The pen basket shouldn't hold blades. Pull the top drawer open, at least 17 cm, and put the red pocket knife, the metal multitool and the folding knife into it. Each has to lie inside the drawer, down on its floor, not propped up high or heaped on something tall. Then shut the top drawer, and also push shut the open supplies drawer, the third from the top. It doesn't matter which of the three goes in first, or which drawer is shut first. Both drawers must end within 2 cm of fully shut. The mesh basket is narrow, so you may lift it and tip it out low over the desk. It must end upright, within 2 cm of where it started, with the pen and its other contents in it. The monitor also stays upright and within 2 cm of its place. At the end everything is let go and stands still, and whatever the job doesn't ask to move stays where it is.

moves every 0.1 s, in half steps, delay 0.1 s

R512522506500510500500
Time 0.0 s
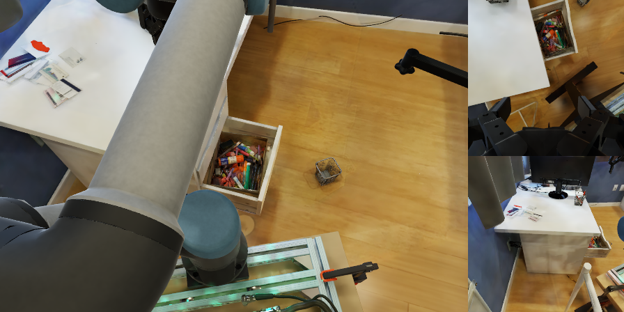C560 R465629383499600500586501448085

R527544513498520500500
R551584524496540500489
R565610530496550498489
R579636535496562498481
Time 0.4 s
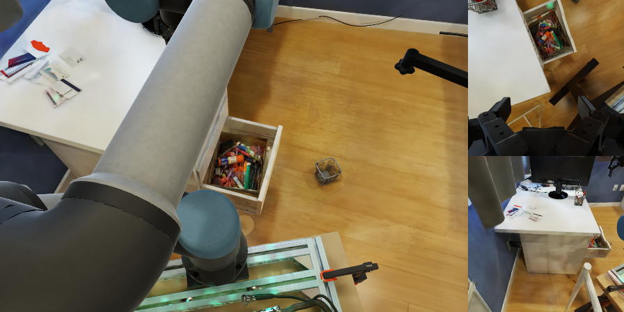C560 R471638387499600499576500435080

R581644535494566498490
R585650537494568500483
R585650537494568500490
R585648537494568500483
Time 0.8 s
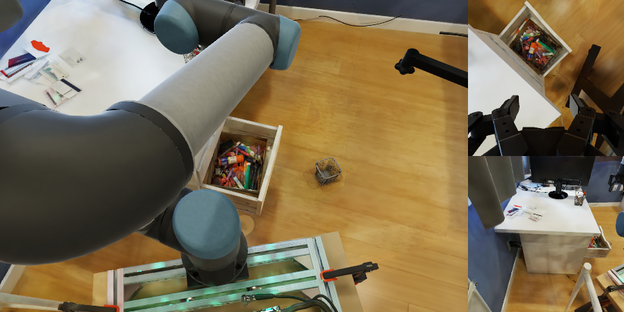C560 R484660393500600497548498412065

R585648535494568498491
R583650535494568498483
R583650533494568498491
R581650533492564500483
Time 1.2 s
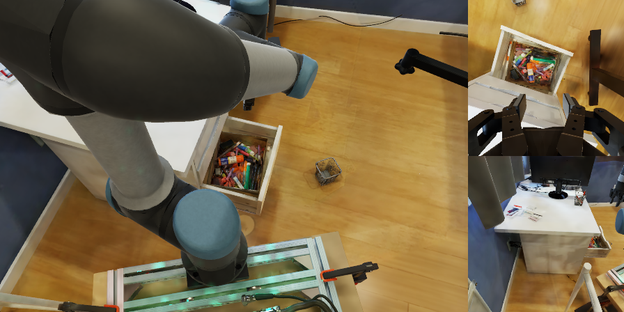C560 R502690402499600495502495400044

R581650533492560502491
R577650535488550502484
R573650533488544504492
R565648532484534505486
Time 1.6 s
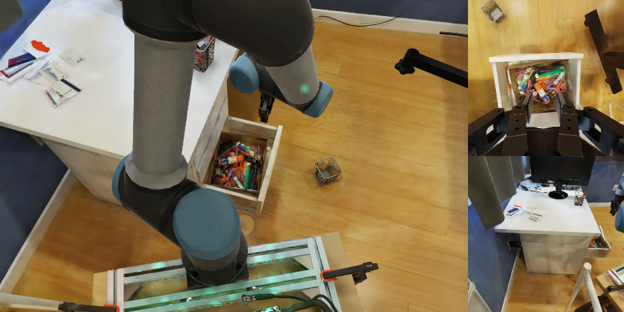C560 R517717409496599490467490406027

R563648530484530507493
R559648530482522509487
R557648530482516511493
R555648530480512513488
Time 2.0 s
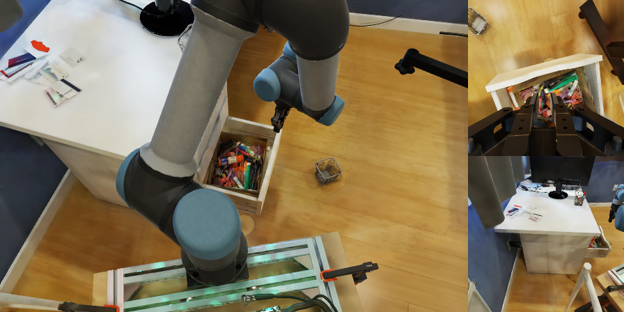C560 R529744416489598482452479415014

R555650530478512513494
R543646522482510511491
R533640517484508509500
R512628510490504506500
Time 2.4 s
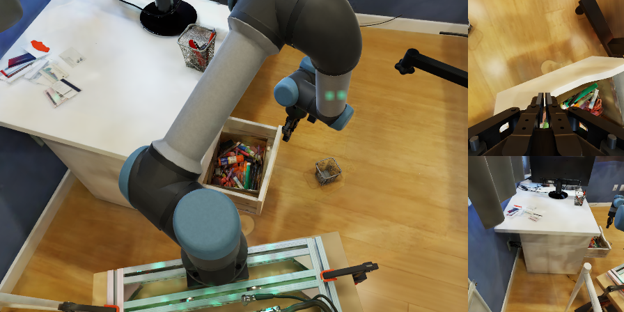C560 R538767421482594473448467421005

R504622506494504504500
R492600500
R488582498
R490544496
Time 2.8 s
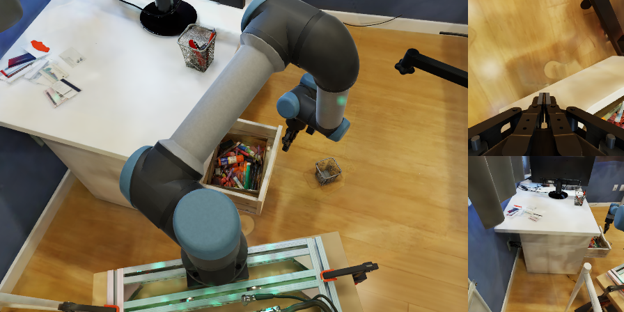C560 R540790423479593470447463424002

R492520496
R496504496
R496504496
R496502496
hold
R480502503492506506499
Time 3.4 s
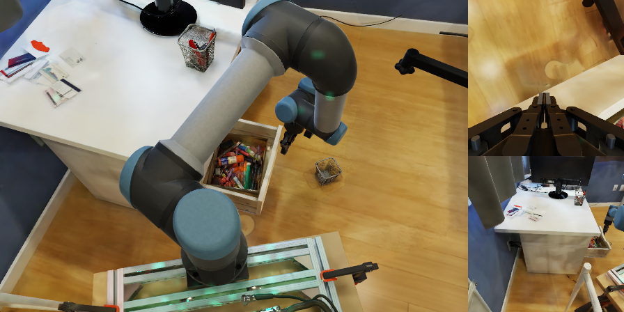C560 R539794423479593470447463424002

R464502507484512511499
R438502510479516517499
R426500511481518519499
R402502514479522523499
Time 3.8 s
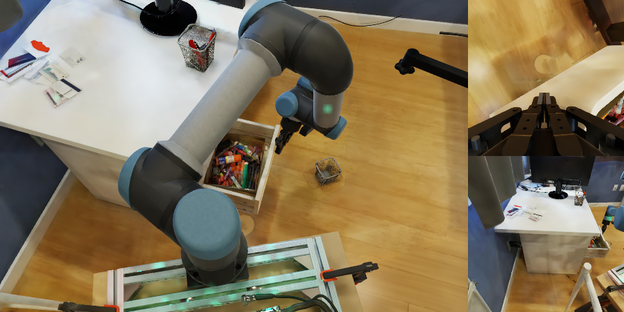C560 R531795424469588463445452432002

R391502516477524525499
R381504516475526527499
R381502516477526527499
R380502514477526527499
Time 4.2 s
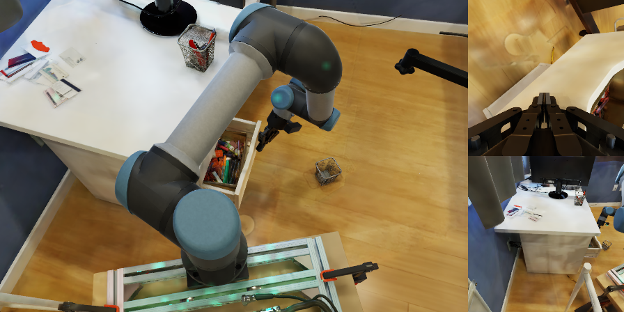C560 R512795427450576458444435448002

R382502514477524527499
R400504512479520523499
R416502509483516519499
R438502506490508510499
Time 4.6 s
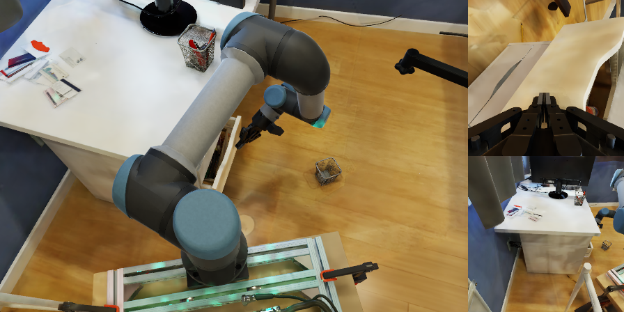C560 R493795430433561457449421466002

R448500506496504504499
R458502506
R458500504
R474498503
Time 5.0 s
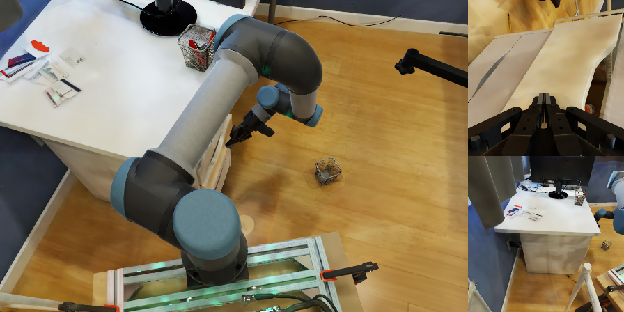C560 R484795431430558457451418470002

R486498501
hold
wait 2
R518482491
R535466483498500502499
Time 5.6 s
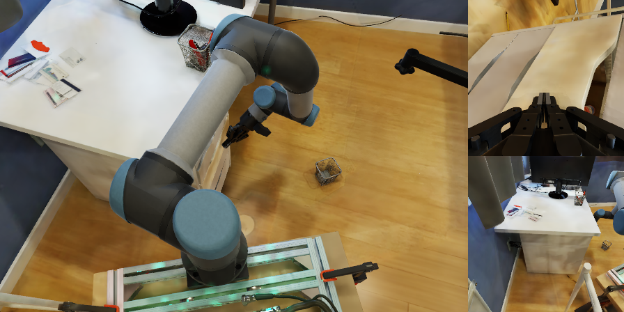C560 R482795431430558457451418470002

R535434471492502512516
R523414467489502520516
R499390464483504533540
R487382464479504539529
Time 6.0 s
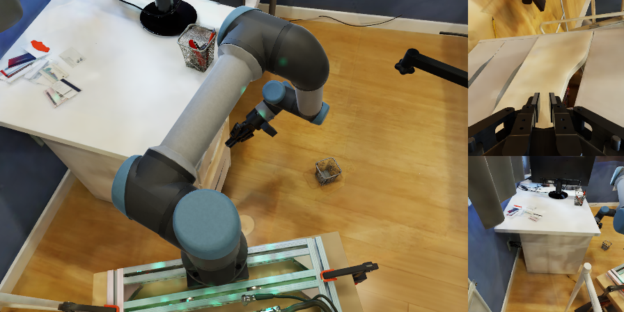C560 R486783426425549455458413475016

R479378467476506541540
R481382469478506541537
R481394475481506535540
R483406479485504531528
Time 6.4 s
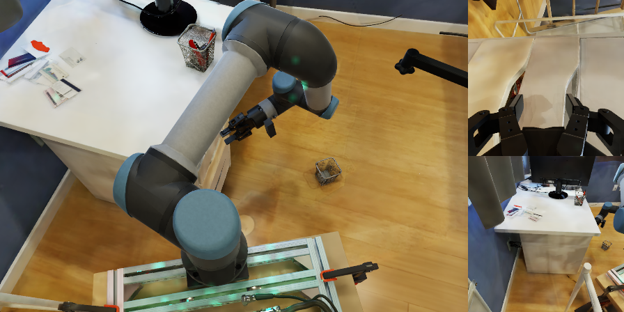C560 R481762419415521452482402490061

R479422487487502523518
R478430491491502518506
R478444497495502514500
R480454499496500510500
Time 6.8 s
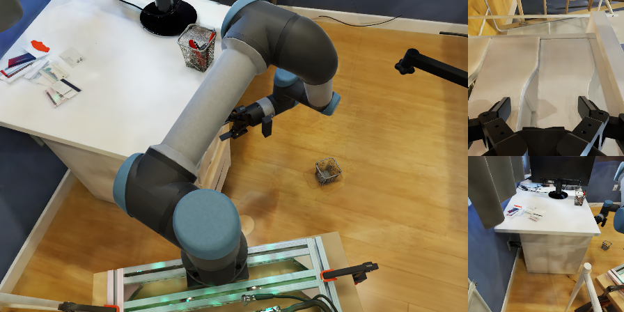C560 R477748416412504452497400499085

R488474500498500506500
R496488500
hold
R504498502
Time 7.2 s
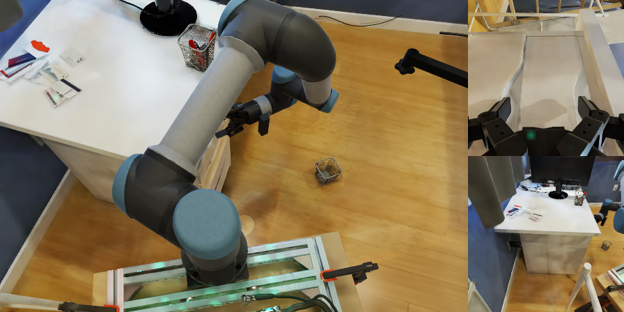C560 R474743416412500452500400500085

R504498502
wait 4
R498496502
R494492504
R490494504
R486498505
R482500505
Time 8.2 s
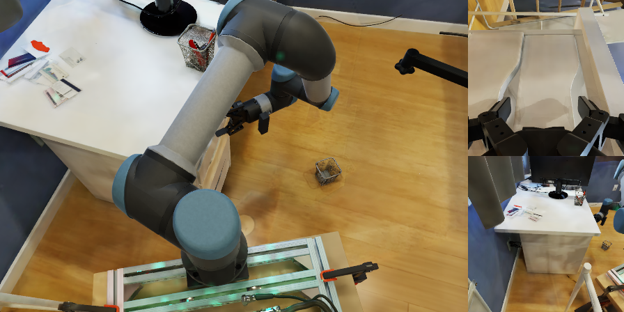C560 R474742417412500453500400500085

R480500505
R480500505
R480500503
R480500503
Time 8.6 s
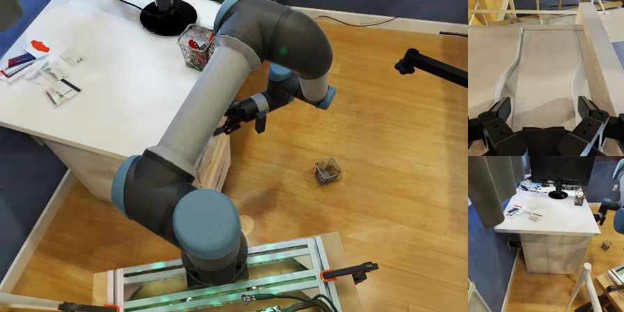C560 R472742418412500453500400500085

R482500503
R488500502
R492500500
R496500500
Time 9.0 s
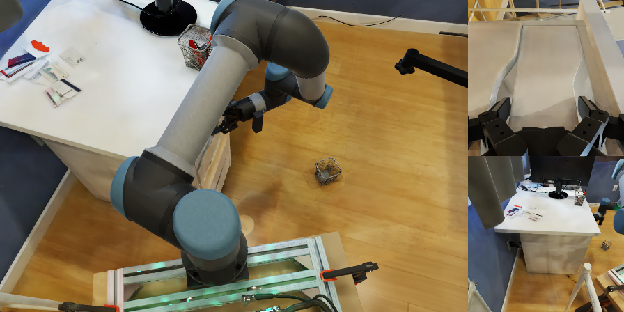C560 R469742418412500453500400500085

R496500500
R496500500
R496502500
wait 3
R498500500500498500494
R498500500500498500494
R500502498498500500494
R502504498
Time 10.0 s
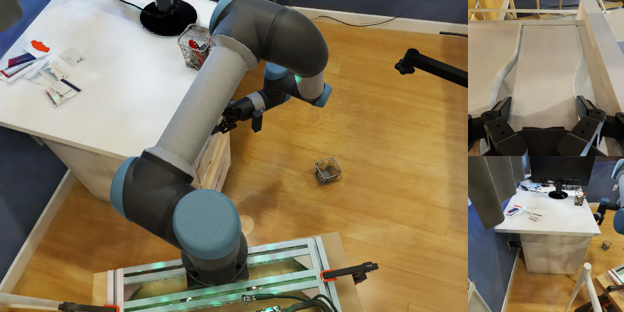C560 R469742418412500452500400500080

R500500500500500500500
hold
R502502502
R500500500
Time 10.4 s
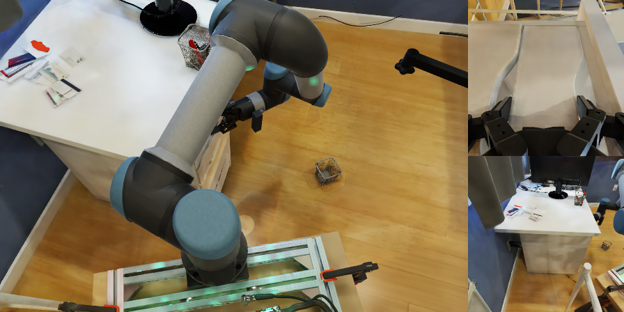C560 R469742418413501451500400499080

R502502500
R502502502
hold
R502502500
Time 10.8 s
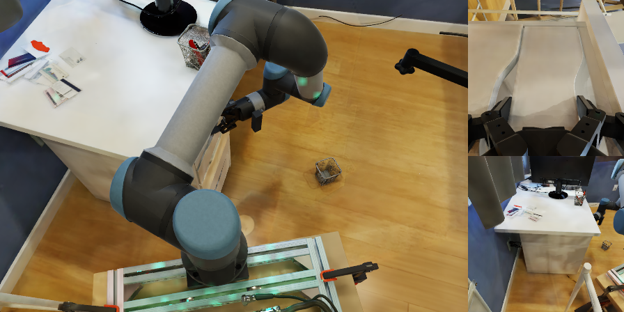C560 R469742418413501451500400498080

R504504504
R504500502
R504504502
R504504504
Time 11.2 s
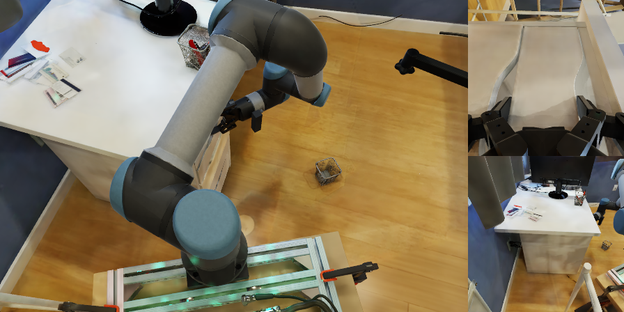C560 R469742418413500450501400498080

R504500502
R504504504
R506504504
R506502504
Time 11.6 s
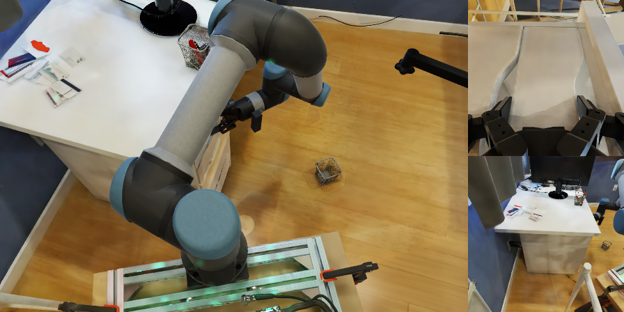C560 R468742418413500450501400498080

R506504504
R506502504
R506504504
R506504504498506498500
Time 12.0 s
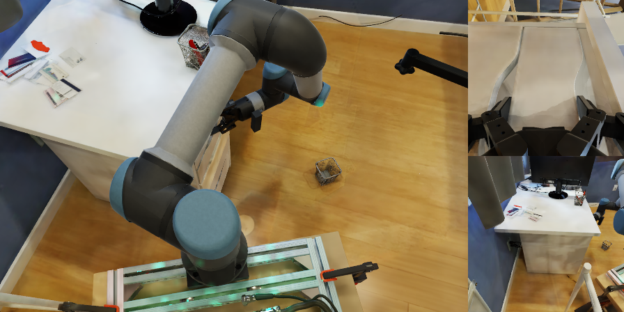C560 R468742418414500450501400498080

R506502504498506498500
R506504504498506496500
R506504504498506496500
R506502504498506496500
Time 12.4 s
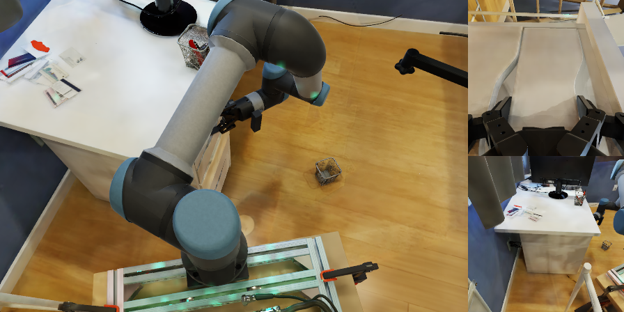C560 R468742418414499449502400498080

R506504506498506496500
R506504506498508496500
R506502504498508496500
R506504506498508494500
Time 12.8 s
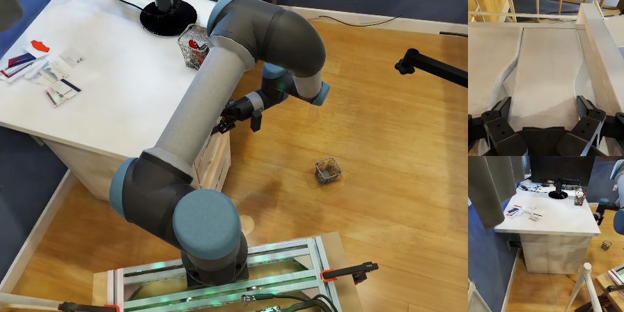C560 R468742418414499449502400499080

R504504506500508494500
R506504508498510494500
R506504508498510494500
R504502506498512492500
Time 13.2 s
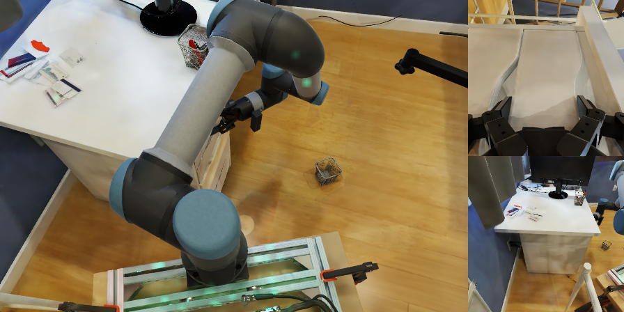C560 R468742417415498447503400498080

R506504508498512492500
R506504508500512492500
R504502508498516490500
R504506508498512494500
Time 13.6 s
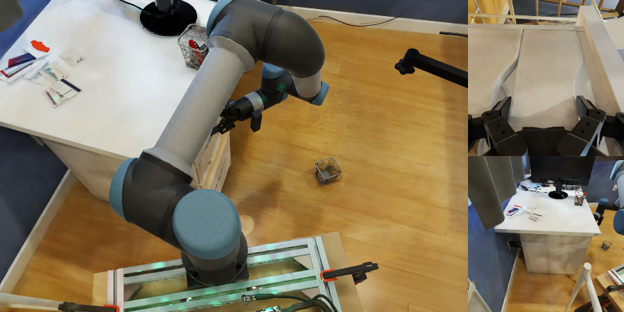C560 R468742417415498447503400498080

R508504510498512492500
R508504508498512494500
R508504510498514492500
R508504510498518490500
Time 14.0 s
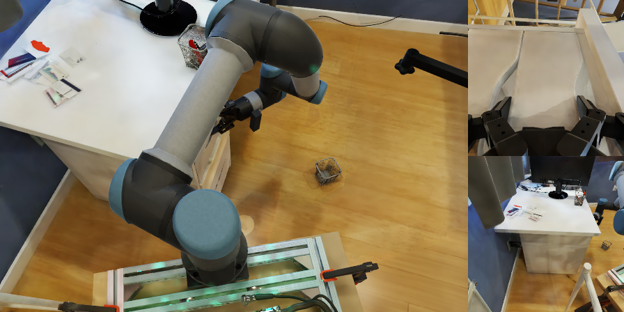C560 R468742417416498446504400498080

R508504510498516492500
R506504512498520490500
R504504510498516492500
R507504514500514494500
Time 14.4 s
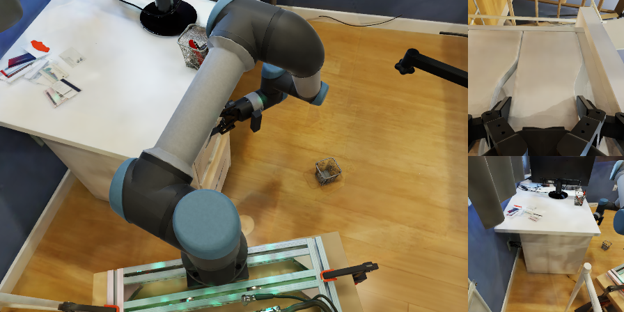C560 R469742417415498447503400499080

R502504512500514492500
R505504514500514492500
R505504514500516492500
R502504512500514494500
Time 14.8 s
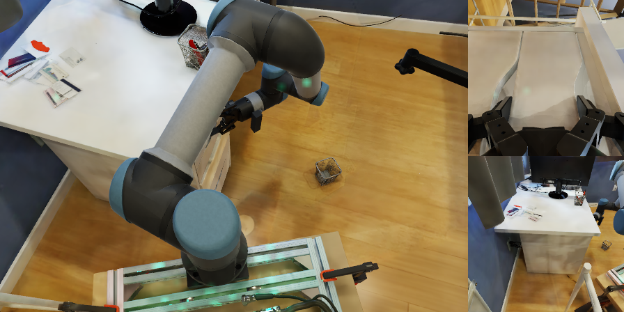C560 R469742417416498446503400499080

R505504514500516492500
R505504514500518492500
R505504514500518490500
R505504514500520490500
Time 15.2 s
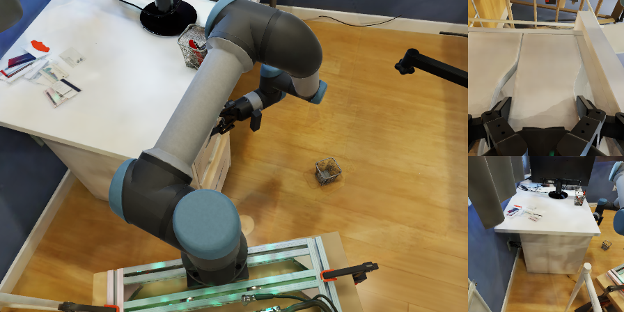C560 R469742416417497444504400499080

R505504514502520490500
R503504518500522490500
R503504520500526488500
R503504520499530486500
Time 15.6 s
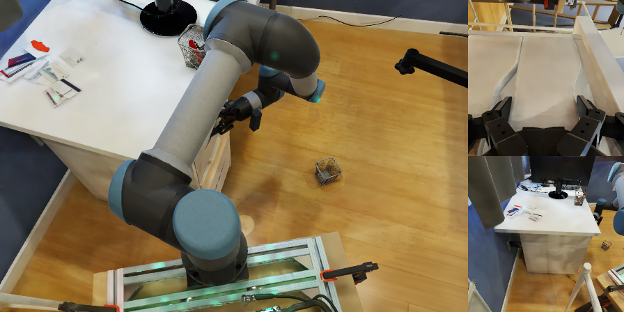C560 R468742416418496442506400499080

R505504518500522490500
R505504520499530486500
R505504520499530486500
R503506522497536484500
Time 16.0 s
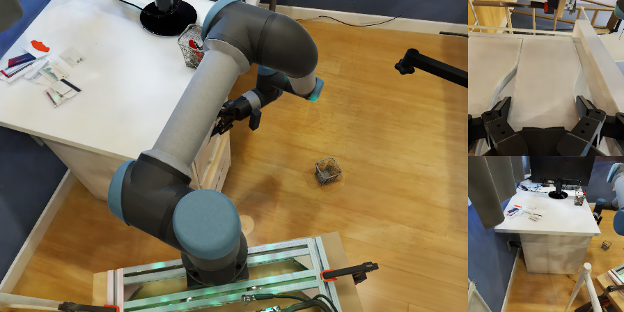C560 R469742415422495438508400499080

R503504522497540482500
R505504524499534486500
R501506530499544480500
R501504532499548480500
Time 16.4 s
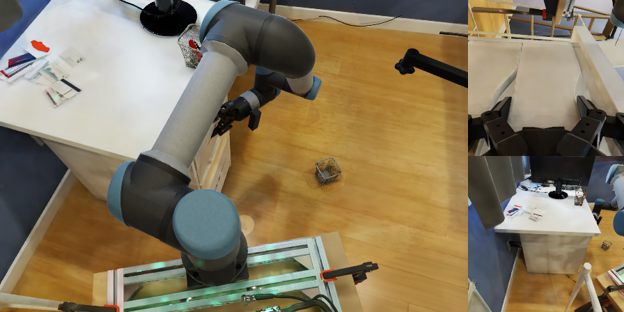C560 R469742414425493434510400500081

R501504532499552478500
R499502532499554476500
R499504532499558476500
R503500538501550478500
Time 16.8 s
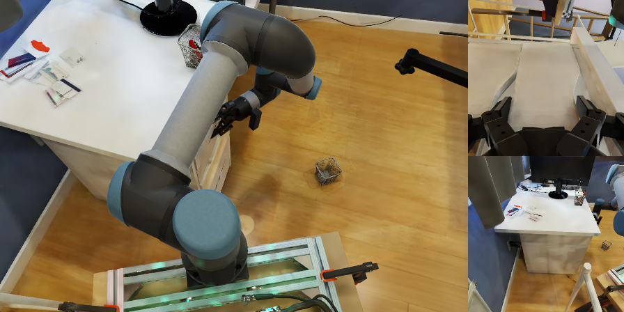C560 R470742414427492432511401500080

R495502538499562472500
R495504540499560474500
R491502538497570470500
R491504540499566472500
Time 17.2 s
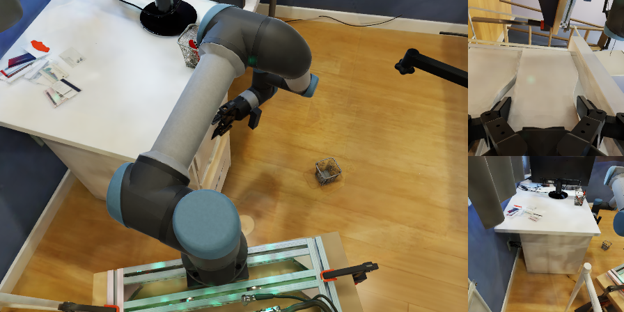C560 R471742413432491427513401500081

R486500543497576468500
R488502542497570470500
R486502547495578468490
R480502545495588464490
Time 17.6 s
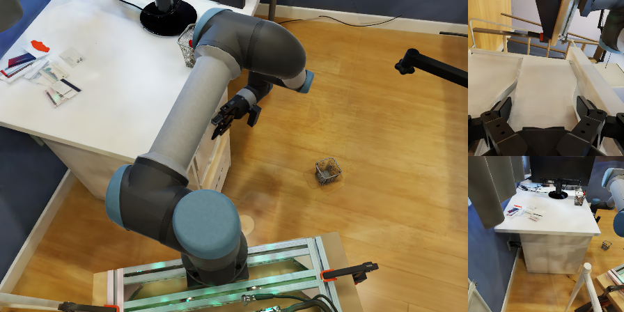C560 R473742413440490421517401500080

R468496543493600460500
R479490539493582468507
R459482538487596462507
R481488537494538488507
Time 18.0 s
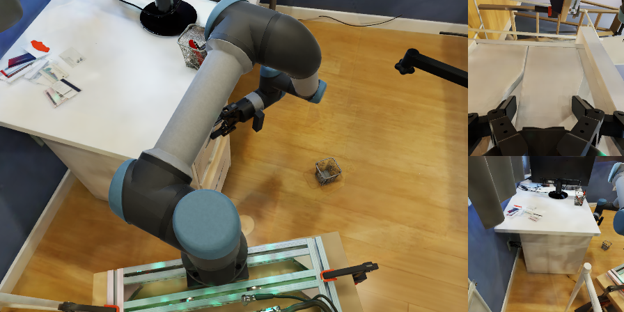C560 R473744413423498436506400496075

R464482545491546486500
R478486541496534490500
R476488543498528494500
R476486547498528494500
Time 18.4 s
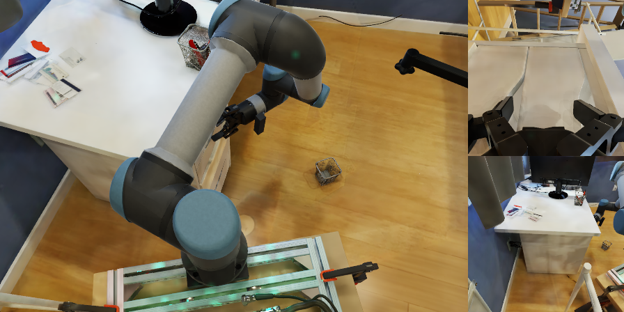C560 R472744413419499441503400498079

R495498516500506500500
R491496526500510498500
R498498508
R499498514
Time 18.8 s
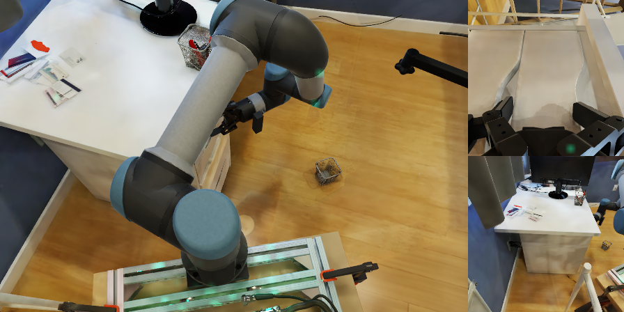C560 R469743417413500450501400499079

R500498506
R500498504
R500498504
R500498504
R500498504500502500506
R500498504500502500506
R500498504500502500506
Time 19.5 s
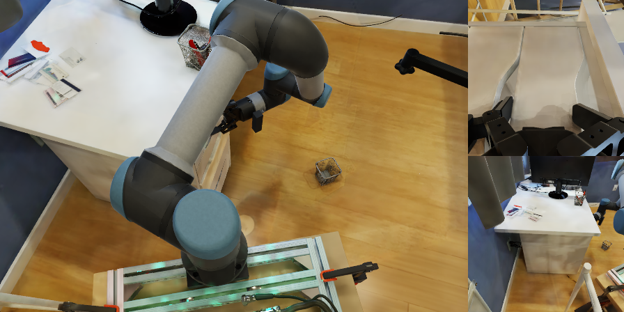C560 R469743418413500451500400499081

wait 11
R508498500
R512498498
R520496495498502498500
R522496495496502498500
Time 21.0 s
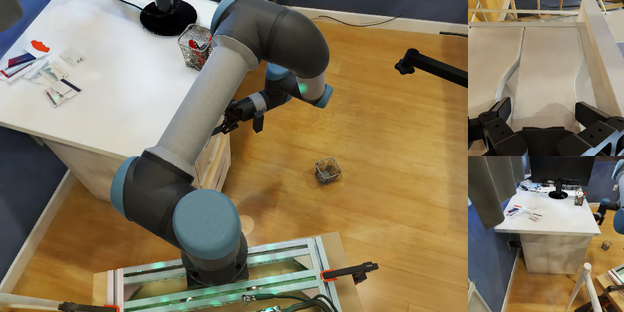C560 R470743418412500452500400499085

R524496495
R520498495
R514498495
R508500498
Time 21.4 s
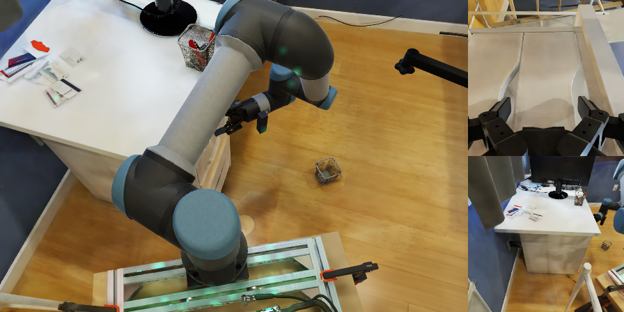C560 R473742417412500452500400500085

R504500500
R504500500
R504500500
R504500500
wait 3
R496500500
R490502500
R486502501
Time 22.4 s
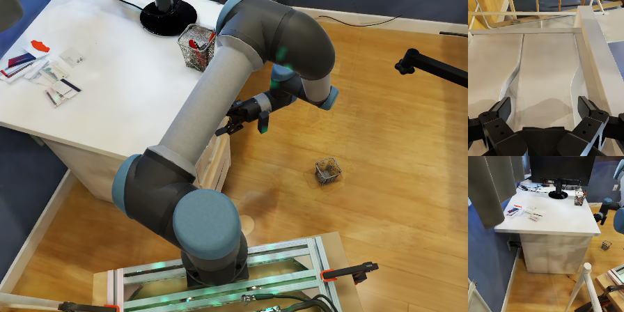C560 R474742417412500453500400500085

R482500503
R480500501
R480500503
R482500501
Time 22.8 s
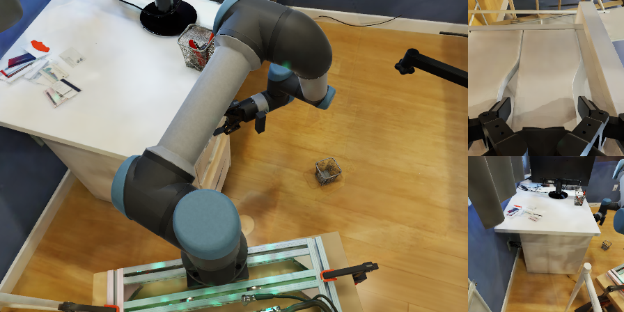C560 R471742418412500453500400501085

R484500503
R488498500
R494498502
hold
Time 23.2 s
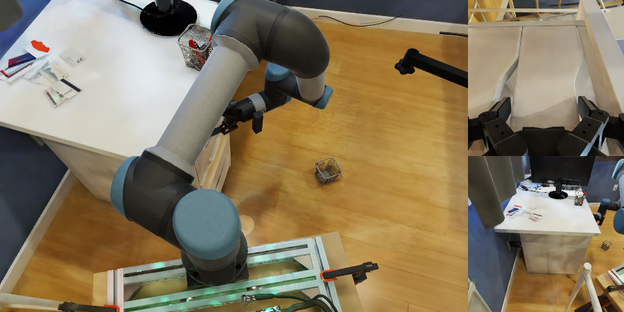C560 R469742418412500453500400501085

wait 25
R500500500500498502492
R500500500500498502492
R500500500500500500493
hold
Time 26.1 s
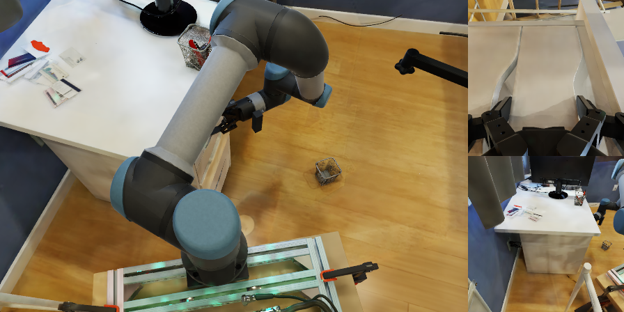C560 R469742418412500452500400500080

hold
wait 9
R506500496
R514500493
R530500489
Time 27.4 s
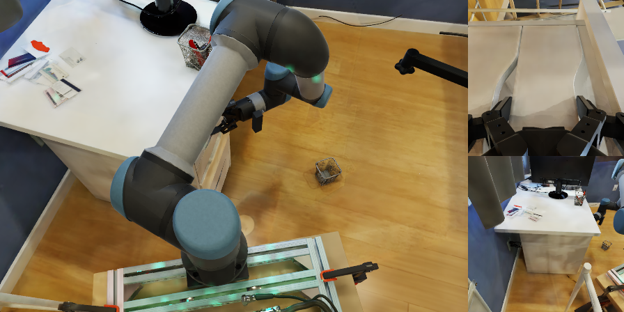C560 R469742418412500452499400500080

R540500487
R553500482
R557500480
R563500480
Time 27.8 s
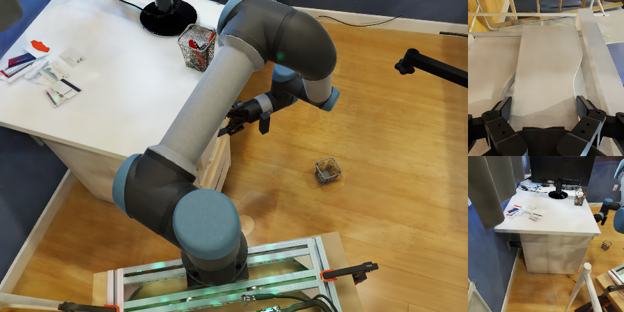C560 R476742416412501452499400500080

R561500480
R563500480
R563500480
R563500480
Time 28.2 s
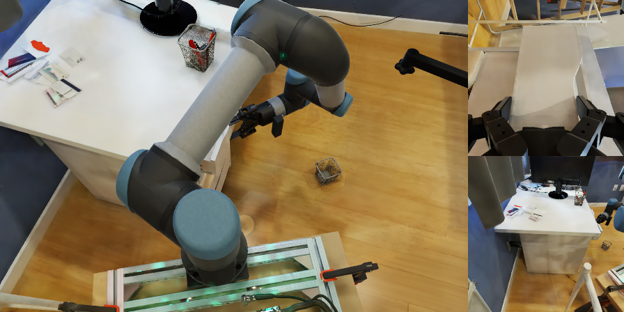C560 R485742413412501452499400500080

R561500480
R561500480
R563500480
R563500480
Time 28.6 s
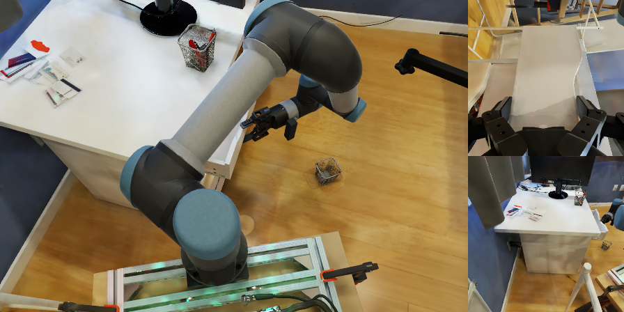C560 R497742410412501452499400500080

R561500480
R555500482
R551500484
R542500486
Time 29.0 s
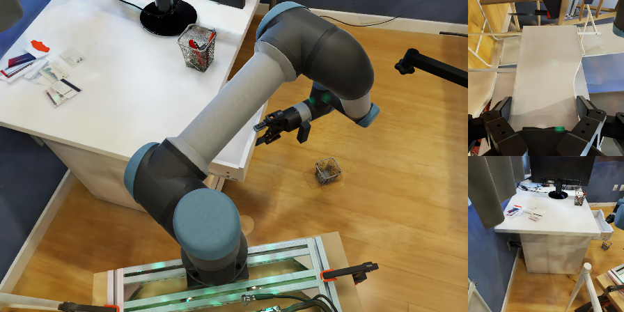C560 R508742406412501452499400500080

R536500489
R520500493
R512500496
R504500498
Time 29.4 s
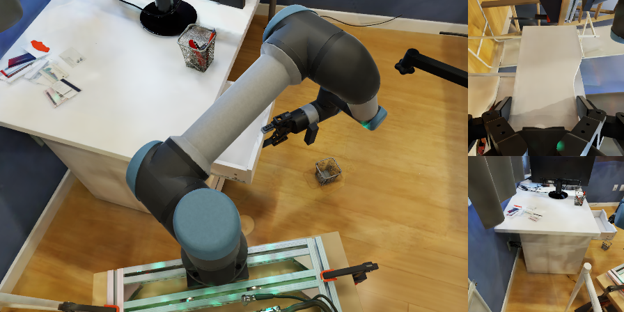C560 R513742405412501452499400500080

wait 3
R502500500500500502505
R502500500500500502505
R502500498500500500505
hold
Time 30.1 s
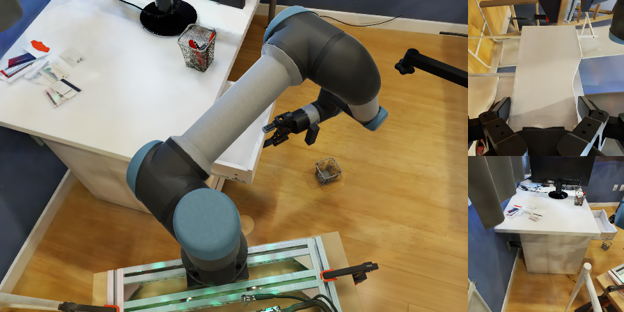C560 R513742405412500452500400500085

R516502507
R531500519502498500500
R543498526502480498500
R545496526504462496500
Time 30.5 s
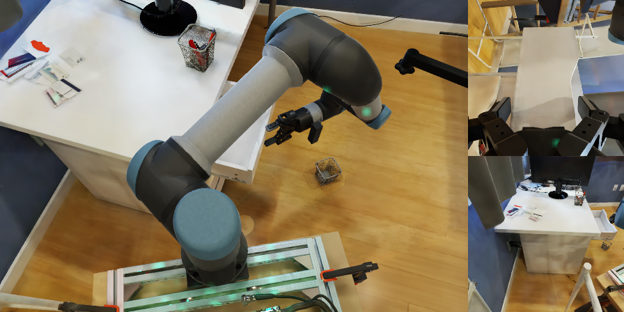C560 R516742406412500452500400500085

R543472530519450479500
R537450533533450467500
R527422535546454456500
R521414533550458454500
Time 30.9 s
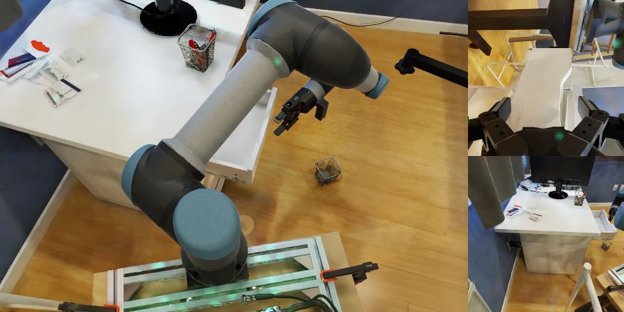C560 R525736412432520430487402485085

R493394522558468454500
R470380513564474456500
R448366506569482459500
R444364504569484459500
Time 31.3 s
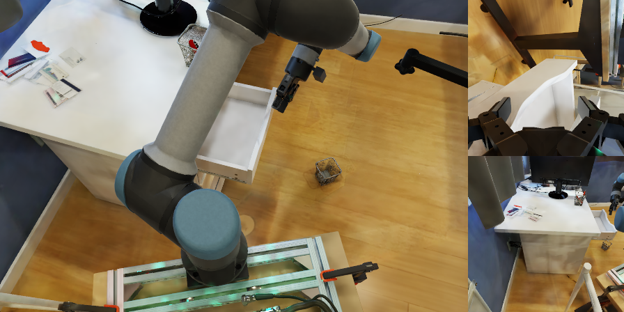C560 R523717416457562434468421447085

R430372515573490469494
R419380527575494479494
R398404550578500503481
R384424564575504519487
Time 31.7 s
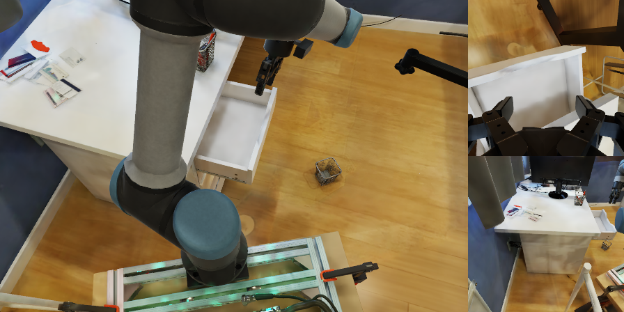C560 R510694419473591469460460418079

R373446579573506535473
R373454583572506539485
R377460581568506542472
R383462576566506540486
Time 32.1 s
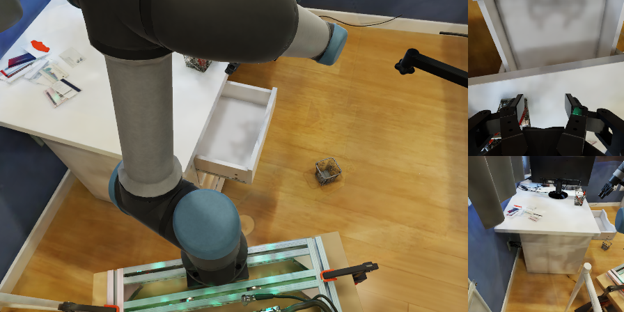C560 R488684433454588513461493408052

R400466562553506534478
R414472551547504530491
R439482536531502521487
R453488526525502515500
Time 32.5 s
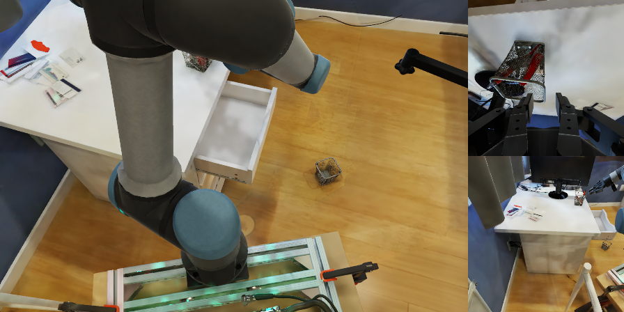C560 R471678444438567541457515411030

R474494511510500508500
R486500503504500504500
R494502498
R496502500
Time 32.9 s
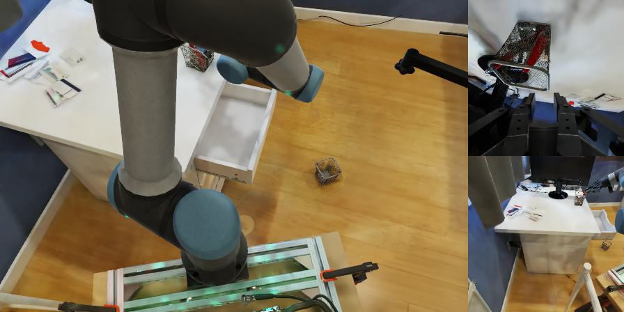C560 R467676447435561547455519413025

R494502498
R496502498
hold
hold
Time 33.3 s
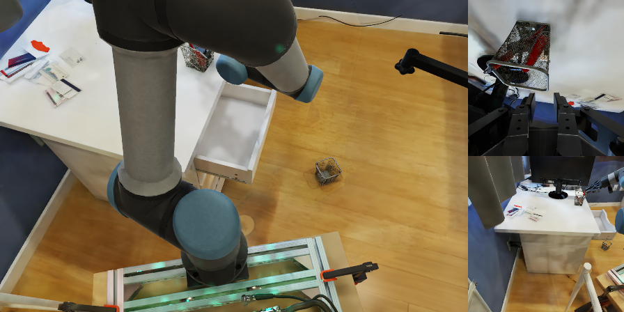C560 R467677447435561546455519413025

hold
R484514509
R471528517
R461542523500498500500
R463542525
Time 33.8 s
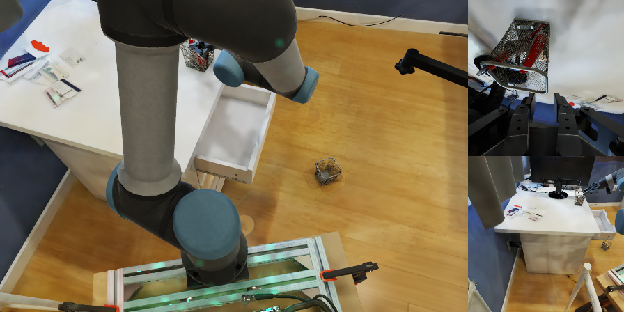C560 R464680449435561546455519413025

R473538521
R481532517
R488528510
R488528510
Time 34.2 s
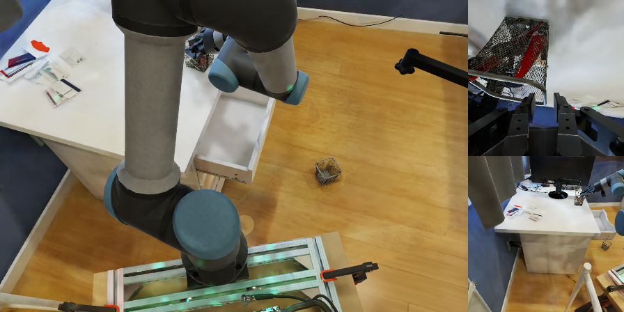C560 R459687452435560546456519412025

R492520508
R496514506
R500504504500500500475
R502502502500500500475
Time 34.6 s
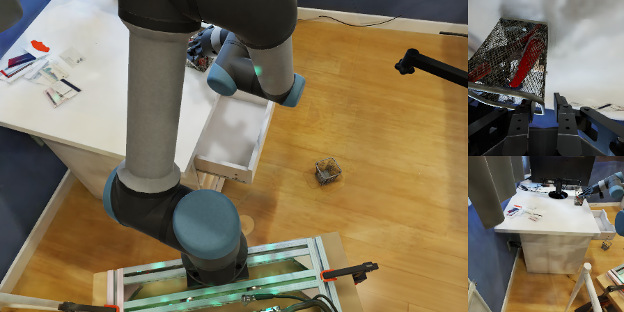C560 R457690453435560546456519412025

R502498502500500500475
R502498502502500500490
R502498502502500500495
R502496502500500500495
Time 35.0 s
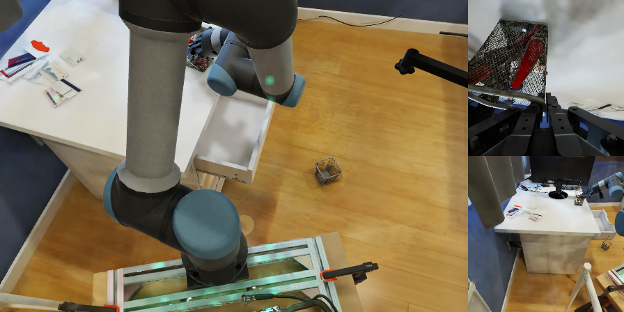C560 R457690453435560546456519412005

R502478500500500500495
R502460502
R500464502
R500482502
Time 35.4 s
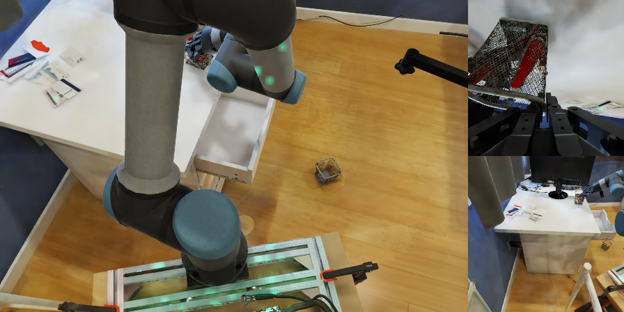C560 R457686453435560546456519412005

R500496502
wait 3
R481492475498502494495
R462488449494502488495
R435482416489504480495
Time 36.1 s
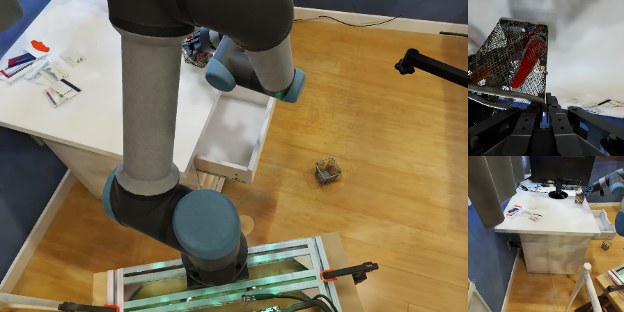C560 R456685451436562546456519412005

R424480405487506476495
R416482393485508473495
R418484391483508469495
R418496391474512459495
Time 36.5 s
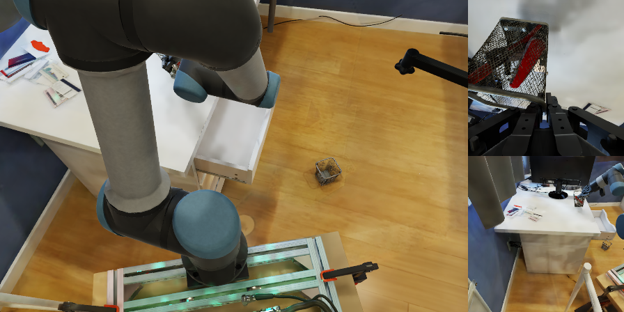C560 R442682433449575542455519412005

R418506391468514451495
R422520397462518443495
R426526401458518440495
R433530416458518440495
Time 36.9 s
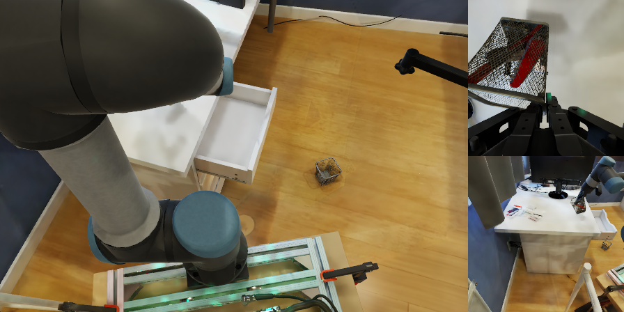C560 R429683416474592530453515413005

R437530424458516440495
R450536458462506443495
R459540483462498447495
R468548511462492451495
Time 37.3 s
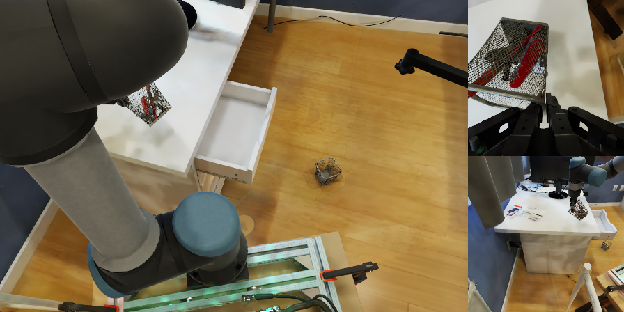C560 R417689402517599502451510414005

R471548519462492451495
R477542521466492455495
R481534517471494461495
R486524511477496469495
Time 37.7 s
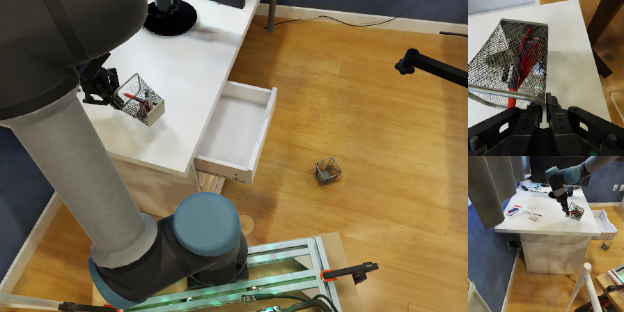C560 R412696405544588482457503410005

R490518508481498473495
R492510506483498475495
R492508506483498475495
R492506504481498475495
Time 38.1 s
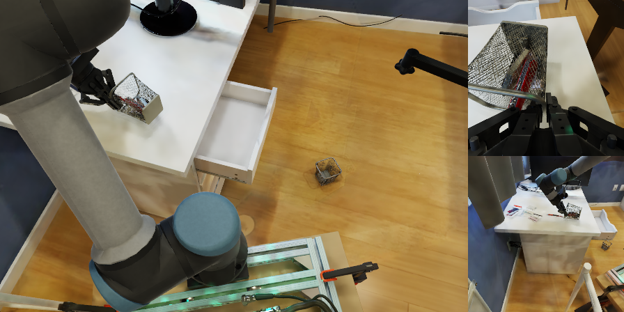C560 R409699407559576473458499409005

R492508504481500475495
R506506496487500480495
R520506487492500488495
R533504477496498494495
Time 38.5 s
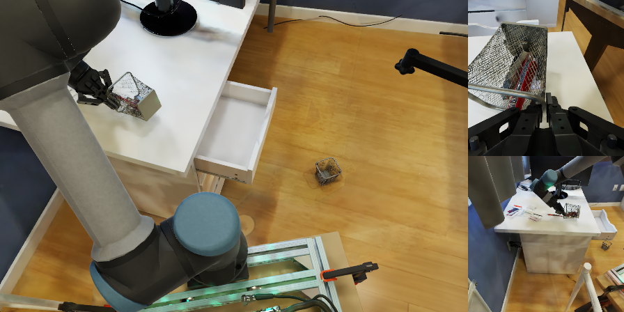C560 R409699407568565466458496409005

R535502475
R539500475
R539498477
R539498477
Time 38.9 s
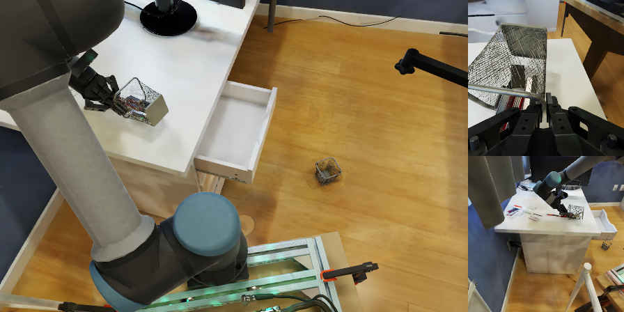C560 R414700403569563465459496409005

R537498475
R537500477
R535498477
R524498487
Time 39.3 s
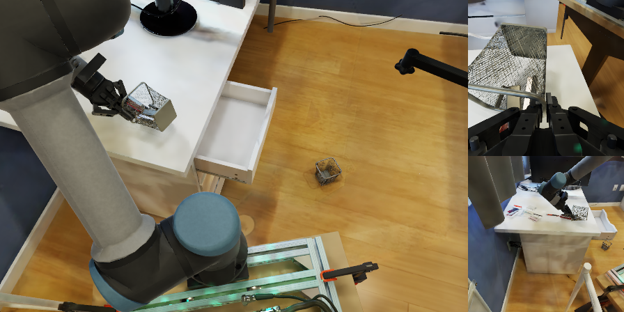C560 R421700398569563465459496409005

R512498494
R504500500
R506500500
R504500500
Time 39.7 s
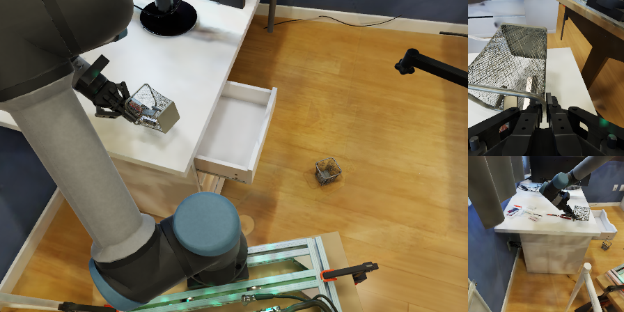C560 R422700397569563465459496409005

hold
hold
hold
R498500502494500492495
R494502504487500482495
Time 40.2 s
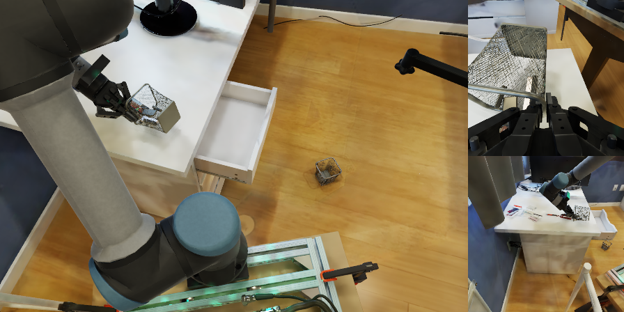C560 R423700397570563465459495409005

R490502508483500475495
R488504506483500475495
R488504506481500475495
R488506506481500475495
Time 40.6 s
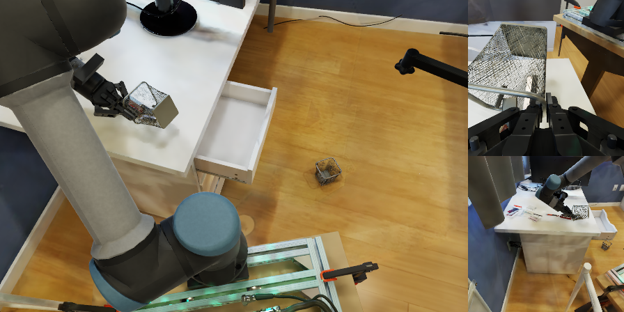C560 R422699398578548459458492410005

R500506498485500481495
R512506490491500486495
R512504488496500494495
R506504494
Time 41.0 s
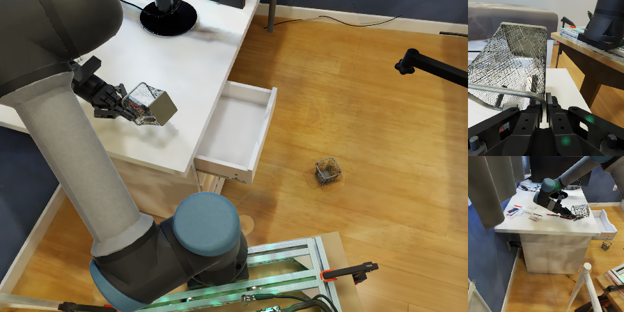C560 R422700398582536456456490411005

R500504498
R500504498
R500504498
R500504498
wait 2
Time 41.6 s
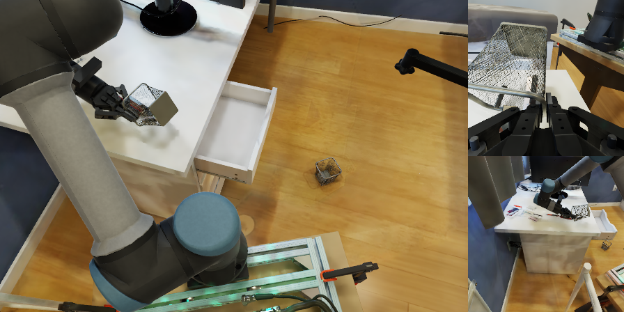C560 R422700398582535456456490411005

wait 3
R500498500488504494495
R500496500478510491495
R500494502468516487495
R498492502464518489495
R498490504462522491495
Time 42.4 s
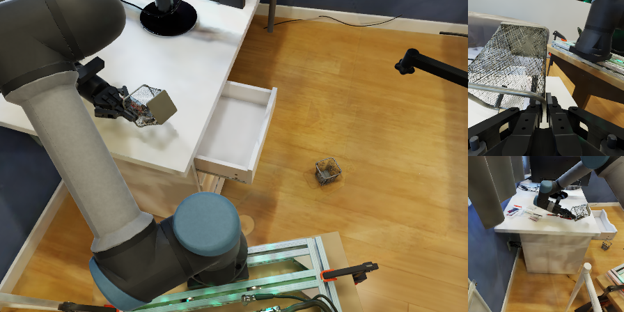C560 R422699397581523446450480416005

R498490504464524493495
R500494504472522495495
R500496504478518497495
R502498504488510498495
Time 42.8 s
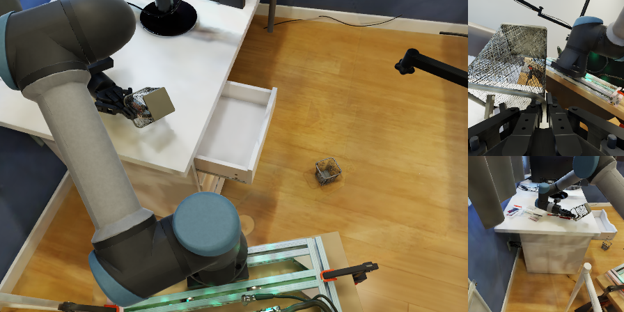C560 R422698398573507432438466429005

R502498502494504500495
hold
hold
hold
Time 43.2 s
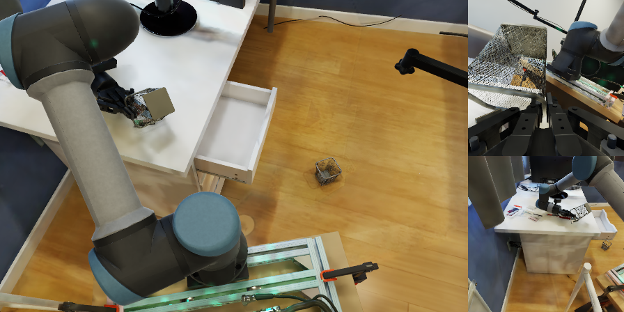C560 R422697398571504430436463433005

hold
hold
hold
hold
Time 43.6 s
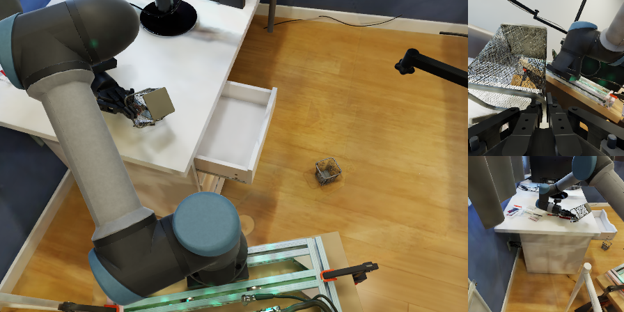C560 R422697398571504430436463433005

R508492496514494507495
R518484487527490515495
R527474479547484530495
R531470475555484538495
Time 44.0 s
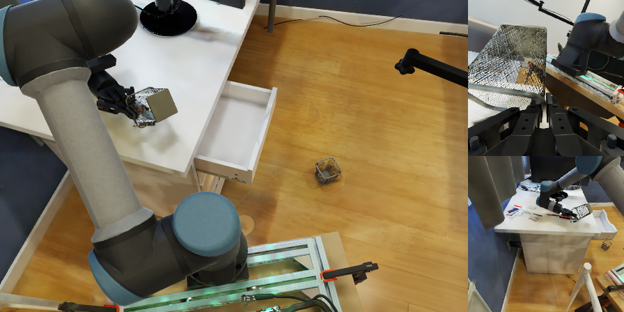C560 R424696397573516434441467427005

R531476475564488548495
R527482479564492550495
R527486479564496554495
R525486481562496552495
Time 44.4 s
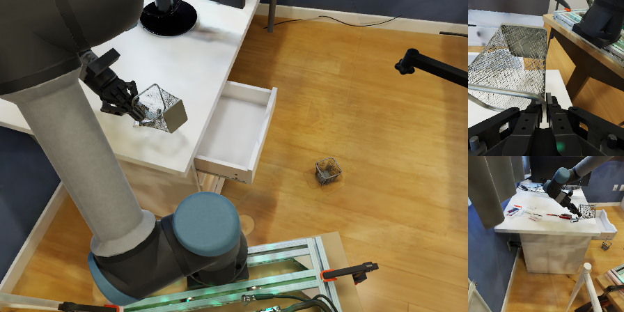C560 R429693393568554451453481414005

R527482485560496554495
R526476493558494554495
R530458513554494560495
R531444529548494564495
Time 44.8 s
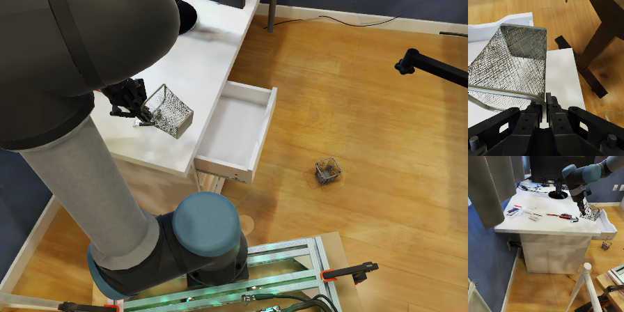C560 R435689390540590485459503409005

R534436549545492568495
R534436555544492566495
R539452583542492566495
R542466603540492565495
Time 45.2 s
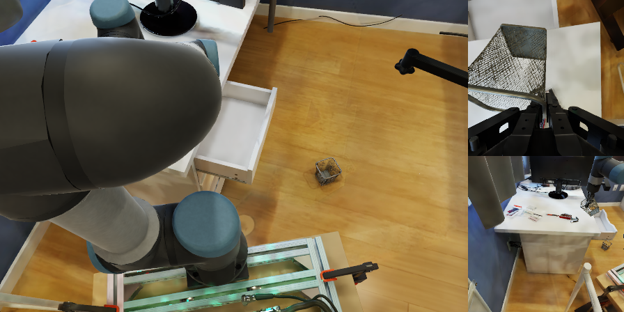C560 R441678399499599514460512409005

R543490627534492557495
R541504631530494551495
R537516635524494545495
R539516635524494545495
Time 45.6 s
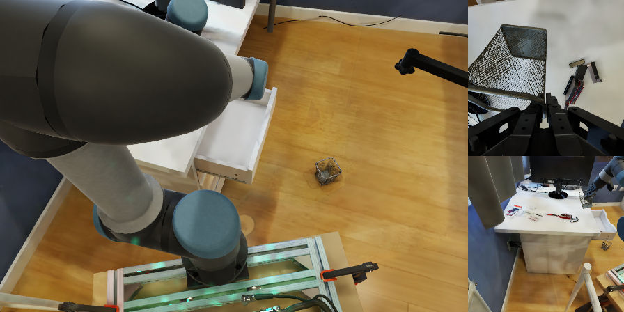C560 R448676421464587534458517411005

R537514633524494543495
R539512631524494543495
R530522607519494535495
R525534583515496527495
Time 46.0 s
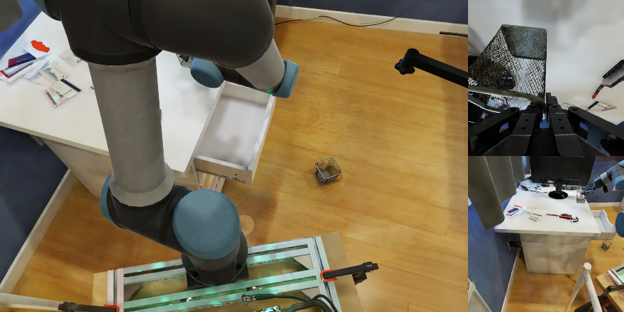C560 R455679445441568543457519412005

R512548542509498514495
R505554518504500506495
R500544502
R500532500
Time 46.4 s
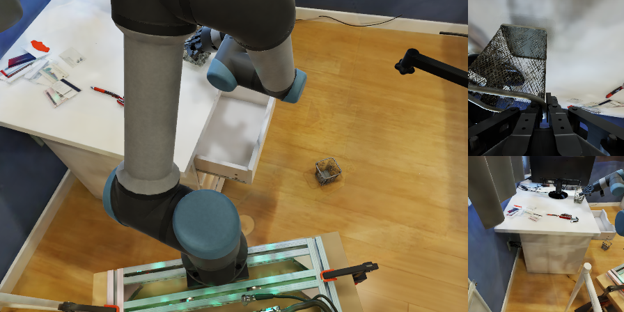C560 R457686453435560546456520412005

R498516500
R498510500
R498504500498500500521
R498502500498500500521
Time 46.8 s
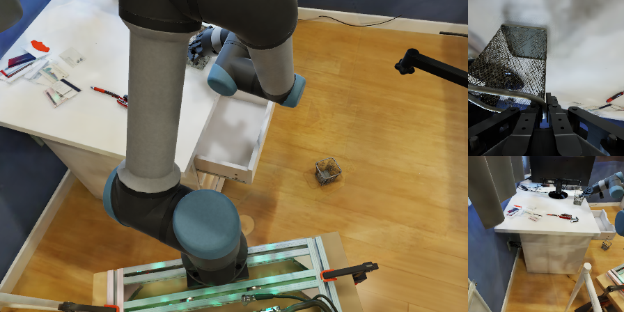C560 R457690453435560546456520412005

R498502500500500500521
R498500500500500500510
hold
hold
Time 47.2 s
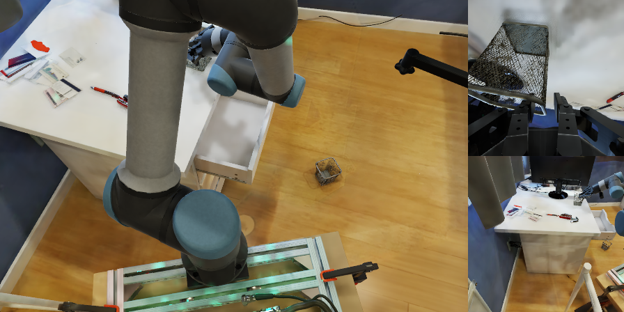C560 R457690453435560546456520412026

hold
R506474496
R514450491
R513428485498502498500
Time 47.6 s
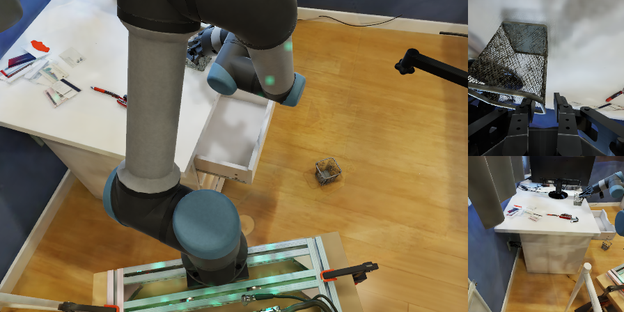C560 R458688453435561546456519412026

R507426484494504494500
R471448477477518483500
R437472472463528471500
R400502458451540462500
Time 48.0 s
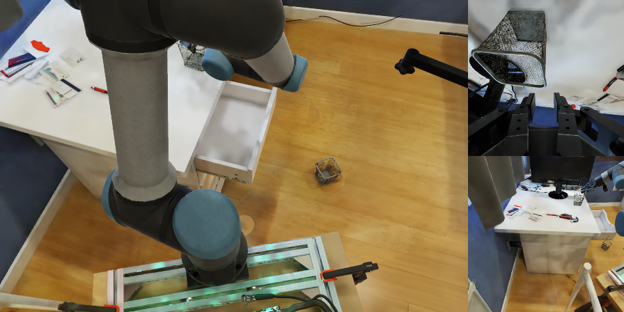C560 R456677449442568544452515414026

R390514446446542458500
R389534430448542460505
R397548422453536464505
R407558415459532470509
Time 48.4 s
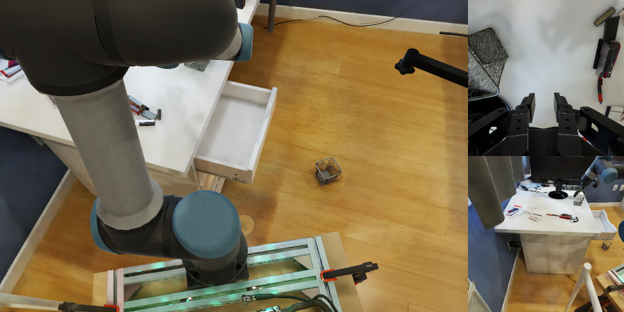C560 R439679441469590531435503424026

R413562415461530469505
R425554425467526475507
R436548436471522477500
R454534456479516485500
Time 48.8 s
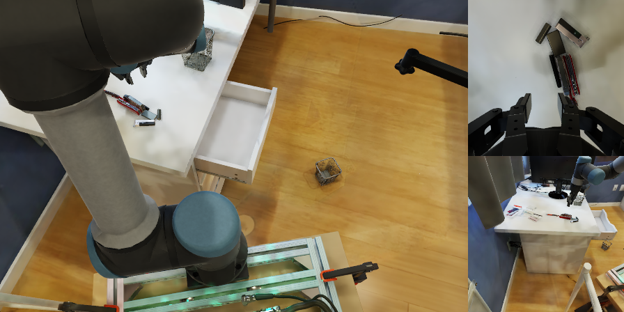C560 R421691424493599509421500439036

R467528467484512489500
R485514483492506494500
R494506492
hold
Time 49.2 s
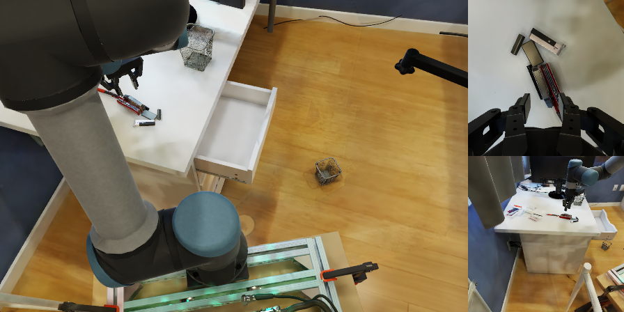C560 R416695419500600500417500445037

hold
hold
R506502498500478500493
R510502496500458500493
R514502493500446500486
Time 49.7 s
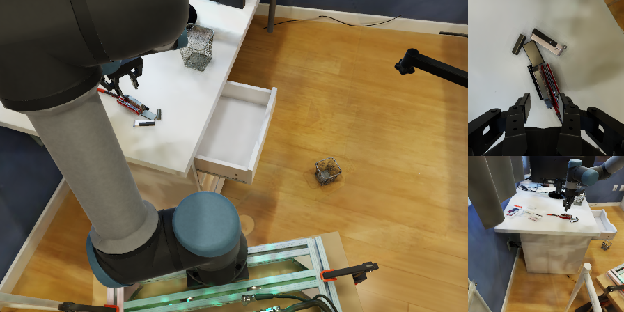C560 R416695418500600500421500439034

R514500493500450500492
R512514496500470500493
R506528498500488500500
R504540500
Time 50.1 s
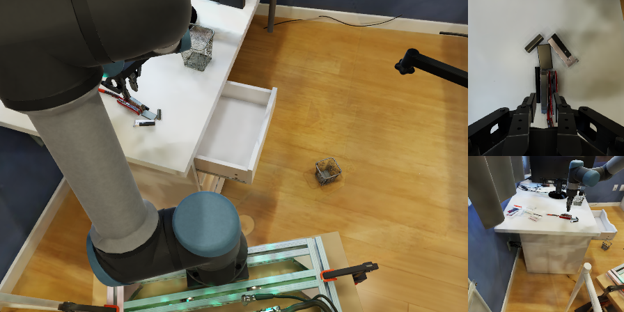C560 R418696418500600500440500420023

R504542498
R504540498
R502538498
R502528498
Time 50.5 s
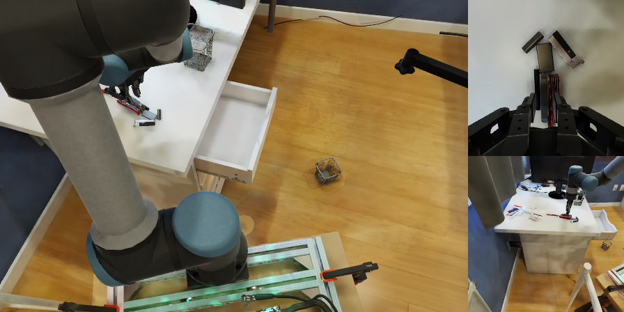C560 R418703418500600500440500420023

R504520496
R504510496500500500477
R502506498500500500477
R502502498500500500478
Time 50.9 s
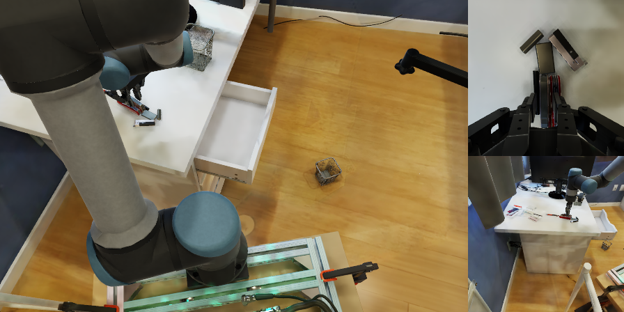C560 R418706418500600501440500420017

R504498496498500500490
R504482498498500500489
R502464498500500500489
R502450500
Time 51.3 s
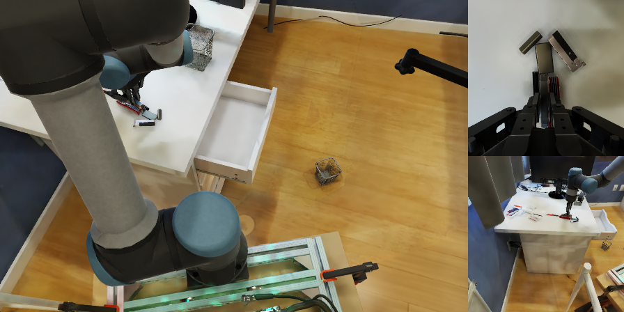C560 R418704417500600500440500420011

R502446502
R502462502
R502480504
R502496502
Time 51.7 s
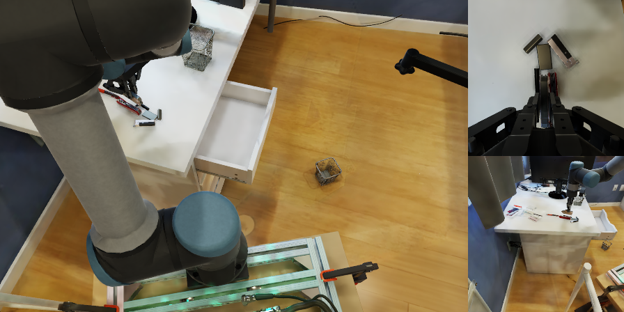C560 R418697417500600500440500420011

R502496502
R502496502
hold
hold
hold
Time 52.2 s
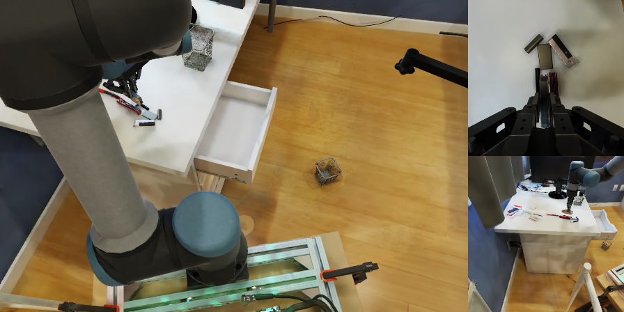C560 R418697417500600500440500420011

hold
R536498505
R574498509
R621496516
R639496519
R653494520
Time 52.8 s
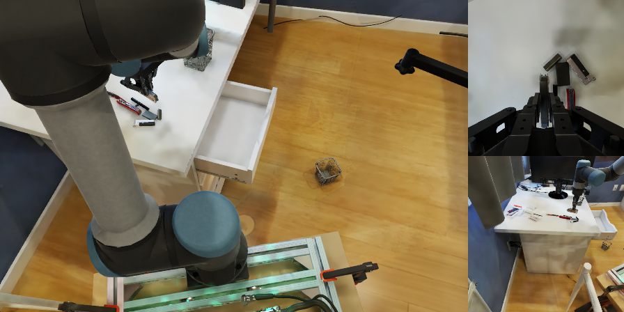C560 R433696419500600500440500420011

R653494520
R653494518
R653496518
R655496518
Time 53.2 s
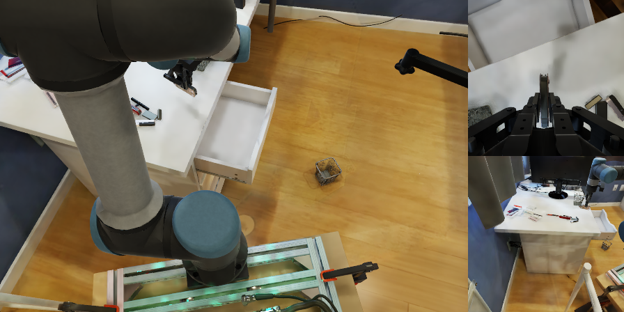C560 R461695423500600501440500420011

R653498518
R645518519
R637542519
R599584514
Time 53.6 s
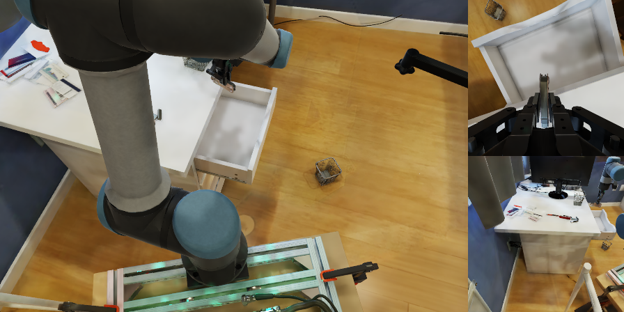C560 R486695426500600501440501420011

R564612512
R520634505
R506638502
R494628498
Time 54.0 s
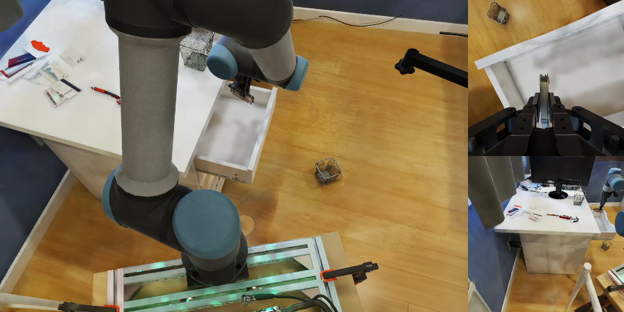C560 R500715429500600501440501420011

R494618496
R494590496
R494570496
R496550498
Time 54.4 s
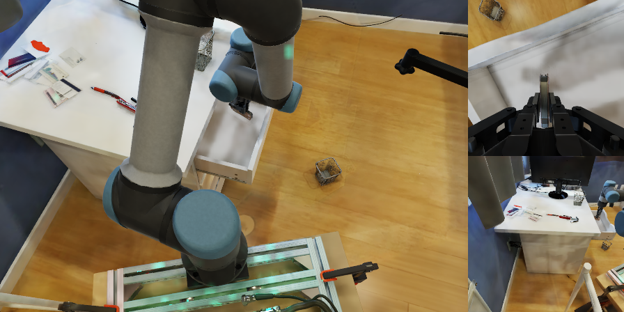C560 R500734429500600501439501420011

R496544500
R496526500498500500514
R496512500498500500514
R496504500498500500514
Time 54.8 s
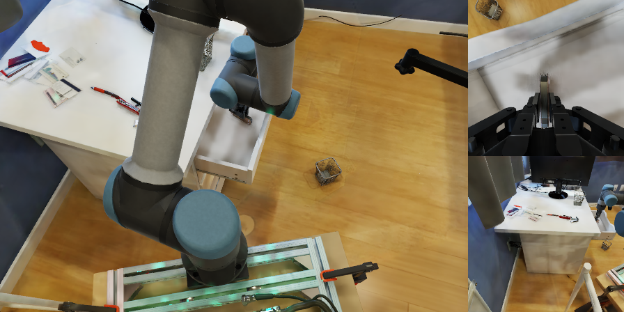C560 R500740428500600500439500420015

R498504500500500500506
R498504500
hold
hold
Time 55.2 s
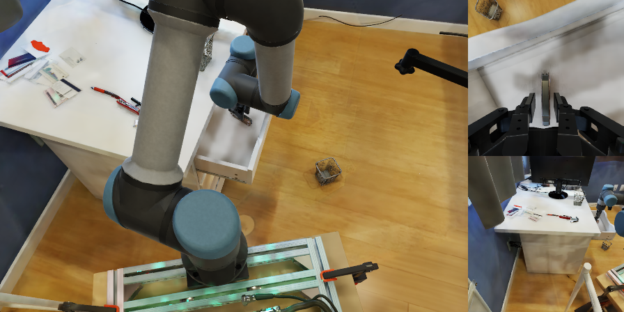C560 R500740429500600500439500420025

R498470498
R500436500
R502386500
R504362500
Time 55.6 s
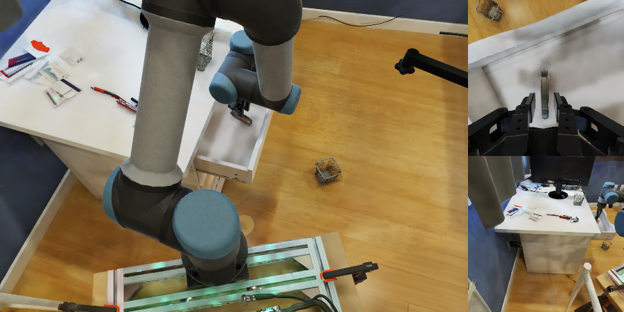C560 R499733428500600500439500420025

R494346498
R486346497
R440374490
R401404486
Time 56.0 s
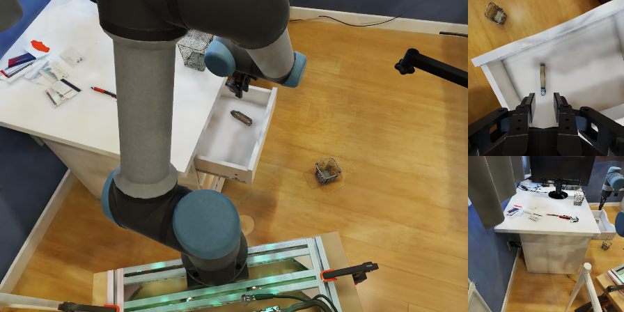C560 R498710428500600499439499420025

R363452481500498500500
R355480479
R349502478500496500500
R347502476
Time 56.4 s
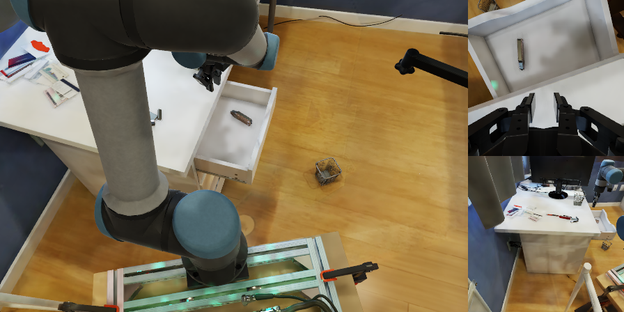C560 R477699425500600499440499420025

R347502476
R347502476502498500500
R349502478
R349504478
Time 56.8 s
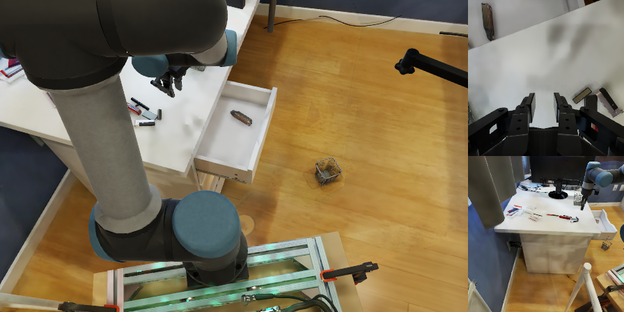C560 R445699420500600500441500419025

R359504481500498500500
R367504481
R401502486
R426502489
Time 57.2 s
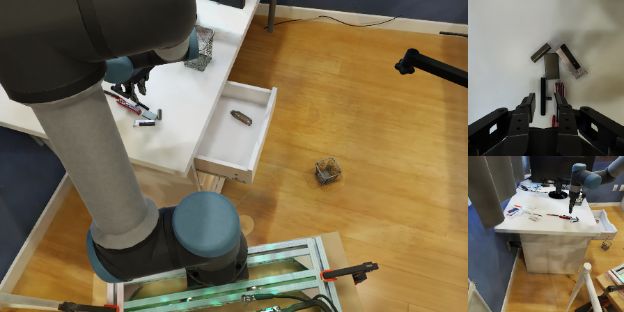C560 R420700417500600500442500418025

R466502495
R484500499
hold
hold
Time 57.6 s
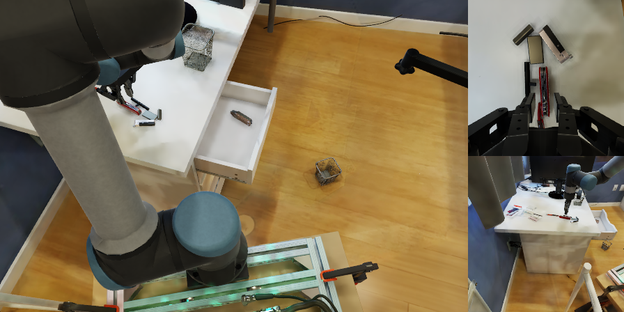C560 R413700416500600500442500418025

R504506498500496500500
R508512496500494500500
R508526496
R504536498
R502544500
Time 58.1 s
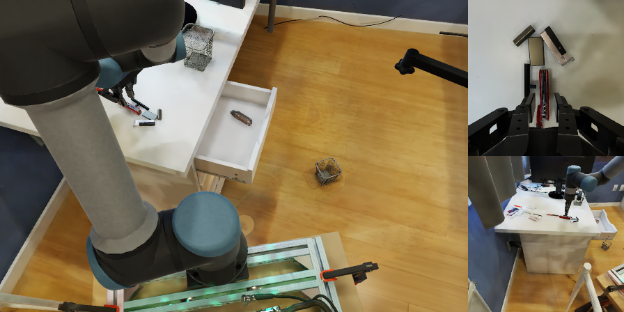C560 R414703415500600500445500417025

R502542500
R504530498
R504518498
R504508498500500500475
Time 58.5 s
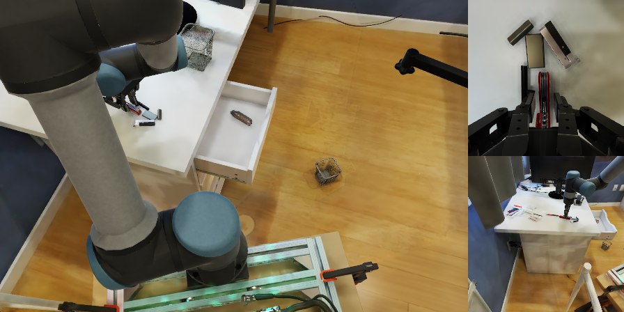C560 R414709415500600500445500417025

R502504498500500500475
R502500498500500500475
R504496498498500500485
R504482498498500500485
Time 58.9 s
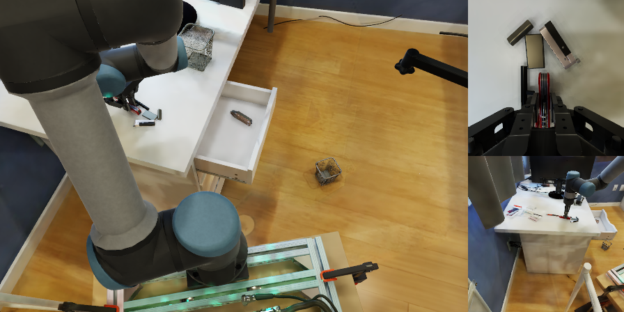C560 R414709415500600500445500417015

R502464500500500500485
R500448502
R500444502
R500460502
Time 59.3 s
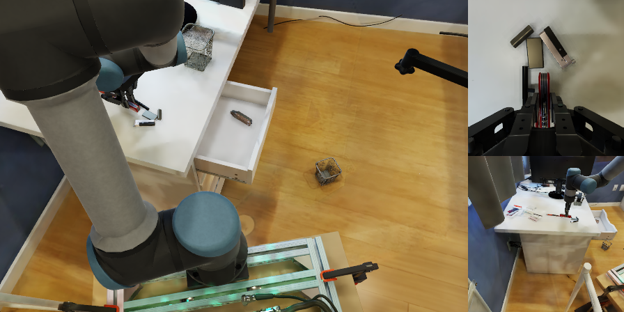C560 R414704415500600499445500417015

R500480502
R500494504
R500494504
R500496502
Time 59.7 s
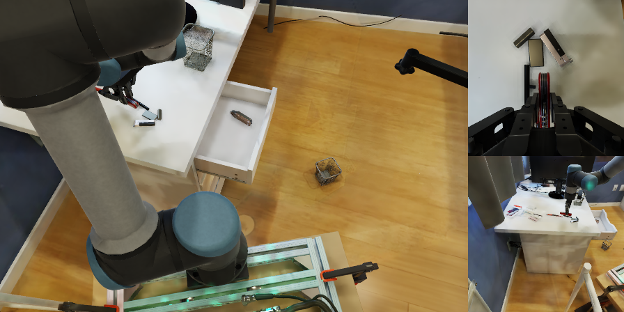C560 R414700415500600500445500417015

hold
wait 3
R538498499
R574498497
R622496495
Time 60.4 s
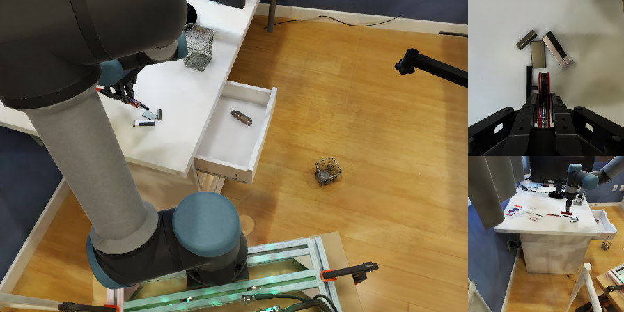C560 R415700415500600500445500417015

R640496495
R654494494
R654494494
R654494492
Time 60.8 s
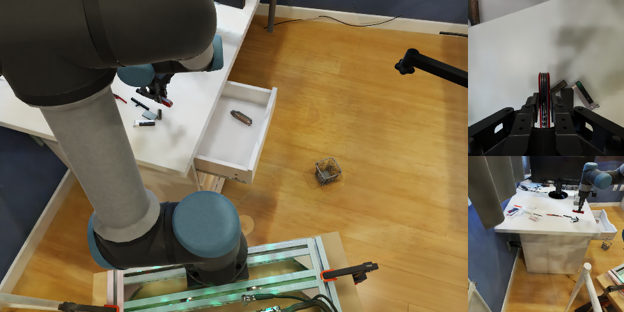C560 R443699414500600500445500417015

R656496492
R654496492
R654498494
R644522493
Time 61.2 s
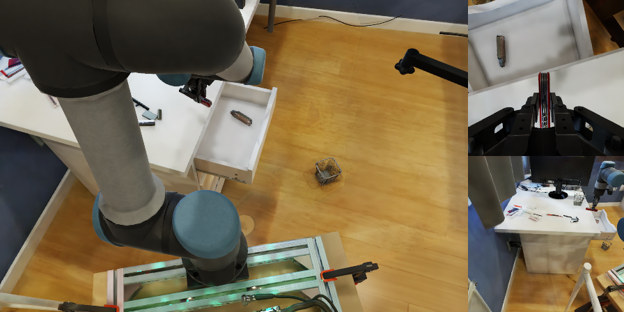C560 R471698413500600500445500417015

R636546493
R594588493
R558612496
R518634495
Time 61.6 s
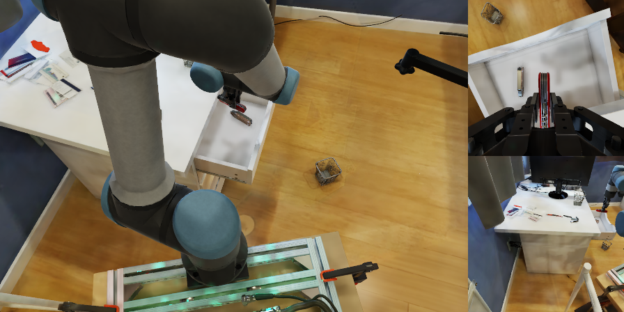C560 R493707413500600501445501417015

R506636496
R496628496
R496616496
R496588496
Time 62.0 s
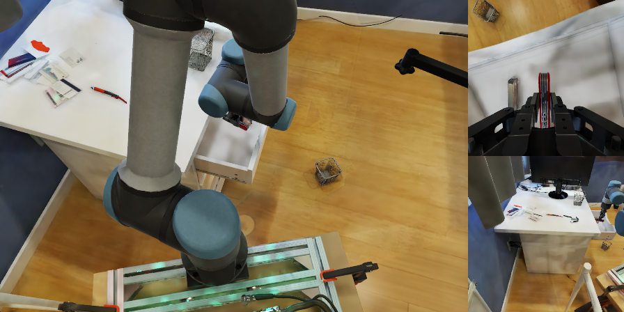C560 R495730413500600501445501417015

R496568496
R496548496
R496542498
R498526498498500500514
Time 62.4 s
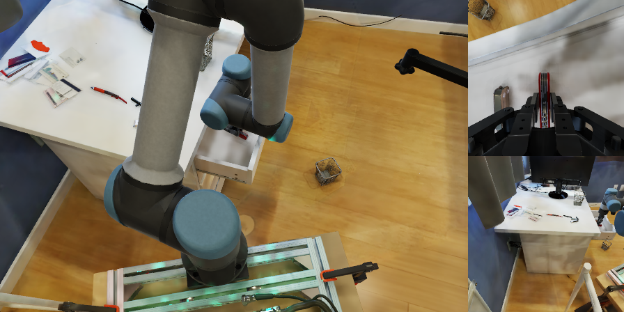C560 R495742412500600500445500417015

R498512500498500500514
R498504498500500500514
R496502498500500500508
R498502498
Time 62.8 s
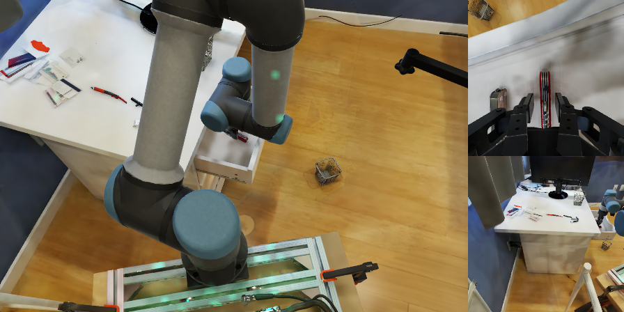C560 R495743412501600500445500417029

R498504498
hold
R500472500
R500442500
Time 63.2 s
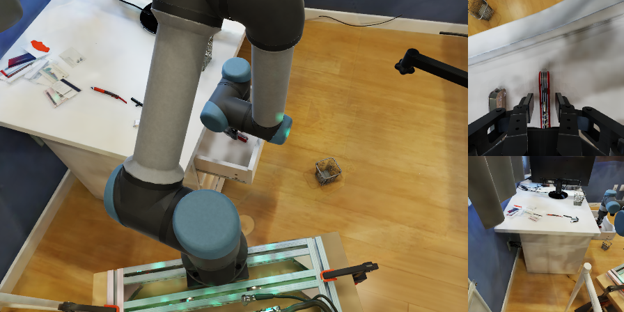C560 R494744412500600500445500417029

R502396500
R502374498
R502356498
R500356498
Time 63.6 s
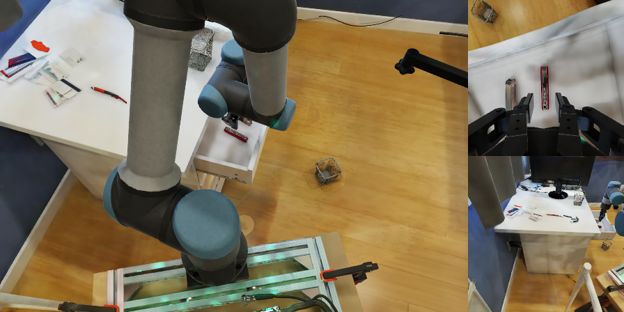C560 R494725412500600500445500417029

R474366495500492500500
R450374492500486500500
R405420488500474500500
R379454484502470500500
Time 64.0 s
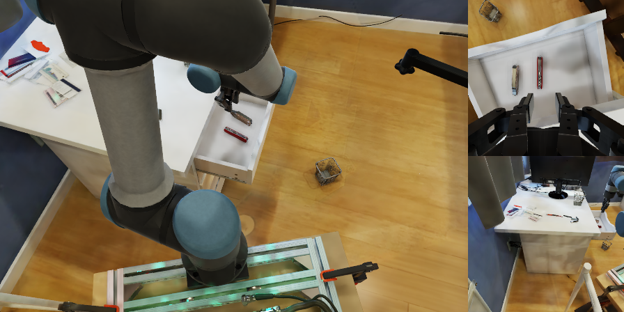C560 R488702411500600499450499414029

R359490481502464500500
R359498479500466500500
R357504479500466500500
R357506477500466500500
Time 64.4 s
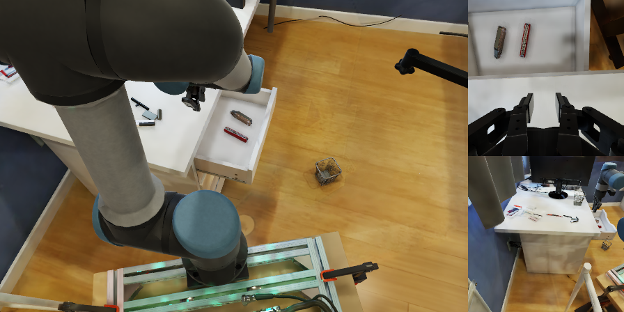C560 R464699408500600500469500405029

R357506477500464500500
R359506479500464500500
R373504483500470500500
R387504484500474500500
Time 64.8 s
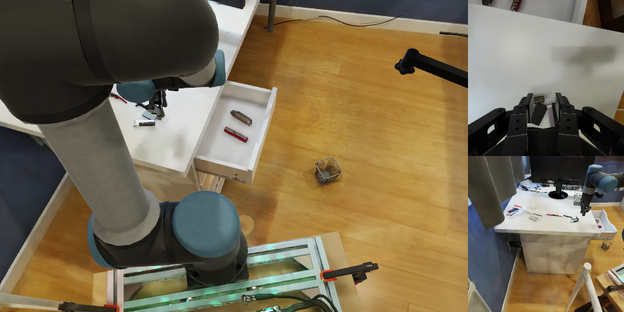C560 R438700404500600500491500400029

R420504489500480500500
R440504490500484500500
R470502495500492500500
R486502499
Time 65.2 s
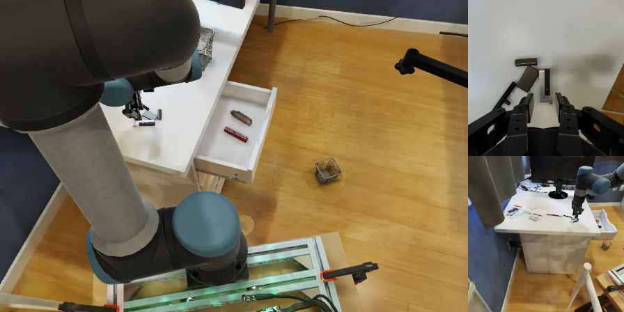C560 R424700402500600500503500400029

hold
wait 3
R500520500
R502538502498502500500
R502546500
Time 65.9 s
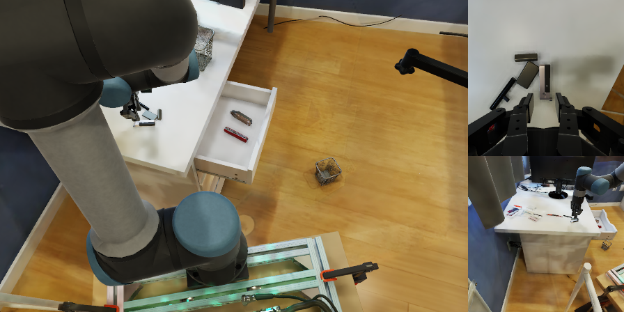C560 R423702402500600500504500400029

R502540498
R500534498
R502532498
R502524498
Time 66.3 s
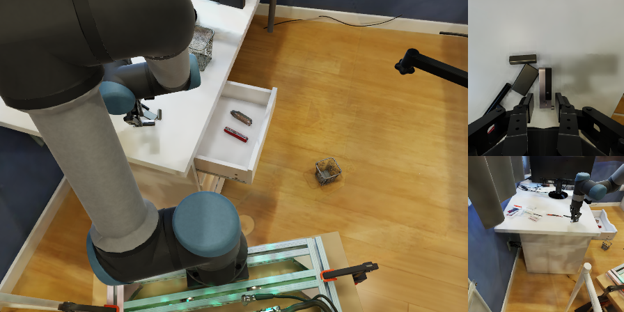C560 R423709402500600500503500400029

R502516496
R500506496500500500471
R500502496500500500471
R502502496500500500471
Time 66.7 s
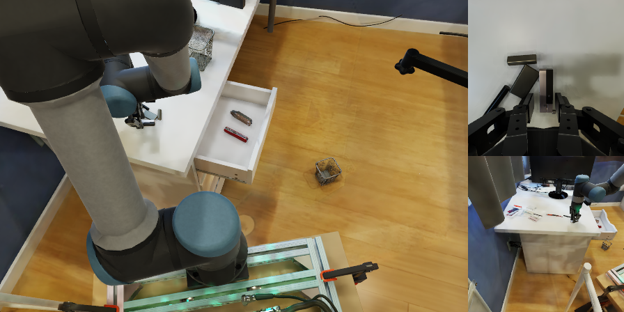C560 R423711402500600500503500400022

R502500496500500500486
R502484496500500500486
R502466496500500500486
R500450498
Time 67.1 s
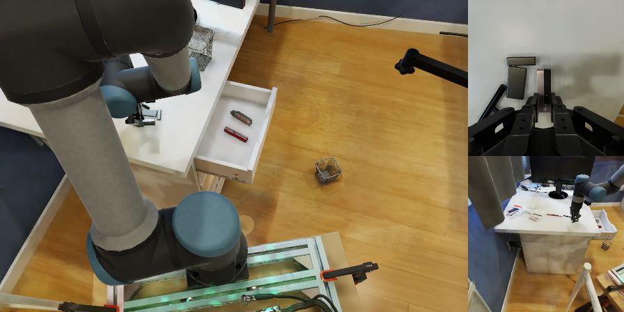C560 R423711402500600500503500400014

R500446500
R500462502
R500482502
R500496504
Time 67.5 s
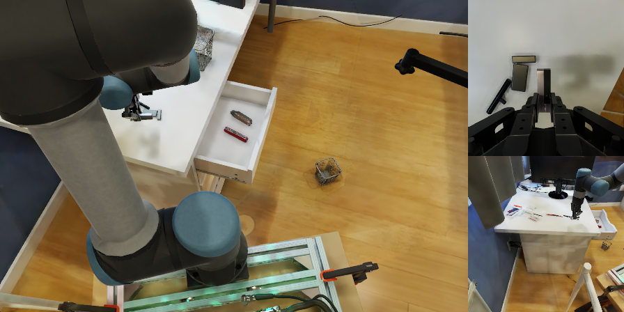C560 R423703401500600500503500400014

R500496504
R500496504
R500496502
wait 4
R536498497
R572496493
R618494490
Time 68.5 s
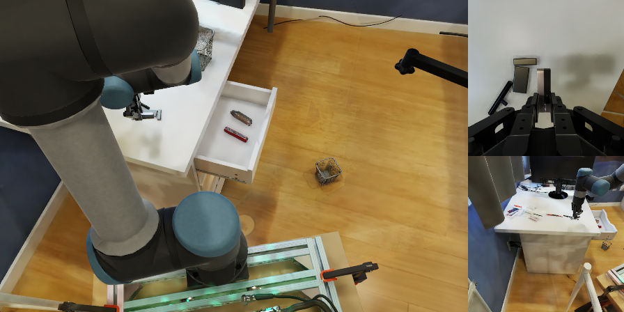C560 R426702401500600500503500400014

R636494487
R650494484
R650494484
R652494484
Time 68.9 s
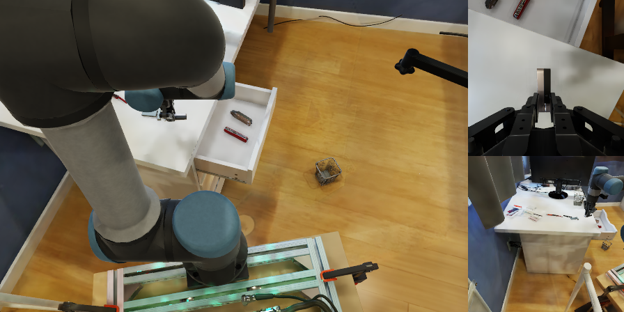C560 R451701399500600500503500400014

R651496482
R639522483
R629548483
R588590489
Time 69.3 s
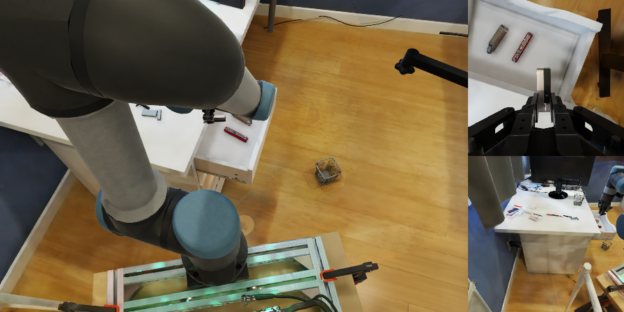C560 R475700397500600501503501400014

R552614490
R514632493
R502634494
R494622496
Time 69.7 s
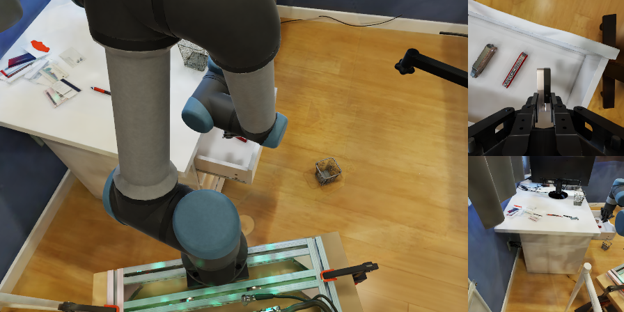C560 R488722396500600501503501400014

R494610494
R496582496
R496564496
R496546498
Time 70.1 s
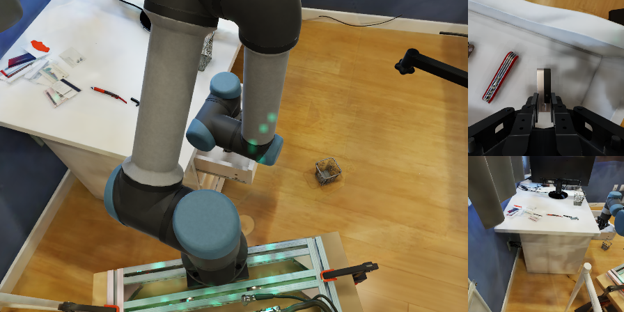C560 R487740396500600500503500400014

R496540498
R496524498498500500514
R496510496498500500514
R496502496498500500514
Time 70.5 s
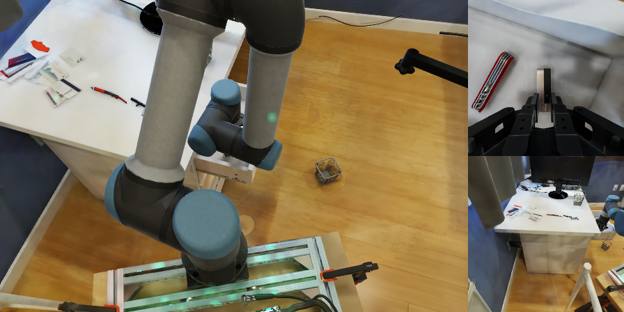C560 R487746396500600500503500400017

R496502498500500500507
hold
hold
R498502496
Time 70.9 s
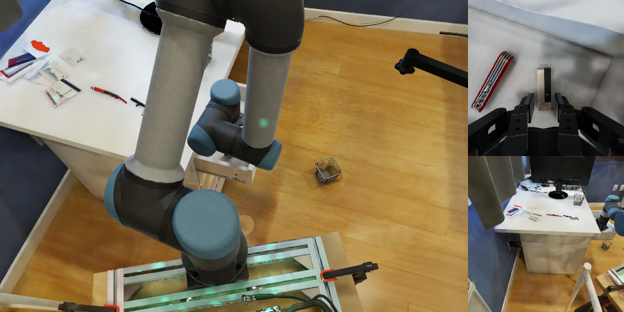C560 R487746396500600500503500400028

hold
R500470498
R500438498
R502388500
R504366500
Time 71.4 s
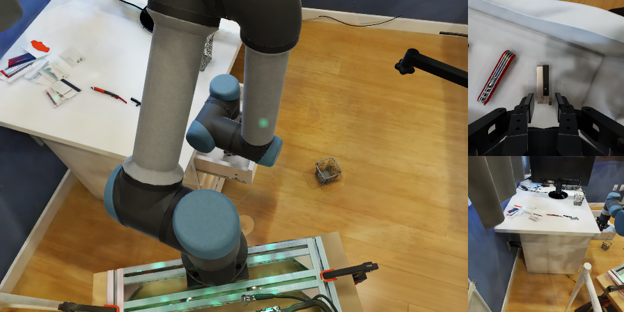C560 R487741395500600500503500400028

R506348502
R504348502
R482356507508518508500
R462364511515536515500
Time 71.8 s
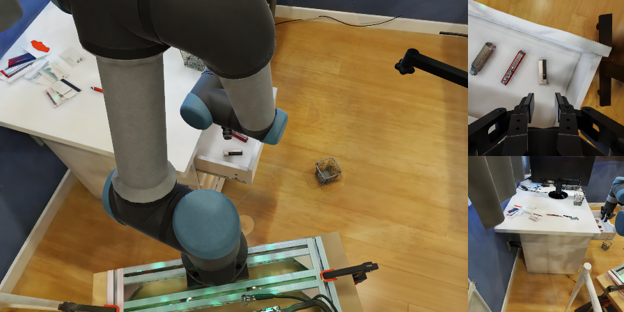C560 R487716395500600499503499400028

R429414521527562527500
R409458523533578531500
R395496526535588537500
R393498526535588537500
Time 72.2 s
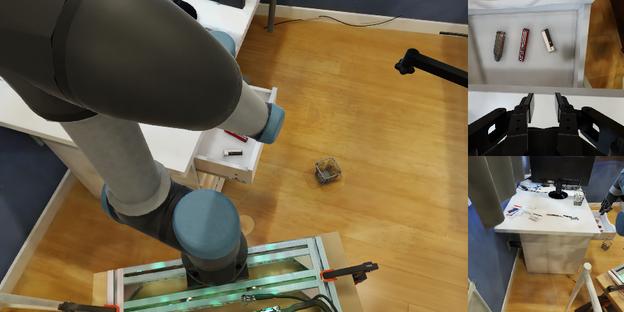C560 R476699398488598515470511405028

R393500526535588537500
R393502524535588537500
R399504522533584537494
R401504520531582537494
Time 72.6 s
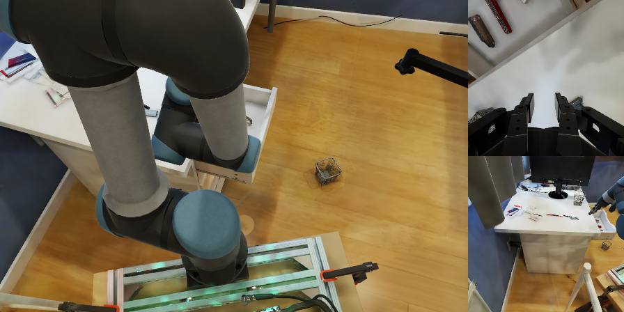C560 R454699404485586549417516446028

R417502515527570531494
R430502513523558525500
R452502510517540515500
R462502509513530514500
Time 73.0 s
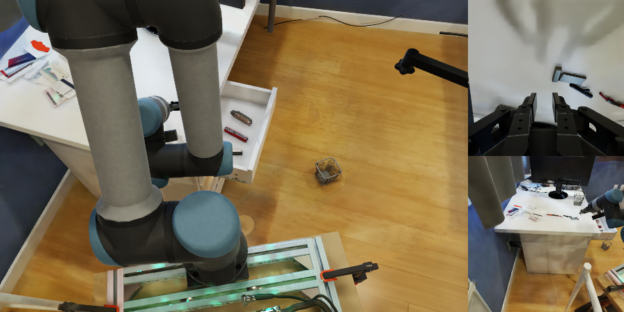C560 R440699406495574567401504488022

R482500507506516506500
R492500504502506502500
R500498500
hold
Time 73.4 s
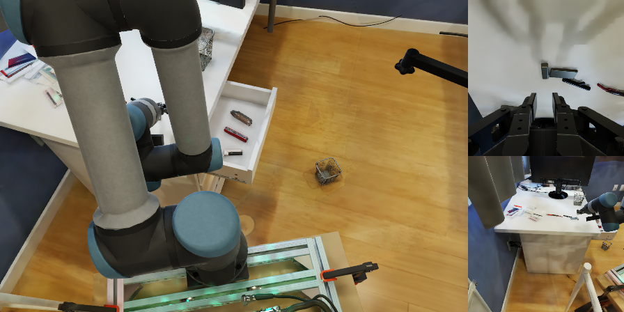C560 R436699407499571570400500498022

hold
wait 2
R500518502
R500536502
R500546500
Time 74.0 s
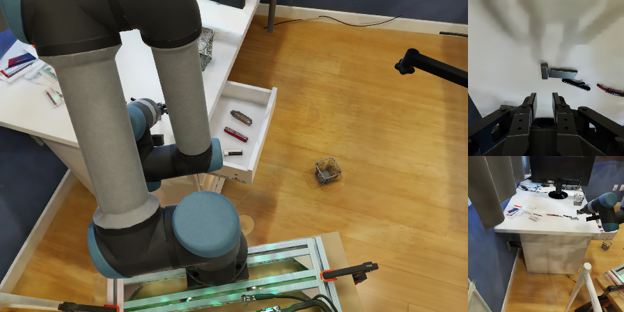C560 R436701407499571570400500498022

R500540500
R500534500
R500532500
R500524500
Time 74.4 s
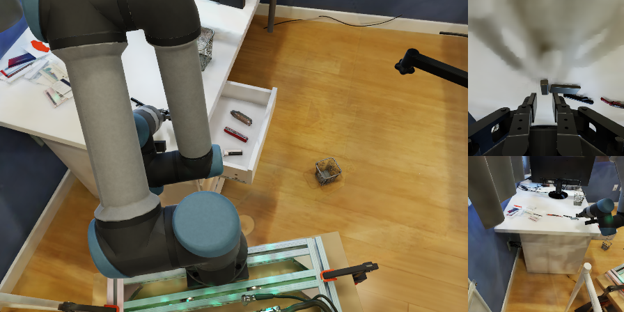C560 R436708407499571570400500498022

R500516500
R500508500500500502479
R500504498500500502479
R500502498500500500479
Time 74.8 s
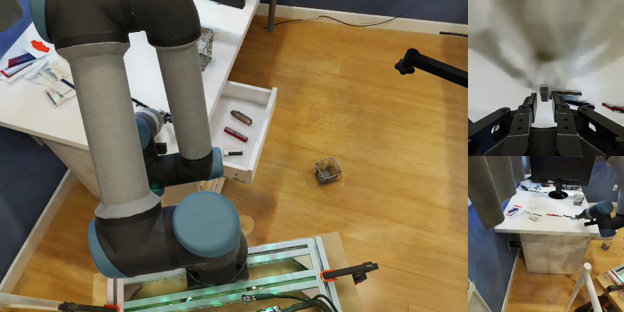C560 R436710408498571571400500498015

R500502498500500500490
R500484498500500500490
R500468498500500500490
R500450500
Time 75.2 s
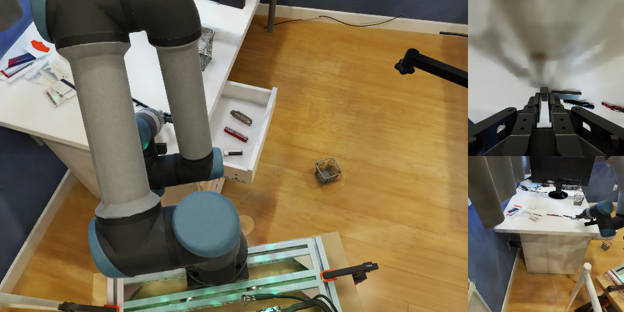C560 R436708407498571571400500498010

R500446500
R500462500
R500484498
hold
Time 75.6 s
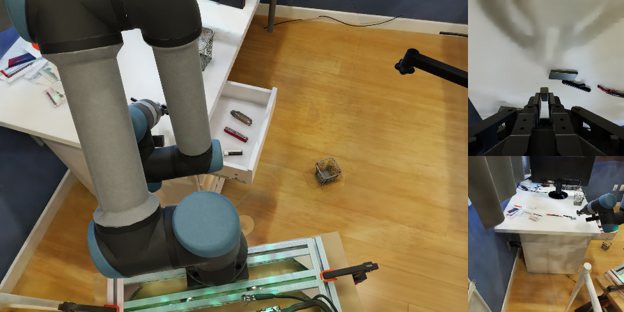C560 R436701408499571571400500498010

hold
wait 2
R509474514490496498490
R515450529480492497490
R520430541474490495490
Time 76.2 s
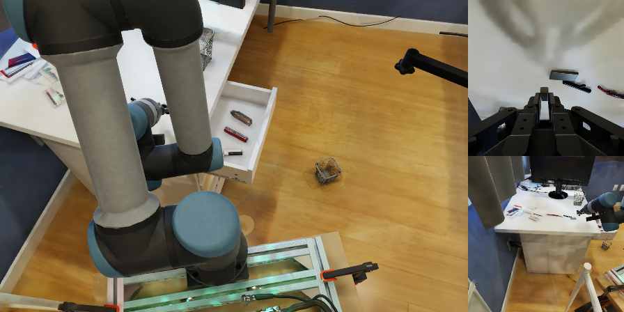C560 R437699408498574568400501497010

R520434541476490495490
R520436541476490495490
R522436541478490497490
R533426567468488495490
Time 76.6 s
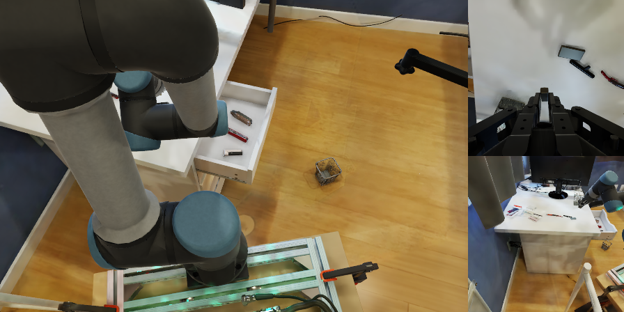C560 R440688415497584554401503490010

R545418592458484494490
R558434618456484492490
R563460624460484491490
R565488630464486493490
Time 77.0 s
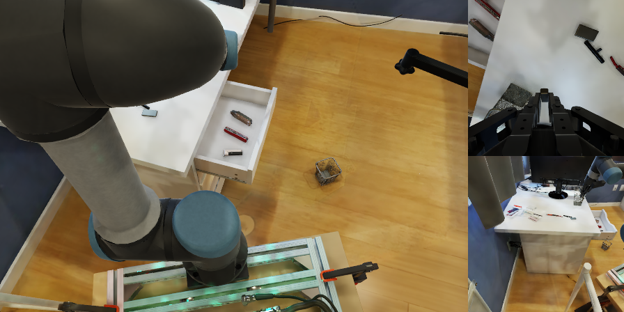C560 R448676432496595530402503480010

R565496630464486493490
R558504614468490495490
R552502602472490495490
R539502575480494497490
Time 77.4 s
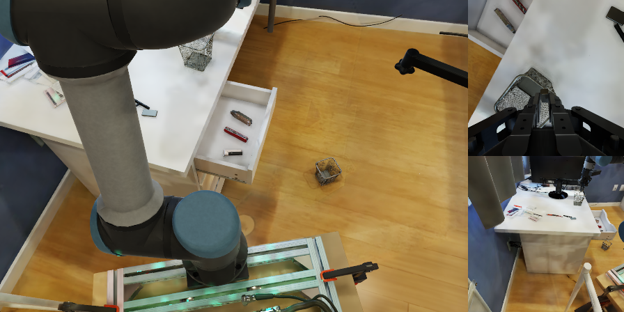C560 R459675454498600508404501471011

R530502557486494497490
R517502527494498498490
R511502514
R504502502
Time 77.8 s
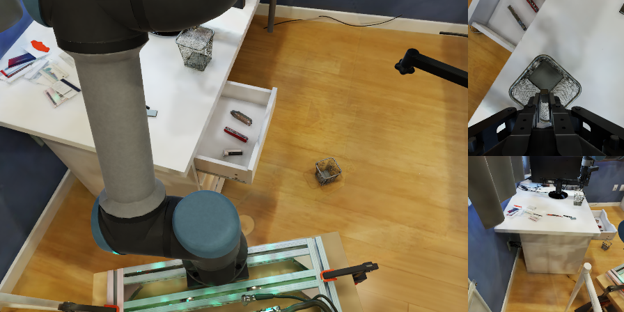C560 R463676463500600500405500468011

hold
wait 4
R498524500500496500490
R496546500500494500490
R496570500498492500490
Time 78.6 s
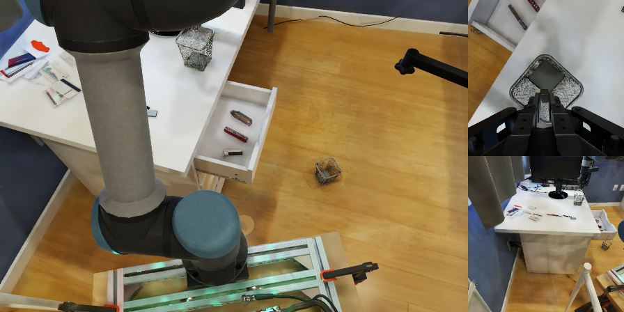C560 R464678463500600500406500467011

R494574500498494500490
R494576498
R496570498
R496556498
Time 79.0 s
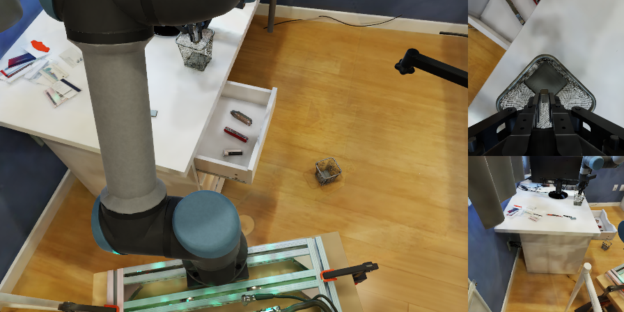C560 R463691463500600500407500464011

R496542498
R496532496
R498528496
R498516496500498500514
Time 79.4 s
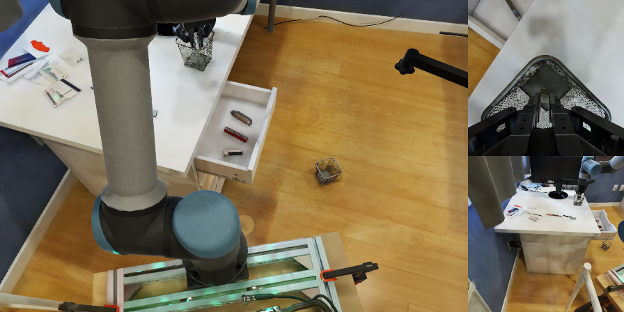C560 R463698463500600500407500464011

R498506498500498500508
R498500498500500500508
hold
hold
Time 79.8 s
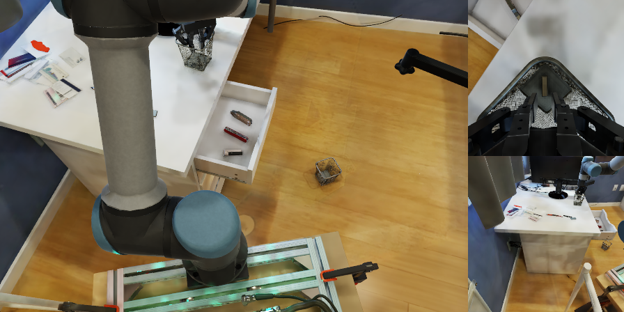C560 R463700463500600500407500464019

hold
hold
hold
R498468500
R498438500
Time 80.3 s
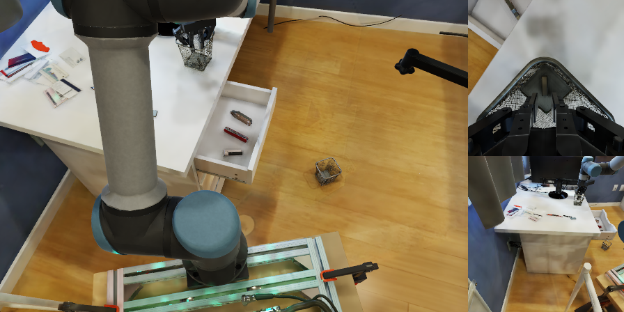C560 R463699463500600500407500464019

R498398500
R498382502
R489378486504492504500
R479390469508484510500
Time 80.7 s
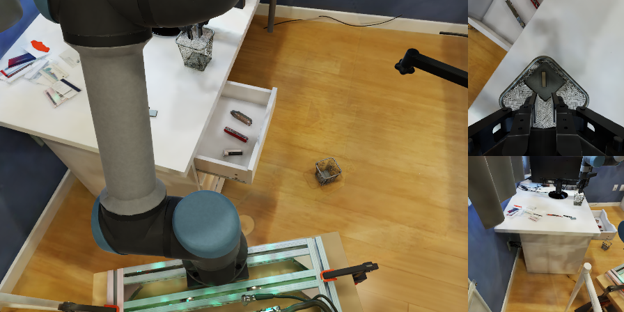C560 R463683462500600499407499464019

R453442426519466521500
R436486394525454529500
R425526375529444537500
R425532379531442539500
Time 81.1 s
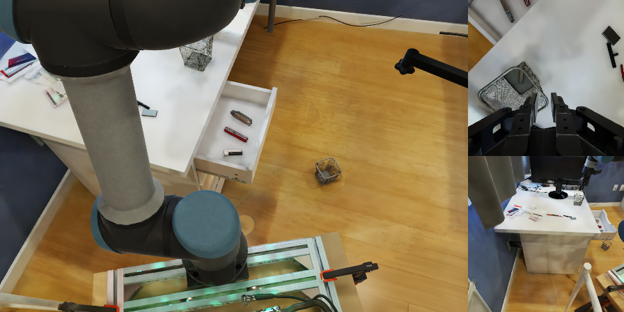C560 R454674448485598509418492443019

R432554386534438541506
R436568394534436541506
R445578408534438541509
R449576414531440539500
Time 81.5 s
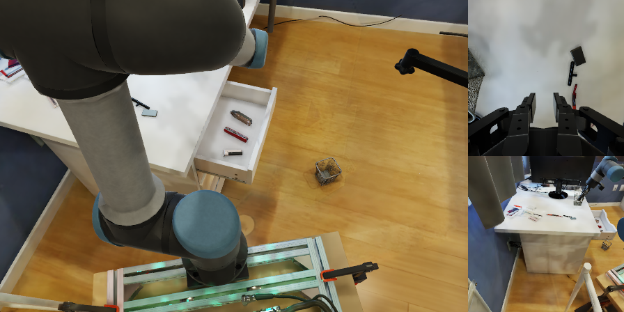C560 R441685427455588516449489414024

R459566429527450533506
R466556439521458527500
R476540459515472519500
R483530469511478514500
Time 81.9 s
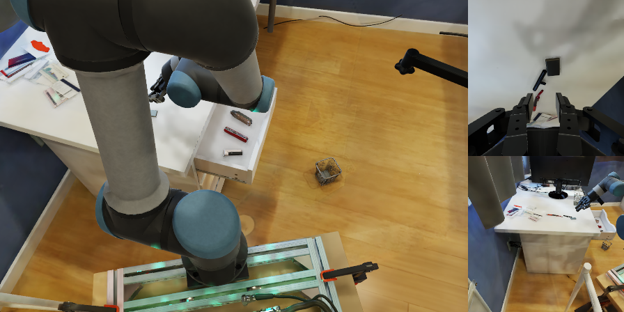C560 R433696414434574512480497402030

R493516486504490506500
R498508494
hold
hold
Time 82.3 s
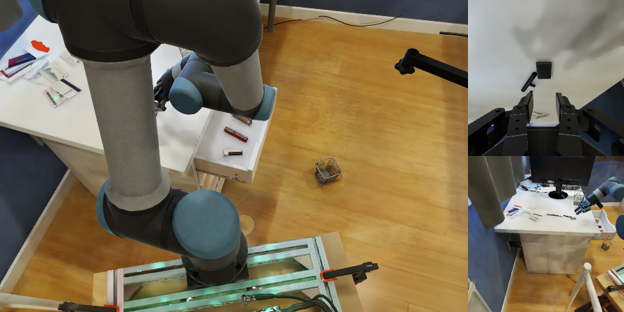C560 R431699411430571509487500401030

hold
R502520502
R502540502
R500548500
R500540500
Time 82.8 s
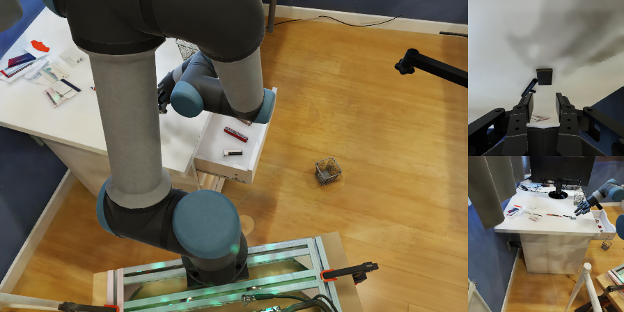C560 R431703411430571509487500401030

R500532500
R500530500
R500522500
R500514500
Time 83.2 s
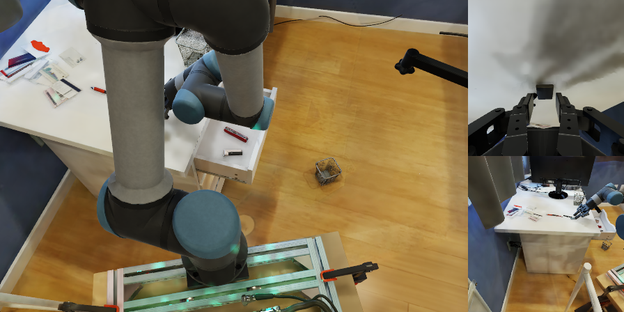C560 R431709411430571509487500401030

R500506500502500500470
R500502500502500500470
R500500498500500500470
R500498498498500500478
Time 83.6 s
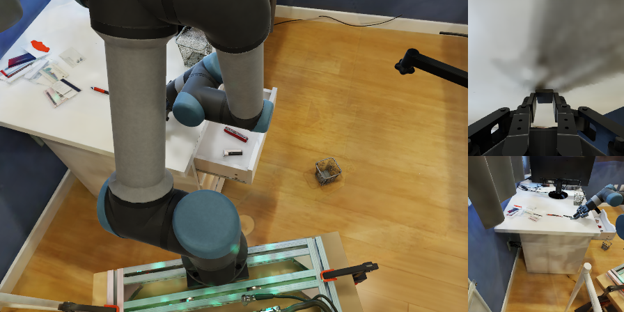C560 R431710411430571510487500401022

R500480500500500500478
R502464502500500500478
R502448502
R502446502
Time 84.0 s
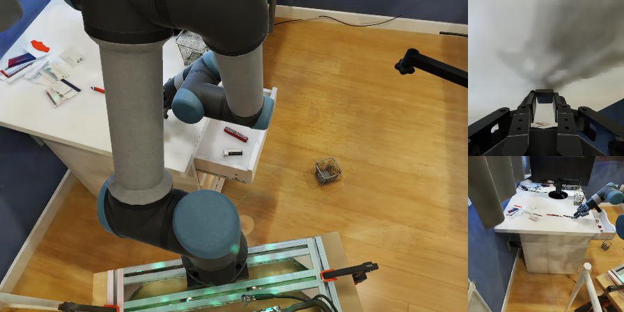C560 R431707411430571509487499401022

R500462502
R502482504
R502496504
R500496502
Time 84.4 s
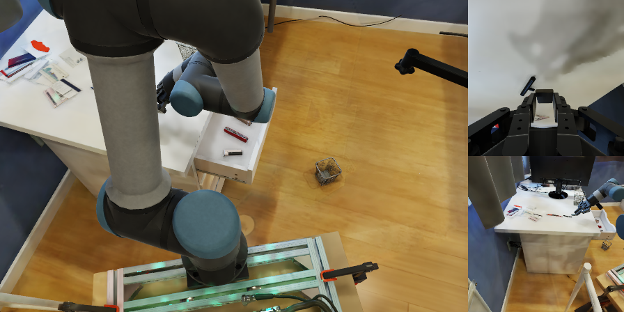C560 R431701411430571509487499401022

R500496502
R500496504
R500498502
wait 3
R506480510496510494490
R513460522492520488490
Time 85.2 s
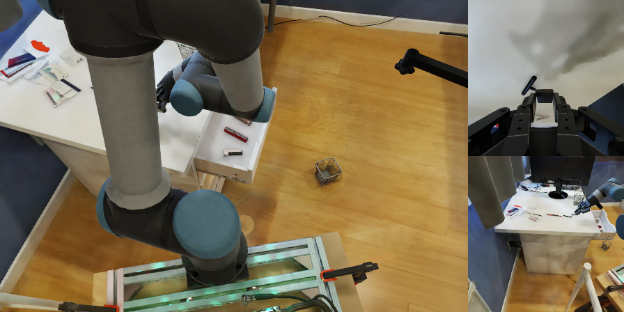C560 R431701411430571509486499401022

R526422543481538477490
R532402555475548469490
R545382574469562461490
R551382582468566457490
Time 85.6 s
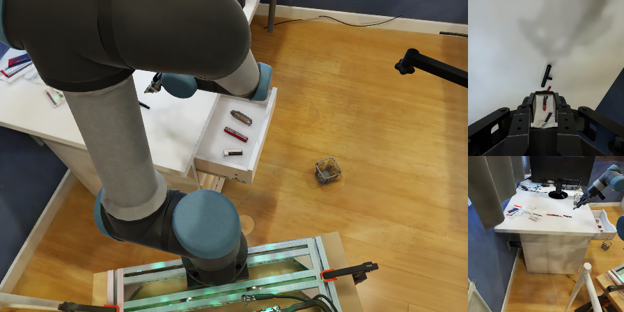C560 R436687419445582515462491408022

R564412606468566457490
R570444617468562459490
R577482629471558465490
R577494629473554467490
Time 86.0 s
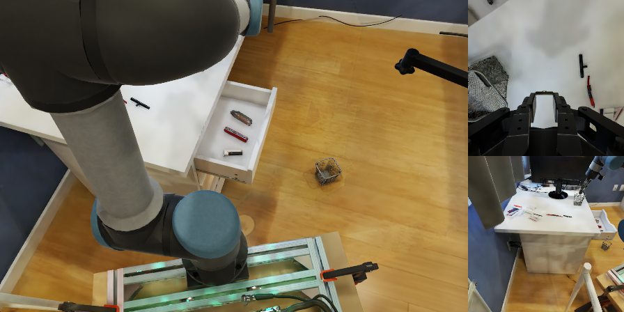C560 R448672438476596513426491433022

R571510621475548469490
R566514612477546471490
R543550572483530481490
R523582539492516490490
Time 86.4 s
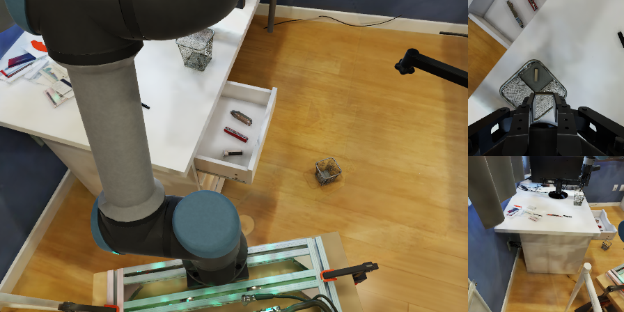C560 R461673460497600503408499460022

R502602510
R500598504
R498580498
R500568496
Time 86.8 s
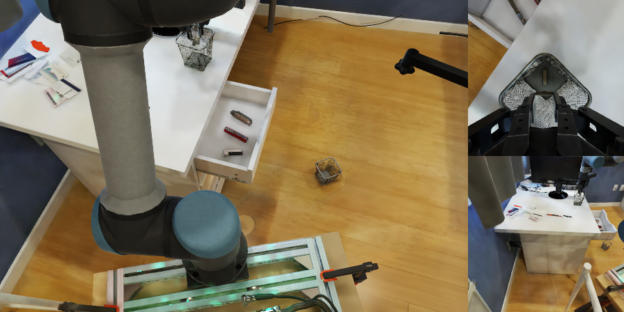C560 R463688463500600501407500464022

R500550496
R500544496
R500526496498500500514
R500516496498500500508
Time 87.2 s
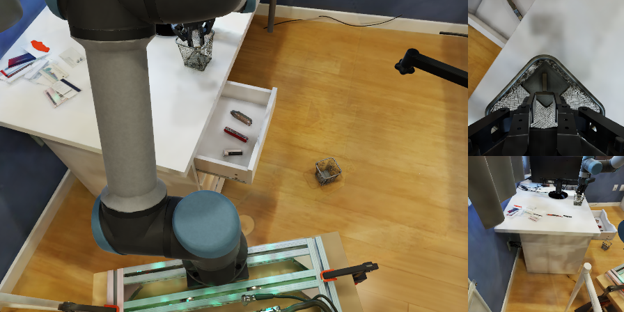C560 R463696463500600501407500464022

R500508496498500500508
R500506498
R500506498
R500504498
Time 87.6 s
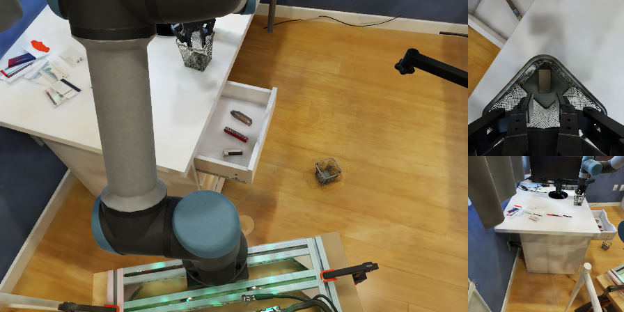C560 R463697463500600500407500464030

hold
hold
R500474500
R500446500
R500406500
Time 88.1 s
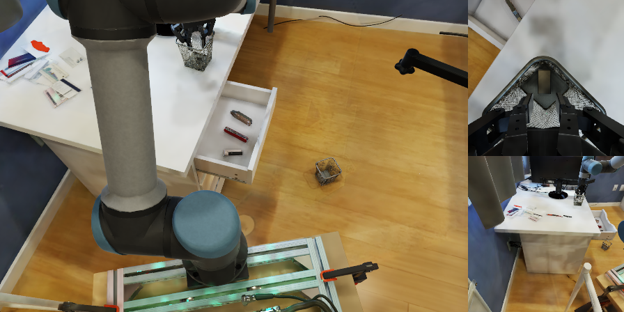C560 R463695463500600500407500464030

R500386502
R485384487506496504500
R471396469512490508500
R441446430523480517500
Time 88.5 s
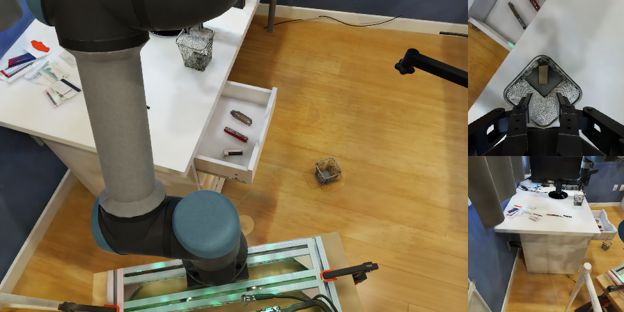C560 R462677461499600501407499463030

R422486407531474523500
R410526389535468529500
R410530393537466529500
R416550401539464531500
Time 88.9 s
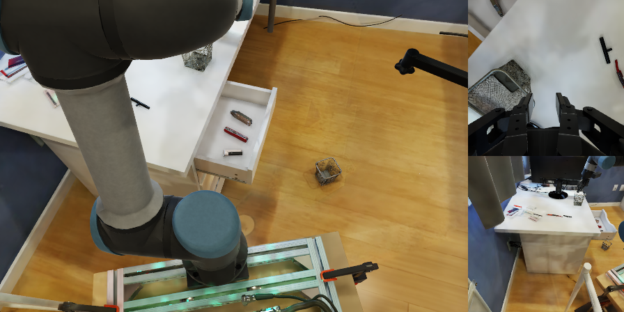C560 R448676444483597517415494447030

R425562409541464530500
R433572418539464531493
R439572426537466529493
R450564438533470527491
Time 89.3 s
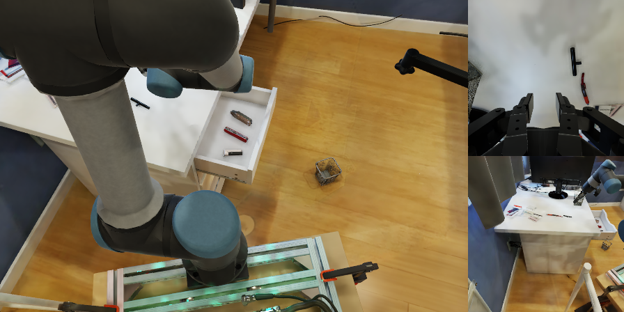C560 R434688427459585533431495428027

R458556448529474523500
R471540463521482515500
R477530473514488511500
R489514486506494506500
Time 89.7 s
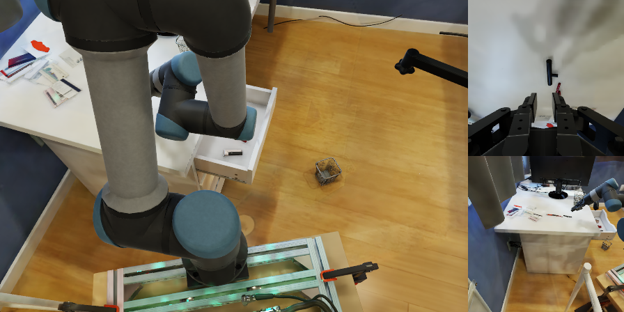C560 R426698418443572539443500418021

R498506494
R502498502
R502496504
R502496502
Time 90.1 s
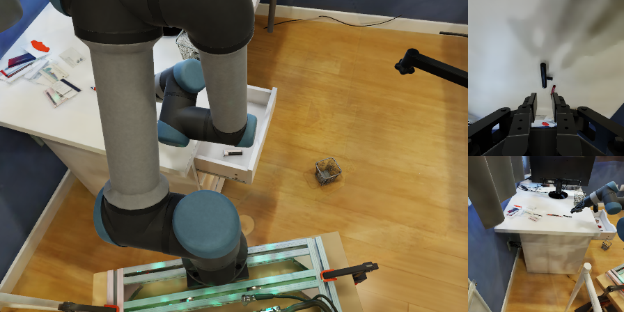C560 R425699417441571539445500416021

R502496502
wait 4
R500518502
R500538502500496500500
R500546500
R500540500
R500534500
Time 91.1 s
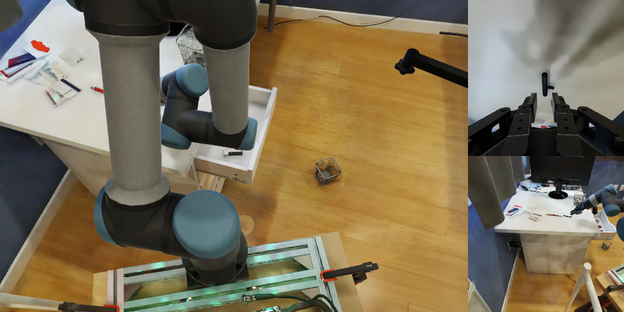C560 R425705417440571538446500416021

R500534500
R500524500
R500518500
R500508500500502500479
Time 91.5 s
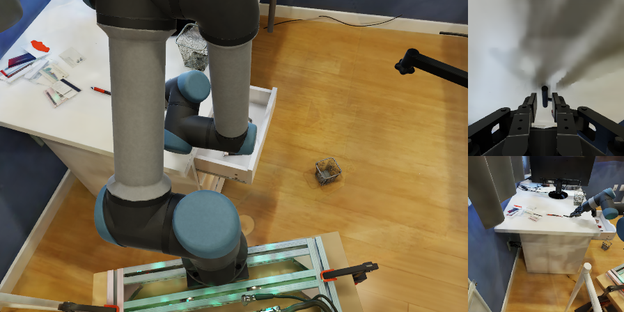C560 R425710417440571538446500416021

R500504500500502500479
R500502498500500500480
R498502498498498500492
R498486498498500500492
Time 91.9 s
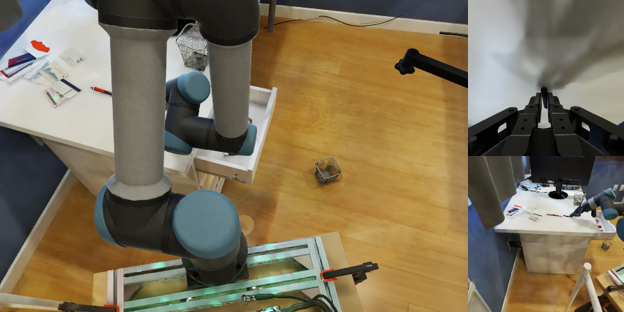C560 R425710418440570539446500416008

R500468498498500500492
R500452498
R500448498
R500466498
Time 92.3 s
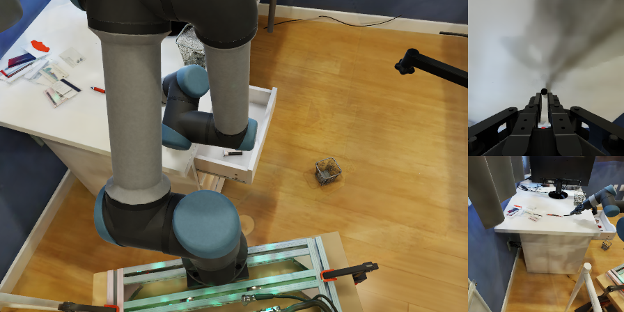C560 R425704417440571538446500416008

R500484498
hold
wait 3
R506478508496506494492
R515454515490512490492
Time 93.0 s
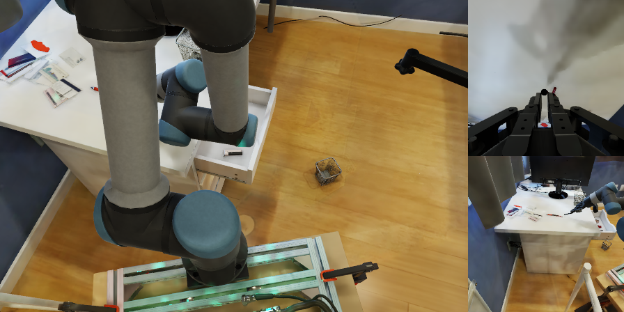C560 R425701417440571538446499416008

R527410533481520483492
R534386541475526479492
R540362553471530473492
R542362554467532473492
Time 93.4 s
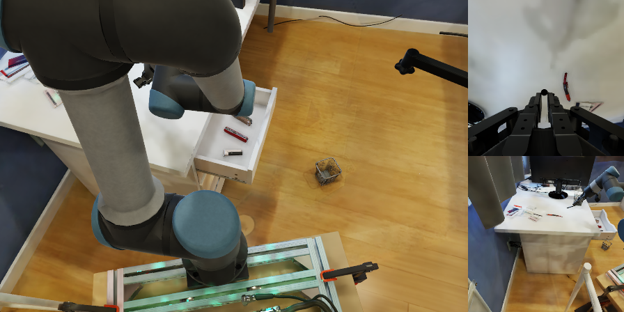C560 R431685423454582535435496424008

R557380574465534471492
R569404587465536471492
R584448605467534471492
R588476611467532471492
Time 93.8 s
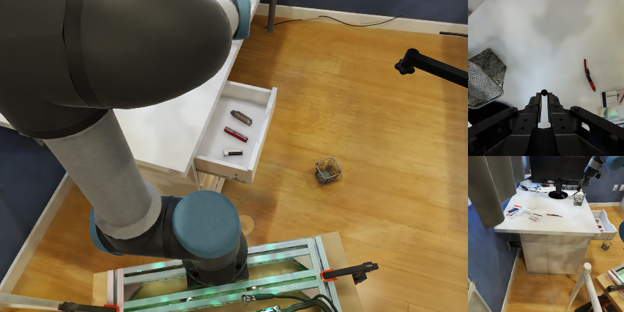C560 R442665437476594523419494441008

R588500615467530473492
R588504613469530475492
R569530587477524481492
R552552566483518485492
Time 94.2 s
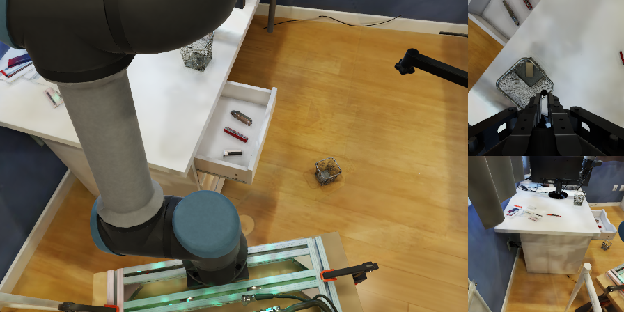C560 R458663457495600506409498459008

R525582529490510492492
R511596514496504498492
R502598500
R502592502
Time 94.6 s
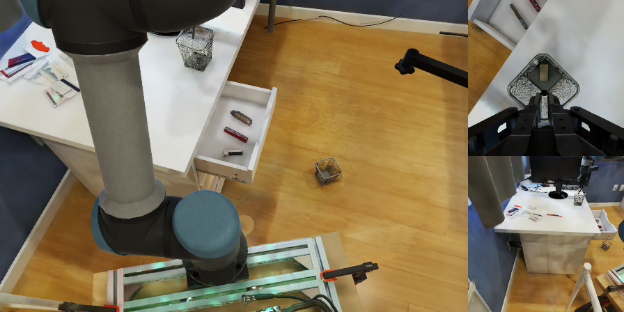C560 R462677463500600501407500464008

R502574500
R502562500
R502544500
R502538500
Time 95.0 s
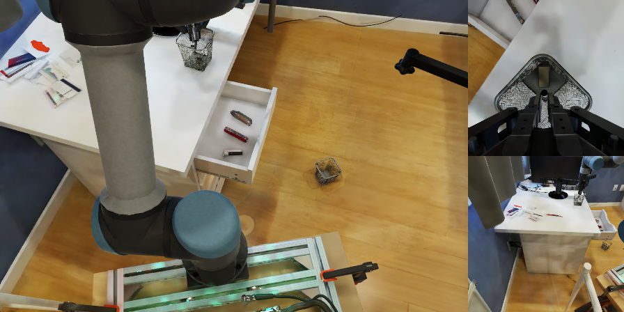C560 R462689463500600501407500464008

R502524498498500500514
R502514498498500500508
R502506498498500500508
R502504500
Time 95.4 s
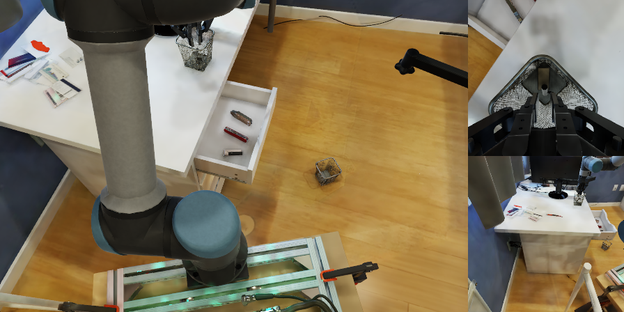C560 R462692463500600500407500464017

hold
hold
hold
hold
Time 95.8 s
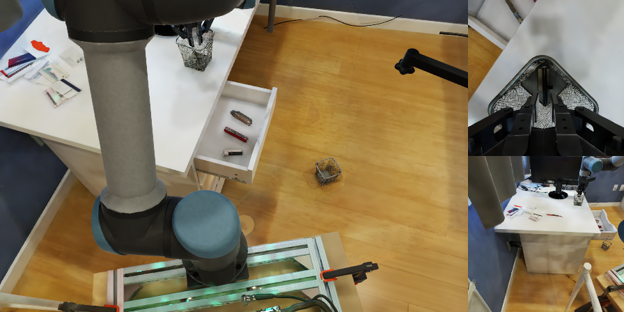C560 R463693463500600500407500464016

R500468500
R500436500
R494396498
R488380496502498498500
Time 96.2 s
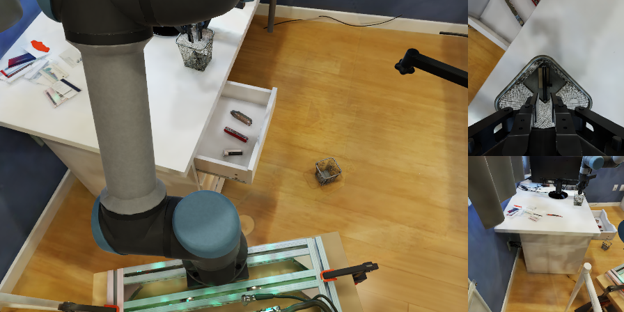C560 R463686462500600499407500464016

R439412478502484498500
R394458460502470500500
R358506443500460500500
R354520441502460500500
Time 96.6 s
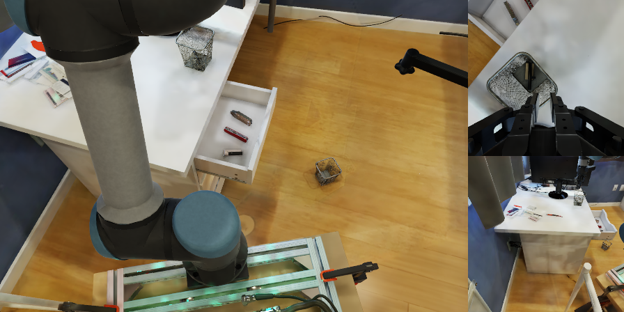C560 R451674458500600500411500453016

R354538441502462500500
R360546445502464500500
R366556445500464500500
R368562445500466500500
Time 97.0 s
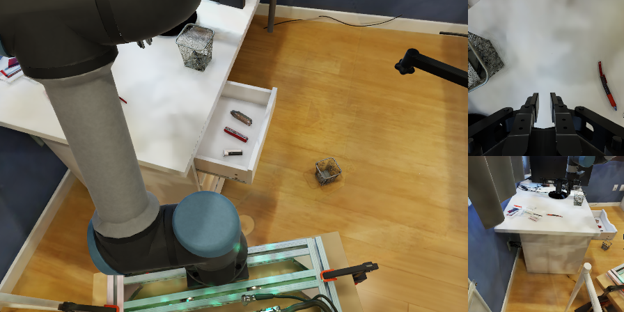C560 R425681448501600500425501434016

R372568445500466500505
R370570445500466500505
R382564450498468500506
R392558454498472500500
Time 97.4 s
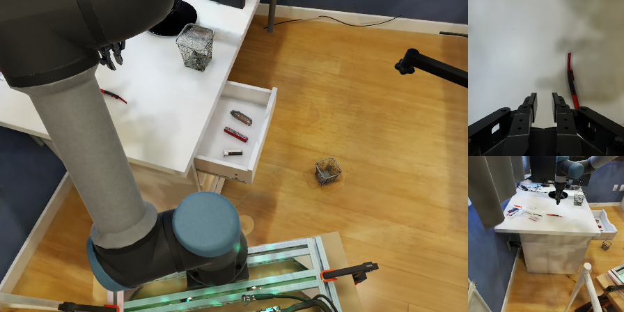C560 R402693439501600501441501419021

R421542467500480500500
R439532474500486500500
R470514487500492500500
R484506493
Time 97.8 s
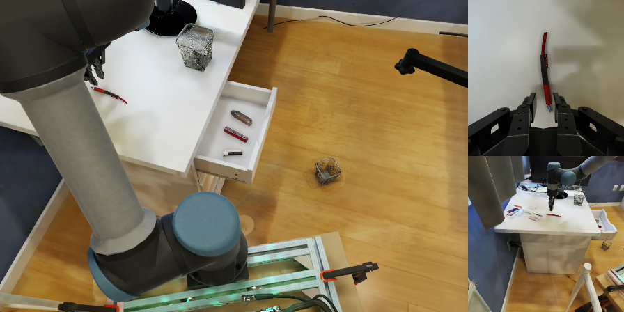C560 R389701433501600500451500413022

R496500496
R496500498
R496500498
R496500498
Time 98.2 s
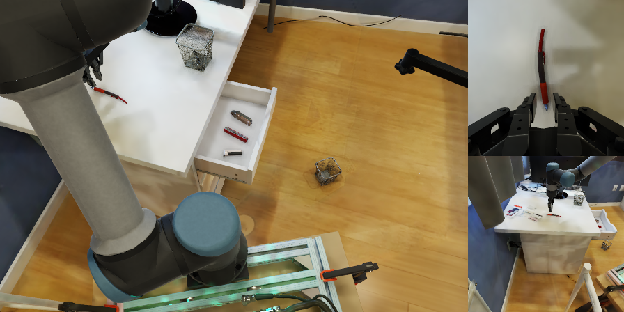C560 R388701433501600500452500412022

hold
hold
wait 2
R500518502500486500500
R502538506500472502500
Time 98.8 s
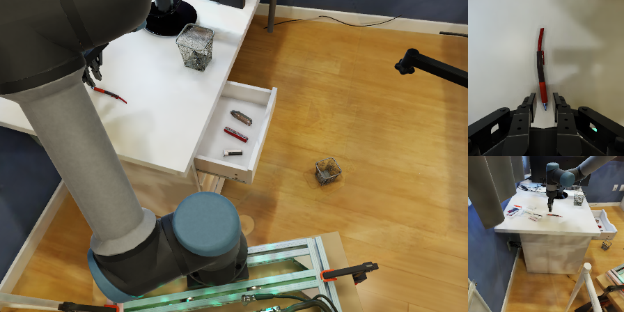C560 R387701433501600500453500412022

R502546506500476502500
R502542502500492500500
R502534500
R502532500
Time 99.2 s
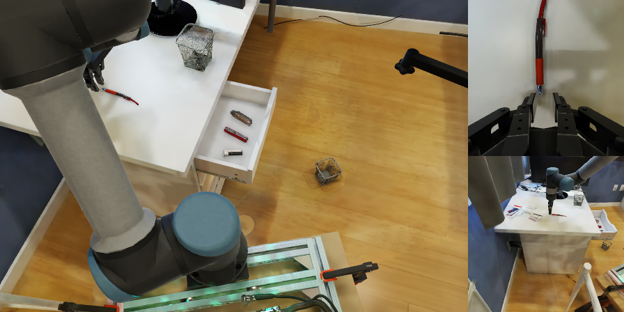C560 R387708434500600501463500407022

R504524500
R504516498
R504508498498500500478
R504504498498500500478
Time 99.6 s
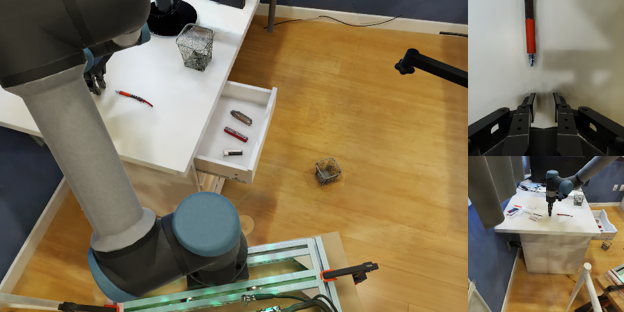C560 R387712434500600501462501407022

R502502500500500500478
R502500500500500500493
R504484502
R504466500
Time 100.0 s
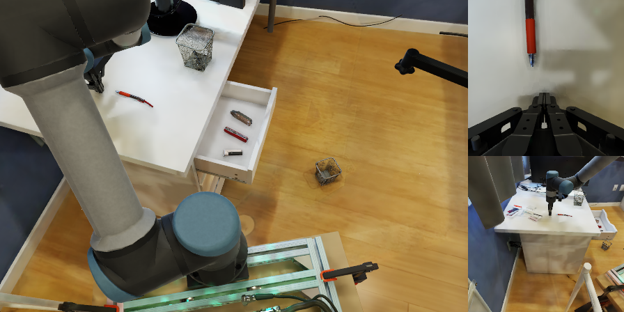C560 R387712433500600500463500407001

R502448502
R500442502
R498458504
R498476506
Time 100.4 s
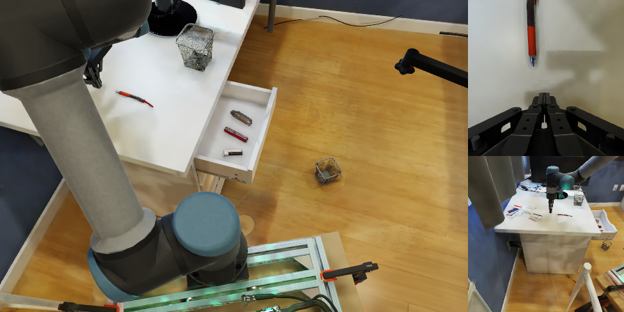C560 R388705433500600499463499407001

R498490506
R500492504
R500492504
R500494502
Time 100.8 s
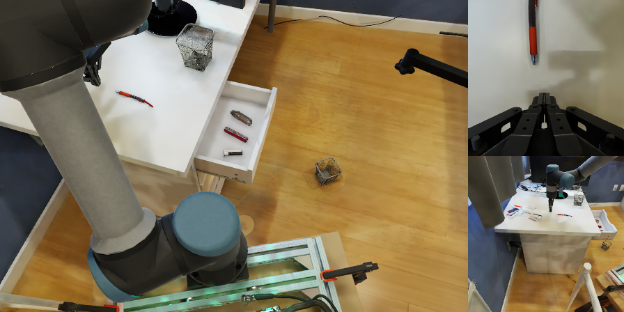C560 R387703433500600500463500407001

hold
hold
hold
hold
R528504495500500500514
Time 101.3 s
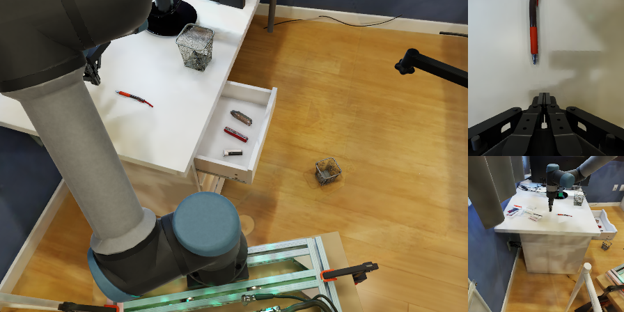C560 R387703433500600500463500407001

R556508488500500500507
R581512483500500500515
R585512481
R579512483500498500514
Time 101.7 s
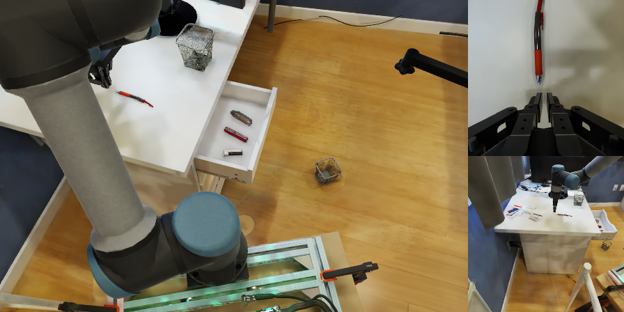C560 R397704431500600500463500407012

R571512483500498500508
R542520490500498500507
R518528495
R500534498
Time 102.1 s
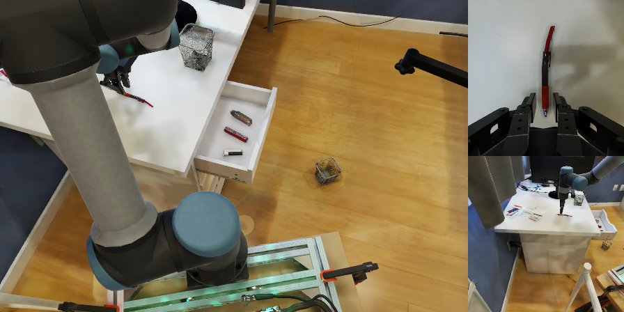C560 R408706429500600500463500407023

R500536496
R500528496
R500520496
R500512494498500498477
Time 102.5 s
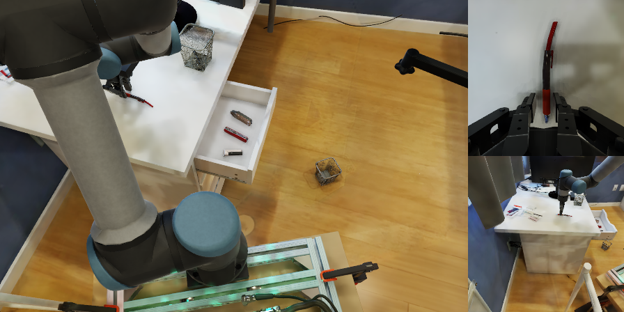C560 R408711430500600501463501407023

R500510494498500498477
R500508494498500498478
R500508496498500500491
R500488494498500500491
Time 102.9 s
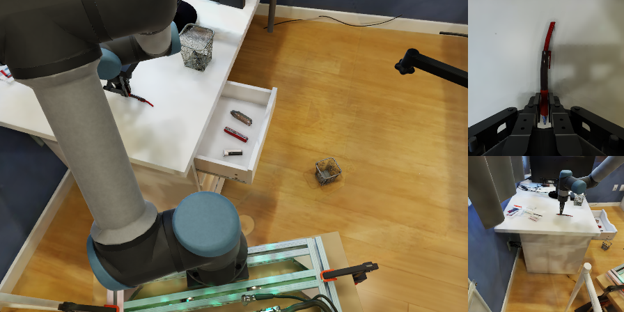C560 R408711430500600501463501407009

R500472496500500500491
R500454496
R498450500
R498464500
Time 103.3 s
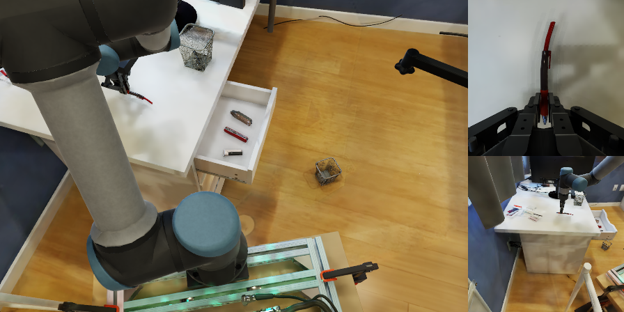C560 R409706429500600500463500407009

R498482500
hold
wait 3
R510470510506506508491
R525442519515514515491
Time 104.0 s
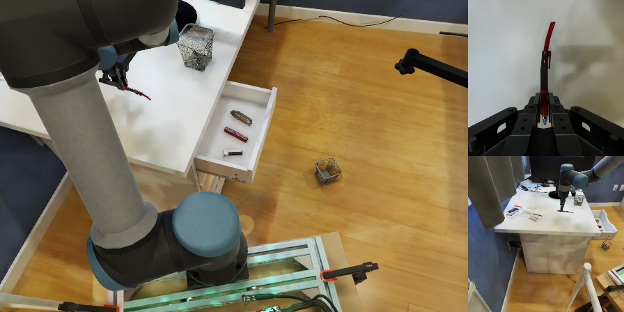C560 R409702429500600501463501407009

R545400532527526527491
R555380538533532533491
R566362546539536539491
R568360548539536539491
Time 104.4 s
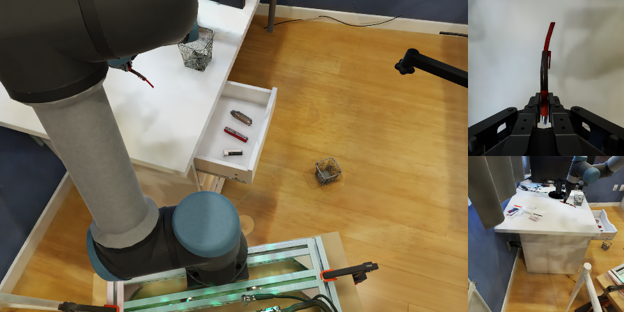C560 R415687434487598515451507413009

R584376555542538542491
R596390562542538542491
R615426574544538542491
R621450580542538540491
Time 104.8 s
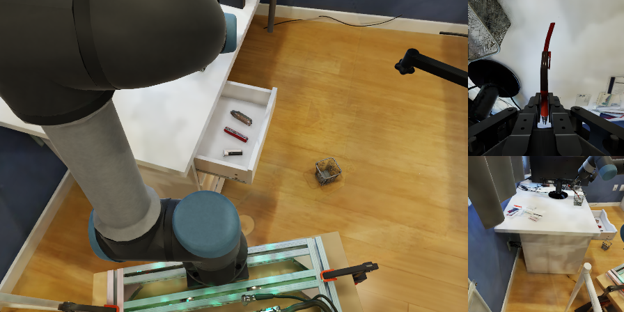C560 R432662446468581549427512433009

R627476581540538541491
R627484581538538541491
R615504572533532537491
R600518562529528533491
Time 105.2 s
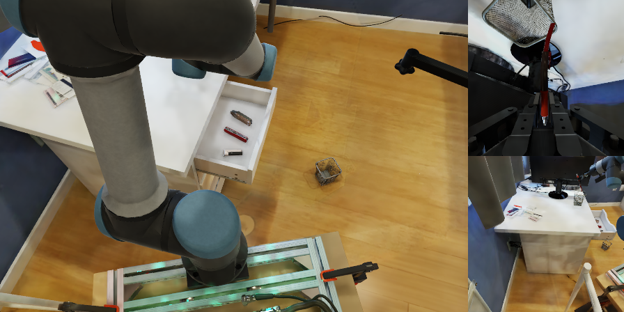C560 R454655461466556575411506455009

R559558536517516519491
R529590517506508508491
R506612502
R504608500
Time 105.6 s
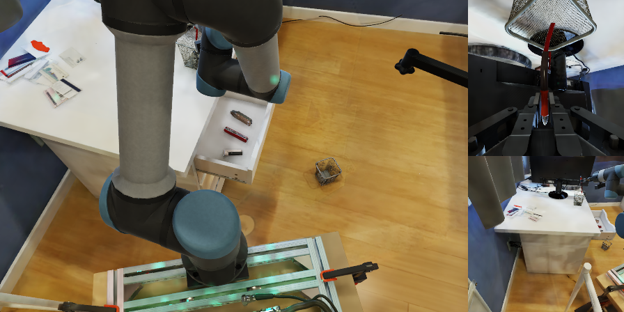C560 R464665467468544584407500464009

R504588500
R504568500
R504550500
R502546500
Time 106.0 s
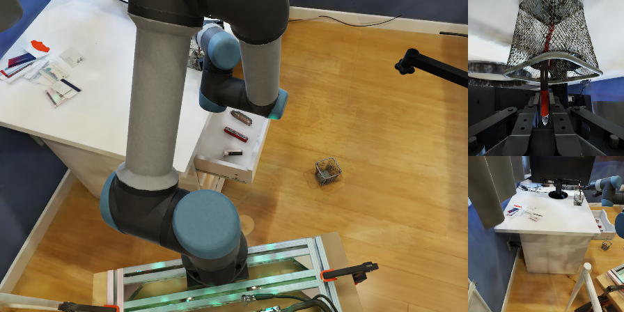C560 R464680467468544584407500464009

R502528500500500500514
R502514500500500500514
R502502500500500500514
R504502500500500500506
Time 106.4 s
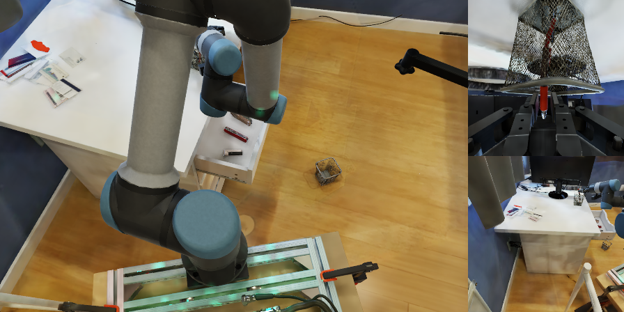C560 R464684467468544584407500464017

R504502500
R502502500
hold
hold
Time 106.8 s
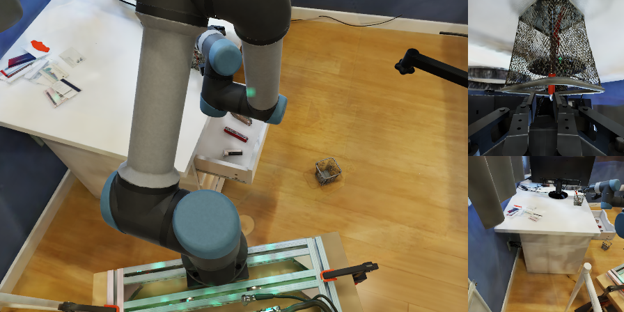C560 R464684467468544584407500464023

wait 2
R507480484
R515456465
R526436445496498498500
R532434437492494494500
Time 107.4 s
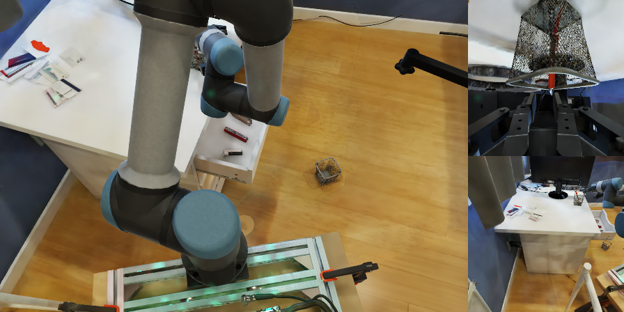C560 R466680463468544584407500464023

R538450439484488489500
R538466443479484485500
R540478446477482483500
R540478444477482483500
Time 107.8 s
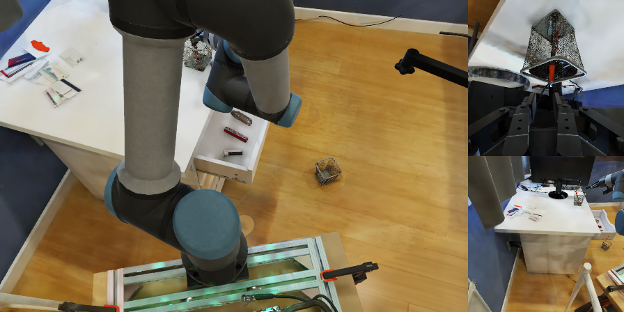C560 R472672452465556575410502457023

R565496426471476477500
R587514405463470473500
R604552402465472475492
R605578414473478479492
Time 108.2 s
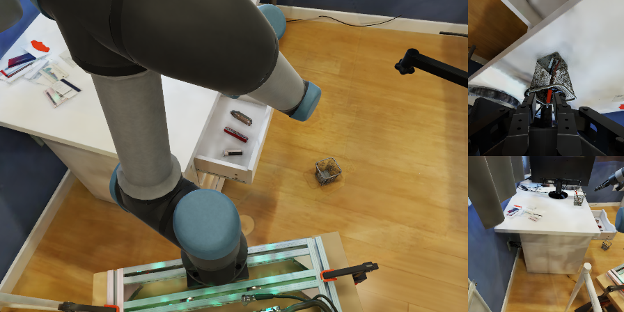C560 R485673438464574556418504442023

R607600424479484483487
R605602424479484485494
R603604422477484485490
R601606422477484485495
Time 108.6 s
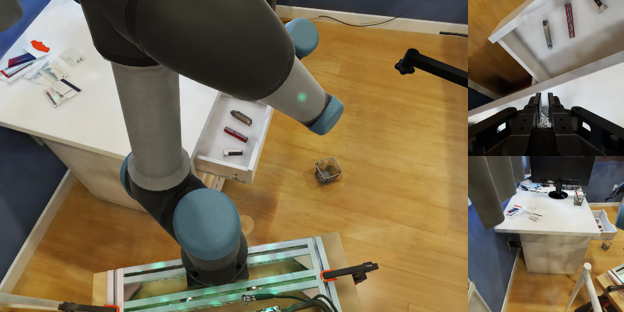C560 R504690423467585541426503433010

R589612429481486487492
R578620437484488491500
R550624450490492492495
R533626461492494494500
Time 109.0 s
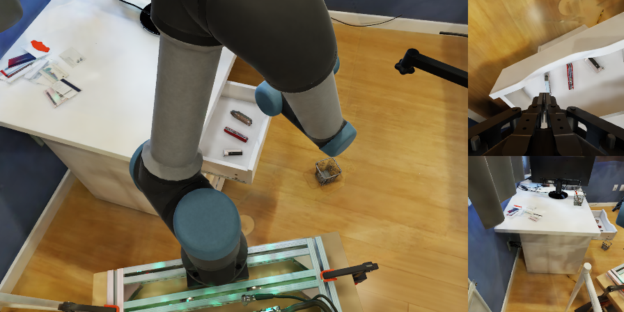C560 R519708412471591529432501427002

R513624471
R505624478
R497604482
R495584486
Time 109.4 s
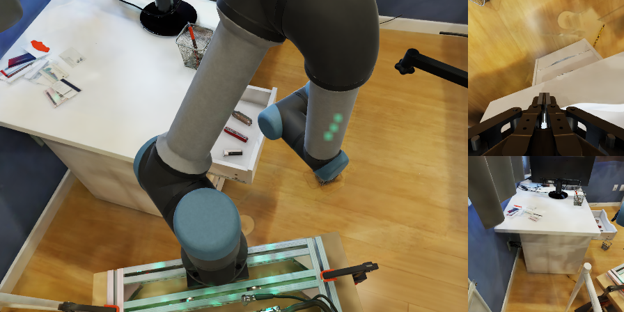C560 R523734406472593525434501425001

R498542492
R500518496
hold
hold
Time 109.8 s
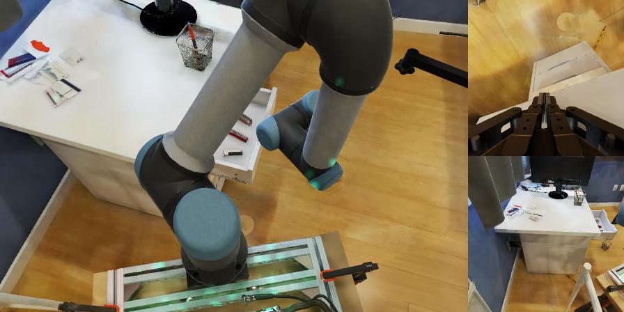C560 R523742405472593525434500425001

hold
R484500505500498502499
R466500509502496506499
R449500516504494508499
R443500516506492508499
R425500521508490510499
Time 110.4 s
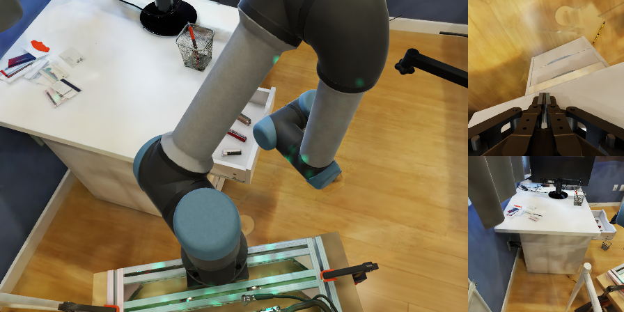C560 R517741406469591526436500424001

R409502525509488514499
R397502528509486516499
R395502528509486516499
R397502526509486514499
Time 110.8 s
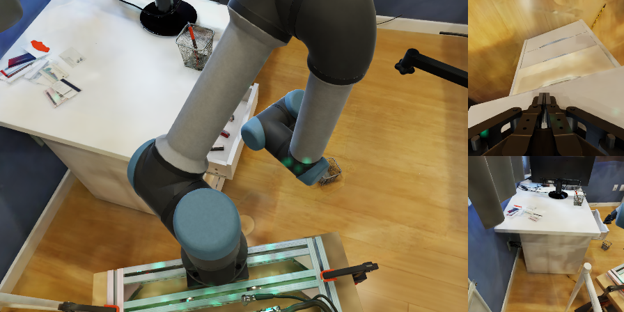C560 R502742411460587528441500419001

R399502526509486514499
R415500521506488512499
R429500517506490512499
R446500512504494508499
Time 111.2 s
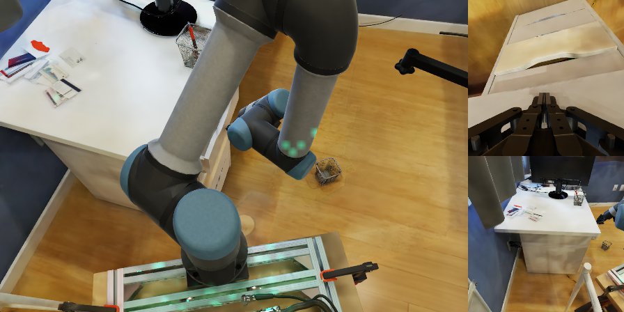C560 R486742416452582529448500415001

R452502512504494508499
R460502509502494506499
R460502509502494506499
R474500505
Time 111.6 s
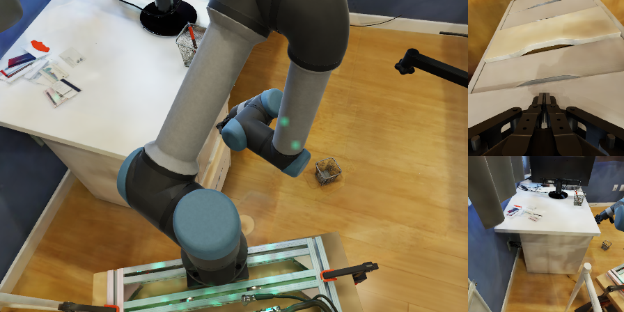C560 R479742418447580529451500413001

R484500503
R494500498
R496500500
hold
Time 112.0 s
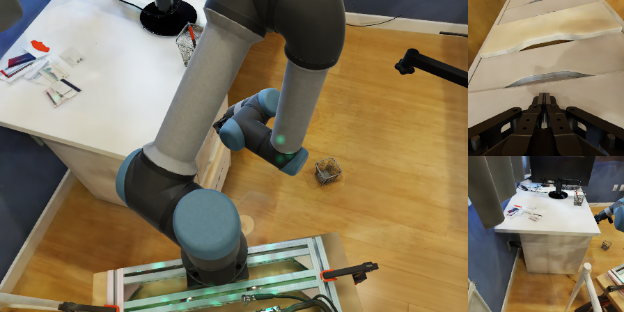C560 R477742419446579529452500412001

R496500500
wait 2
R522482491500500500522
R547464484500500500522
R573442477502500500540
R583438477502500500539
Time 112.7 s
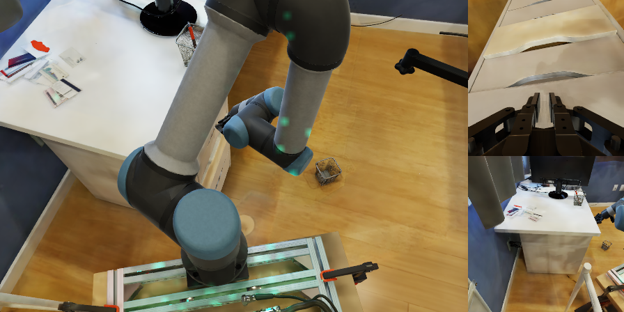C560 R481738417446579529452499412019

R573444479502500500540
R560456486500500498532
R534476493500500498519
R520488499500500498507
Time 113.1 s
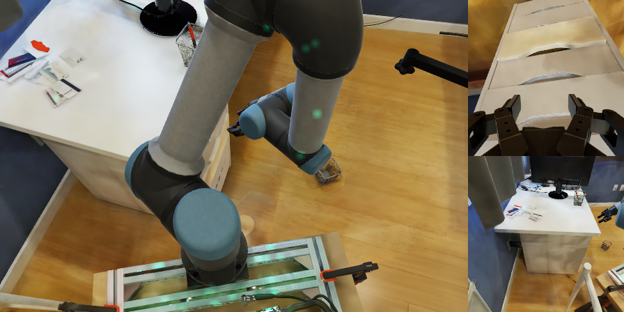C560 R493729413445578529453500412064

R508498502
R506498502
R504498500
R504498500
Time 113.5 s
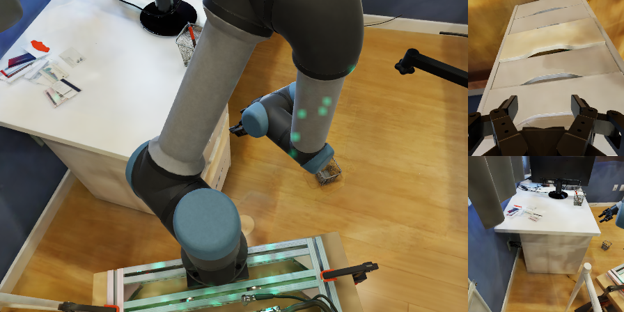C560 R494728413445579529453500412068

R504498500
hold
hold
hold
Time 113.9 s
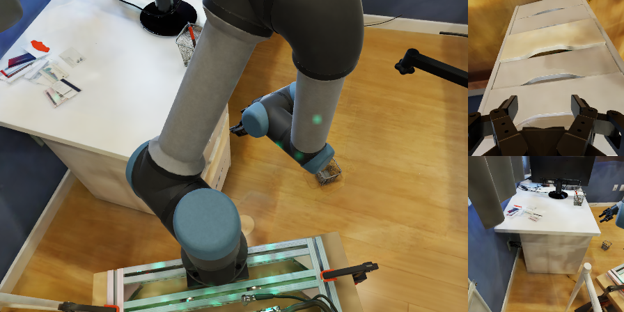C560 R494728413446579529453500412068

hold
hold
hold
hold
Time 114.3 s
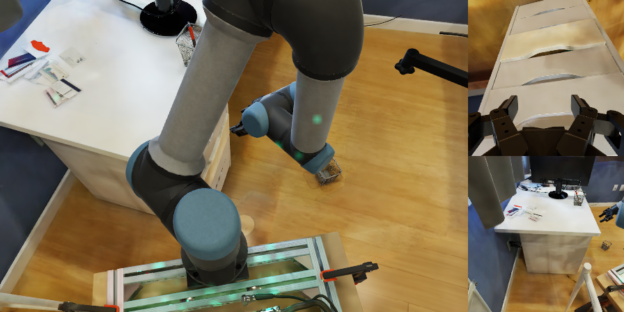C560 R494728413446579529453500412068

hold
hold
hold
hold
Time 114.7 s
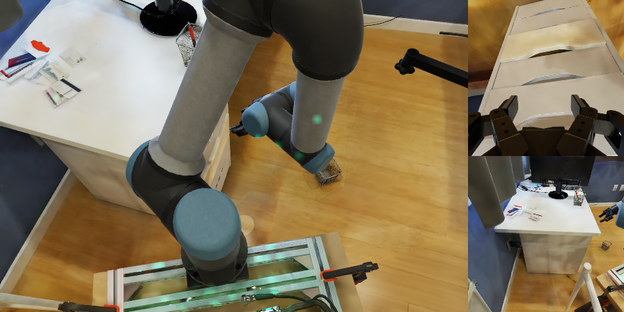C560 R494728413446579529452500412068

done
